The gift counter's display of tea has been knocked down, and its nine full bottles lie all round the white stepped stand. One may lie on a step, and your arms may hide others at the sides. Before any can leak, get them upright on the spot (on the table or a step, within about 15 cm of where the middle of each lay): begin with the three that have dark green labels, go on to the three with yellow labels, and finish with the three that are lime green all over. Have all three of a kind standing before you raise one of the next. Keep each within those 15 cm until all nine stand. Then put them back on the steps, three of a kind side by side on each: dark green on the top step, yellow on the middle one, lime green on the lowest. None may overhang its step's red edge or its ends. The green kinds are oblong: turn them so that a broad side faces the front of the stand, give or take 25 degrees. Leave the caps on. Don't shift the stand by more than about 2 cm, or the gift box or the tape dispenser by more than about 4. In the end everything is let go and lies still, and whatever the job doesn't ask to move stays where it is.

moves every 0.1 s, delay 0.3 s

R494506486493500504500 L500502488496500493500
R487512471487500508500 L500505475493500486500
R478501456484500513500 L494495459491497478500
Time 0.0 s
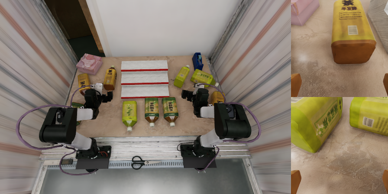C560 R580700379503550587599509491094 L427696377504546589600501495095

R468487446484499516500 L488483451491493472500
R463480441483500518500 L483470449491489466500
R461484437478502518500 L483470446489486463500
R460490434471504517500 L482477444485483459493
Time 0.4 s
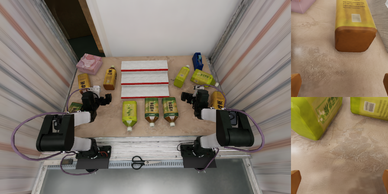C560 R577699372500557582598514490094 L424695369506550586600490499095

R461487435469507515500 L483477445484481457493
R458482437470508509493 L483478449485478457484
R458482438471508504493 L485481451486476456487
R459491442476507497481 L489491452487475456483
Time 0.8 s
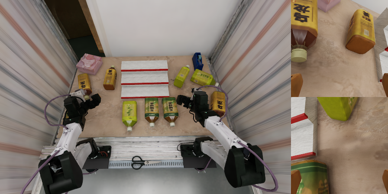C560 R563689356487567573595530490094 L413682355503550587590460520090

R464497448481508492484 L490495454489473457489
R465505454491508491478 L492499457492472459487
R464505462500508493485 L492499460495472460492
R458508464509505500489 L492501463498471462493
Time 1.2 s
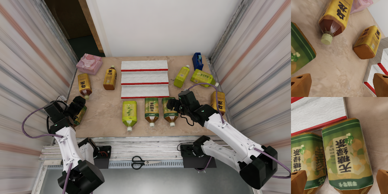C560 R542682339479581555594533487076 L401675340496559581558435550068

R452510465514503506500 L492503465500470463500
R457517467515501511500 L492507467502469464500
R466526469514501514500 L491510469504469464500
R481522481511503512500 L490513470507468466500
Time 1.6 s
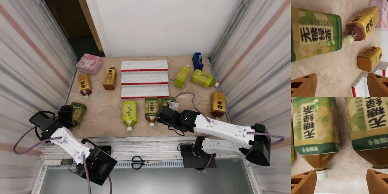C560 R525687323482584550596526492056 L393677326488566574511426567056

R487513491509504511500 L489515471509468468500
R492501501507505510500 L491520471511468469500
R496497504506504507500 L493527471513468468500
R500496505505503503500 L496527475514472470500
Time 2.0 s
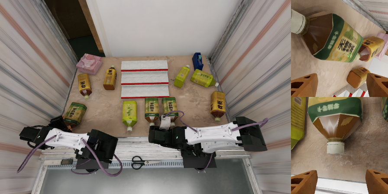C560 R515696310472578556595533501055 L385682314481570569462430561056

R501497504504502501500 L497524480514476474500
R503498503504502500500 L499515488512483482500
R503498503503502500500 L500510493510487487500
R503499502503501500500 L500501500508493494500
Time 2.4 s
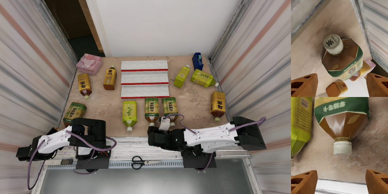C560 R513697310468574559592539500055 L380693302478571567424445535056

R503500501 L501498503507496497500
R502500500 L502496505507498498500
R501499500 L503496506507498498500
L503495506506498498500
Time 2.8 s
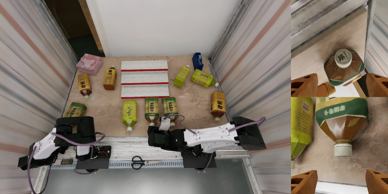C560 R513696311469573561592540500055 L379697298479571567414453522056

L503495506506499498500
L503496505505499498500
L503497503504499498500
L503498502503499498500
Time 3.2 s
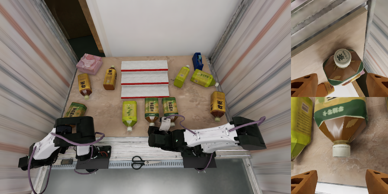C560 R514696311469572562592539500055 L379697298478570568414453520056

L504500502
L504501502
L504501501
L503500500
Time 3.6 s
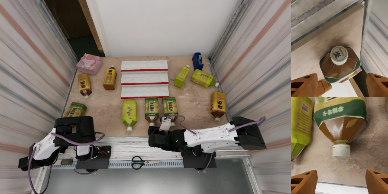C560 R514696311469572562592539500055 L378696299477567570414452518056

hold
hold
hold
hold
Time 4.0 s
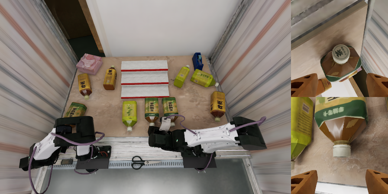C560 R514696311469572562592540500055 L379696299478567571413453517056

hold
R498506504 L497505505499501500500
R496511508 L495510510
R494515511 L493514513
R492517513 L489515513498500502500
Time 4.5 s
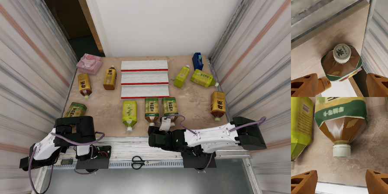C560 R514696311469572562592540500055 L380696299478567571413454517056

R492513509 L486510506497499504500
R492507505 L485505501497499505500
R493503502 L487503498497498505500
R496504502 L490503498497499504500
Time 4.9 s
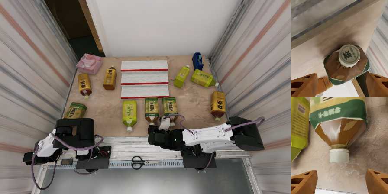C560 R513700314469572563592540499055 L381700304483567572411458518056

R497504502 L491502498497500504500
R498505502499499498500 L492502498497500504500
R498504501 L494502498497500504500
R498502500 L496502498497500503500
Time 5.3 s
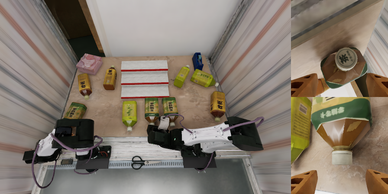C560 R512700314468571562591541500055 L379700304482567572411457517056

R497503503 L497505501
R496505506 L497507505
R495509509 L496509509
R493512510 L494511511
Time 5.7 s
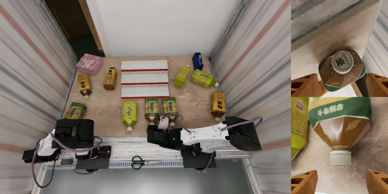C560 R512701314469572562592539501055 L378701304480567571412455518056

R493514511 L491511512
R493514511 L490512512
R494511508 L490509508
R494507506 L489506505500497502500
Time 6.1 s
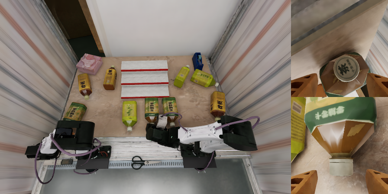C560 R510704317470573562592539500055 L378704307482568571413456520056

R495504502 L490502502500498502500
R497502501 L493501501
L496500500
L497500500
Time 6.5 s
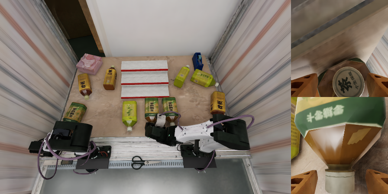C560 R509708320469573562592539500055 L377708310481568571412456519056

R502502500500500499460 L498500500500499501460
R502502500499500499460 L498500500500500501460
R502502500499500499465 L499500499500500501464
R502502500500500499471 L501501499499500500471
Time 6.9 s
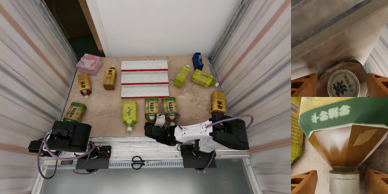C560 R508708320468572562592540501045 L376708311480568570412455518046

R501501500500500499471 L501501499499500500471
R502501500500500499471 L501501499500500500471
R499491503497501501490 L499491503497501502490
R496481506495501503490 L498481506495501504490
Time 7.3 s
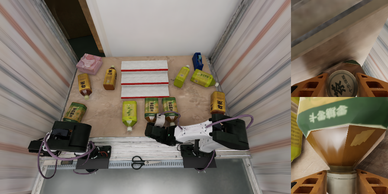C560 R508708320468572561592540501030 L376707311479568570412455518030

R491459511489502505490 L493458512488503508490
R486438515484503507490 L488438517483504511490
R483427514478504508490 L485430521478505512490
R482425511475504508490 L484429522478504512490
R481426507474504510490 L483433523479504512490
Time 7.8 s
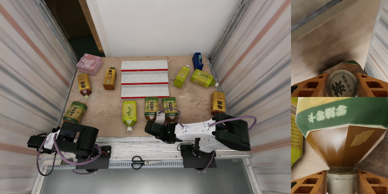C560 R508705322469577555592539497030 L375703312478574564415453525030

R480429505474505510490 L482435525480504513490
R478431504475506511490 L484435526481505515490
R477431503474507513490 L487433526482507518490
R478429500473508515490 L493433524484509520490
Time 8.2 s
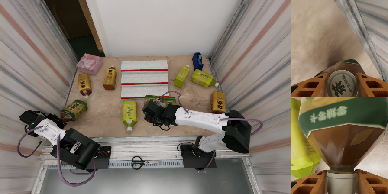C560 R505690326471591530590536477030 L373688318477589540425457551030

R479428497473510516490 L496432523486511521490
R481429495473511517490 L501433523488513523490
R483430495473513518490 L503435523489515525490
R487435497473514520490 L507442520490517526490
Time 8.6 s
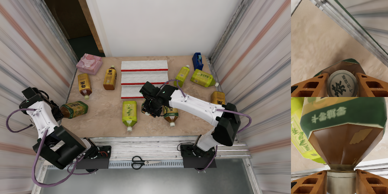C560 R501678328469595502585529456030 L374676325471594516440469574030

R490440498473516522490 L509448516489518527490
R494447498473517524490 L510454512490518528490
R496450498473517525490 L510457511491519530490
R497453499474517527490 L510458510495520531490
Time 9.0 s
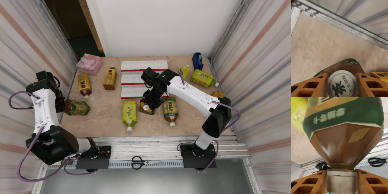C560 R500667330461590481574519436029 L380666332459591506464478591029

R498456498475516528490 L509459509497521533490
R498459496479514528490 L508462505499520533490
R497455495483512528490 L507463500501520533490
R493451494489509527490 L502460499505516531490
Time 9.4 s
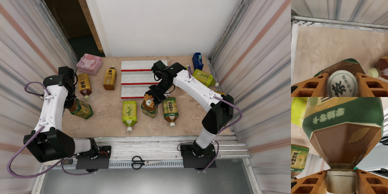C560 R503664335446579472556509417029 L391663337446584507496489599029

R491448493493506526490 L497458500509514529490
R490452490497503522490 L491459501511509526490
R490459487498501518490 L488462501511506523490
R491467486498500514490 L487470502509502518490
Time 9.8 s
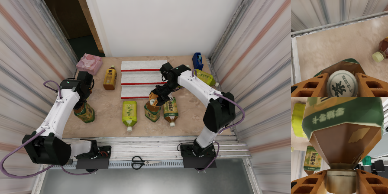C560 R508669338437571469541497409029 L400664337437576516524500597029

R492475487498500512490 L486476502508500515490
R492474487497500512490 L487482502508499512490
R492473488497500511490 L488485502507499511490
R491473489497500511490 L488480503508499510490
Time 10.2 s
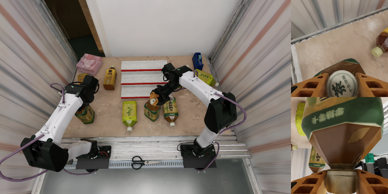C560 R508670339434569471539498408029 L403665336434572521534504594029

R491473489497500511490 L488475504509499510490
R491473489497500511490 L488474505509499510490
R491473488496500510490 L488474505509499510490
R491474489496500510490 L488473505510499510490
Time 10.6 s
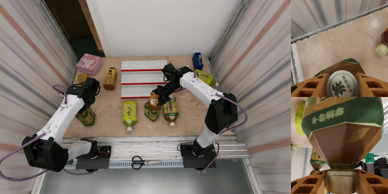C560 R509670339433569471539499408029 L403669335434573519534506594029

R492474490497500510490 L488473505510499510490
R492475491497500510490 L488474504509499510490
R492476491498499510490 L488476503507499510490
R492479492498498510490 L488479503505499511490
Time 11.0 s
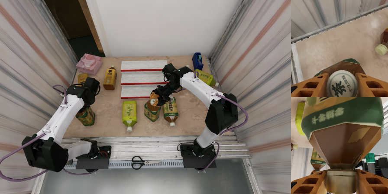C560 R509669339433568471537498407029 L403668335434572520534505594029

R493484494498498508490 L489481503504498510490
R495490496498498506490 L491483503504498509490
R496494498499499504490 L493486503504498507490
R497496499 L494490502503499505490
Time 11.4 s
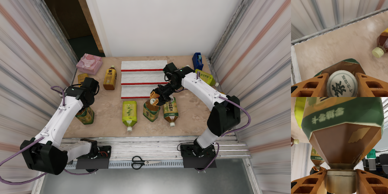C560 R508665337429565472537499407029 L402666335433570523535503594029

R498497500 L496495500502499503490
R499498501 L498497500
R499498501
R499498501
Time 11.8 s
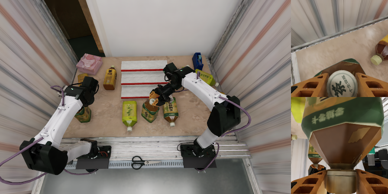C560 R507664336427562470537498407029 L400663336429566524534502594029

R499499501
R499499501
R499499501
R499499501
hold
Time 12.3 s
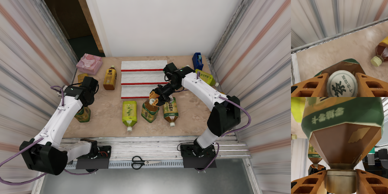C560 R507664336427561470537498407029 L400662336428565525534502594029

R500505501503500496490 L501505498
R502511501505500492490 L501509496501500498490
R503517501506500490490 L500513493501500496490
R504523504506501489490 L501518491500500495490
R505522506505502491490 L502523492498500495490
R506520507504502492490 L503527494497501496490
R506517505503502493490 L503524497497501496490
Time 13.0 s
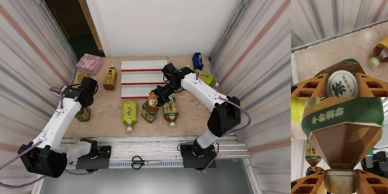C560 R506664335429564470539500408029 L400661335428564527534498594029

R505515504502502494490 L504520499497501495490
R505514504502502494490 L504515501498501495490
R505514504502502494490 L504514501498500495490
R505516504501502495490 L504515500498500495490
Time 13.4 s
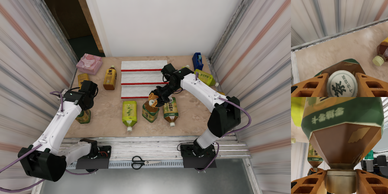C560 R506666335431566471539501408029 L400664333428564527534498594029

R503516503501501496490 L504515499497500495490
R502511502 L504518499497501496490
R501506502 L503518499497501497490
R500505502501500499530 L502513500498500498514
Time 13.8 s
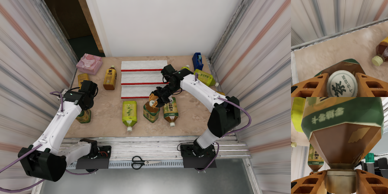C560 R507669336433569472538500408029 L400665334429565527534497594029

R501505502501500499530 L501507501499500499511
R501506502500500499525 L501503501500500499510
R505518503498501493500 L504510498497501496500
R507525504496502490500 L506514497494502494500
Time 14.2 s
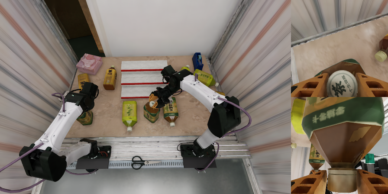C560 R507668336431567473538503408045 L400668334430566527534498594035

R507525503496502490500 L507517497493502494500
R518520504498501487519 L508517496492502494518
R528511504501500485519 L508517496492502494518
R544501508510502481519 L510509489490501495528
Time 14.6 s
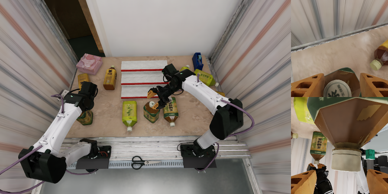C560 R506665336428565474539506408058 L398665335427562529532494594040

R557493513520503477511 L512500482489499497520
R564497507529503471505 L518483493487503502520
R566498498535501466500 L524470507486507506510
R562509486537498463490 L522471531481512512500
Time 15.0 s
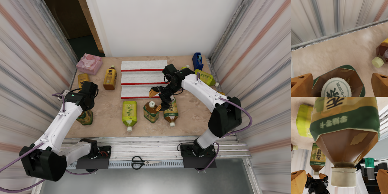C560 R512669338437574477538504408083 L399667334428564527533497594072

R556521481536496460490 L516477547477516517500
R545528481536491460482 L507496561474520520484
R538526487537488461487 L503509569473525520484
R530522490537484463486 L499529562474529518477
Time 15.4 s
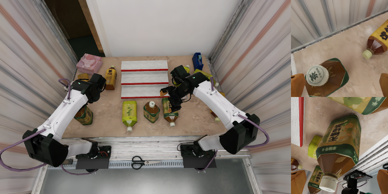C560 R528669335461592504542522412079 L408659343428564527542509590086

R525520491537481465492 L495542556476531516485
R520519493534478467494 L493558536474530515491
R517517494532476468500 L493571521471528516500
R512515496530475469500 L494570509472523514500
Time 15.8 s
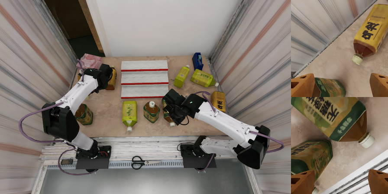C560 R536680322492596526569524432059 L410665362425560527557540572060

R509514496529473469500 L495561502475519512500
R508516496527473467500 L496542500483513508500
R507515496525472468500 L497530498488509506500
R507510499523475471500 L497517500493505504500
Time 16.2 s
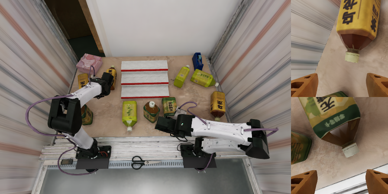C560 R538689314508587548593511466055 L407688365424559528565566537055

R506506500521478474500 L498510500496503503500
R505501504517483481500 L498506499498501502500
R506498506515487485500 L497506498
R506494509512492491500 L497506497
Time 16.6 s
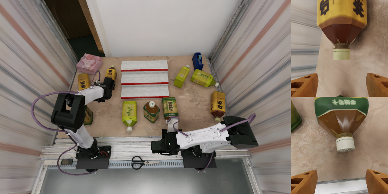C560 R538698308516574566598482496055 L407696365424559528565573522055

R505492509510495494500 L497506496
R505491509509496496500 L498506496
R505491509508497496500 L498503497
R505491509508497496500
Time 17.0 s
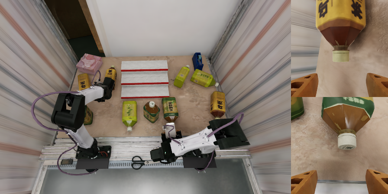C560 R539700307516567573595471505055 L407696365424559528565573521055

R505491509508497496500
R506492508507497496500
R506493506505498496500
R505495504504499496500
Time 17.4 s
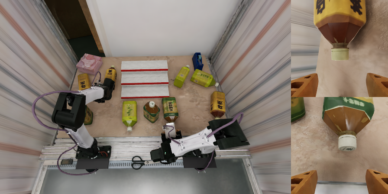C560 R538700307516565574595470506055 L406698364424559527564574520055

R503496502502499497500
R502498501
hold
hold
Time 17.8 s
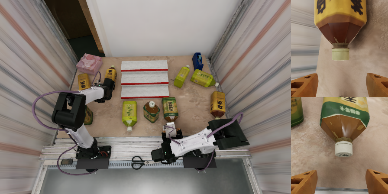C560 R539698309516561578595468506055 L406698364424558527564574521055

hold
hold
R501505505
R502509510
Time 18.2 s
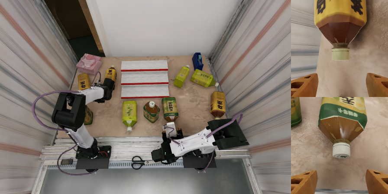C560 R540698309516560578594466506055 L406698364424558527564574521055

R502512515
R498513516499501504500
R492509511499500506500
R489506506499499507500
R488503503500499507500
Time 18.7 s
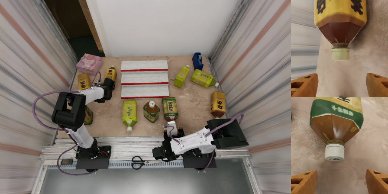C560 R543700312520559578592461506055 L406698364424558527564574521055

R490502502500500507500
R492502502500500506500
R492502502500500506500
R494501502500501505500
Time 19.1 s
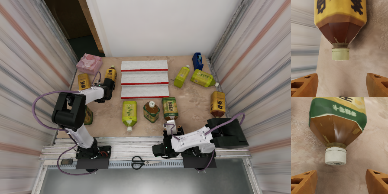C560 R543702314520559578592461506055 L406698364424558527564574521055

R495500501500501504500
R498503504
R499505507
R502508511
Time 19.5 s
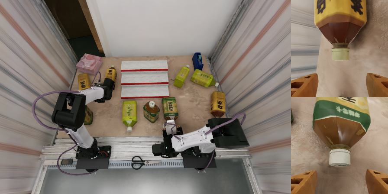C560 R541702314517560578593465506055 L406698364424558527564574521055

R501511514
R500511514
R498511514
R495509511500497502500
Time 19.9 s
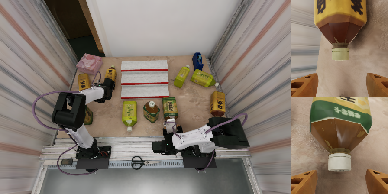C560 R542704317518560578594466504055 L406698364424558527564574521055

R494507509500497502500
R493503505501497502500
R494501503
R495500501
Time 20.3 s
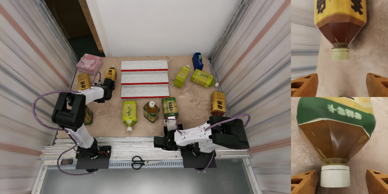C560 R544707321519561577594465504055 L406698364424558527564574521055

R497500501
R498500500500500501460
R498500500500500501460
R499500500500500500465
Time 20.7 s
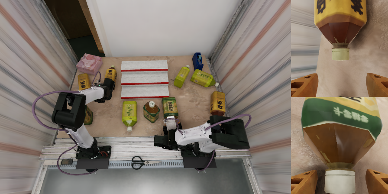C560 R543708322517560578594466506055 L406698364424558527564574521055

R499500500500500500471
R499500500500500500471
R499500500500500500471
R499491503498500500490
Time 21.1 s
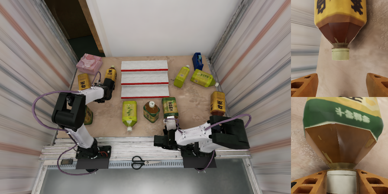C560 R543708322517560578594466506030 L406698364424558527564574521055

R498482506496500500490
R502465512492496500490
R506451516489493499490
R513446520488487498490
R518445523490481495490
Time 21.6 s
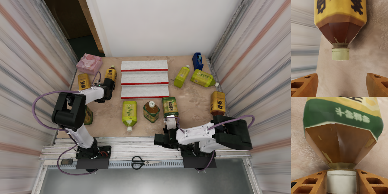C560 R543706322516563576594467508030 L406698364424558527564574521055

R519448527492476492490
R515448531494473492490
R507446536493470492490
R501443540493467493490
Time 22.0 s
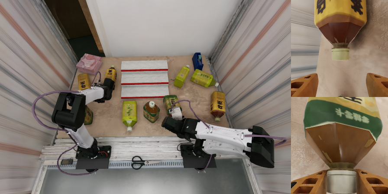C560 R550696326509578562594472521030 L406698364424558527564574521055

R499443543492465492490
R498445545492463492490
R500446545493463492490
R502446544493463492490
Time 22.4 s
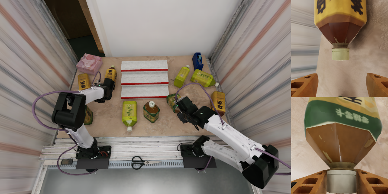C560 R560687332509589545583468546030 L406698364424558527564574521055

R503445541494464491490
R503445540496465491490
R502446539498466490490
R502448539499467489490
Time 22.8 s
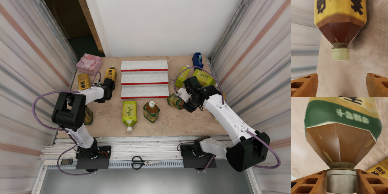C560 R566678340512596525561473575030 L406698364424558527564574521055

R503453535500468487490
R505458529499469485490
R504464523499470483490
R502468518499470481490
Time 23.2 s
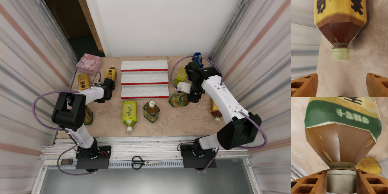C560 R569668349520597515529480594030 L406698364424558527564574521055

R498471515501470480490
R493473514502469480490
R490473511504469479490
R490473510506470478490
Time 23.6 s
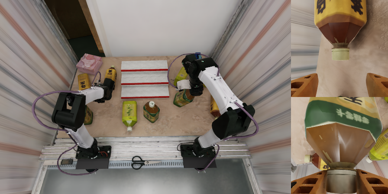C560 R572663354533593515497485599030 L406698364424558527564574521055

R489476507509471478490
R490478504510473479490
R492476502513477482490
R494469502515480486490
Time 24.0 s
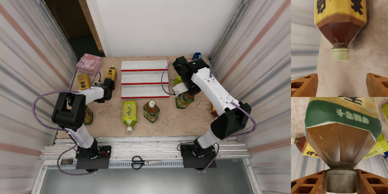C560 R568661355544587524463493593030 L406698364424558527564574521055

R497468504516485490490
R499471505515489492490
R501480505512493494490
R501487504509496496490
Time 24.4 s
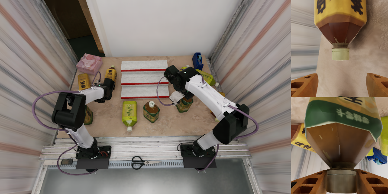C560 R563664353548581534441501580030 L406698364424558527564574521055

R501492504507497498490
R500494503507498499490
R499490504508498500490
R499485505508498500490
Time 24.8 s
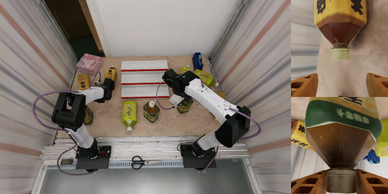C560 R562665352549579538435504576030 L406698364424558527564574521055

R498480506509498500490
R499478507510498500490
R499478506509498500490
R500478506509498500490
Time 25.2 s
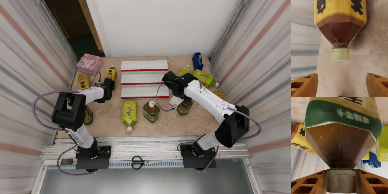C560 R562669351549579536435505576030 L406698364424558527564574521055

R501479506509498500490
R501480506508499499490
R501484506507500499490
R500490506505500499490
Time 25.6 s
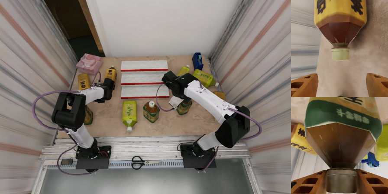C560 R562668351548579538434504575030 L406698364424558527564574521055

R500494504
R500498502
R499498502
R499499501
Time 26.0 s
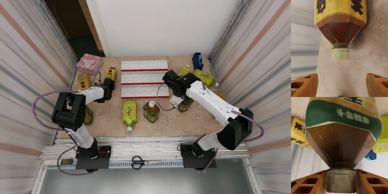C560 R562664353548577543433500575030 L406698364424558527564574521055

hold
hold
hold
R500504500499501501490
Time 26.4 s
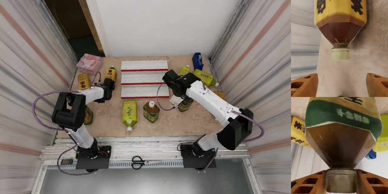C560 R562664353548576543433500575030 L406698364424558527564574521055

R500508500498501502490
R500512499496500503490
R500516499495500504490
R499520499495500504490
R500524498495501504490
R501523497495501503490
R502521496494501503490
R502517495495501502490
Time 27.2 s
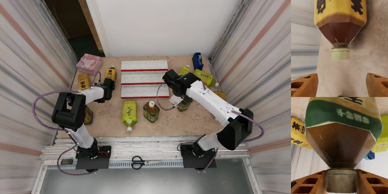C560 R561664354547577544433499574030 L406698364424558527564574521055

R502516496495501502490
R502516496495501502490
R502516496495501502490
R501517496495501502490
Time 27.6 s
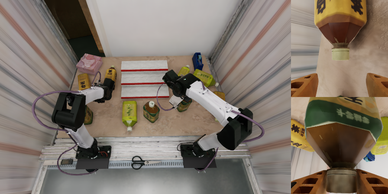C560 R561666354546577543433499574030 L406698364424558527564574521055

R500516496497500501490
R499511498498500501529
R498507500499500501529
R498505500499500501525
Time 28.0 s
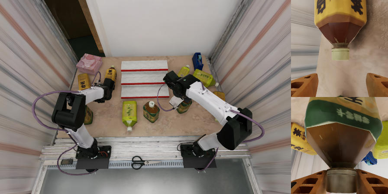C560 R562669353546579540433501575030 L406698364424558527564574521055

R496513496494499502500
R494518494491499502500
R494519493490499502500
R491511488492501504519
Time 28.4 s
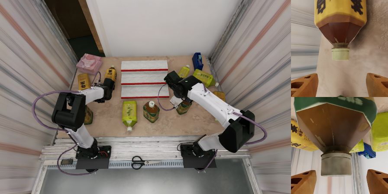C560 R563666354547575546434495575058 L406698364424558527564574521055

R488502484494504506519
R486490480503507512519
R484481476511509518510
R495485470518513525505
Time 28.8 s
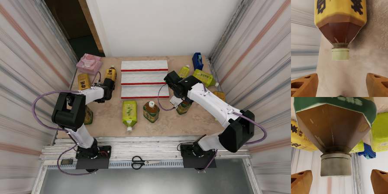C560 R563667354546576546434495575071 L406698364424558527564574521055

R508489466521518531500
R520505467520524535500
R521516473518527537500
R521525481516531538487
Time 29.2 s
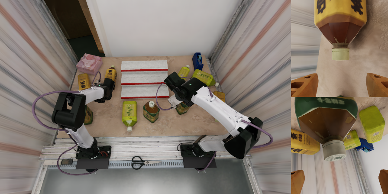C560 R561660349538575554443473578085 L406698364424558527564574521055

R521528485514533539487
R520529488513535539484
R519529490512537538491
R518530492512538537489
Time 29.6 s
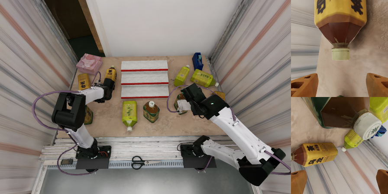C560 R572662338532573560479444580077 L406698364424558527564574521055

R517531494512539536493
R519531495512540534493
R519530496513540532500
R521530497514541530500
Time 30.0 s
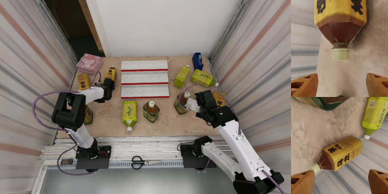C560 R584670333534576556530435570060 L406698364424558527564574521055

R522531498515542528500
R525531497515542525500
R527531497515542523500
R524529497513537519500
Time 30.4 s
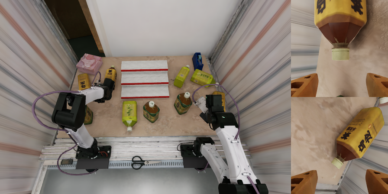C560 R595679328540579546571441539055 L406698364424558527564574521055

R521528499511532515500
R513524502509523512500
R508520503507516510500
R502513506507509507500
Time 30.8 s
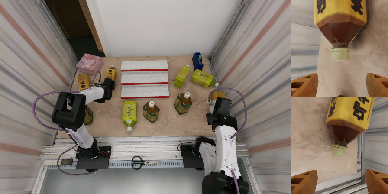C560 R607688323547582533588452496055 L406698364424558527564574521055

R498509508506504506500
R495508509506501505500
R495507508505500505500
R494507507504500505500
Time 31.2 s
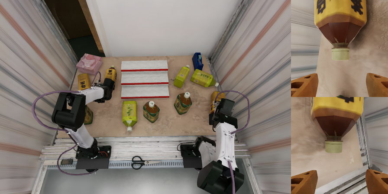C560 R611692321548584527588457479055 L406698364424558527564574521055

R494507507504500505500
R495506506503500505500
R496504505502500503500
R498502503
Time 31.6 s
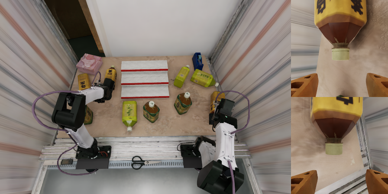C560 R611693322547583528588458477055 L406698364424558527564574521055

hold
hold
hold
hold
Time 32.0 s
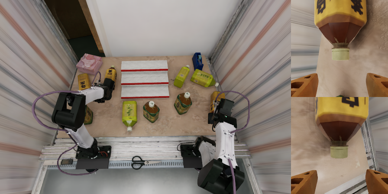C560 R610694323545584530589461476055 L406698364424558527564574521055

R502506502 L494504502
R504513504 L489507504
R506518505500500499500 L485511505501500501500
R508517507 L486513508
R508508507502499497500 L493510508
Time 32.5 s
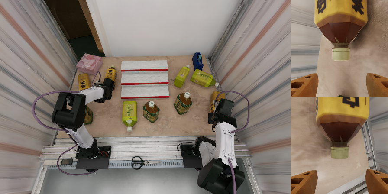C560 R610695323545584530589462476055 L405698364423558527564574521055

R507500507502499497500 L498507508
R504496506502498497500 L501507506
R503497503 L501508504
R502498501 L501508503
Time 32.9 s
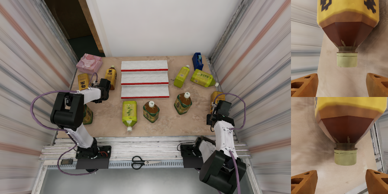C560 R611701324544585528589462475055 L401699365423557527563574523055

R501498501 L501508502
R501499500 L501508501
L501507500
R506509504 L492511504
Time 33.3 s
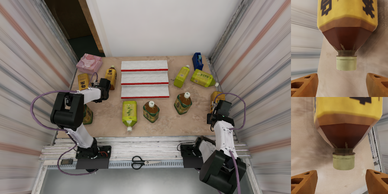C560 R612701325545584530589461475055 L401699366423557528563574523055

R512519507 L483515508
R514524509 L478517509
R513523511 L481516511
R509510512503499499500 L491508511502502498500
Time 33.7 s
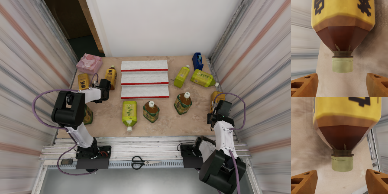C560 R613701325546584530589460476055 L399702366422557527563575522055

R507499512505499498500 L499503510502503498500
R504497508504499498500 L502501507502502498500
R501499504 L502501504
R500501501500500500460 L502501503501501499460
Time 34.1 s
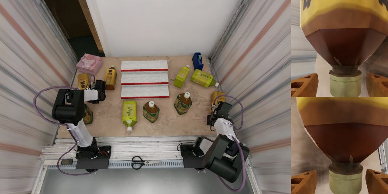C560 R616709326545585527589461477055 L393706367422557526562575522055

R499501500500500501460 L502502502500501499460
R499502500500500501465 L502501501500501499465
R499501500500500501471 L501500501500501499470
R499501500500500501471 L501500501500501499471
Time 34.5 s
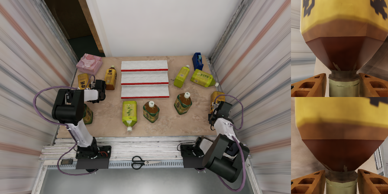C560 R617708328546584530588460477033 L393706368423557527563575522033

R499501500500500501471 L501500501500501499471
R502492504499500500490 L499490504499500500490
R505482508497501500490 L498480507498499500490
R512462511491498500490 L490457510493502499490
R520443514486496499490 L483436512488504498490
R528435510482489498490 L474425508483511499490
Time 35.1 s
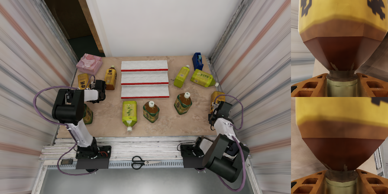C560 R617708328546584529589460477030 L393707368423557527563575521030

R533434506480484497490 L468419503482516500490
R534436502479481495490 L468418500481518502490
R533436502478480493490 L470417500480519505490
R530438500477479491490 L474417500480519508490
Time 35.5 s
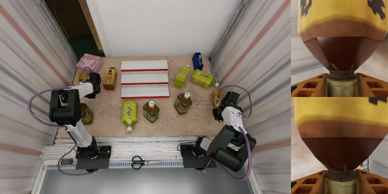C560 R621698329539591515592462490030 L389698371429567521569573503030

R528438498476480490490 L477417498481519509490
R527437494475480488490 L480415497482519511490
R526434491475480486490 L481414497483519512490
R524433489475479484490 L482414499484518515490
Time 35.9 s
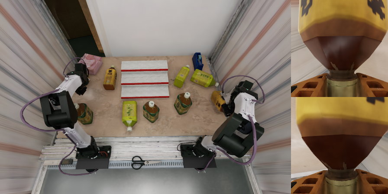C560 R628686329535594499592466519030 L381685370435575514568565467030

R522431488475479482490 L483416501486518517490
R518431491476478480490 L486419503487518519490
R515432494477477479490 L489422501487518522490
R511436495477476477490 L493428500487518526490
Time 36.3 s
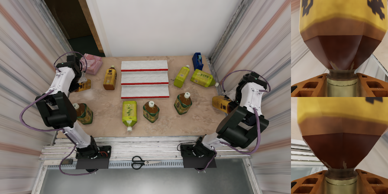C560 R634675327540590482584472547030 L379672367438578506555548432030

R508440494477476475490 L498433499486519528490
R504444493478476473490 L505440502487520529490
R500446491480477471490 L509441503488521530490
R495448489482477468490 L510443504491520532490
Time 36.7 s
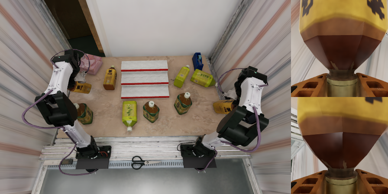C560 R636665327554580475565479573030 L378663366434575503532532411030

R492448490484477466490 L510446503493519533490
R491448493487478464490 L508444502498515532490
R491448495490479463490 L505437502503512531490
R494449497493483464490 L500434501509508527490
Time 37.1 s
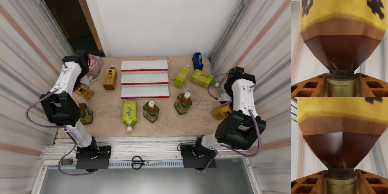C560 R632663327569568478539490591030 L386663369426567507501511401030

R496449496496486466490 L497438498510505524490
R500451496498491469490 L494447495510502519490
R502454495500494472490 L492456493509500516490
R505462494501497477490 L492464492508499513490
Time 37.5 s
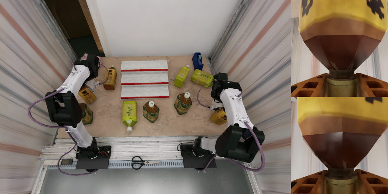C560 R624662328582556491512497599030 L392665372422560514481498402030

R507469494501499481490 L493473492506499511490
R507475493500500484490 L493473493506499511490
R506478494500500486490 L492472493506498510490
R506474495501500486490 L493472494506498510490
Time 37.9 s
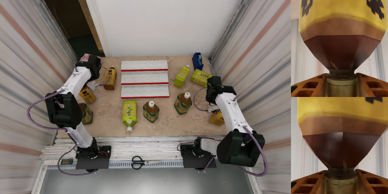C560 R622664329586551498502500600030 L393665372421559517477497403030

R507472495502501485490 L492472494506498509490
R507472495502501485490 L492472494506498509490
R506472495501501485490 L492472494506498509490
R506472495501501486490 L493472495505498509490
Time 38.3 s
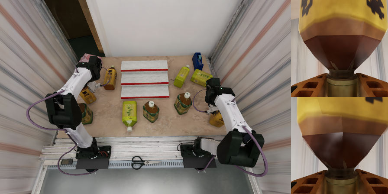C560 R622666328586551498502501600030 L394665372420558518476497403030

R506472495501501486490 L493473495505498509490
R507472495501501486490 L493473495505498509490
R507473494501501486490 L492474495505497509490
R509473494502502486490 L492476496504497509490
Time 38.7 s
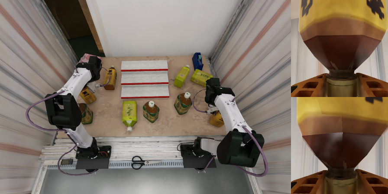C560 R621666329586551498501501600030 L394665372420557518476497403030

R509475494501502486490 L492480497503497508490
R509479496499502487490 L494486499502498506490
R508483497499502489490 L496489500502498504490
R506486498499502491490 L498491502502499503490
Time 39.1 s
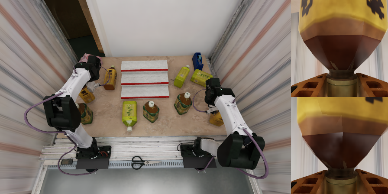C560 R621664328587550500500499600030 L393662371419555519476499403030

R505489498499501493490 L499493502
R504491499499501495490 L499495503
R502494500499501497490 L500498502
R502496500
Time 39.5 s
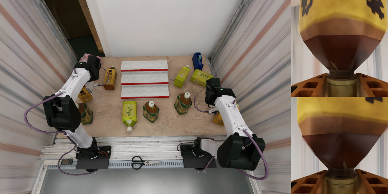C560 R622661328590544499501499600030 L392660370416551518477498403030

R501497501
R500498501
hold
hold
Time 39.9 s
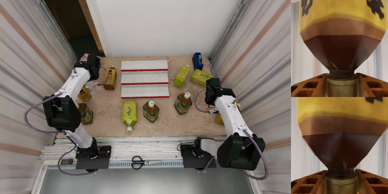C560 R623659327591541499502499600030 L392659370416550519478499403030

hold
hold
hold
hold
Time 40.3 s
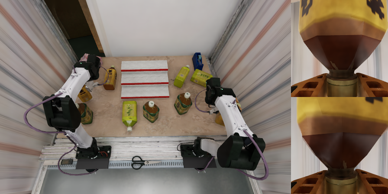C560 R623659327591540499502500600030 L392659370416550519478499402030

hold
hold
hold
R500505500500500502490 L500505501
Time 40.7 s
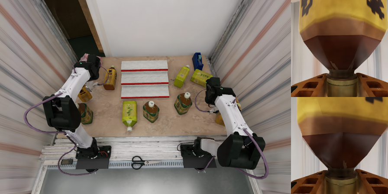C560 R623659328591541498502500600030 L392659370416550519478499402030

R500509500501499504490 L501510501500500499490
R500514501501499506490 L501514501
R500518501501499508490 L501518501500500498490
R499522501501499508490 L501522501
R499525500501499507490 L501525501
R498523500500499506490 L502523501
R498520499500499505490 L502519501
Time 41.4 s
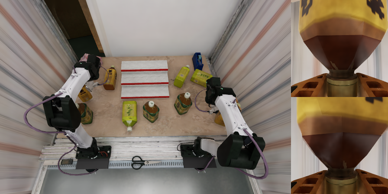C560 R623660328591542498502500600030 L392659371416550519478500402030

R499516499500499505490 L502516501
R499515499500499504490 L501515501
R499515499500499504490 L501515501
R499515499500499504490 L502513500
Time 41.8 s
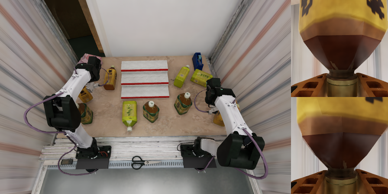C560 R623662328590544498502499600030 L392661370416550519478500402030

R499516499500499504490 L502513501
R499514500500499503490 L501514502
R499508501501499502530 L501512502500500498529
R499507501501500502530 L502509502500501498529
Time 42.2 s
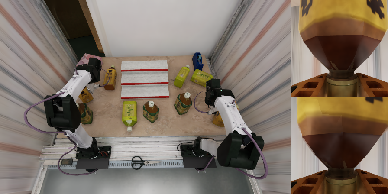C560 R623664328589545498502500600030 L392664370416550519478500402030

R498508501502500502524 L502507502499501498524
R495517500499499507500 L506516500495502493500
R494521500498498510500 L507523499492503491500
R493523500497498511500 L508526499492503490500
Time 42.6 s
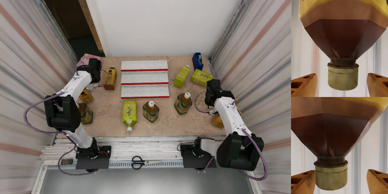C560 R624662328592540498503498600058 L390662371413544520480504402057

R493523500497498512500 L508526499492503489500
R488520493496499513519 L515523493491502487519
R483515487495501514519 L521520486490500485519
R472501495497500516519 L533512490496497479519
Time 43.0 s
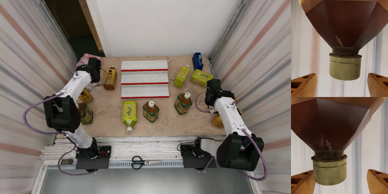C560 R625661328593538498503497600058 L390660371412542520481505402058

R462487505500498518510 L544508497502495474510
R455476529508498525505 L547514503508489467505
R454476539512499531500 L544523504510483462500
R462488552516502539490 L538533505511477460495
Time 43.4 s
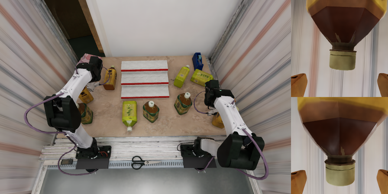C560 R621662327590544498503497600083 L395658370415549520482509402084

R468502560519503544490 L535538506513473459495
R481522569522503547479 L533539507514469460490
R492534577526503547484 L531538508515466460492
R502544583531500544486 L529537511515463461500
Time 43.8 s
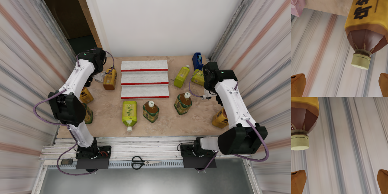C560 R611650343577563511504478597079 L405657377429567522501532405083

R507546589536496539493 L529537512515461462500
R511549585539492533500 L532537516515461462509
R514553580538489528500 L534538519515461462509
R516555572536487522500 L537539526514461461514
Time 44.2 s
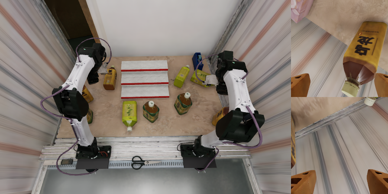C560 R615660360551583520526462589057 L411663382446582520540546421074

R517551567536486517500 L539540533515461460509
R513543557532486513500 L542544540514463459507
R510535550528487510500 L543546545514465459500
R505521543524488507500 L542545545512471463500
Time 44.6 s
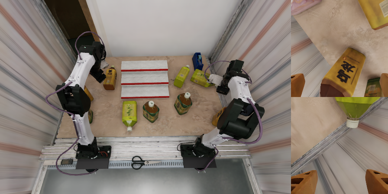C560 R625681374533585542539448576055 L417670388462591518577542451089

R500514535519489506500 L540543544510477466500
R494504528515490505500 L535535536507484472500
R491499523512490505500 L530527529506490476500
R489498519509491505500 L523518520504494481500
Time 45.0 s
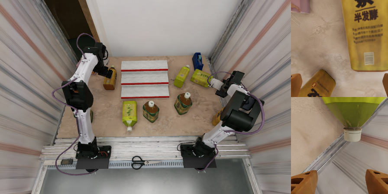C560 R632696381525579556542439567055 L425682399480596521596523485093

R489500515507491505500 L519512514503498485500
R488502513506492505500 L516511510501499487500
R489502513506492505500 L515512508500501488500
R489502511505493505500 L514512508500501489500
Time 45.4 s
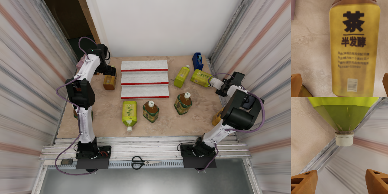C560 R633696384525575561540435564055 L429687405489596525599512498093

R490502508504494504500 L514512507500501489500
R492500505503495503500 L512511506500501490500
R494499503502497502500 L511506504500501492500
R496500501 L509502502500502494500
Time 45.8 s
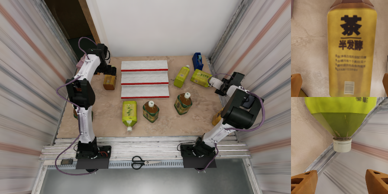C560 R632696386521573565539433563055 L430688406492596526600509499093

L507501500500502496500
L505500500
L502500500
hold
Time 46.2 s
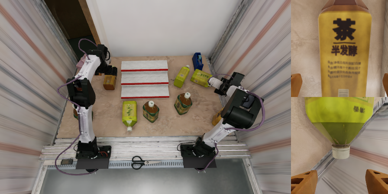C560 R630696387517572567538432563055 L432690407498597526600502499093

hold
hold
L499510502
L499521506
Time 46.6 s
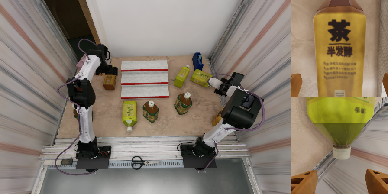C560 R630696387517572567538433563055 L433690407500597526600500498093

L498536510
L498549510
L498547508
L498536506
L498519505
L498508503
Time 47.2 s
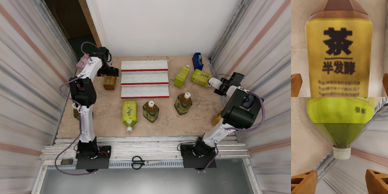C560 R630696387517572567538433563055 L433699410500597526600500498093

L498505500
L497506498
L497506497498501501461
L497506496498501501461
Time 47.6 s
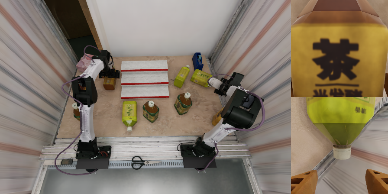C560 R630696387517572567538433563055 L433705412500596527600500498093

L499506496498501500479
L500506496498501501479
L500506496498501501479
L500491501502501500490
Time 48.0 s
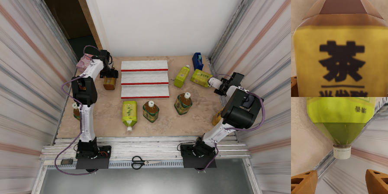C560 R630696387517572567538433563055 L433704413500596527600500498076

L500475507506501500490
L498457506511495500490
L496440504516489499490
L493441498515480498490
L492441494514473498490
L491442495515468498490
L490443494514466499490
L489444494514464499490
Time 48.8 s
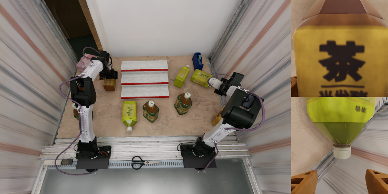C560 R630696387517572567538433563055 L432704410499596527600499506076

L490446494515464500490
L491448492514464500490
L491450491514464500490
L492457490512464500490
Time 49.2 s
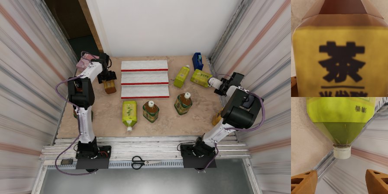C560 R630696387517572567538433563055 L429704404492597525594499534076

L492464486509465500490
L494476484506469501490
L496488480502472501490
L499498480499480501490
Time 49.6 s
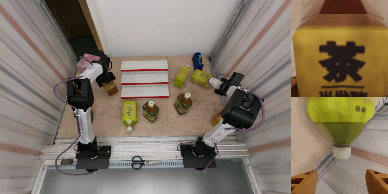C560 R630696387517572567538433563055 L427704399485596522579499561076

L502507480496486501490
L503507482496491501490
L503506484496493501490
L504506484496494501490
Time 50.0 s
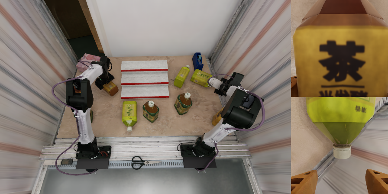C560 R630696387517572567538433563055 L425704397481596520565497576076

L504506485495495501490
L504506485495495501520
L504506485495496501520
L504505486495496501515
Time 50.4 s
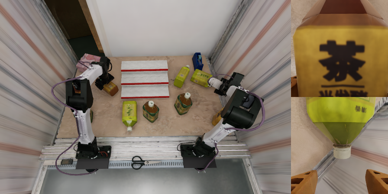C560 R630696387517572567538433563055 L425704396480596520563496578076

L502499492497498501500
L499496497
L497496499
L497495500
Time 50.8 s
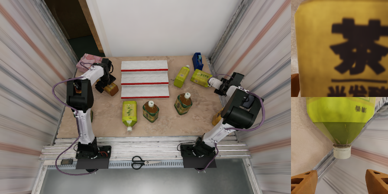C560 R630696387517572567538433563055 L427707393480597516560499580094

L497495500
L499485498
L502474496
L506466503505501499500
L509461510510503497500
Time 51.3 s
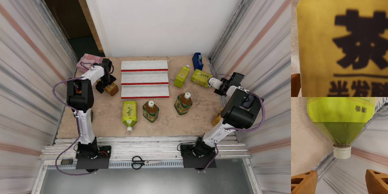C560 R630697387517572567539433563055 L427707392480597515560500580094

L506451515518506491500
L504438520525510486500
L492434527527513480485
L478438537526515477485
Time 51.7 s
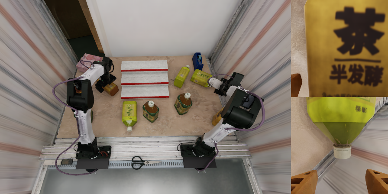C560 R630697387517572567539433563055 L428703392480597514560500580094

L468450546521516476473
L469456551517518476480
L477468547513520475485
L483488533506522474494
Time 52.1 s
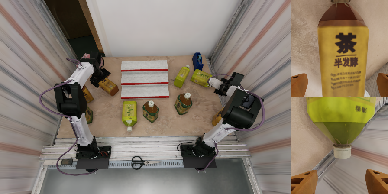C560 R630697387517572567539433563055 L422688395497595530562478576075

L482513514501519472500
L478524504500515471500
L481531491499510472500
L485530486500507475500
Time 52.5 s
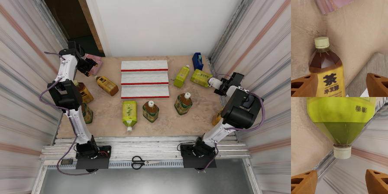C560 R630697387517572567539433563055 L407680410520590540562457566055

L496521487501506480500
L503516490503505484500
L507510497504505488500
L508505501505505491500
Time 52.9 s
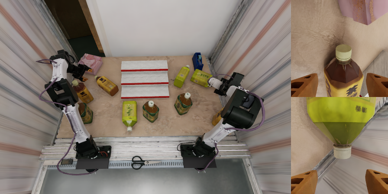C560 R630697387517572567539433563055 L396692406541585532552449569055

L505497506507504494500
L504497506507504494500
L503497506507503495500
L503497506506503495500
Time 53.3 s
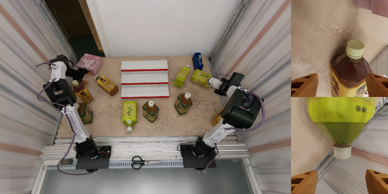C560 R630697387517572567539433563055 L397695403548583529549447569055

L502498505505502496500
L501500505504502497500
L501500505504501498500
L500500504
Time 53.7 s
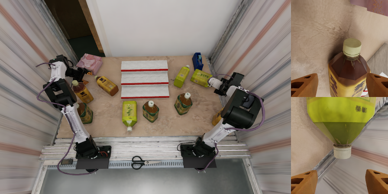C560 R630697387517572567539433563055 L398695403550581530549444567055

L500499503
L499499502
hold
hold
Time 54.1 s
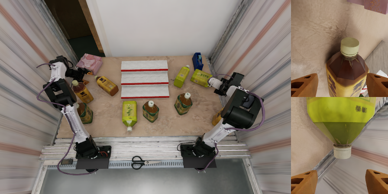C560 R630697387517572567539433563055 L398695404553579531548441565055

hold
L499498500
L500498500
L499498500
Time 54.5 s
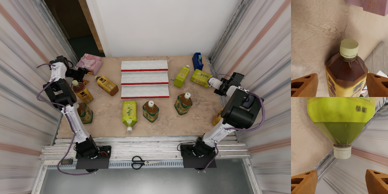C560 R630697387517572567539433563055 L398695404553578532548441565055

L502501504500498505500
L506503507500496509500
L510504513501493517500
L512496520504491525500
L511486525507493524500
L505483527509493521500
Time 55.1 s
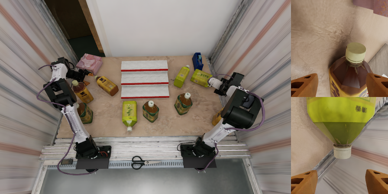C560 R630697387517572567539433563055 L398700404551580531548443567055

L494485521507493515500
L489489512504493510500
L488488507503494508500
L491487506503496506500
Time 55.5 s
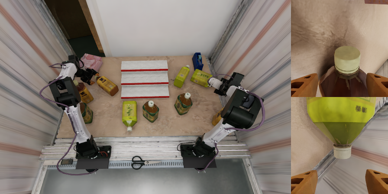C560 R630697387517572567539433563055 L406702408537587533556451567055

L493487505503496506500
L493487505503497505500
L495487504503497504500
L497487503503499503500
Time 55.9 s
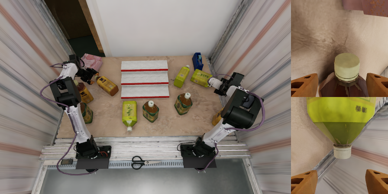C560 R630697387517572567539433563055 L405703409533588535556452568055

L503500507
L508516511
L509527511
L511534511
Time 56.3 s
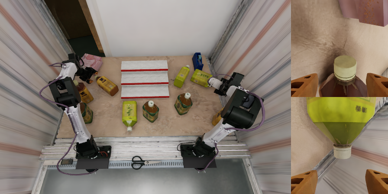C560 R630697387517572567539433563055 L403700410529588537555453569055

L510535506496501499500
L507535502495500498500
L504533499494500498500
L503531498495500498500
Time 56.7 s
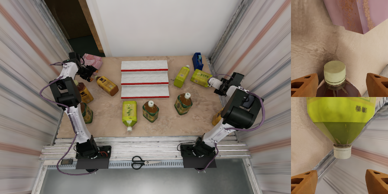C560 R630697387517572567539433563055 L404699414526587542556451567055

L504531498494501498460
L504531497494501498460
L504527497495501498466
L504522497495501498480
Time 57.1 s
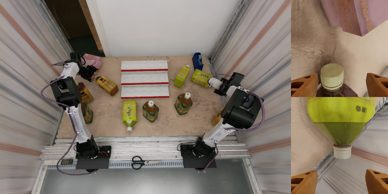C560 R630697387517572567539433563055 L404701415526587542556451567045

L504523496495501498481
L504523496495501499481
L504522496495501499490
L505510498499501501490
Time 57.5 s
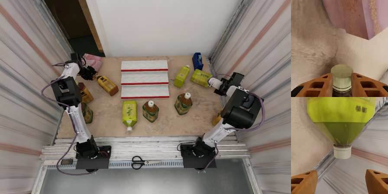C560 R630697387517572567539433563055 L404702415526587542555451567020

L506497500504501504490
L508472502512501510490
L510446504519500516490
L511429502523498523493
L508414505529497526500
L499402508535495529500
L500500500500500500500
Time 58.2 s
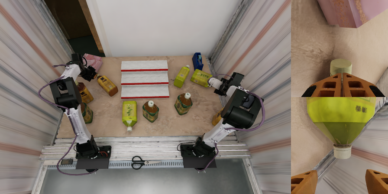C560 R630697387517572567539433563055 L407699414520586548560451563000

L500500500500500500500
L501515498495501498500
L502503489
L500488497
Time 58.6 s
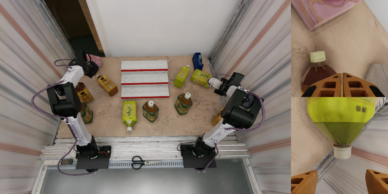C560 R630697387517572567539433563055 L412685414506578562568451555000

L499487498
L499487498
L497492499497500501540
L494497500493500502540
L490504502485500504539
L485517502478501507516
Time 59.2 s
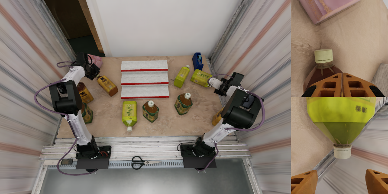C560 R630697387517572567539433563055 L412691413507582557568454557008

L486531496476501506508
L489538487476501505500
L493530482482501504500
L494517486488501503500
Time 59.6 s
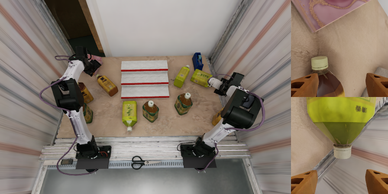C560 R630697387517572567539433563055 L410687418505586551568459560054

L495508489493501503500
L496505494495501502500
L496505496496501502500
L496505497497501502500
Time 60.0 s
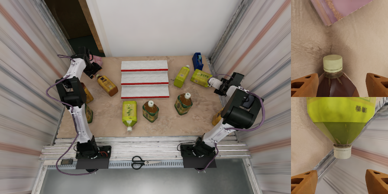C560 R630697387517572567539433563055 L408695415504592538569470566054

L496506497497501502500
L497507497
L498516503496500500500
L499523508495500500500
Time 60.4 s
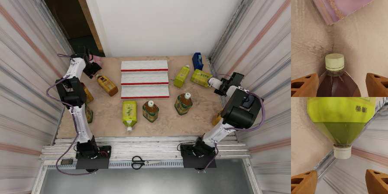C560 R630697387517572567539433563055 L408694415503593537570472566054

L500526510494500499500
L501527506493500499500
L502516501495500499500
L502506498
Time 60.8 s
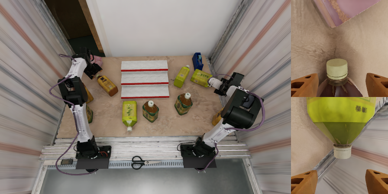C560 R630697387517572567539433563055 L407700416502594533571475566054

L502498498
L502496500
L502496501
L502497501
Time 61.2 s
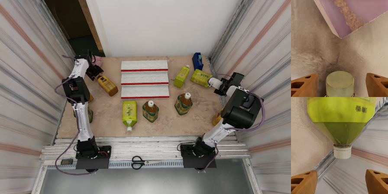C560 R630697387517572567539433563055 L407706417503596528570478568054

L502497501501500500460
L501497501501500500460
L501497500501500500465
L501497500500500500471
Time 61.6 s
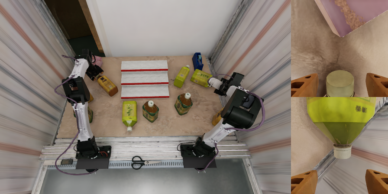C560 R630697387517572567539433563055 L407706417503596528570478568045

L501497500500500500471
L500497500501500500471
L501486503505499502490
L501476504509499504490
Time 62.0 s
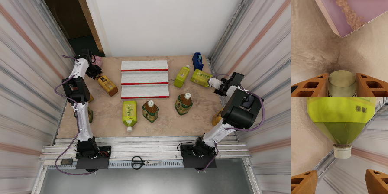C560 R630697387517572567539433563055 L407706417503596528570479568030

L501449506517499510490
L502423509526498516490
L502402515534499523490
L500388522541499527490
L495383528545498528490
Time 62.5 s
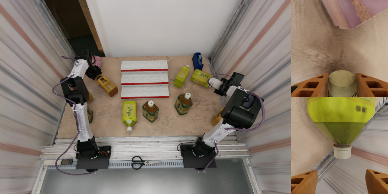C560 R630697387517572567539433563055 L407704415499595530570479568030

L489379532549497527490
L488371538552496527490
L487361541555494527490
L492353543558494527490
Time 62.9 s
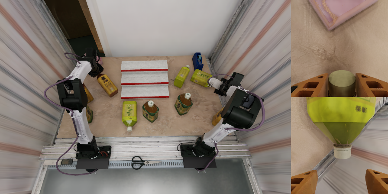C560 R630697387517572567539433563055 L411689413480586548577484561030

L496346540560493526490
L505347534561494525490
L511348527562494524490
L514357517563494522490
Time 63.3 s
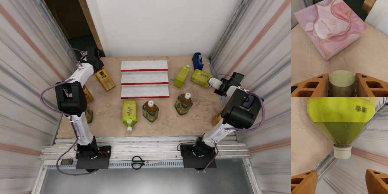C560 R630697387517572567539433563055 L409675421463564567582489556030

L516363509565494521490
L517373499565494520490
L521382490565495520490
L523392483564495518490
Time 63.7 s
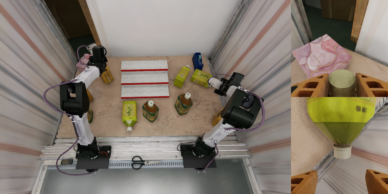C560 R630697387517572567539433563055 L415663429455537581587496550030

L525399475563496517490
L525408473559496516490
L524413470556497514490
L520425473550497511490
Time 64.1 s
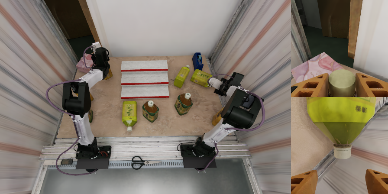C560 R630697387517572567539433563055 L418658431453519586588501548030

L515437475544497509490
L511449478538496507490
L507460481532496505490
L504456484530497502490
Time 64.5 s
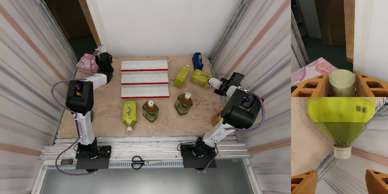C560 R630697387517572567539433563055 L422661431453508588588506546030

L500455488526498500490
L498455490523499498490
L499455490522500498490
L499454491521500497490
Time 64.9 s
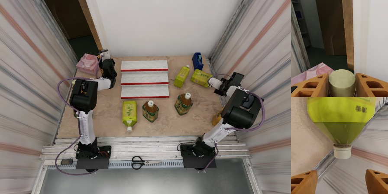C560 R630697387517572567539433563055 L425662429452495588587508548030

L499454491521500497490
L499455491521500497490
L499455492521500497490
L498455492521500497490
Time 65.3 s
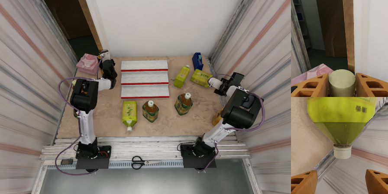C560 R630697387517572567539433563055 L425662429452494587587508549030

L498456492520500496490
L499456492520500496490
L499457492520501496490
L499458493520501496490
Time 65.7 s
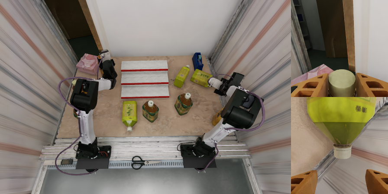C560 R630697387517572567539433563055 L425662428452493587587510549030

L499461493518501496490
L500465494516501496490
L500470494514501497490
L500474495512501497490
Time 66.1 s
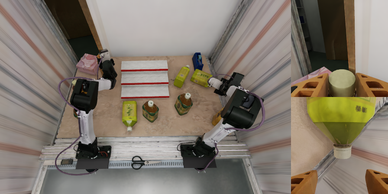C560 R630697387517572567539433563055 L424660428451490587586507550030

L500477496510501498490
L500481497508501498490
L500483497507501498490
L501484497506501498490
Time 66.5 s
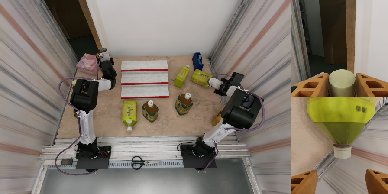C560 R630697387517572567539433563055 L424656427451485586586502550030

L501484497506501498490
L501489493505501497490
L501494489503500496490
L501498485502500495490
L500502482500500495490
L501502485501500495490
L501501488502500496490
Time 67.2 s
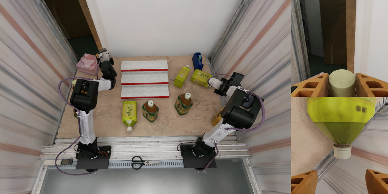C560 R630697387517572567539433563055 L424657427451485586587501550030

L501498492503500496490
L501495493503500497490
L500492493503499497490
L500492493503499498490
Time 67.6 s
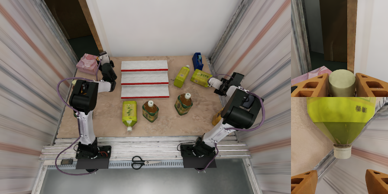C560 R630697387517572567539433563055 L424660424451488586587501550030

L500492493503499498490
L500492493503499498490
L500495494503499498490
L500498496503499498490
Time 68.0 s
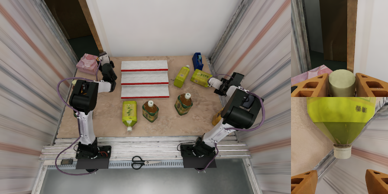C560 R630697387517572567539433563055 L424661424451489586587500550030

L500500498503500499530
L499500498503500499530
L499500499503500499525
L501534507490500502500
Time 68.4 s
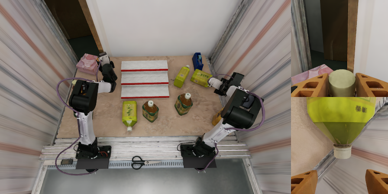C560 R630697387517572567539433563055 L425660423450489586587499550031

L503573518476500505500
L505595525468500507500
L507594522465500507519
L509589518463500506519
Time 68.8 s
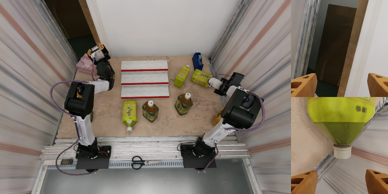C560 R630697387517572567539433563055 L423635416449465578586477546058

L516579501463504502519
L521565484465506498510
L527560459466509493505
L529557444468511489500
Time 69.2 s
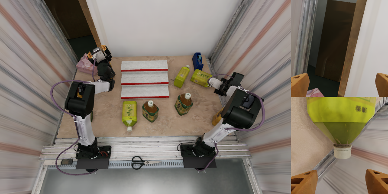C560 R630697387517572567539433563055 L425641417450471581586480546079

L528572436466512487500
L527588435462511487500
L524599434459511488488
L523603430458510490488
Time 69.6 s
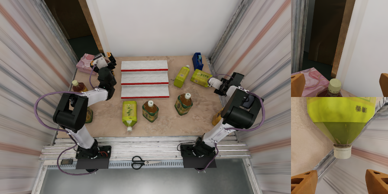C560 R630697387517572567539433563055 L434642400460486591590475536086

L521601426459510491485
L519599422459509493491
L516596420459510495489
L513595417459510498493
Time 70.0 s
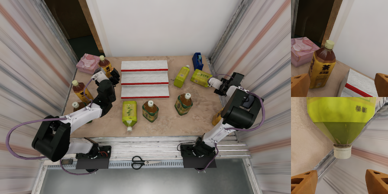C560 R630697387517572567539433563055 L444651378476507597588460525073

L510593415459510501492
L508592414459511504495
L506590413460513509500
L501587413463514513500
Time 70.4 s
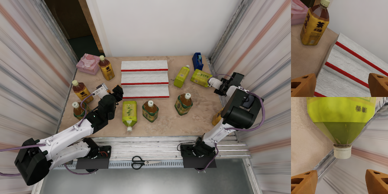C560 R630697387517572567539433563055 L455661356498526596581445517059

L498584415466516518500
L495579418470517521500
L488572430476515525500
L482565442482513528500
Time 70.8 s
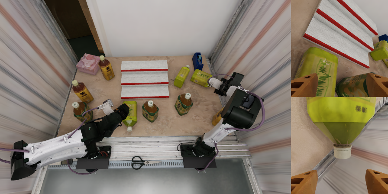C560 R630697387517572567539433563055 L469673331527545585576435510055

L474555461489508529500
L470550474494505530500
L465543489498501529500
L463537498500499528500
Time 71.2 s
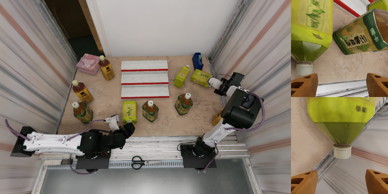C560 R630697387517572567539433563055 L479682308548559565575434504055

L461533504502499527500
L461532505502499528500
L461532505503499528500
L461533504503500529500
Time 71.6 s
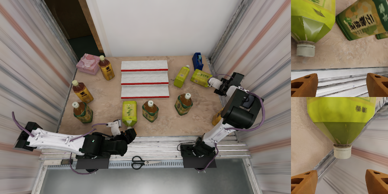C560 R630697387517572567539433563055 L480686302550563560576436504055

L463530504503500526500
L466524504503499523500
L471517504502500519500
L476512503502500515500
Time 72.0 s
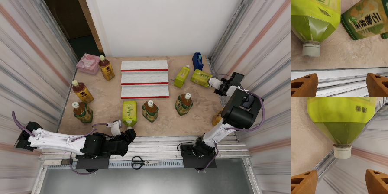C560 R630697387517572567539433563055 L479689302546566560580440504055

L480508503502500512500
L483507502501500510500
L486505502501500508500
L490503502501500506500
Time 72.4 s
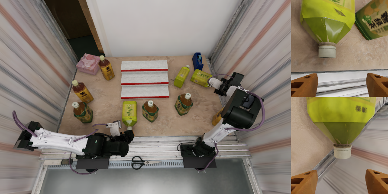C560 R630697387517572567539433563055 L475692303539570560586449504055

L494502501501500504500
L497500501
hold
hold
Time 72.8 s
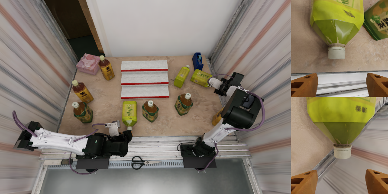C560 R630697387517572567539433563055 L472694303534572560589454504055

L502498501
L502498501
L502498501
L502498501
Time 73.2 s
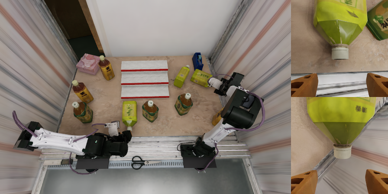C560 R630697387517572567539433563055 L471694303533572560590456504055

L502498501
L501498501
L501499500
hold
R502505505502499501494 L503505504
R504510510504498501494 L505510509
R505513514504497501500 L508514512
R506518517504497501500 L510518510
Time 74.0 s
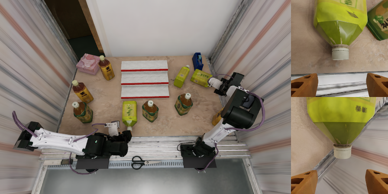C560 R630697387517572567539433563053 L471694303533572561590457503055

R505514514503498501500 L512513503498503498500
R506505512504499500500 L512508498497504496500
R506498511505499499500 L511504495497504496500
R505497510504499499500 L508505495497503497500
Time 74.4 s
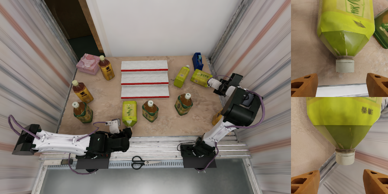C560 R630701389515572567539433563049 L470697308529572564591459506055

R505498509504499500500 L506506495497502498500
R505499508503499500500 L505506495497502498500
R505499507 L504505496497502498500
R504499505 L503503497498501498500
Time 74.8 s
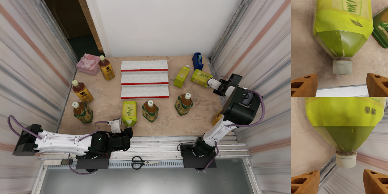C560 R630701390515571568538432563049 L472698308530571563591458504055

R503507511 L504505501
R504516518 L504507504
R504521521 L505510509
R502520519 L507512511
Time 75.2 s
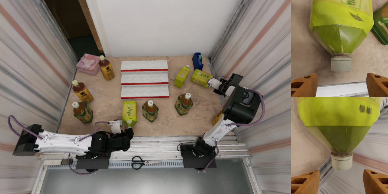C560 R631701392515570570538431561049 L473699307533572561590456504055

R500510512 L509512512
R498501508 L511510511
R496498505 L511506509501502497500
R495499504 L511502507501502497500
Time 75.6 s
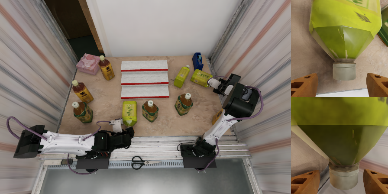C560 R634708397514570570539431561049 L473703310530573561591458505055

R494500503500500500460 L509499505501502497467
R494500503499500500460 L506499503501501498467
R495500502499500500471 L503498501500501498484
R496500502500500499471 L501499501500500499493
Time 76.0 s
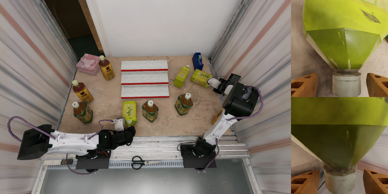C560 R635708398515569570538430561039 L475707313531573561591458505047

R496499502500500499471 L501499501500500499493
R496499501 L501499501500500499493
R497486505501500496490 L502499501500500499478
R499472509501499492490
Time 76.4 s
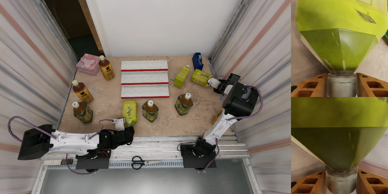C560 R634708398515570570539430561030 L476707313532573560590457504030

R500445513501501483490
R501419516500502476490
R502405511497505470490 L504489504498500497490
R505398506496507466490 L507478506496499496490
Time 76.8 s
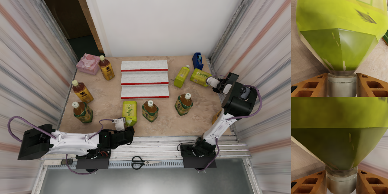C560 R633707399517570569538431561030 L476707313532573560590457504030

R510399500495510465490 L511456511489499493490
R514399496496511465490 L516435514484499491490
R516397490496513465490 L517426514478499490490
R516394484496514465490 L517423512477500491490
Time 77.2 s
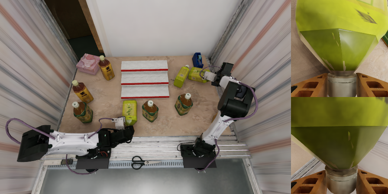C560 R629694403534573559521432571030 L476705314532575558590457505030

R516392476495515464490 L519426509476500491490
R518389469494517463490 L522430508477500490490
R516393465492518462490 L524432506476498488490
R514395464492518461490 L524431503476496486490
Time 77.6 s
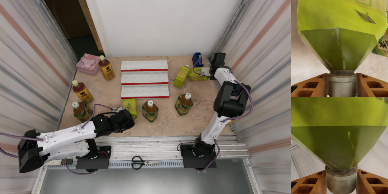C560 R625681403555570546504442582030 L477691318533588535587458525030

R509405470493517460490 L524430500474494484490
R504415476494517460490 L522430497473491483490
R501427484493516460490 L519433496473488481490
R498437489491515460490 L517435496473486480490
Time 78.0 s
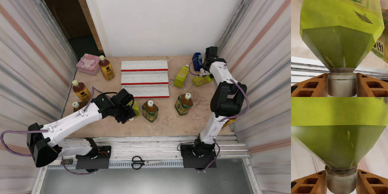C560 R623669396575559528493466594030 L481677321534593509583465544030

R499445491492514462490 L513441498473484479490
R501445490493513464490 L511446498473483477490
R506445488496511469490 L508453498473482475490
R510444486499510473490 L506455497473482473490
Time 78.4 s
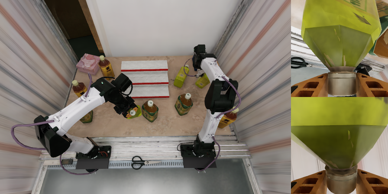C560 R617662396589542518487485598030 L484666323544589488571474566029

R513453484500508478490 L503456497474482471490
R514462484499507482490 L502460497475482470490
R514472485498506484490 L501463494478485471490
R513480486497505486490 L503461493483487471490
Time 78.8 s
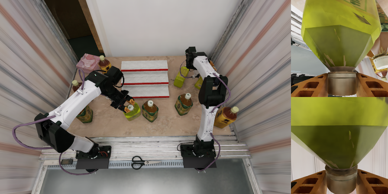C560 R613665399593534513488495599030 L481662328558579482550483585029

R513478487497504487490 L507458492489491473490
R514477488496504487490 L510457491493493474490
R514477487496504487490 L512462489495496478490
R514477487496504487490 L513468487495498482490
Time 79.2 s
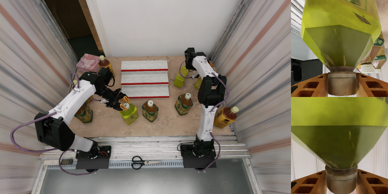C560 R612666399594533512490494599030 L475665331569570481529497596029

R514477487496504487490 L513474486495499485490
R514477487496504487490 L511478487495500487490
R514478488496504487490 L512475488496500487490
R512478489496503487490 L512470489497500486490
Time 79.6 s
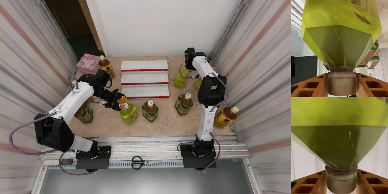C560 R612666399594533512490494599030 L473667332572567483524498597029

R511478490497503487490 L512469489497500487490
R510479492498503488490 L512469489497500487490
R509479494500503489490 L512469489497500487490
R507480497501502490490 L512469489497500487490
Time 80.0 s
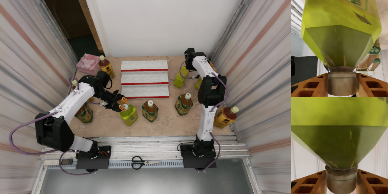C560 R613666398594533510490497599030 L473669332572567483524499597029

R504481500503501491490 L512469489497500487490
R501484502504500493490 L512471491497500487490
R500487502504500495490 L512474491497501487490
R500490502504500497490 L512478493496501488490
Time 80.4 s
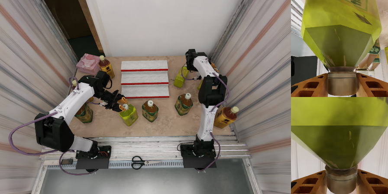C560 R615664395596529507492502600030 L473668332572567483523499597029

R499492502503500498490 L510481494496501489490
R499494502 L508484496497501491490
R499494502 L507487498499501492490
R500495501 L506491498499501494490
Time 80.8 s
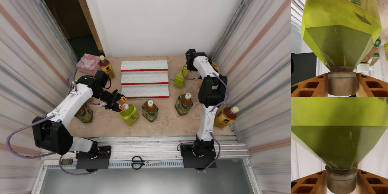C560 R616662395597524507493501600030 L474665330575564484522499597029

R500495501 L504494499500501496490
R500495501 L502497500
R500495501
R500495501
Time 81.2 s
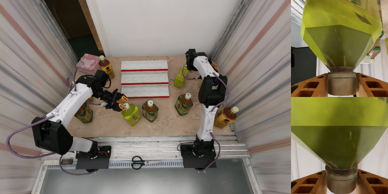C560 R616662396597524507493500600030 L476662330579559482523499597029

R500496500
R500497500
hold
hold
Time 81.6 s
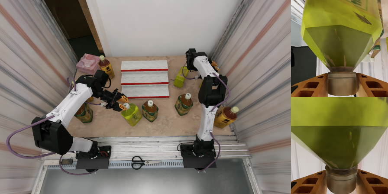C560 R616662396597524507493499600030 L476661330579559482523499597029

R501504499499500502490 L500503500501500503490
R501509499497500505490 L499508500502500508490
R501513499497500507490 L498512501503500512490
R500517499496499508490 L496516502504499516490
R500517499496499507490 L494518504504498515490
R500516498496500506490 L493520506504497513490
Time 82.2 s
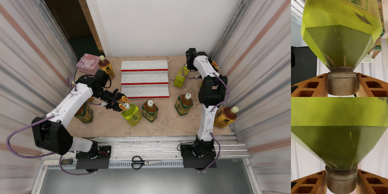C560 R616661396597524508493499600030 L476662329578559481524499597029

R501514498496500505490 L494517507504497510490
R501514498496500505490 L494515506503498508490
R501513498496500505490 L495514506503498507490
R501513498496500505490 L495513506503498506490
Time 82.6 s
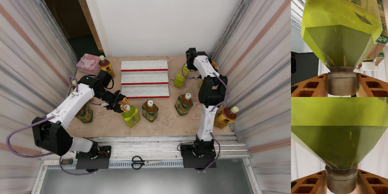C560 R615662396596526508492499600030 L476664328573566481524501597029

R501516498497500504490 L495513506503498506490
R501517498497500502490 L495513506503498506490
R500515498497500501490 L495516505503499506490
R500513499497500501490 L496518503502499505490
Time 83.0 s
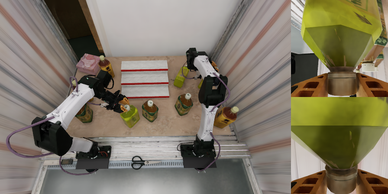C560 R615663396596529508492499600030 L476664328572567482524501597029

R500511500498500501530 L497514501501499504514
R500510500498500500530 L498509501500500503511
R500511500498500501524 L499505501501500502509
R498521500497499507500 L494514502499499507500
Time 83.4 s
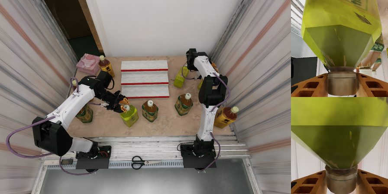C560 R615664396595529507492500600032 L475667329570569484523500597030

R497524501497499509500 L492523503497499510500
R497525500497499509500 L490526504496498511500
R489520497501500511519 L490526504496498512519
R482514495505501512519 L490524503497498511519
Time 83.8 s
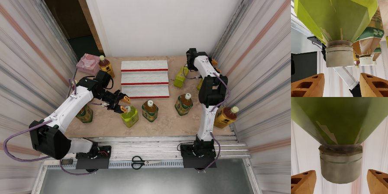C560 R616661396597522507493499600058 L478662329576564485524494597040

R469506499515501518519 L479518499498500515528
R458500505523502523510 L468510495498501518519
R449505511530503530505 L454497500505502525519
R448514513532506535500 L444486507512502531510
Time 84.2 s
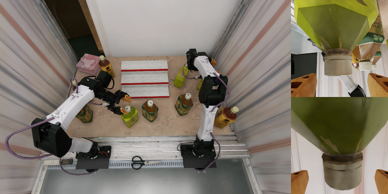C560 R616662395596526506495493600079 L477665330574566484523497597063

R455527513530509540500 L439485506518503539505
R460533514528512542500 L436492501520504546500
R463538516526514544495 L433498495521504551492
R463541518525515545495 L431496493523504553492
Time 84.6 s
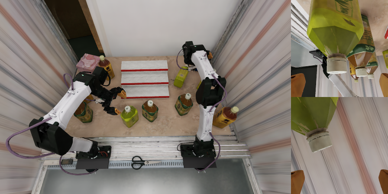C560 R604657399588544518503458591086 L468662333561579491524493597086

R466544519523518546490 L427494494525503554483
R469543521522520547493 L423492497526501555487
R474538523522523548490 L420493498525499556484
R475537524522524549493 L419494498524497557490
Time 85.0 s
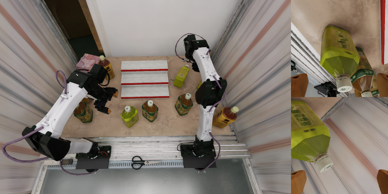C560 R596659403570566526532438572080 L455661333524597507533484593076

R474536528521525549490 L421492499524498558493
R472534530521525550493 L424487500525499558500
R472533531519526550492 L429485500524501556500
R473533531517526551495 L435482500524502555500
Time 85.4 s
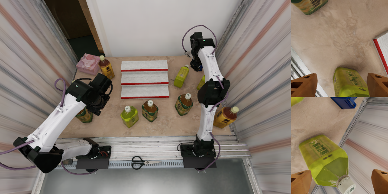C560 R593664407548583530569444546067 L439662331481594529546482587056

R475527533517526551495 L444482501520503549500
R476526534515526552500 L454481502517504545500
R476525535513526553500 L465480503514503535500
R476523537512526553500 L474480503512503528500
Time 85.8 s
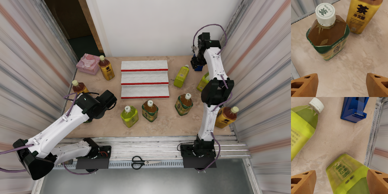C560 R591671412523591536595471513057 L422665328443570544556494583055

R478531538508524552500 L482479503511503520500
R480538538505521552500 L488479504509503515500
R481544536502517547500 L491480504508502512500
R483546532500514542500 L492482503507502510500
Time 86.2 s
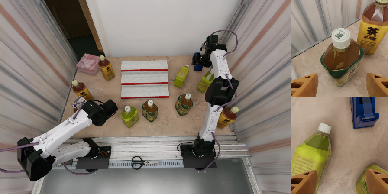C560 R591676418497589545598512482056 L414666327428549548558505581055

R482538527500508533500 L492483503506502510500
R482530523500504527500 L492483502506502510500
R482520518501501520500 L493485502505502509500
R484511515503499515500 L494487501504502508500
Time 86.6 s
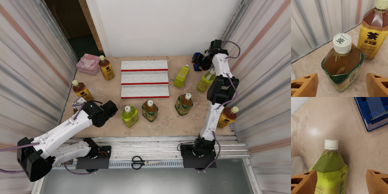C560 R592685426478584550581545462056 L413665327426546550558504581055

R486504513504497511500 L495490500502501507500
R486503512504496510500 L496494500501501505500
R487504511504496509500 L497497500500500503500
R487504511503496509500
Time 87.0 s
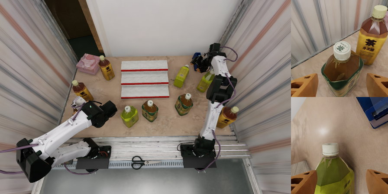C560 R591691428471582550573553456056 L412662328425540553559503581055

R488505509503496508500
R490505505502497507500
R492503501501498505500
R495501500500498503500
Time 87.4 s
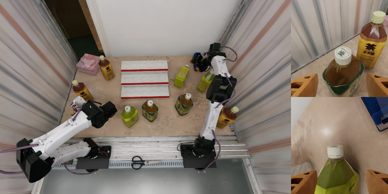C560 R590691430468579552571556458056 L411661328424536554559504580055

R497503498
R498504497
R500503497
R500502498
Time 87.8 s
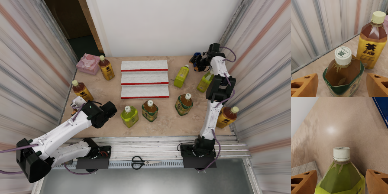C560 R588691432463577553569561461056 L411661328424536554559504580055

R500502498
R500502498
R500501498
hold
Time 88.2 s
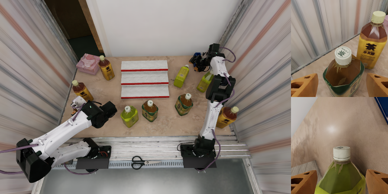C560 R587691432462576552569561461056 L411661328424536554560505580055

hold
hold
hold
hold
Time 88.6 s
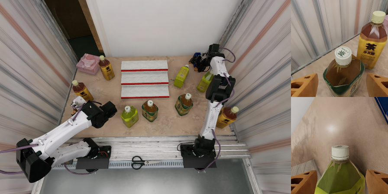C560 R587692431462577551569561460056 L411661328424536554560505580055

hold
R498506505
R495511510501498499500
R492515512
R491517512
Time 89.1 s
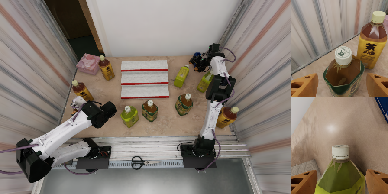C560 R587692431462577551569561460056 L411661328424536554560505580055

R491510508
R492502507
R493497505
R495495505
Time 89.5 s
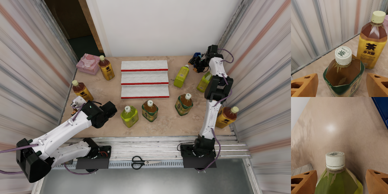C560 R588697434462577550569560459056 L411661328424537554560505580055

R495497504
R495497504
R495498504
R497497503
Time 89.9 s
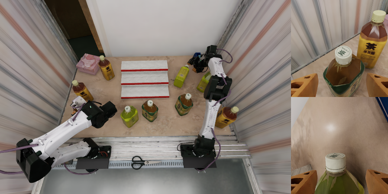C560 R587697434462577550569560460056 L411661328424537554560505580055

R495506509
R492515515
R491521518
R489525516
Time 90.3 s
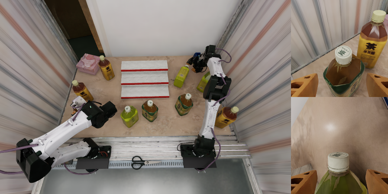C560 R585698435462578550570560461056 L411661328424537554560505580055

R493518509
R499507505
R503499503
R504496503
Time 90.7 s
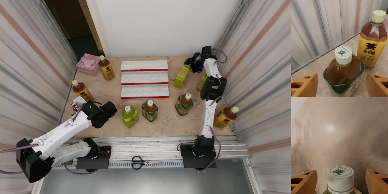C560 R582704439462577550571560462056 L411661328424537554560505580055

R503497503
R503497503
R503497503501501500460
R503498502501500500460
R503500501500500500465
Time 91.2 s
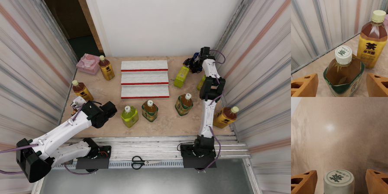C560 R581705440462578550570560461056 L411661328424537554560505580055

R502500500500500500471
R501500500500500500471
R500501499500500500471
R499490501504499500490
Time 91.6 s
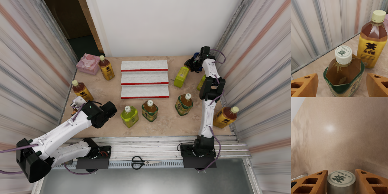C560 R581704440462577551570560461030 L411661328424537554560505580055

R498480503508499499490
R497457504516499496490
R496435505525500493490
R499413504534501488490
R499393506542502483490
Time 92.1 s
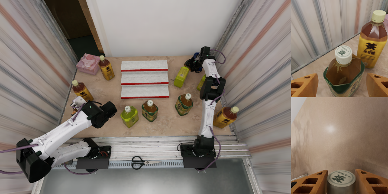C560 R581704440462576552570561462030 L411661328424537554560505580055

R500381512548502479490
R501373517552503477490
R504364522557504477490
R507355526561506476490
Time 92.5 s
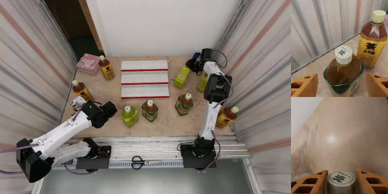C560 R582697436471571564573560468030 L411661328424537554560505580055

R506346527563508475490
R505339524564509475490
R500338516564510475490
R496338508564510476490
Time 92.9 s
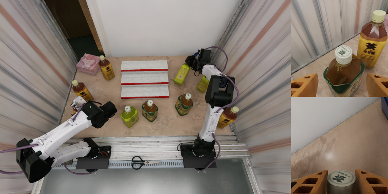C560 R580683438481554582583553484030 L411661328424537554560505580055

R491346498565510477490
R486351492566509478490
R481361483566509480490
R478372475566508481490
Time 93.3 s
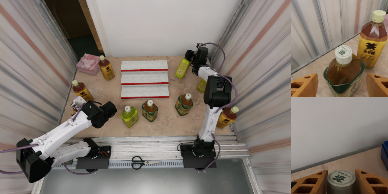C560 R581670446496529596594535493030 L411661328424537554560505580055

R478384467563508483490
R479392460560508484490
R483399459555507487490
R487401459551506490490
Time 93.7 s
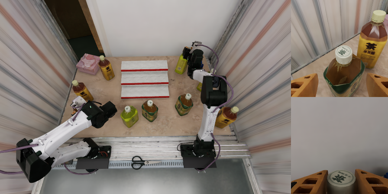C560 R575662447501504600599517499030 L411661328424537554560505580055

R493413466543505493490
R497428473534504497490
R501443479527503499490
R502459483521503499490
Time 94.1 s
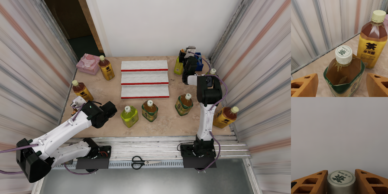C560 R570665445501489599600504499030 L411661328424537554560505580055

R501458484520502499490
R501457485518502499490
R501457485517502499490
R501457486517502500490
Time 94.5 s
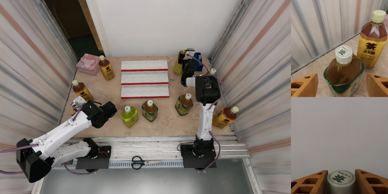C560 R569665444502482598600502499030 L411661328424537554560505580055

R501457486517502500490
R501457486516502500490
R501457486516502500490
R501457488516502500490
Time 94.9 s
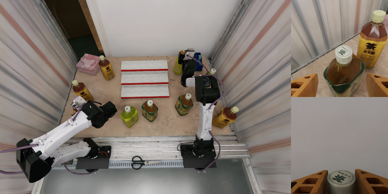C560 R569665444502481598600502499030 L411661328424537554560505580055

R501458489515501500490
R502458490515501500490
R502459490514501500490
R501459491514500501490
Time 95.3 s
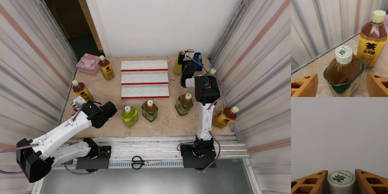C560 R569665443502480598600501498030 L411661328424537554560505580055

R501460491514500501490
R500460492514499501490
R500461492513499502490
R499462492513499502490
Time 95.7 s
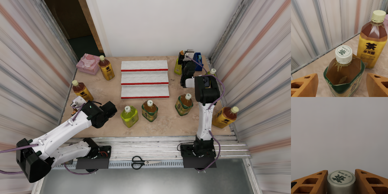C560 R569665442504479598600500496030 L411661328424537554560505580055

R499464492512499502490
R500464492512499502490
R500470492513499502490
R500477491513499502490
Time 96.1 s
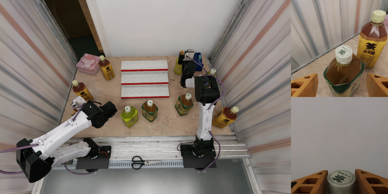C560 R569664442504479598600500496030 L411661328424537554560505580055

R500486491513499502490
R500495492511499502490
R500499493509499502490
R500504495507499502490
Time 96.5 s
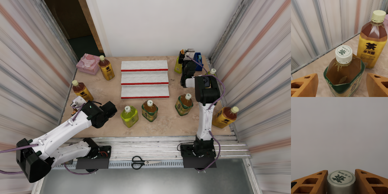C560 R569661442504475597600500496030 L411661328424537554560505580055

R500508497505499501490
R500510497504499501490
R500511498503499501490
R500511498503499501490
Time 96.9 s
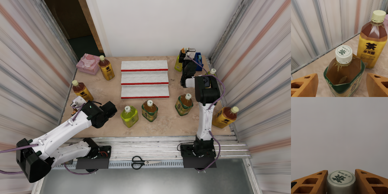C560 R570657441504469595600501496030 L411661328424537554560505580055

R500514498503499501490
R500517498503500501490
R499515498503500501530
R500510497504500501530
R500504496505500501524
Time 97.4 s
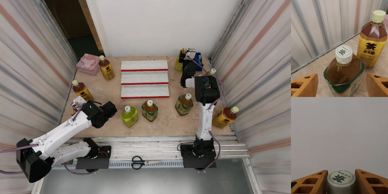C560 R570658441504469595600501496030 L411661328424537554560505580055

R499532506492500500500
R498553514482500499500
R498562519478500499500
R500566522471501499519
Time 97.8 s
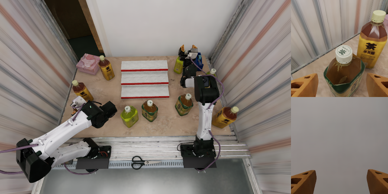C560 R570646436505449586600504497058 L411661328424537554560505580055

R501567523465502499519
R503551517458506500519
R505527508456509500510
R502498487458513501500
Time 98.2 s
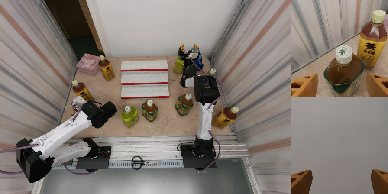C560 R570646435505449586600504497072 L411661328424537554560505580055

R497487471460515501500
R490502452460516501486
R487523442459517500486
R485546435460516498483
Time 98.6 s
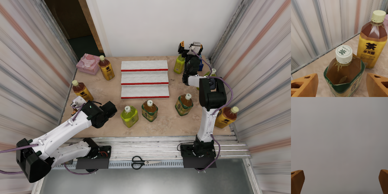C560 R571636433512467593599506489086 L411661328424537554560505580055

R485555431463514496490
R483561429467511494489
R480560427471508492493
R475562428475503491494
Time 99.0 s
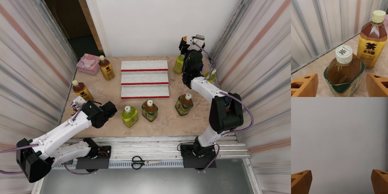C560 R564618410524479595597511478066 L411661328424537554560505580055

R472563429478500490500
R469568432480495490500
R466569435483493489500
R463571438485489488500
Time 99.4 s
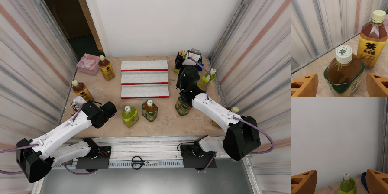C560 R554621384524487596597512477055 L411661328424537554560505580055

R461569440488487489500
R460566442491485490500
R459563443493483492500
R458566446494483490500
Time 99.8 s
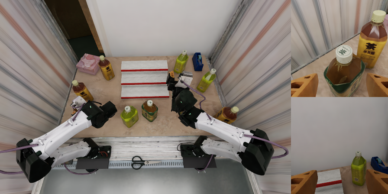C560 R540632360509491599599513493055 L411661328424537554560505580055

R458568449495483489500
R461568457495486485500
R466565463496489483500
R477554474497493483500
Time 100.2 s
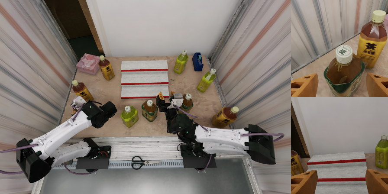C560 R524645340484492598597517517055 L411661328424537554560505580055

R484549481498496482500
R494539490499499482500
R499534495499500482500
R502531499500501482500
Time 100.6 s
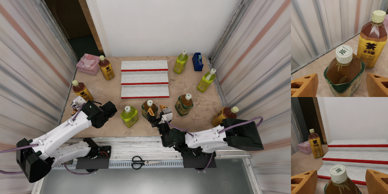C560 R511658328468494595593515532055 L411661328424537554560505580055

R502532499500501480500
R501534499499500479500
R501534499499500477500
R500531499499500478500
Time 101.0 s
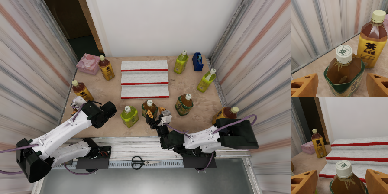C560 R510658326468493595593519533055 L411661328424537554560505580055

R499527499500500480500
R498523499500500483500
R499518500500500486500
R499512500500500489500
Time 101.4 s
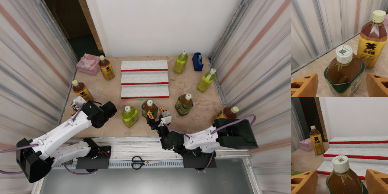C560 R511662326468495595594514532055 L411661328424537554560505580055

R499509500500500492500
R500506500500500494500
R500504500500500496500
R500502500
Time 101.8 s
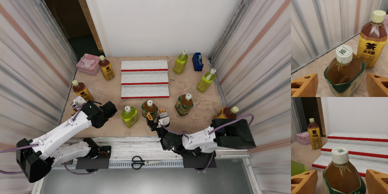C560 R511666326467498595594505533055 L411661328424537554560505580055

hold
hold
hold
R500498500
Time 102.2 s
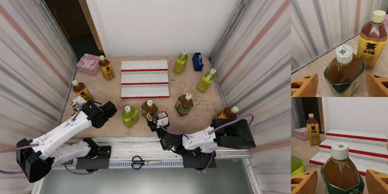C560 R510667326467500595595500533055 L411661328424537554560505580055

R500498500
R500498500
R500498500
R500498500
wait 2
R497498507 L498502502502500501500
R494497513 L496503504505500502500
R492497518 L493506507508500504500
R489497521 L491508508511501507500
R487497514 L490506509509501507500
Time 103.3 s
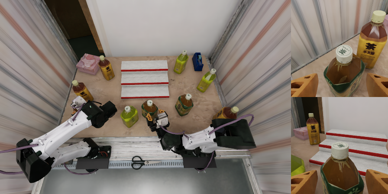C560 R511667326468500595595500532055 L411661328424537554559504581055

R487497508500497502500 L492502511507502505500
R489497504500497502500 L492499512505502504500
R491497504 L492499512503502504500
R493497504 L492501512501502505500
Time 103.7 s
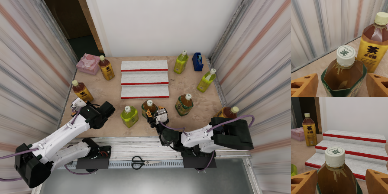C560 R510667331469500595595500531055 L408665330423532555558499581055

R493497504 L493502513500502504500
R495497503 L492503514500503503500
R497497502 L492504515500503502500
R495497512 L493506516500504501500
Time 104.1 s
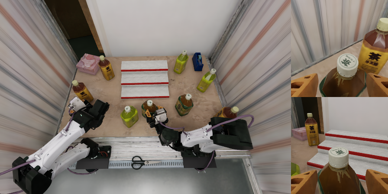C560 R509668331467500594594499533055 L404665332422529556557498582055

R492498523 L494506518501505500500
R490498527 L496505517501505499500
R489498523 L498504515501505499500
R491498511500497502500 L502503512502505499500
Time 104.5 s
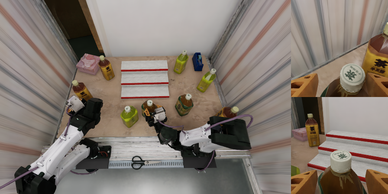C560 R508667334468500595595500532055 L400666334420527554556500583055

R493499503500497502500 L504503509502505499500
R496500499 L504504507502505499500
R498499499 L504504506502504498500
R499499499500500501460 L503504505502503498460
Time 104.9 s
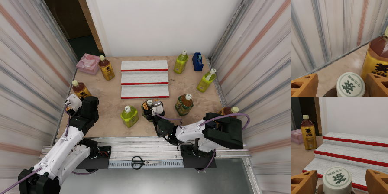C560 R505667341468500595595500532055 L398666337421527554557501582055

R500499499500500501460 L504504504502503498460
R500498499500500501465 L502504503501502499472
R501499500500501501471 L501504501500501499478
R501499500500501501471 L501504501500501499478
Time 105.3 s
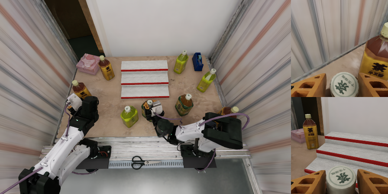C560 R504667341467501594594500533032 L398666338422527556558500581033

R501499500500501501471 L501503500500501499478
R501481500502501507490 L501503500
R501464500504501513490 L501503500
R501450500505500517490 L499488500505498499490
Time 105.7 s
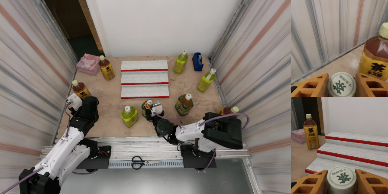C560 R504667341466501594594500534030 L398666338422526557559500581030

R502437500507500522490 L497473500510496499490
R502437500507500522490 L496462500513495499490
R502438499508500523490 L495452500516493499490
R502439500508500524490 L495452500516493499490
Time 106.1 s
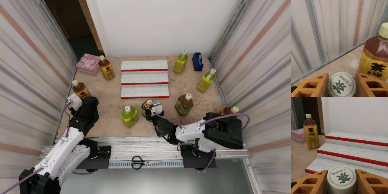C560 R504667341467502594594500533030 L398666338422526557559500580030

R502439500508500525490 L494453499517492500490
R502439500508501525490 L494453500518492500490
R502439499508500525490 L494453500518492501490
R503442499508500524490 L494453500518492501490
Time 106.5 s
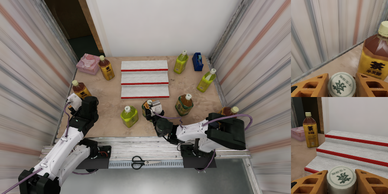C560 R504667341467503594594498533029 L399666338423528558560500580030

R505451499507500521490 L494453500518492501490
R505455505506499515490 L494454500518492501490
R503458512505497509490 L494456499517492501490
R502448528506492506490 L499454502513496501490
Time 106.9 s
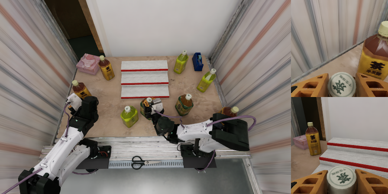C560 R504659341467497594594506533029 L399666338423528558560500580030

R498441541508486503490 L504454505510501501490
R493438549509481499490 L519450517506511502490
R486439549510476496490 L534450528502521503490
R479444546510471494490 L547448540500530503490
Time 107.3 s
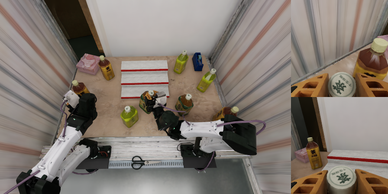C560 R507646348468491594594512533029 L399657340423524559559492580030

R475447544510469494490 L555448549500536502490
R471453545510468494490 L560448554502538501490
R470459546509469494490 L563445556505539501490
R472463546508470495490 L564442557508539501490
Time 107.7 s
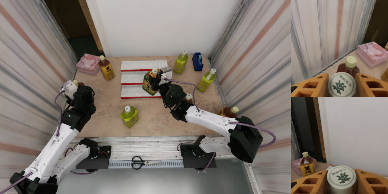C560 R510629369458488590590506543029 L407641347434521572572491568030

R476462545509471496490 L565437557512538500490
R480460547509473497490 L564432557516538500490
R483459548510474498490 L563428557518537499490
R486466550510475498490 L560427556520537500490
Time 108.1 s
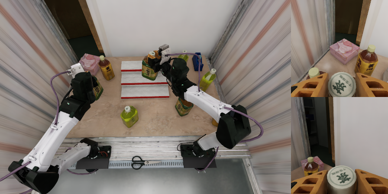C560 R506620389438492578578500562029 L422630363459525588590496543030

R488475550509475498490 L559425554522538500490
R489490545507478498490 L560427551523540501490
R488502539505482498490 L561429550524542501490
R485521532500486497490 L563432547524546502490
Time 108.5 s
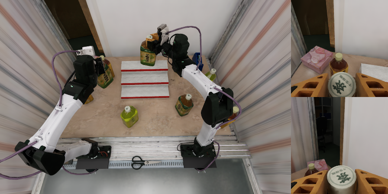C560 R502611409423492563563497577029 L437622380486526595599497516030

R483533529496490497490 L563433544525548502490
R485541525493493497490 L564435539525550502490
R487543521492495497490 L564436534525552503490
R491529513495497498490 L561439525524549502490
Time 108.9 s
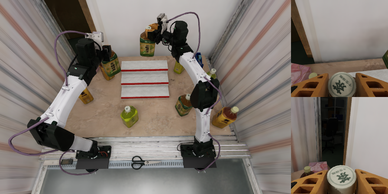C560 R500612424414493551551495586029 L449618399514527595599498486030

R495513505 L557445515522546502490
R496497500504498501490 L546472510513536502490
R497486498507498502490 L537497511504528502490
R497484497508498502490 L526516509498518503490
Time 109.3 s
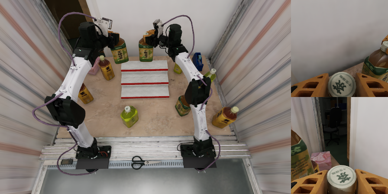C560 R497627431413503549549504587029 L461613418546522586588500453030

R497485497508498502490 L518528509495512503490
R497489498507498502490 L515514501499510501490
R497491498506498502490 L514493494504510499490
R497492499506498502490 L515470490510511497490
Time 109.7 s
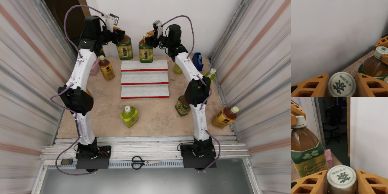C560 R497627431413504549549505587029 L468619427557527577580499440030

R498495500505499501490 L515456489515511496490
R498497500503499501490 L516453489516512496490
L516456489515512496490
L515458490515512496490
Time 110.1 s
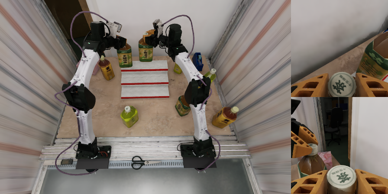C560 R497625431412501547547503588029 L467631428555539574581495442030

R500498501 L515462490513511496490
R500496501 L514469491511510496490
R500494500 L511473492509508496490
R500493500503500501490 L508476493508506496490
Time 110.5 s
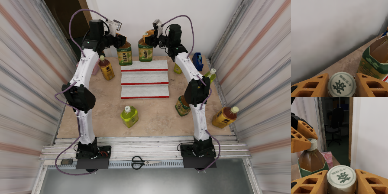C560 R497626431411501547547503588029 L468628428557536574580497440030

R500494499 L505478495507504497490
R500495500 L503480496506502498490
R500496500 L501483497506501499490
R500496500 L499483498506500499490
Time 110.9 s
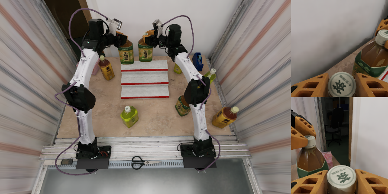C560 R497626431411501547547502588029 L471625427562532572576498435030

R500496500 L499484499506500499490
R500496500 L499485499505499499490
R500496500 L500489501505500499490
R500496500 L500494503504499499490
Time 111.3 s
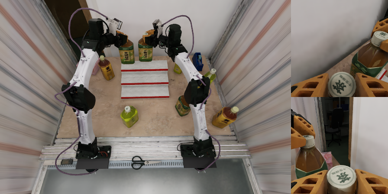C560 R497626431411501547547502588029 L471624426564530571575497434030

R500496500 L500498505
R500496500 L500501506
R500496500 L499502506
R500496500 L500502506
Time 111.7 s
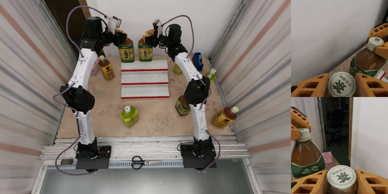C560 R497626431411501547547502588029 L471620425564528571575499433030

R500496500 L500499505
R500496500 L500496505503499500490
R500497500 L499494505504499500490
R500497500 L499494504504499500490
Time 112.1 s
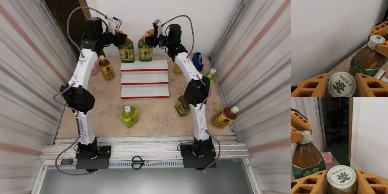C560 R497625431411501547547502588029 L471622425564529571575498433030

R500497500 L499494504504499500490
R499502500 L500499506504500500490
R498507500 L500504509505500499490
R497513501 L501510511505500499490
R496520501 L502514511505501500490
R496525501 L502511509506501500490
R495525500499499500490 L502506509507501499490
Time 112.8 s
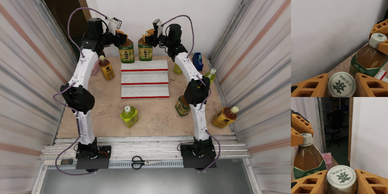C560 R497625431411499546546501589029 L471623426564529571575499433030

R496520499 L502504510509501499490
R496517499 L502502509509502499490
R496518499 L502502508509502499490
R497521499 L503503507509502499490
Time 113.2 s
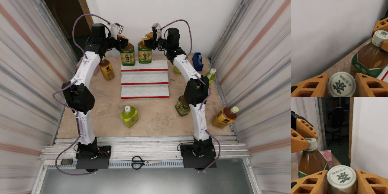C560 R496631432411500546546502589029 L471632428564530571575498433030

R498523499 L502506506508502499490
R498525499 L502508504507502500490
R499519499 L502501503507502500490
R499512499 L502493502507502499490
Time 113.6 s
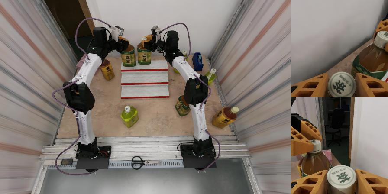C560 R495635432411499546546501589029 L472636430564528571575499433030

R499508499 L502486501508502499490
R499507499 L501487501507502499490
R499508499 L501489500506502500490
R499510499 L501490500506502500490
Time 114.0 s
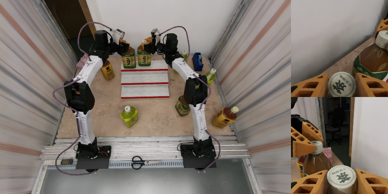C560 R495639432411499546546501589029 L472640431564528571574499433030

R499513499 L501490500505502500490
R499513499 L501490500505502500490
R500505499 L501492501506501499490
R500503499 L501496501505501499490
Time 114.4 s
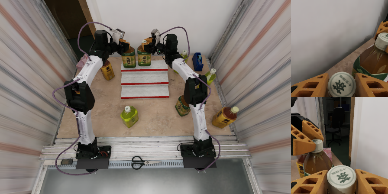C560 R495640432411499546546501589029 L472640431564528571574500433030

R500503499500500500530 L500496502505500499514
R500503500499500499530 L499493502505500500511
R500504500499500499525 L499493502504499500508
R500521502490500496500 L498524504493498502500
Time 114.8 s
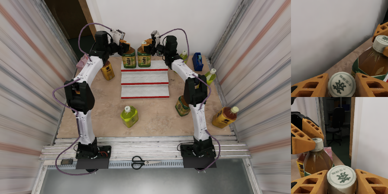C560 R494641431411498545545501589031 L473641430566527571573500432030

R499535505485500495500 L498569515480497503500
R499541506483500494500 L499603525470497505500
R504534505482502495519 L499612527467497505519
R510526503481504496519 L499609526467497505519
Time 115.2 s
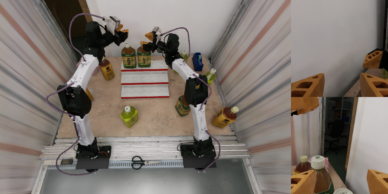C560 R495631430411488544545490588058 L473610425568499573572519433040

R522522493475510497519 L491596518467494505528
R533515483471516499510 L482573507470491505519
R546517467464525500505 L463544487473481504519
R554521457460531501500 L446521471475472503510
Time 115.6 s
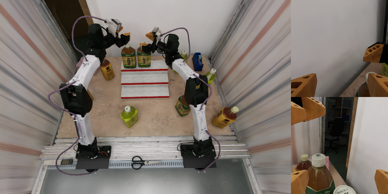C560 R495633429411490545546492589079 L473620428568505573572515432063

R559536447455537501500 L433513448476460503500
R560550442451541501500 L426502433480452502500
R559564436449544500495 L426510426484448501482
R560573432448546498495 L427523428486445500482
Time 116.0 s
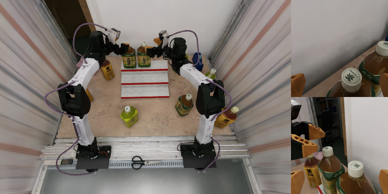C560 R507629415422500562562512578086 L464634426555524580582504443086

R564574429450550495488 L431540431488447499479
R569574426452552492491 L433547432491448499488
R571571423459554487485 L430546433496450498492
R574568421465554482489 L429537434502453498500
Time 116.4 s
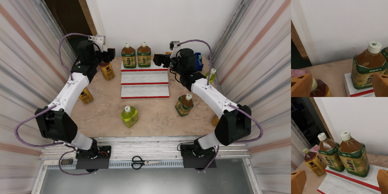C560 R521630392448520583582537543079 L443630403513529595599502486066

R574566420475552476487 L429532436506457498500
R575561421485549470493 L432532438507460499500
R572563424496539464500 L439532446505466499500
R570561428506530460500 L444531452503469500500
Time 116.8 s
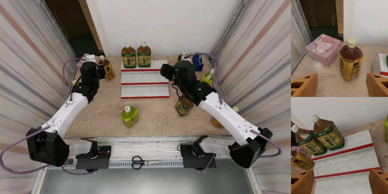C560 R532635370483542589590543497061 L425645383471533590595502530055

R567559441510519459500 L457525464501476500500
R562550454513512460500 L468520472500482500500
R553536471511508465500 L480512482499488500500
R544525480508505469500 L488509487498492500500
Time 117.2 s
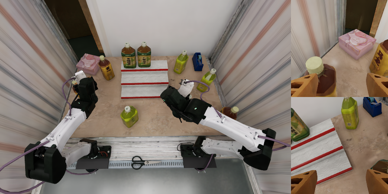C560 R542651347516544588592525471056 L408655367445527579582499557055

R534511489505505475500 L493507490497495500500
R529505492502504478500 L494508491496495500500
R525502494501504479500 L494509491495496500500
R524503494499503479500 L494510492494496500500
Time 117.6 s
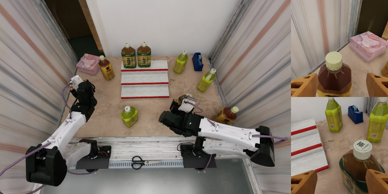C560 R551663339526532591594512469056 L403657363439525575577497564055

R523504494498503479500 L495510492494497501500
R523505494498502478500 L496510493494497501500
R521506494497502479500 L498510494494498501500
R518506494496501481500 L499510496494499501500
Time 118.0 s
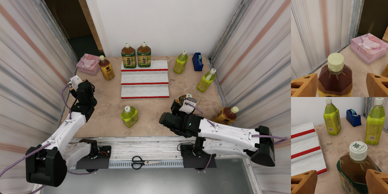C560 R552663338528528592594513467056 L403657363437524574575495565055

R514503495496501485500 L500508497495500501500
R512503495496500488500 L501505499497501500500
R510503496496500490500 L501502500
R508503497497500493500
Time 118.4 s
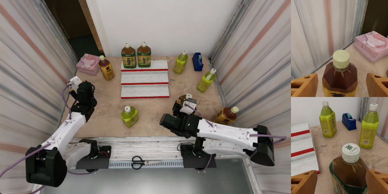C560 R555663338532525592594505466056 L402658361435526572574498568055

R505502498497500495500
R503501498498500497500 L501499502
L501499502
L501499501
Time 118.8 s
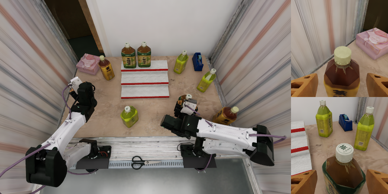C560 R557664337534524591594498466056 L401660361435528571574500568055

L501499501
R498499501 L501499501
R498499501 L501499501
R498499501 L501499502
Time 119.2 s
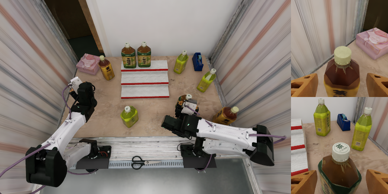C560 R558664337535524590594494465056 L401659361435528571574500568055

R498499501 L501499502
R498499501
R498499501
R498499501
R498499501
R499500503 L495501505
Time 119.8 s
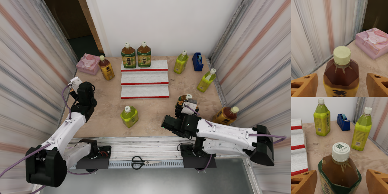C560 R558664337535524590594494465056 L402660361436528571574500567055

R501501505501500502500 L491503510500499501500
R503502507502500502500 L485505518
R506505508503500501500 L483508525
R506508510 L483505528
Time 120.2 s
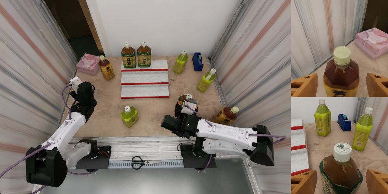C560 R558664337534524591594495466056 L401660361435528571574499568055

R503507512502499500500 L484499530503503501500
R501505513503499500500 L489492527505504502500
R500504514503499501500 L493488524506504502500
R499503514503498501500 L498486518506504502500
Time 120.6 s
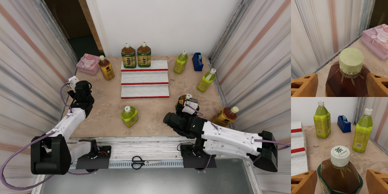C560 R560665339535522591594496465056 L394666366433531568572502570055

R499502515503498502500 L500487514505503502500
R500502516504498503500 L501487511504502502500
R500502517505497504500 L501489510503501502500
R500502518505497504500 L500490509
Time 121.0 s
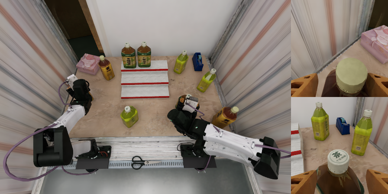C560 R562666343536520591593495464056 L391667370435530569573500568055

R499499518506496504500 L500491508
R497497516506496504500 L501492506502501501468
R496498513505496504500 L501495504501501501468
R495499509504496504500 L501498502500500500461
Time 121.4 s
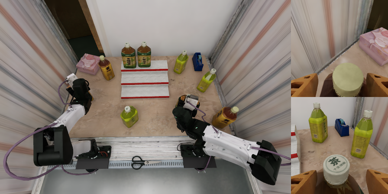C560 R564668347537517591593496463056 L391665371435529570573500568055

R496500506503496503500 L500498501500499500471
R497502504502497503500 L499498500501499500472
R497502502501497502500 L500498500501499500472
R498503502501498502500 L500499499
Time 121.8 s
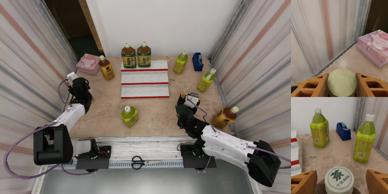C560 R564667350536515592593499464056 L391664372436528571574500567029

R498504502501498502500 L498476500508498501490
R499503501 L496453501515497501490
R499502501500499501467 L495435502521497502490
R499500501500499501467 L495417503527496502490
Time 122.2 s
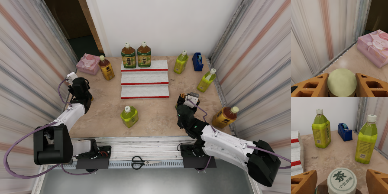C560 R563667351535514593594500465056 L391664373436528571574500567029

R500500500500500501460 L495418503528496502490
R499500500500500501470 L496419502529496502490
R499500500500500501471 L496422501529496502490
R499500500500500501471 L496424500529496502490
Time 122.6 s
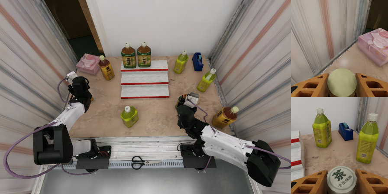C560 R563667351534514593594501466030 L391664373436530571574502567029

L495424500529496502490
R500485500504501504490 L495424500529496502490
R501471501508502507490 L495426500528496502490
R502460501511503510490 L496434499526497502490
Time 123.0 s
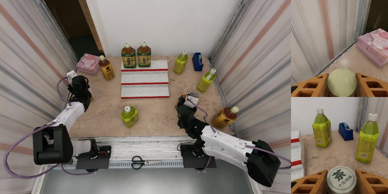C560 R563668351534514593594501466030 L391663373436530571574502567029

R503448501513504513490 L497450499522497502490
R502449502514504513490 L506464503514499501490
R503450502514505513490 L515473508506501500490
R504450502516506514490 L533473513500503499490
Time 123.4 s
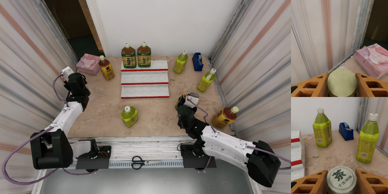C560 R563667351533515593594500466030 L390650373433520572572494569029

R504450502516506514490 L549473518497505498490
R504450502516506514490 L560479521494506497490
R504450502516506514490 L562490523490505497490
R504452502516505514490 L560502523486504499490
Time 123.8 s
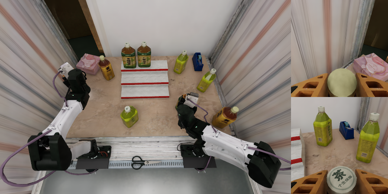C560 R563667351533516593594499467030 L395640374432515572572493569029

R504458501514505512490 L558511522484503501490
R500459507511501509490 L558513521485503503490
R494461513507496506490 L558510521488504503490
R483451529508485503490 L560507522491507503490
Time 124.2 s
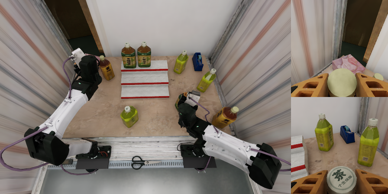C560 R563661351533513593594505466030 L418626381440517578578490562029

R471442543508475501490 L562506522493510503490
R459438554509466497490 L564508524494514504490
R449433559510460496490 L567510526495517504490
R442431559512455495490 L571514529495520505490
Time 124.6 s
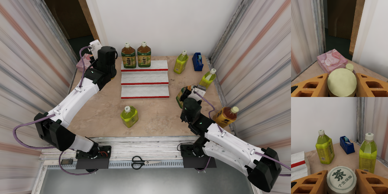C560 R565648355535508593593511465030 L439622388449521583584493553029

R439428557514453495490 L577514532495522505490
R438429554515452495490 L580517534496522504490
R439430550516453495490 L582519534498521502490
R439434547515453494490 L576525530498517501490
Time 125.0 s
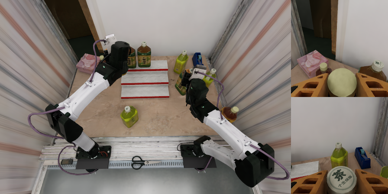C560 R560634374514507599599506486030 L458618394462520590592493540029

R440436544516453494490 L569529528498514501490
R440439542516452494490 L558536525497510502490
R441442540516451495490 L549541523496508503490
R441450537515451495490 L538543519496507504490
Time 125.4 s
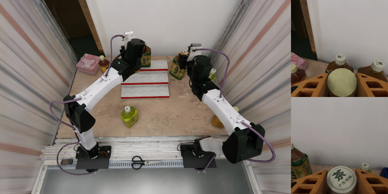C560 R550623395482508598598502518030 L480620402478522595597494524029

R441457533514451495490 L531542516495506504490
R444468524513456496490 L522531512497505503490
R448476516512461497490 L516520509498504502490
R457496511506470498490 L513511506500503501490
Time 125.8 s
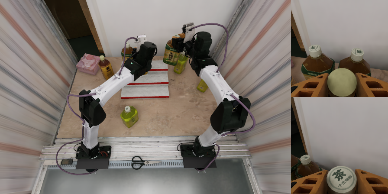C560 R538615416450508586587500550030 L493630407483525595598498518029

R465511512501478498490 L511507505500503500490
R473524511497485498490 L511509505
R479531511495489498490 L511511504500503501490
R481518501498490499490 L511513504499503501490
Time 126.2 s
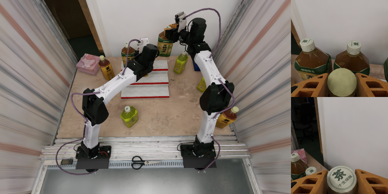C560 R528614429431508572572498569030 L495634408484527595599499517030

R482500494503490500490 L509512503499503501490
R482481488508489502490 L507509502
R481468486512488503490 L503504501
R481465486513488504490
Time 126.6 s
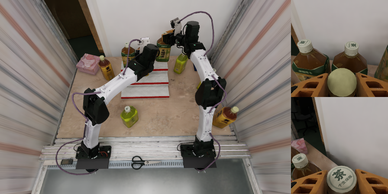C560 R527630436431521569572506570030 L496635409485526595599499516030

R480466486513488504490 L498499500
R481469486512488503490 L498500500
R482472487511489503490 L497500500
R485474488510490503490 L497500500
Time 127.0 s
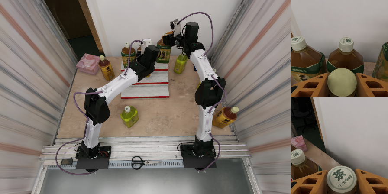C560 R527631436432523569572506569030 L498637409487527595599500514030

R490478491509492503490 L498500500
R496483494507495502490 L498500500
R500486497505498501490 L497500500
R503489499504500501490 L498500500
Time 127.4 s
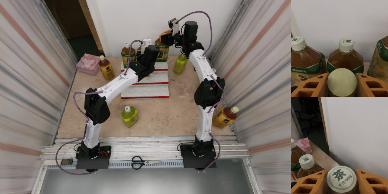C560 R523627434427518565567504574030 L498637410487527595599500514030

R504489500504501501490 L498499500
R504490501504501501490 L499497499
R504490501504501501490 L499496499
R503491501503501501490 L499496499
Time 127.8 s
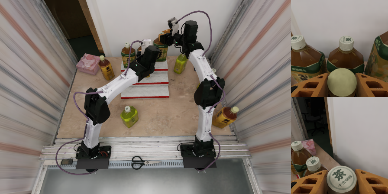C560 R521626433424516562564504577030 L498638409487528595599501514030

R502491500503501500490 L498496500
R501492500503501500490 L498496500
R501497500504501500490 L499501499
R501502500504501500490 L500507499
R502508500504501500490 L499511499
R502514499503501500490 L498511498502499500490
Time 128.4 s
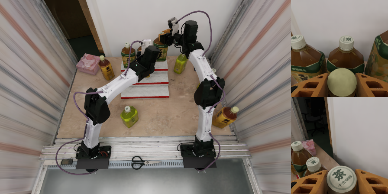C560 R521626433424516562564503577030 L498638410487528595599501514030

R502516499 L498508498503499499490
R502514499503501500490 L498503498504499498490
R502510498505501500490 L498498498504498497490
R502506497506501500490 L498495498504498497490
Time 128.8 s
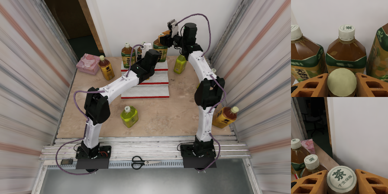C560 R521630433424515563564503577030 L498645410486529595599502514030

R503504496506501500490 L498494497504499498490
R502503496507501500490 L497493497503499498490
R502503496506501500490 L497493496
R502505497506501500490 L498493496
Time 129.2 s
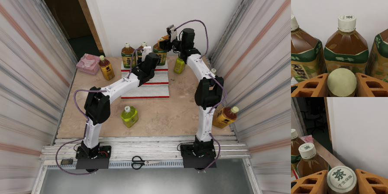C560 R521637434424516562564504577030 L498649410486528595599501514030

R502501497505501499490 L497493496
R502497497505501499490 L497493496
R502494497505501500490 L498497496
R502494497504501500490 L498501496
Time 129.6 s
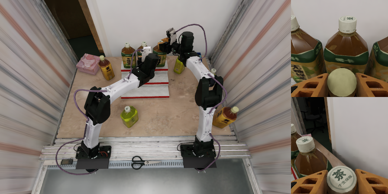C560 R521641433424515563564502577030 L498649410486526596599500515030

R502495496504501500490 L498501497
R502496496 L499500498
R502496497
R502495499
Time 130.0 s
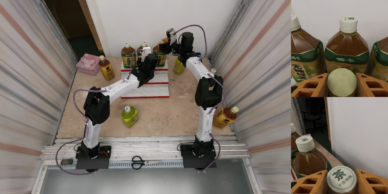C560 R521641433423514563564501577030 L498649410486526596599500515030

R501494501503501500490
R501497501503501500490 L500501499499499501514
R501501502503501500490 L499501499499499501511
R501501502503501500490 L499501499499500501528
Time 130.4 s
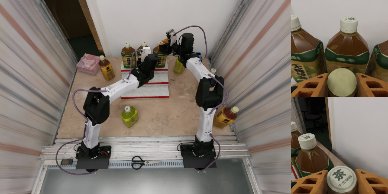C560 R521641432424515563564501577030 L498649409486525596599499515030

R501500502503500500490 L502519499494502505518
R501499503 L507549503487503511510
R501499503 L510566505483503514500
R501499503 L510566505483503514500
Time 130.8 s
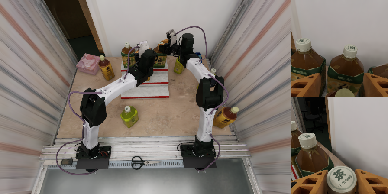C560 R521642432424515563564501577030 L496633408485514598598487517053

R501499503 L509562504483503514500
R501499503502500500514 L508542497487504511519
R501499503502500501511 L506516489491504506519
R500499503502500501528 L500485481499507499519
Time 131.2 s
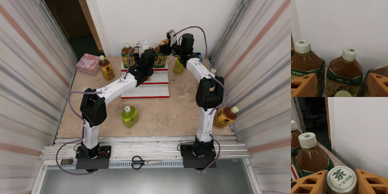C560 R521642432424515563564500577030 L496637409485515598598488517058

R500523504493500499518 L494465476505510493511
R503562506477500496528 L474458477510515491505
R507587507465500494519 L459448481516518488500
R519583491459502493519 L439461490516519493485
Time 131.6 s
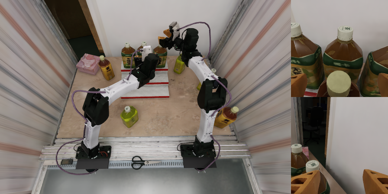C560 R522621429423496564564484575053 L499645407488522597599496513084

R529574473457503493510 L424479501515519499485
R540566450456505493505 L421502507508519506479
R545558436457506494500 L428515507501520512486
R546564430457508495500 L435519505493519513490
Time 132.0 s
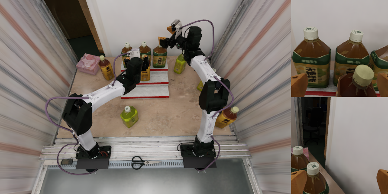C560 R525622427424501565564488576083 L484641402503517599599488499076

R545575430457509495500 L436519503488517513500
R544587432458510496491 L436515502482513510500
R545590433460512496491 L434517501477509508500
R546587431465514497483 L446506503478506505500
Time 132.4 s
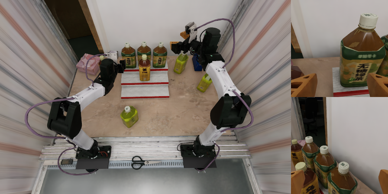C560 R541616407430513570570495571086 L454651407510523597599497490057

R547581429469516497488 L456505505479505503500
R548579428473519497486 L473513503481505502500
R549578430475522498491 L482517499483504501500
R549583432475525500493 L492515494487504500500
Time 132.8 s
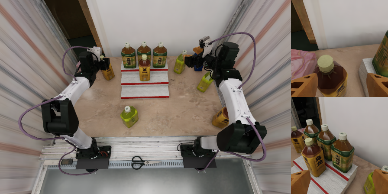C560 R557622385441523577580500561069 L430652411510538592599501489056

R550586434475528503500 L497508493492503500500
R551588436474532506500 L499503494495503500500
R551589437474535509500 L498500495497502500500
R551588441475538513500 L498499496498502500500
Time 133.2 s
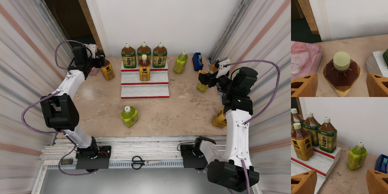C560 R574626361464522591592491538056 L424655413511549586599500488056

R550588443476540518500 L498498497
R547587447478540522500 L498497497
R545586450480540525500 L498497498
R536581457483534528500 L499497499
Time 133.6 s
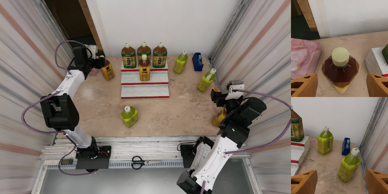C560 R592632340506518598599484498055 L424656412512552585599500486056

R530577462486530529500 L500498499
R521572471489522530500 L500497500
R514569478491517529500 L500498500
R506563488492509529500 L500498500
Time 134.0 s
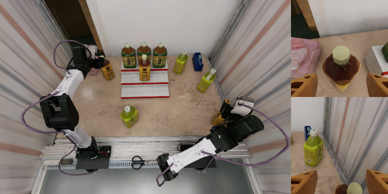C560 R608640324547520586588483455055 L424656412513553584599500485056

R501559494493505528500 L500498500
R499556496494503528500 L500498500
R499556496494502528500 L500498500
R498556496494502528500 L500498500
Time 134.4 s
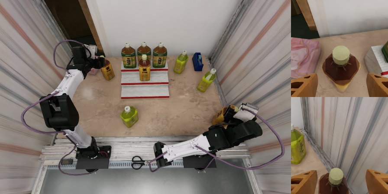C560 R613644318561522576580484441055 L424656412513553584599500485056

R497556497494501528500 L500498500
R495551499495500527500 L500498500
R494541499495500522500 L500498500
R492530499496500517500
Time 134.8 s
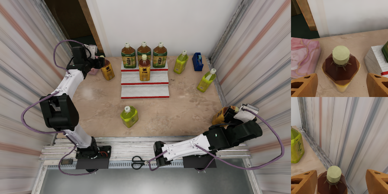C560 R614647317561525575579486440055 L424656412513553584599500485056

R492521498497501512500
R492516498498500509500
R494512499499500507500
R495509499499500505500
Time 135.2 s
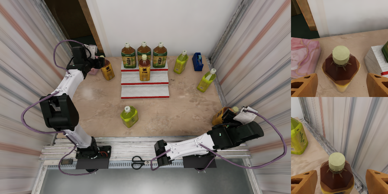C560 R615655317557535574580495440055 L424656412513553584599500485056

R497505500500500503500
R499502500
hold
hold
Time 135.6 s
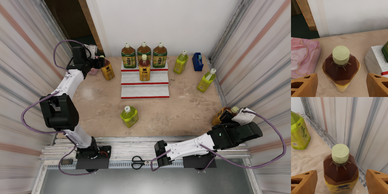C560 R613658317555540573580500440055 L424656412513553584599500485056

R500498500
R500498500
R500498500
R500498500
R500498500
R500498500
R500498500
hold
R501499502 L501504509
R502500503 L502510518
R504502506 L504517531
R507502508 L505528542
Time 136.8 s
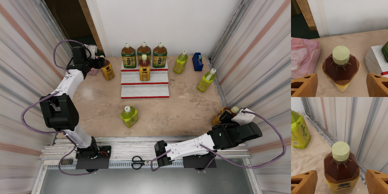C560 R613659317555541573580501440055 L424656412513553584599500485056

R512501509500501497500 L504534538
R516499509501503496500 L506533530497500500500
R520499510501504496500 L504521519
R520500513501504496500 L503511513
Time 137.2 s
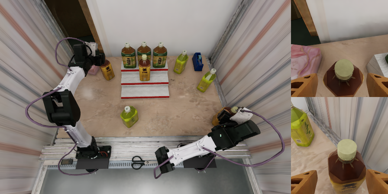C560 R612662319551543575582503443055 L424657419513550585599500485056

R521501514501504497500 L502509509
R522499513501504496500 L502512508
R523498512502505496500 L502513508
R521497513502504495500 L502513507
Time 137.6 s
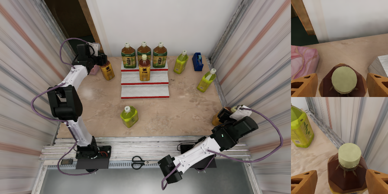C560 R614664323550543575582503443055 L425661423514551585599500484056

R517496511502503495500 L501513506498499500467
R515494509502503495500 L501511504498499500467
R513492505502503495500 L499506502499499500461
R510492504502502495500 L498504501499499500471
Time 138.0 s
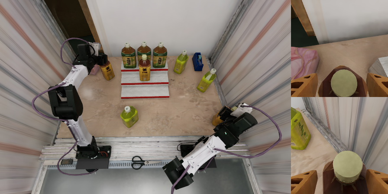C560 R618667327551544574581503442055 L425662425513551585599500484048

R507493503502502496500 L498504501499499500471
R506495503501501497500 L499504501499499500471
R505495503501501497500 L499504500
R506495502501501497500 L499474503507500500490
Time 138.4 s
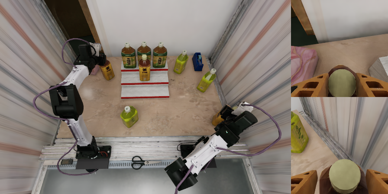C560 R620666328553543573581502441055 L426663425513552585599500484030

R505496502 L500444506515500501490
R503498501501500498467 L500420509522500501490
R502499501500500499467 L501396511529501501490
R501500500500500500461 L501398511529501501490
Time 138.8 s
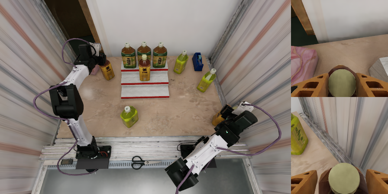C560 R621665329554541574580501441055 L425663425513552585599500485030

R500500500500500500471 L501399510529501501490
R500500500500500500471 L502399509530502500490
R500500500500500500471 L502399509530502500490
L503399509531502500490
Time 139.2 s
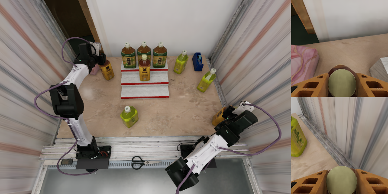C560 R621665329555540574580501440030 L425663426512553584599500486030

R502477502504499494490 L503399509530502500490
R503454504508499487490 L503402509530502500490
R504435505511499483490 L502408507529502500490
R506417507515498478490 L503420504526502500490
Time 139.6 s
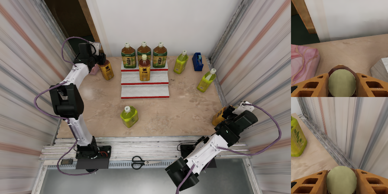C560 R621665329555540574580501440030 L425662426511553584599500487030

R505418506515498478490 L506428496520504501490
R504419506515498477490 L509433490514506501490
R502422505515498477490 L516435477509512501490
R502422505515498477490 L524441464504518502490
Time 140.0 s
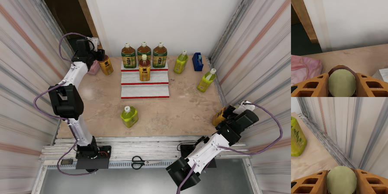C560 R622665329554542573580502440030 L425653428511546588599502487030

R502422505515498477490 L534451451499524503490
R503421505516498477490 L541461443496528503490
R503423505516498477490 L547472443495530503490
R503427505515498477490 L552481445494531502490
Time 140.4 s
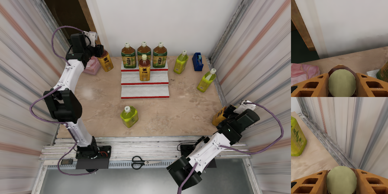C560 R622665329554543573580502440030 L429639422519544588598501478030

R498434508513498482490 L558491456495531502490
R495444511510498487490 L562498466497532501490
R487456517507498493490 L564507481498531500490
R482467520504500499490 L563514492499530499490
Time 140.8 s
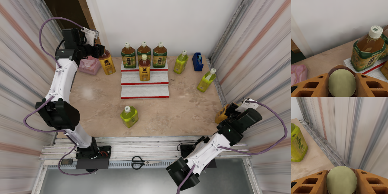C560 R622656329556536575580499440030 L439628406538548579590501456030

R480478521502502505490 L558524505499525499490
R483485519501506508490 L553538517498520499490
R486488519501509508490 L542552524496513501490
R488487519501512506490 L533556526495508502490
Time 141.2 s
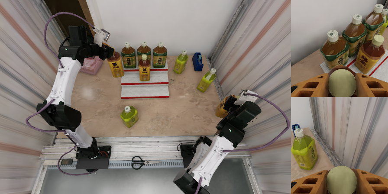C560 R613645336550530581586495449030 L457623399556548567576502435030

R485484523503512503490 L523550524497505502490
R482480527505513502490 L516545523498502502490
R478477531506513500490 L510538520
R477475534506514500490 L507537518
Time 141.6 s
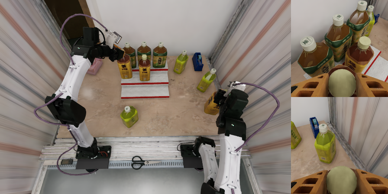C560 R600644344540540582590499456030 L469631401563551559568499427030

R477474536507514499490 L506537516497501501490
R477475536507515498490 L506538514496502501490
R476476536506515498490 L507538513496502501490
R475476537506515497490 L507537513496503501490
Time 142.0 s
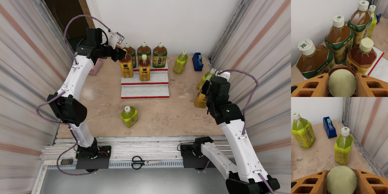C560 R585640355536542583592499461030 L471632403562550560569502427030

R474476538506513497490 L507533511496502501490
R474478537506512497490 L505523507497502500490
R474480537505509496490 L503508501
R472482538504505496490 L502492499503502499490
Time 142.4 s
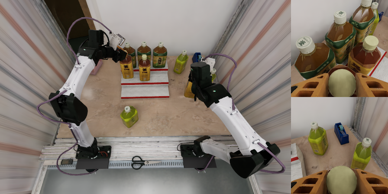C560 R570634370535542584592500461030 L471637405562552559569501427030

R469485540504501496490 L502485499505502499490
R466487542504498497490 L502485499504502499490
R462492543504496497490 L502487498503502499490
R458495545505495498490 L502487498503501499490
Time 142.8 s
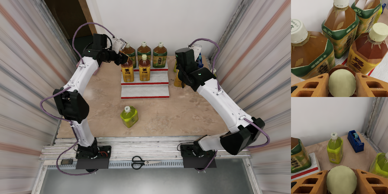C560 R555627384531540586594503465030 L472645406562555556568498427030

R461500541506496499490 L502488498502501499490
R465503537507498499490 L501488498
R471510532505499500490 L501488498
R474515529503500499490 L500491498
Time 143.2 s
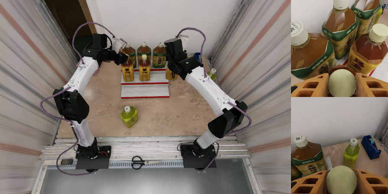C560 R541627397523540589597501474030 L472645407562555557568499427030

R479518524502500500490 L500497497
R482519519501500500490 L499500497
R490509512503502500490 L499501498
R496498507505503500490 L499501498
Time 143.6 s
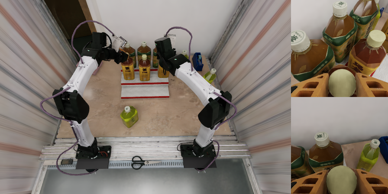C560 R530634407516542589598501482030 L472642407563552557567500426030

R502489505507505500490 L499501498
R504485504508506500490 L499501498
R505485504508506500490 L499501498
R506485504508507500490 L499501498
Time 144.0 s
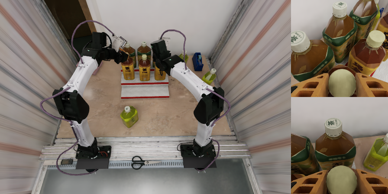C560 R525641410512547587599500487030 L472641407563552557567500426030

R506487504507507500490
R507489503506506500490
R507493502504505499490
R507496501502504499490
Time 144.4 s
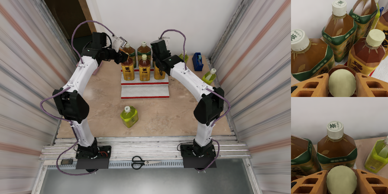C560 R524640410512545589599501486030 L472642406563553557567500426030

R505499500501503499490
R502500500
hold
hold
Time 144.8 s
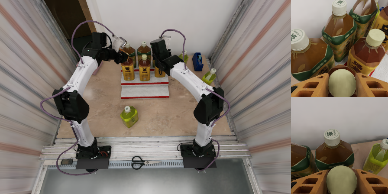C560 R525638411516541590598501482030 L472642406563553557567500426030

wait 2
R499506500 L500505500501501500490
R499511500 L499510501502502500490
R498516500 L500515502502502500490
R498522499 L500519504503502499490
R499529498 L501513506504502499490
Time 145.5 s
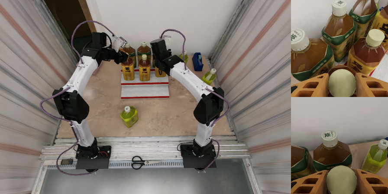C560 R526637411517540590598500481030 L472642406563553557567500426030

R500531496498500499490 L501504507505502498490
R500529496 L501498507505501498490
R501525496 L501499506504501498490
R501515497 L502499505503501498490
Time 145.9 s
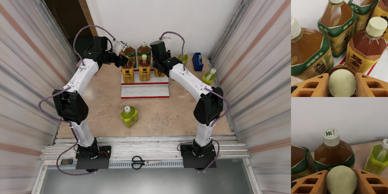C560 R525641412517539590598502481030 L472647405563554555566500425030

R502508497 L501499505503501498490
R502505497 L501503504503501499490
R502505496 L501506504
R503507495 L501506502
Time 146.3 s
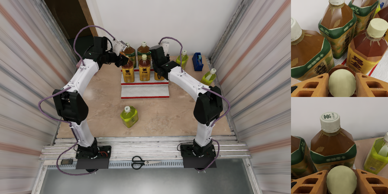C560 R525647411517540590598500482030 L472647406563553556566501425030

R503508495 L500505501
R503506495 L500505502
R502501496 L499505502
R502496497 L499505502
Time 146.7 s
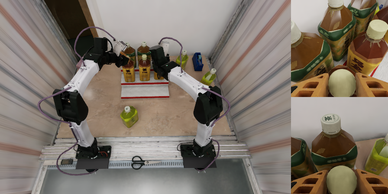C560 R525647412517540590598501481030 L473648406565551557565502424030

R502499497 L499505502499500500514
R501503497 L500505502499500500511
R501503497 L500504502499500500528
R501502498 L496527499490498503518
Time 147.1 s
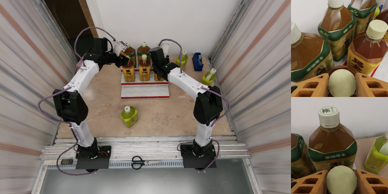C560 R525649411517540590598500481030 L473647406565551557565502424030

R501502498 L494555501481497506510
R501502499 L494568501477496506500
R501502498 L494567500477496506500
R501502498 L494563498477496506500
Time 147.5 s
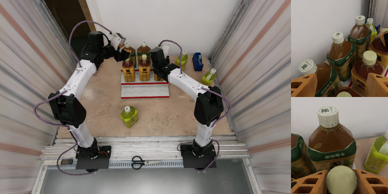C560 R525649411517539590598501481030 L475631407569534564563514424058

R500502499498499500514 L488548491478495505519
R500502499498499500511 L483528484481494504519
R500502499498499500528 L476507471483487500519
R500521498492498496518 L469494460483480497510
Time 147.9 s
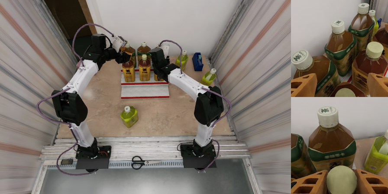C560 R525649411517539590598501481030 L474640409568541561564509423063

R495541496486497492528 L473494435478471493500
R492547492483495490519 L479491418476464490500
R494530487487490493519 L487501407472459489489
R497515483492486496511 L497512405469457488489
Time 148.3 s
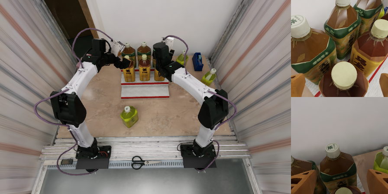C560 R526633410515526595597515481062 L469647403560551562572499431086

R513509485497479496505 L495523407467456490481
R528505491502475496500 L488531409465454493487
R543523506503471489488 L484531409467455498486
R547541517502468483488 L482529407470456502492
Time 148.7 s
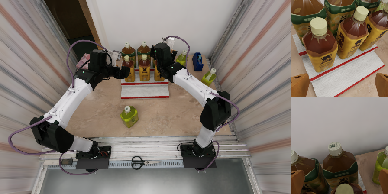C560 R526631407509525596598517487086 L470643377545558568589479459072

R535562523497462478481 L481526408475462508495
R523574524493457476487 L479521411479467513500
R516581524490453478487 L477512425486474515500
R515595526485452479492 L478507439490479517500
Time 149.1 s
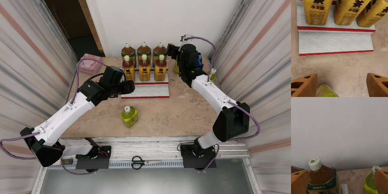C560 R548626409494512599599514504072 L477650350528575560595468496056

R521602531481454485500 L476507458493483518500
R528593531480457491500 L476505471495487517500
R524580524480464497500 L472500483497489514500
R520575516479471501500 L471496491499492511500
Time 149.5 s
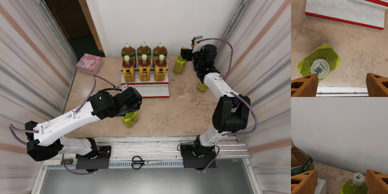C560 R563638419467515593594494534055 L482654327514585551596476514055

R507570505479477504500 L471495494500494510500
R500566499478482505500 L473495495501496510500
R494563493478486506500 L474494495501497510500
R493559491479489506500 L475494495501497509500
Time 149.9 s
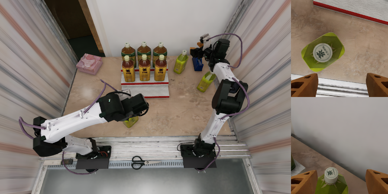C560 R578647432448521583582485555055 L482656323506587548596481522055

R494558489480492506500 L477495495500498509500
R495558490480493506500 L479498495499499508500
R496558491480494506500 L483499494499499507500
R496558491480494506500 L487500495498500505500
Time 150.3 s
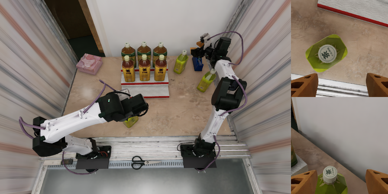C560 R578648434442523578577485562055 L481655323503587550596483524055

R497555492480495506500 L491500496499500503500
R498545492483497505500 L494499498
R498530492486498504500 L497499499
R498515492491499503500
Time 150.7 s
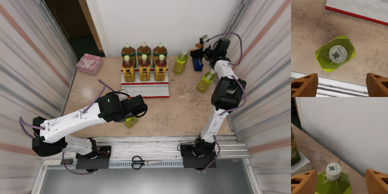C560 R577653433439525575575489565055 L477655322498587550596489525055

R498508494494499502500
R499505496496500501500
R500503498
hold
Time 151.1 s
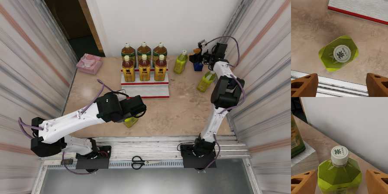C560 R577662432436531570574498568055 L476655322497587549596489525055

hold
hold
R500498501
R500498501
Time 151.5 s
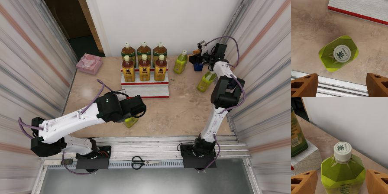C560 R576663431436533569573501568055 L476655322497587549596489525055

R500498501
hold
R500498501
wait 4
R494502509 L501507504499500501500
R487505516 L501513508497500502500
R479509526 L500523512495501504500
R470515533 L501530516494501506500
R470516530 L504536515493502506500
R476513524 L507538514492503506500
R488506515 L507533510492503504500
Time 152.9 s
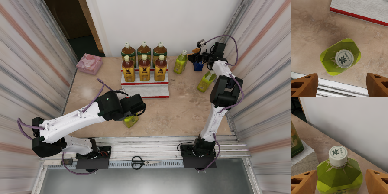C560 R575664435437533570574500567055 L474657324494587549596492527055

R496500510 L507526507493503502500
R497500507 L507518503494503501500
R497500506 L507514501495503501500
R496501505 L506512500495502501500
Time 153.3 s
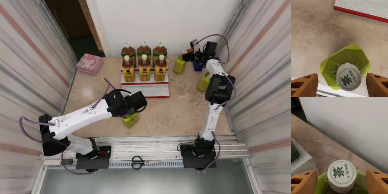C560 R568668441436534569573501568055 L473665329489589545596499527055

R496502503 L505512499495502501500
R496502501501500500460 L504511499496502501460
R497501500501500500460 L504511499496502501460
R499501500500500500466 L503510499496501501473
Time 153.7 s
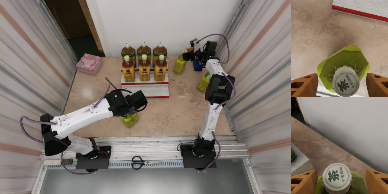C560 R568667442437533570574501567055 L474666329489589544597499526055

R501501500500500500471 L500510497496501502479
R501501500500500500471 L500510497496500502479
R501501500500500500471 L500510497496500502479
R499474499508499500490 L500509497496500502490
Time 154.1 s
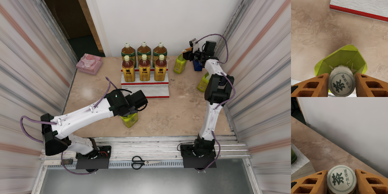C560 R567668442436533570574501567030 L475667330491589544597498525029

R497447499515497499490 L500510497496500502490
R496426498521496498490 L501499501499500501490
R495405497526495498490 L501488504502500499490
R495406497526495498490 L501480507504499498490
R495407497526495498490 L502472509507499497490
R494407497526495498490 L502472509507499497490
R494407497526495498490 L502473509508499496490
R494407497527495498490 L501473508508499496490
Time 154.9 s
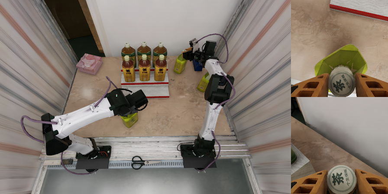C560 R567668442437533570574501567030 L475667330490590543597499525029

R494407497527495498490 L501473508508499496490
R494410497526495498490 L501473508508499496490
R494415496525495498490 L501473508508499495490
R494422488520496498490 L501475508508499495490
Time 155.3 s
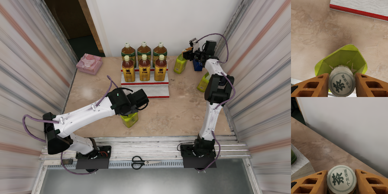C560 R567667443437533570575501567030 L476667330489590543597500525029

R496432480514497499490 L499480507508499497490
R496439463508499499490 L497474511506502498490
R495447448503501499490 L495467514505505499490
R493459435498503500490 L494456531505513499490
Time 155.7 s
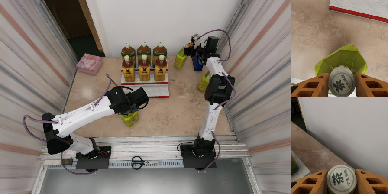C560 R566656443435526571573495569030 L476664330491590543597498525029

R493470432494505500490 L495453545505521499490
R490478434494508500490 L498457558504530499490
R488485437494510500490 L505463565504538501490
R483488441497514500490 L514475568504543501490
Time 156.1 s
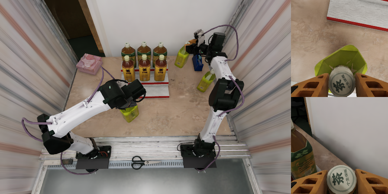C560 R564640428434524571572493569030 L474653336495588547598495520029

R480489445498518500490 L523483569504547500490
R474489452501524502490 L529489564505547497490
R471487459503529503490 L533490560506546494490
R471492470504535505490 L535496553508539492490
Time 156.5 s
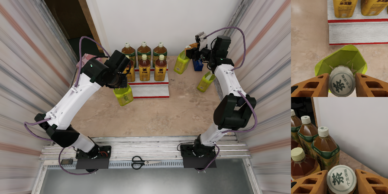C560 R557631406438526574576496565030 L467641356503588548600499496029

R475494481504539507490 L536502548508533490490
R482504492503544507490 L532513539505524491490
R488510500503548507490 L527519536503517492490
R491520505503552505490 L524519531502511493490
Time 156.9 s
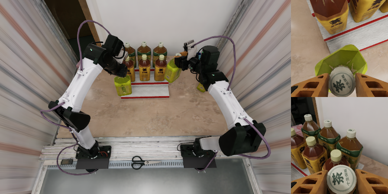C560 R538627387448527581584499554030 L467643373513590542593503464029

R491526508503555504490 L520516527502507494490
R488536515503556501490 L520506523504506492490
R486541519504555498490 L521497520506505490490
R491532520507549498490 L520490518508505489490
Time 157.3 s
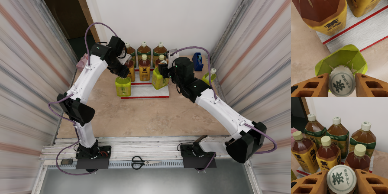C560 R521631378468530590594503533030 L467653378513593533588505454029

R500524518510543498490 L520488517508504489490
R508518516510535497490 L520488517508504489490
R511519515509528495490 L520489517508504489490
R513520511506522493490 L520490516507504489490
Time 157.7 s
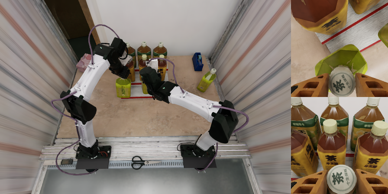C560 R504646381496536593600502503030 L468656379511594531588505452029

R511522508505518492490 L518491514507503490490
R514516505505516492490 L516492511505503491490
R517509504506516492490 L513494509504502493490
R520503504507516493490 L509496506503501495490
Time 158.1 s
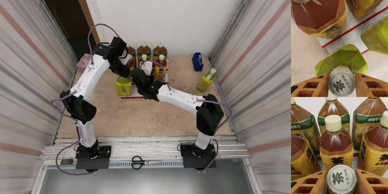C560 R499652385505535594600505492030 L469655381514593534587504451029

R521502504507516493490 L505497504502501498490
R521502504507516492490 L502499502
R521503504507516492490
R521502504507516492490
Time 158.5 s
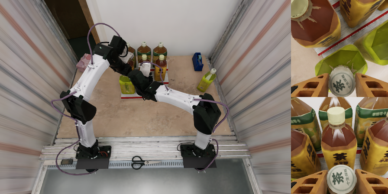C560 R498654385505536593600505493030 L472654383521591536586500450029

R521499503507515493490
R521494501507514494490
R520489500507512496490
R519489499506511496490
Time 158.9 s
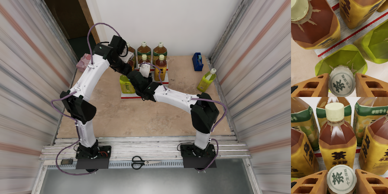C560 R498657386508535593599503490030 L472654383521591537586500450029

R516491499505509496490
R514494499503507496490
R511496499502506497490
R508498498501504497490
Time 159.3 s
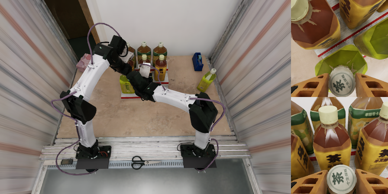C560 R500656386514532594599502485030 L472654383521591537586500450029

R506499499500502498490
R503500499
R502501499
R501501499
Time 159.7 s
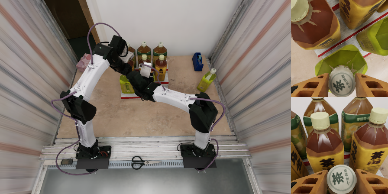C560 R503654386520529594598501479030 L472654383521591537586500449029

R501501499
R501501499 L500505501
R502501499 L500509502500499499490
R501501499 L500514502
L500517501
L499513498
L499509497
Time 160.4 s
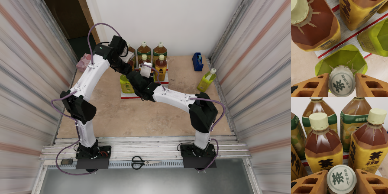C560 R503654386520528594598500479030 L473655384521590537586500449029

L499502497502499498490
L499499496
L499498496
L499498497
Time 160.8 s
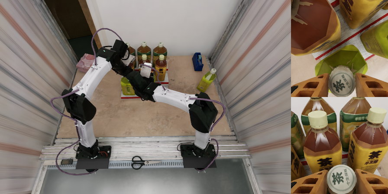C560 R503655386520529593598499479030 L473661385521591536586500449029

L499498496
L499498496
L499502497
L499505498
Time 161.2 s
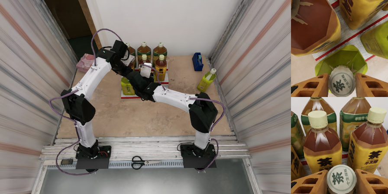C560 R503655386520529593598499479030 L473661385521590537586500449029

L499505498499500499530
L500505499499500499530
L499506498497500500523
L495521490490499503500
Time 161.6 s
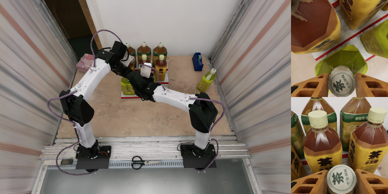C560 R503655386520529593598499479030 L473661384522590539586501449032

L493534486485499505500
L493537485484499506500
L490529480484499506520
L487521476484499507520
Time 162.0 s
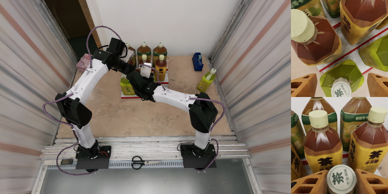C560 R503655386520529594598499479030 L475653388527582550586502449058

L482501478490498504519
L478482482498497501510
L473474488507494498500
L469469490514492496496
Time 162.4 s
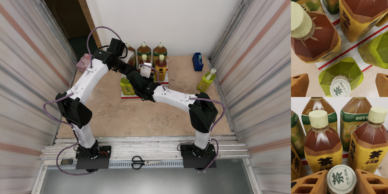C560 R503655386520529594598499479030 L474654387526584547586501449079

L463475489520489495471
L457483493523487494472
L456493495522486495484
L458495499521485496500
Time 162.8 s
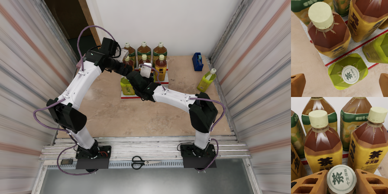C560 R503655386520529594598499479030 L467647384527578556589502454078

L468496502516488497500
L475497502512490499500
L483498502507493500500
L488501501503494501500
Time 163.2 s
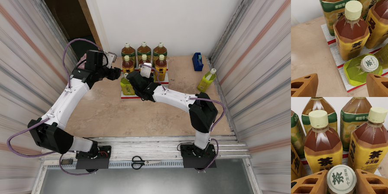C560 R503655386520529594598499479030 L455646380525563573594503465055

L491502500500495502500
L491504498499496502500
L491506497498496502500
L491506497498496503500
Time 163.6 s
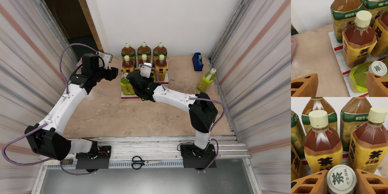C560 R503655386520529594598499479030 L452644381524556580595504469055

L492506496498496502500
L494506496498497502500
L496505497498498501500
L498504498
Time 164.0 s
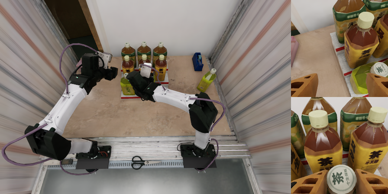C560 R503655386520529594598499479030 L451644382522555580595505470055

L500504498
L500504498
L500504498
L501504498
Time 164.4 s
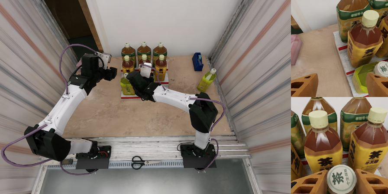C560 R503655386520529594598499479030 L450644381520555581596506473055

L501503498
L501502499
L501502499
hold
hold
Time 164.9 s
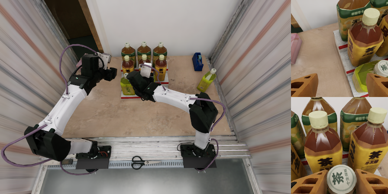C560 R503655386520529594598499479030 L449645381519556580596506473055

hold
R496505500499499500490
R492509501498498501490
R488513501498497501490
R485516502497497502490
R485520502497497501490
R485523502497497501490
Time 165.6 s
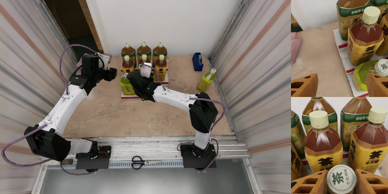C560 R503655386519529594598500480030 L449645381519557580596506473055

R487522502497498500490
R487522502
R488521502
R488521502
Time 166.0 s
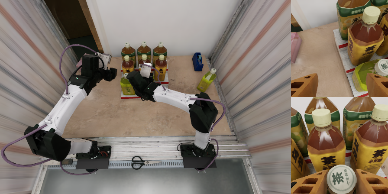C560 R502655386517531594598501481030 L449645381519557580596506473055

R488521502498499499490
R488521502498498498490
R489520502498498498490
R491517502
R495513502
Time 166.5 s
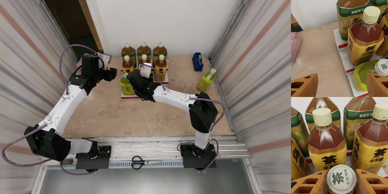C560 R501656386517531594598502482030 L449645381519557580596506473055

R498507502
R501502501502501502529
R501504501501501501529
R502506500500501499525
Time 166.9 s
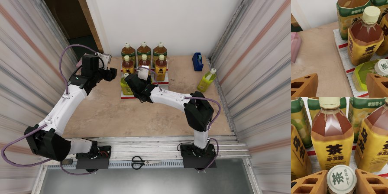C560 R499662386516533593599499484030 L449645381519557580596506473055

R505524495493498493500
R507538492488497488500
R506542491487496486500
R507542491487496486500
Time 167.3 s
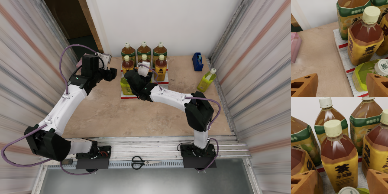C560 R497652389516524596597514480058 L449645381519557580596506473055

R504535485486494487519
R501523481487493490519
R503501474489488499519
R507485468491484506510
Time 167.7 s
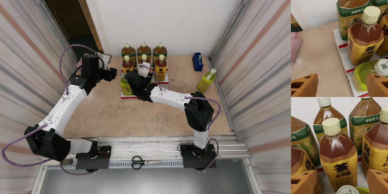C560 R498655388516525595597513480062 L449645381519557580596506473055

R527484468493479512505
R542488471494476516500
R558502479497476515500
R567506490501478515500
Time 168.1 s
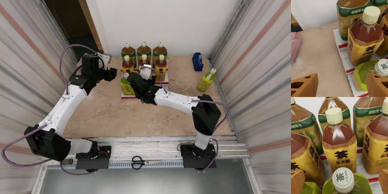C560 R498653381504531595598516491086 L449645381519557580596506473055

R567509494506480511487
R563509495509480509487
R559505497513482505485
R558503498516485501492
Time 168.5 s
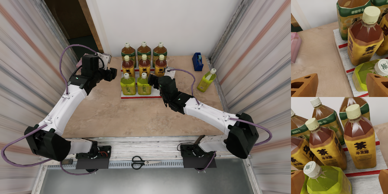C560 R523650374483530594594535506083 L449645381519557580596506473055

R555502498518486496490
R553500498520488493493
R554502499520488489492
R553503500520489485500
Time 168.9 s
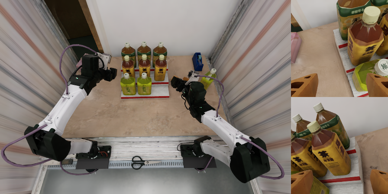C560 R551654374478517596590541514064 L449645381519557580596506473055

R556512504517488482500
R558520505513487480500
R560522508511486480500
R559519511510485480500
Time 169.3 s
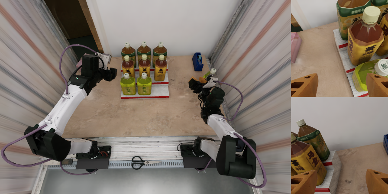C560 R576656375479503598593532519056 L449645381519557580596506473055

R552507516511484480500
R546502517511485481500
R531503512508486485500
R522508509504489489500
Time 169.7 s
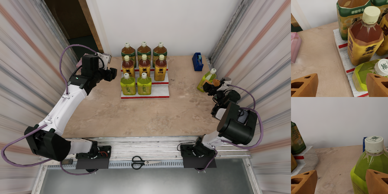C560 R602666379476500597595519523056 L449645381519557580596506473055

R510511504500492494500
R505512501498494497500
R503513500497496499500
R505514501497498501500
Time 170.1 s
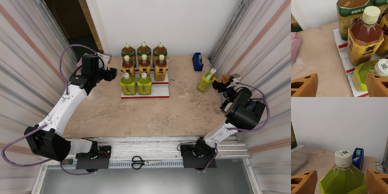C560 R613664384467494594594502533056 L449645381519557580596506473055

R506514501496499501500
R507515501496499502500
R506514501496499502500
R504511501496499502500
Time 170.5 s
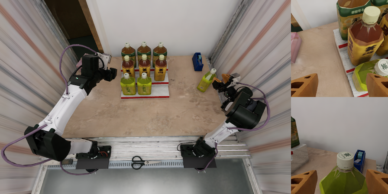C560 R612664384464494593593498536056 L449645381519557580596506473055

R501507501497500502500
R500504500
R500502500
hold
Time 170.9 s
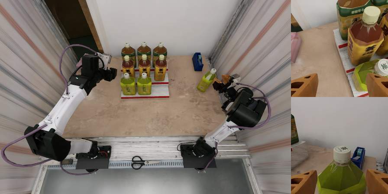C560 R614666384463495593593499537056 L449645381519557580596506473055

hold
hold
hold
hold
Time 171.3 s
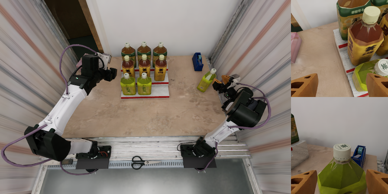C560 R614667384463496593593501537055 L449645381519557580596506473055

R498499506
R495499513
R494499518
R493498522
R495501517
R498503510
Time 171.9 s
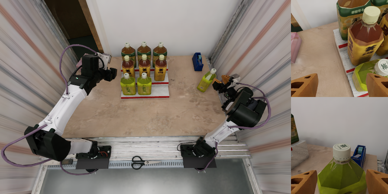C560 R614667385463496593593501537055 L449645381519557580596506473055

R501504506
R501503505
R500503505
R500502505
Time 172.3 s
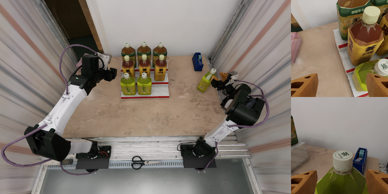C560 R612666389462496593593500538055 L449645381519557580596506473055

R499502504
R499500503
R495499512
R491498523
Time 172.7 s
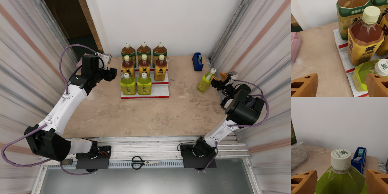C560 R612667390463497593593501537055 L449645381519557580596506473055

R489498527
R491500525
R498501514
R502502506
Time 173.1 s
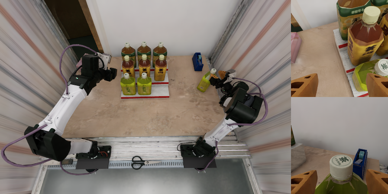C560 R610666394462496593593500538055 L449645381519557580596506473055

R503502501
R502501500
R501501499500500500460
R501500499500500500460
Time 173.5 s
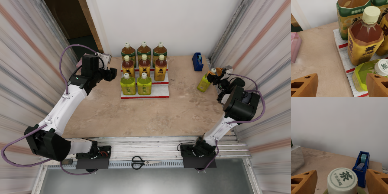C560 R608667399463497593593501537055 L449645381519557580596506473055

R500500499500500500465
R501500499500500500470
R501500499500500500471
R500500499500500500471
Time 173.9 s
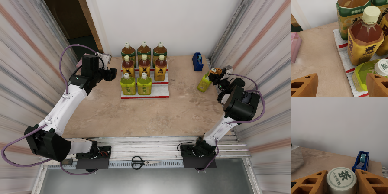C560 R608667399463497593593501537030 L449645381519557580596506473055

R500480498506500497490
R500460497512500493490
R500444496516501490490
R499428496520501487490
R499429496520501487490
R499430495520501487490
R498431494521501487490
R498431493521501487490
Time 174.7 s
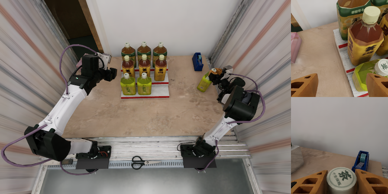C560 R608667400463497593593501537030 L449645381519557580596506473055

R498431493521501487490
R498431493521501487490
R497432493521501487490
R496433493521500487490
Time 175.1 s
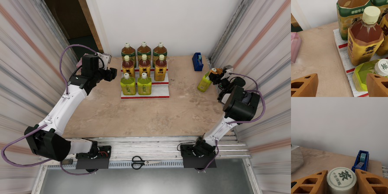C560 R609667400463498593593502537030 L449645381519557580596506473055

R489431492519502488490
R482436490516503491490
R464444486512507496490
R446456485508510500490
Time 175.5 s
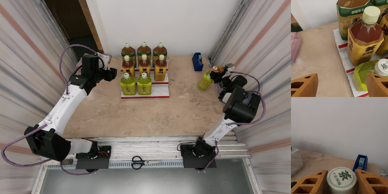C560 R609660400464495593593498536030 L449645381519557580596506473055

R432470481505514504490
R430479480502516508490
R439485482502520509490
R450486483502525510490
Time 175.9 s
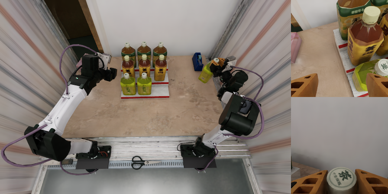C560 R597641397469486594595490530030 L449645381519557580596506473055

R459489485503528509490
R463492485503530509490
R465498486503531508490
R466503486502532508490
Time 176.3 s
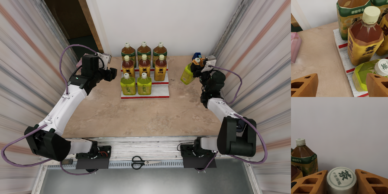C560 R568636391478488597598500522030 L449645381519557580596506473055

R466509488501534506490
R464516494500536505490
R464520501501536504490
R466520503504533504490
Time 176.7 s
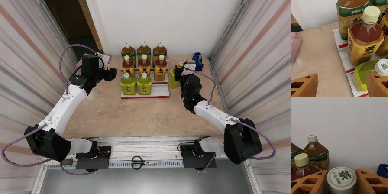C560 R548639385499495600600502501030 L449645381519557580596506473055

R477517503507527506490
R484518503507521506490
R492517501506515506490
R494518501505510504490
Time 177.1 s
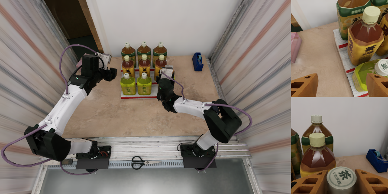C560 R531650386525501597597495475030 L449645381519557580596506473055

R494515500503505503490
R494512501502502502490
R492511502
R490511502
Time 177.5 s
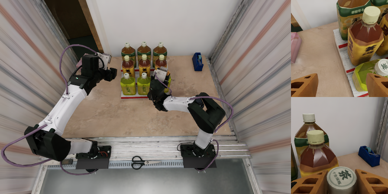C560 R529653386541498591591499459030 L449645381519557580596506473055

R489513503501497500490
R488515503500496499490
R489514503500496499490
R492509502500496499490
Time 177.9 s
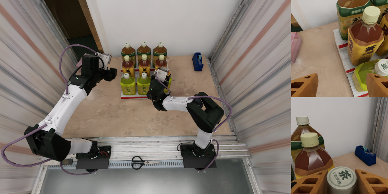C560 R530652386545497589589502455030 L449645381519557580596506473055

R495503502
R498500501
hold
R500502500
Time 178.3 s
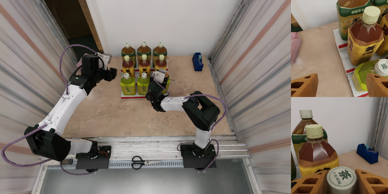C560 R528656386544497590590501456030 L449645381519557580596506473055

R500503500
R501503500
R502503500
R502503499
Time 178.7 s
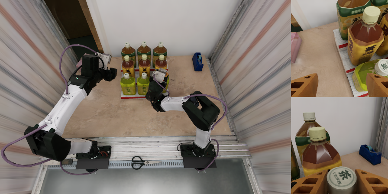C560 R527655386542496591591503458030 L449645381519557580596506473055

R502508501499501498490
R502513502
R502517503
R503521503498501498490
R504515502
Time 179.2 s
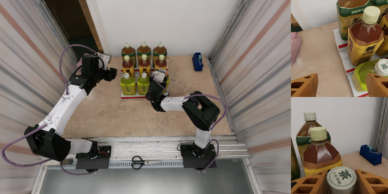C560 R527655387542496591591502458030 L449645381519557580596506473055

R504509501
R503505500
R503504500
R504504500
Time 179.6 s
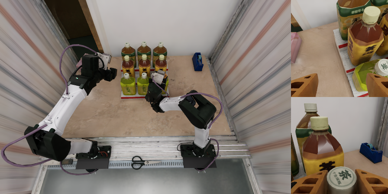C560 R526660387541497591591500459030 L449645381519557580596506473055

R503504500
R503508500
R502510501
R502508501499501500530
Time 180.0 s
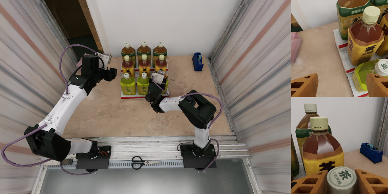C560 R526660387541496591591501459030 L449645381519557580596506473055

R502505501500501500530
R502506500499501499524
R502513501494501494500
R501519502491501491500
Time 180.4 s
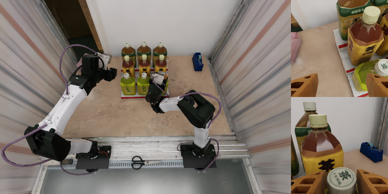C560 R526660387541495591591504459046 L449645381519557580596506473055

R500522502489502489500
R498515499488500487500
R495508496487499486500
R493497488487491484500
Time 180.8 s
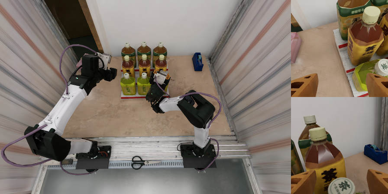C560 R527657387541492591591513460058 L449645381519557580596506473055

R492486481488484484500
R502499473486473480500
R510520470482465476500
R517544473476461474500
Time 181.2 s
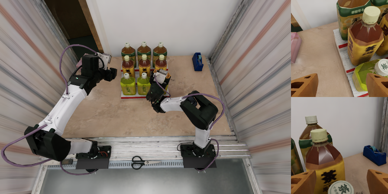C560 R527653386538493592592509462058 L449645381519557580596506473055

R519554479473460477500
R519554483472463483500
R516557483471465488500
R514559484471472492500
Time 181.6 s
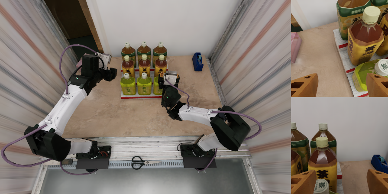C560 R535646376509494599599496491058 L449645381519557580596506473055

R513560485472477495500
R508559486475483497500
R506554487478488498500
R500547488481492498500
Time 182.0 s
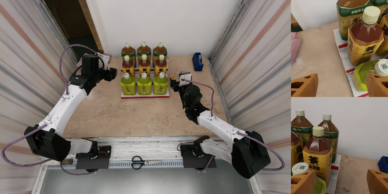C560 R546648374484505599598489517058 L449645381519557580596506473055

R498540490484495498500
R498535491486497498500
R500533492487499498500
R502532493488500498500
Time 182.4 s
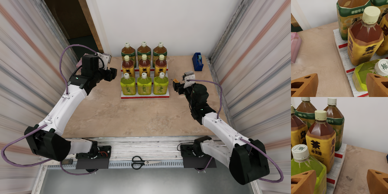C560 R549654373473514595596491528058 L449645381519557580596506473055

R503530493489501498500
R503528494490501498500
R503521495492501498500
R502513497494501498500
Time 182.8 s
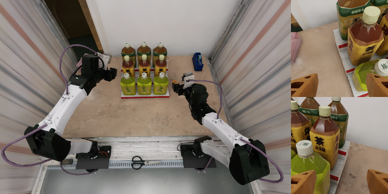C560 R548656372471518594595492531058 L449645381519557580596506473055

R502507499497501499500
R501503500
hold
hold
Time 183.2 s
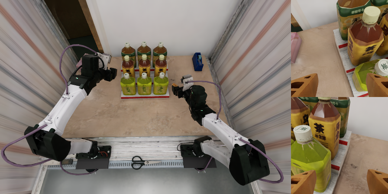C560 R549662370472525593595493531058 L449645381519557580596506473055

hold
hold
hold
hold
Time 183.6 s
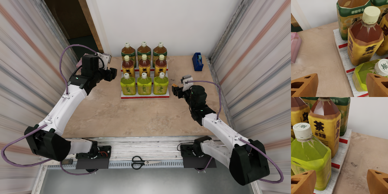C560 R549662370472526592595493531058 L449645381519557580596506473055

hold
hold
hold
hold
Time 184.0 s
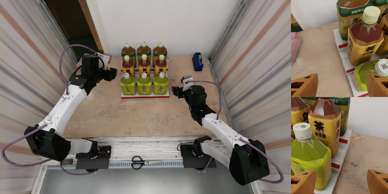C560 R549662370472526592595493531058 L449645381519557580596506473055

hold
hold
hold
hold
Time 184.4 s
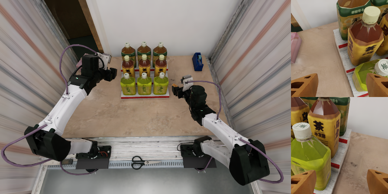C560 R549662370472526592595493531058 L449645381519557580596506473055

done
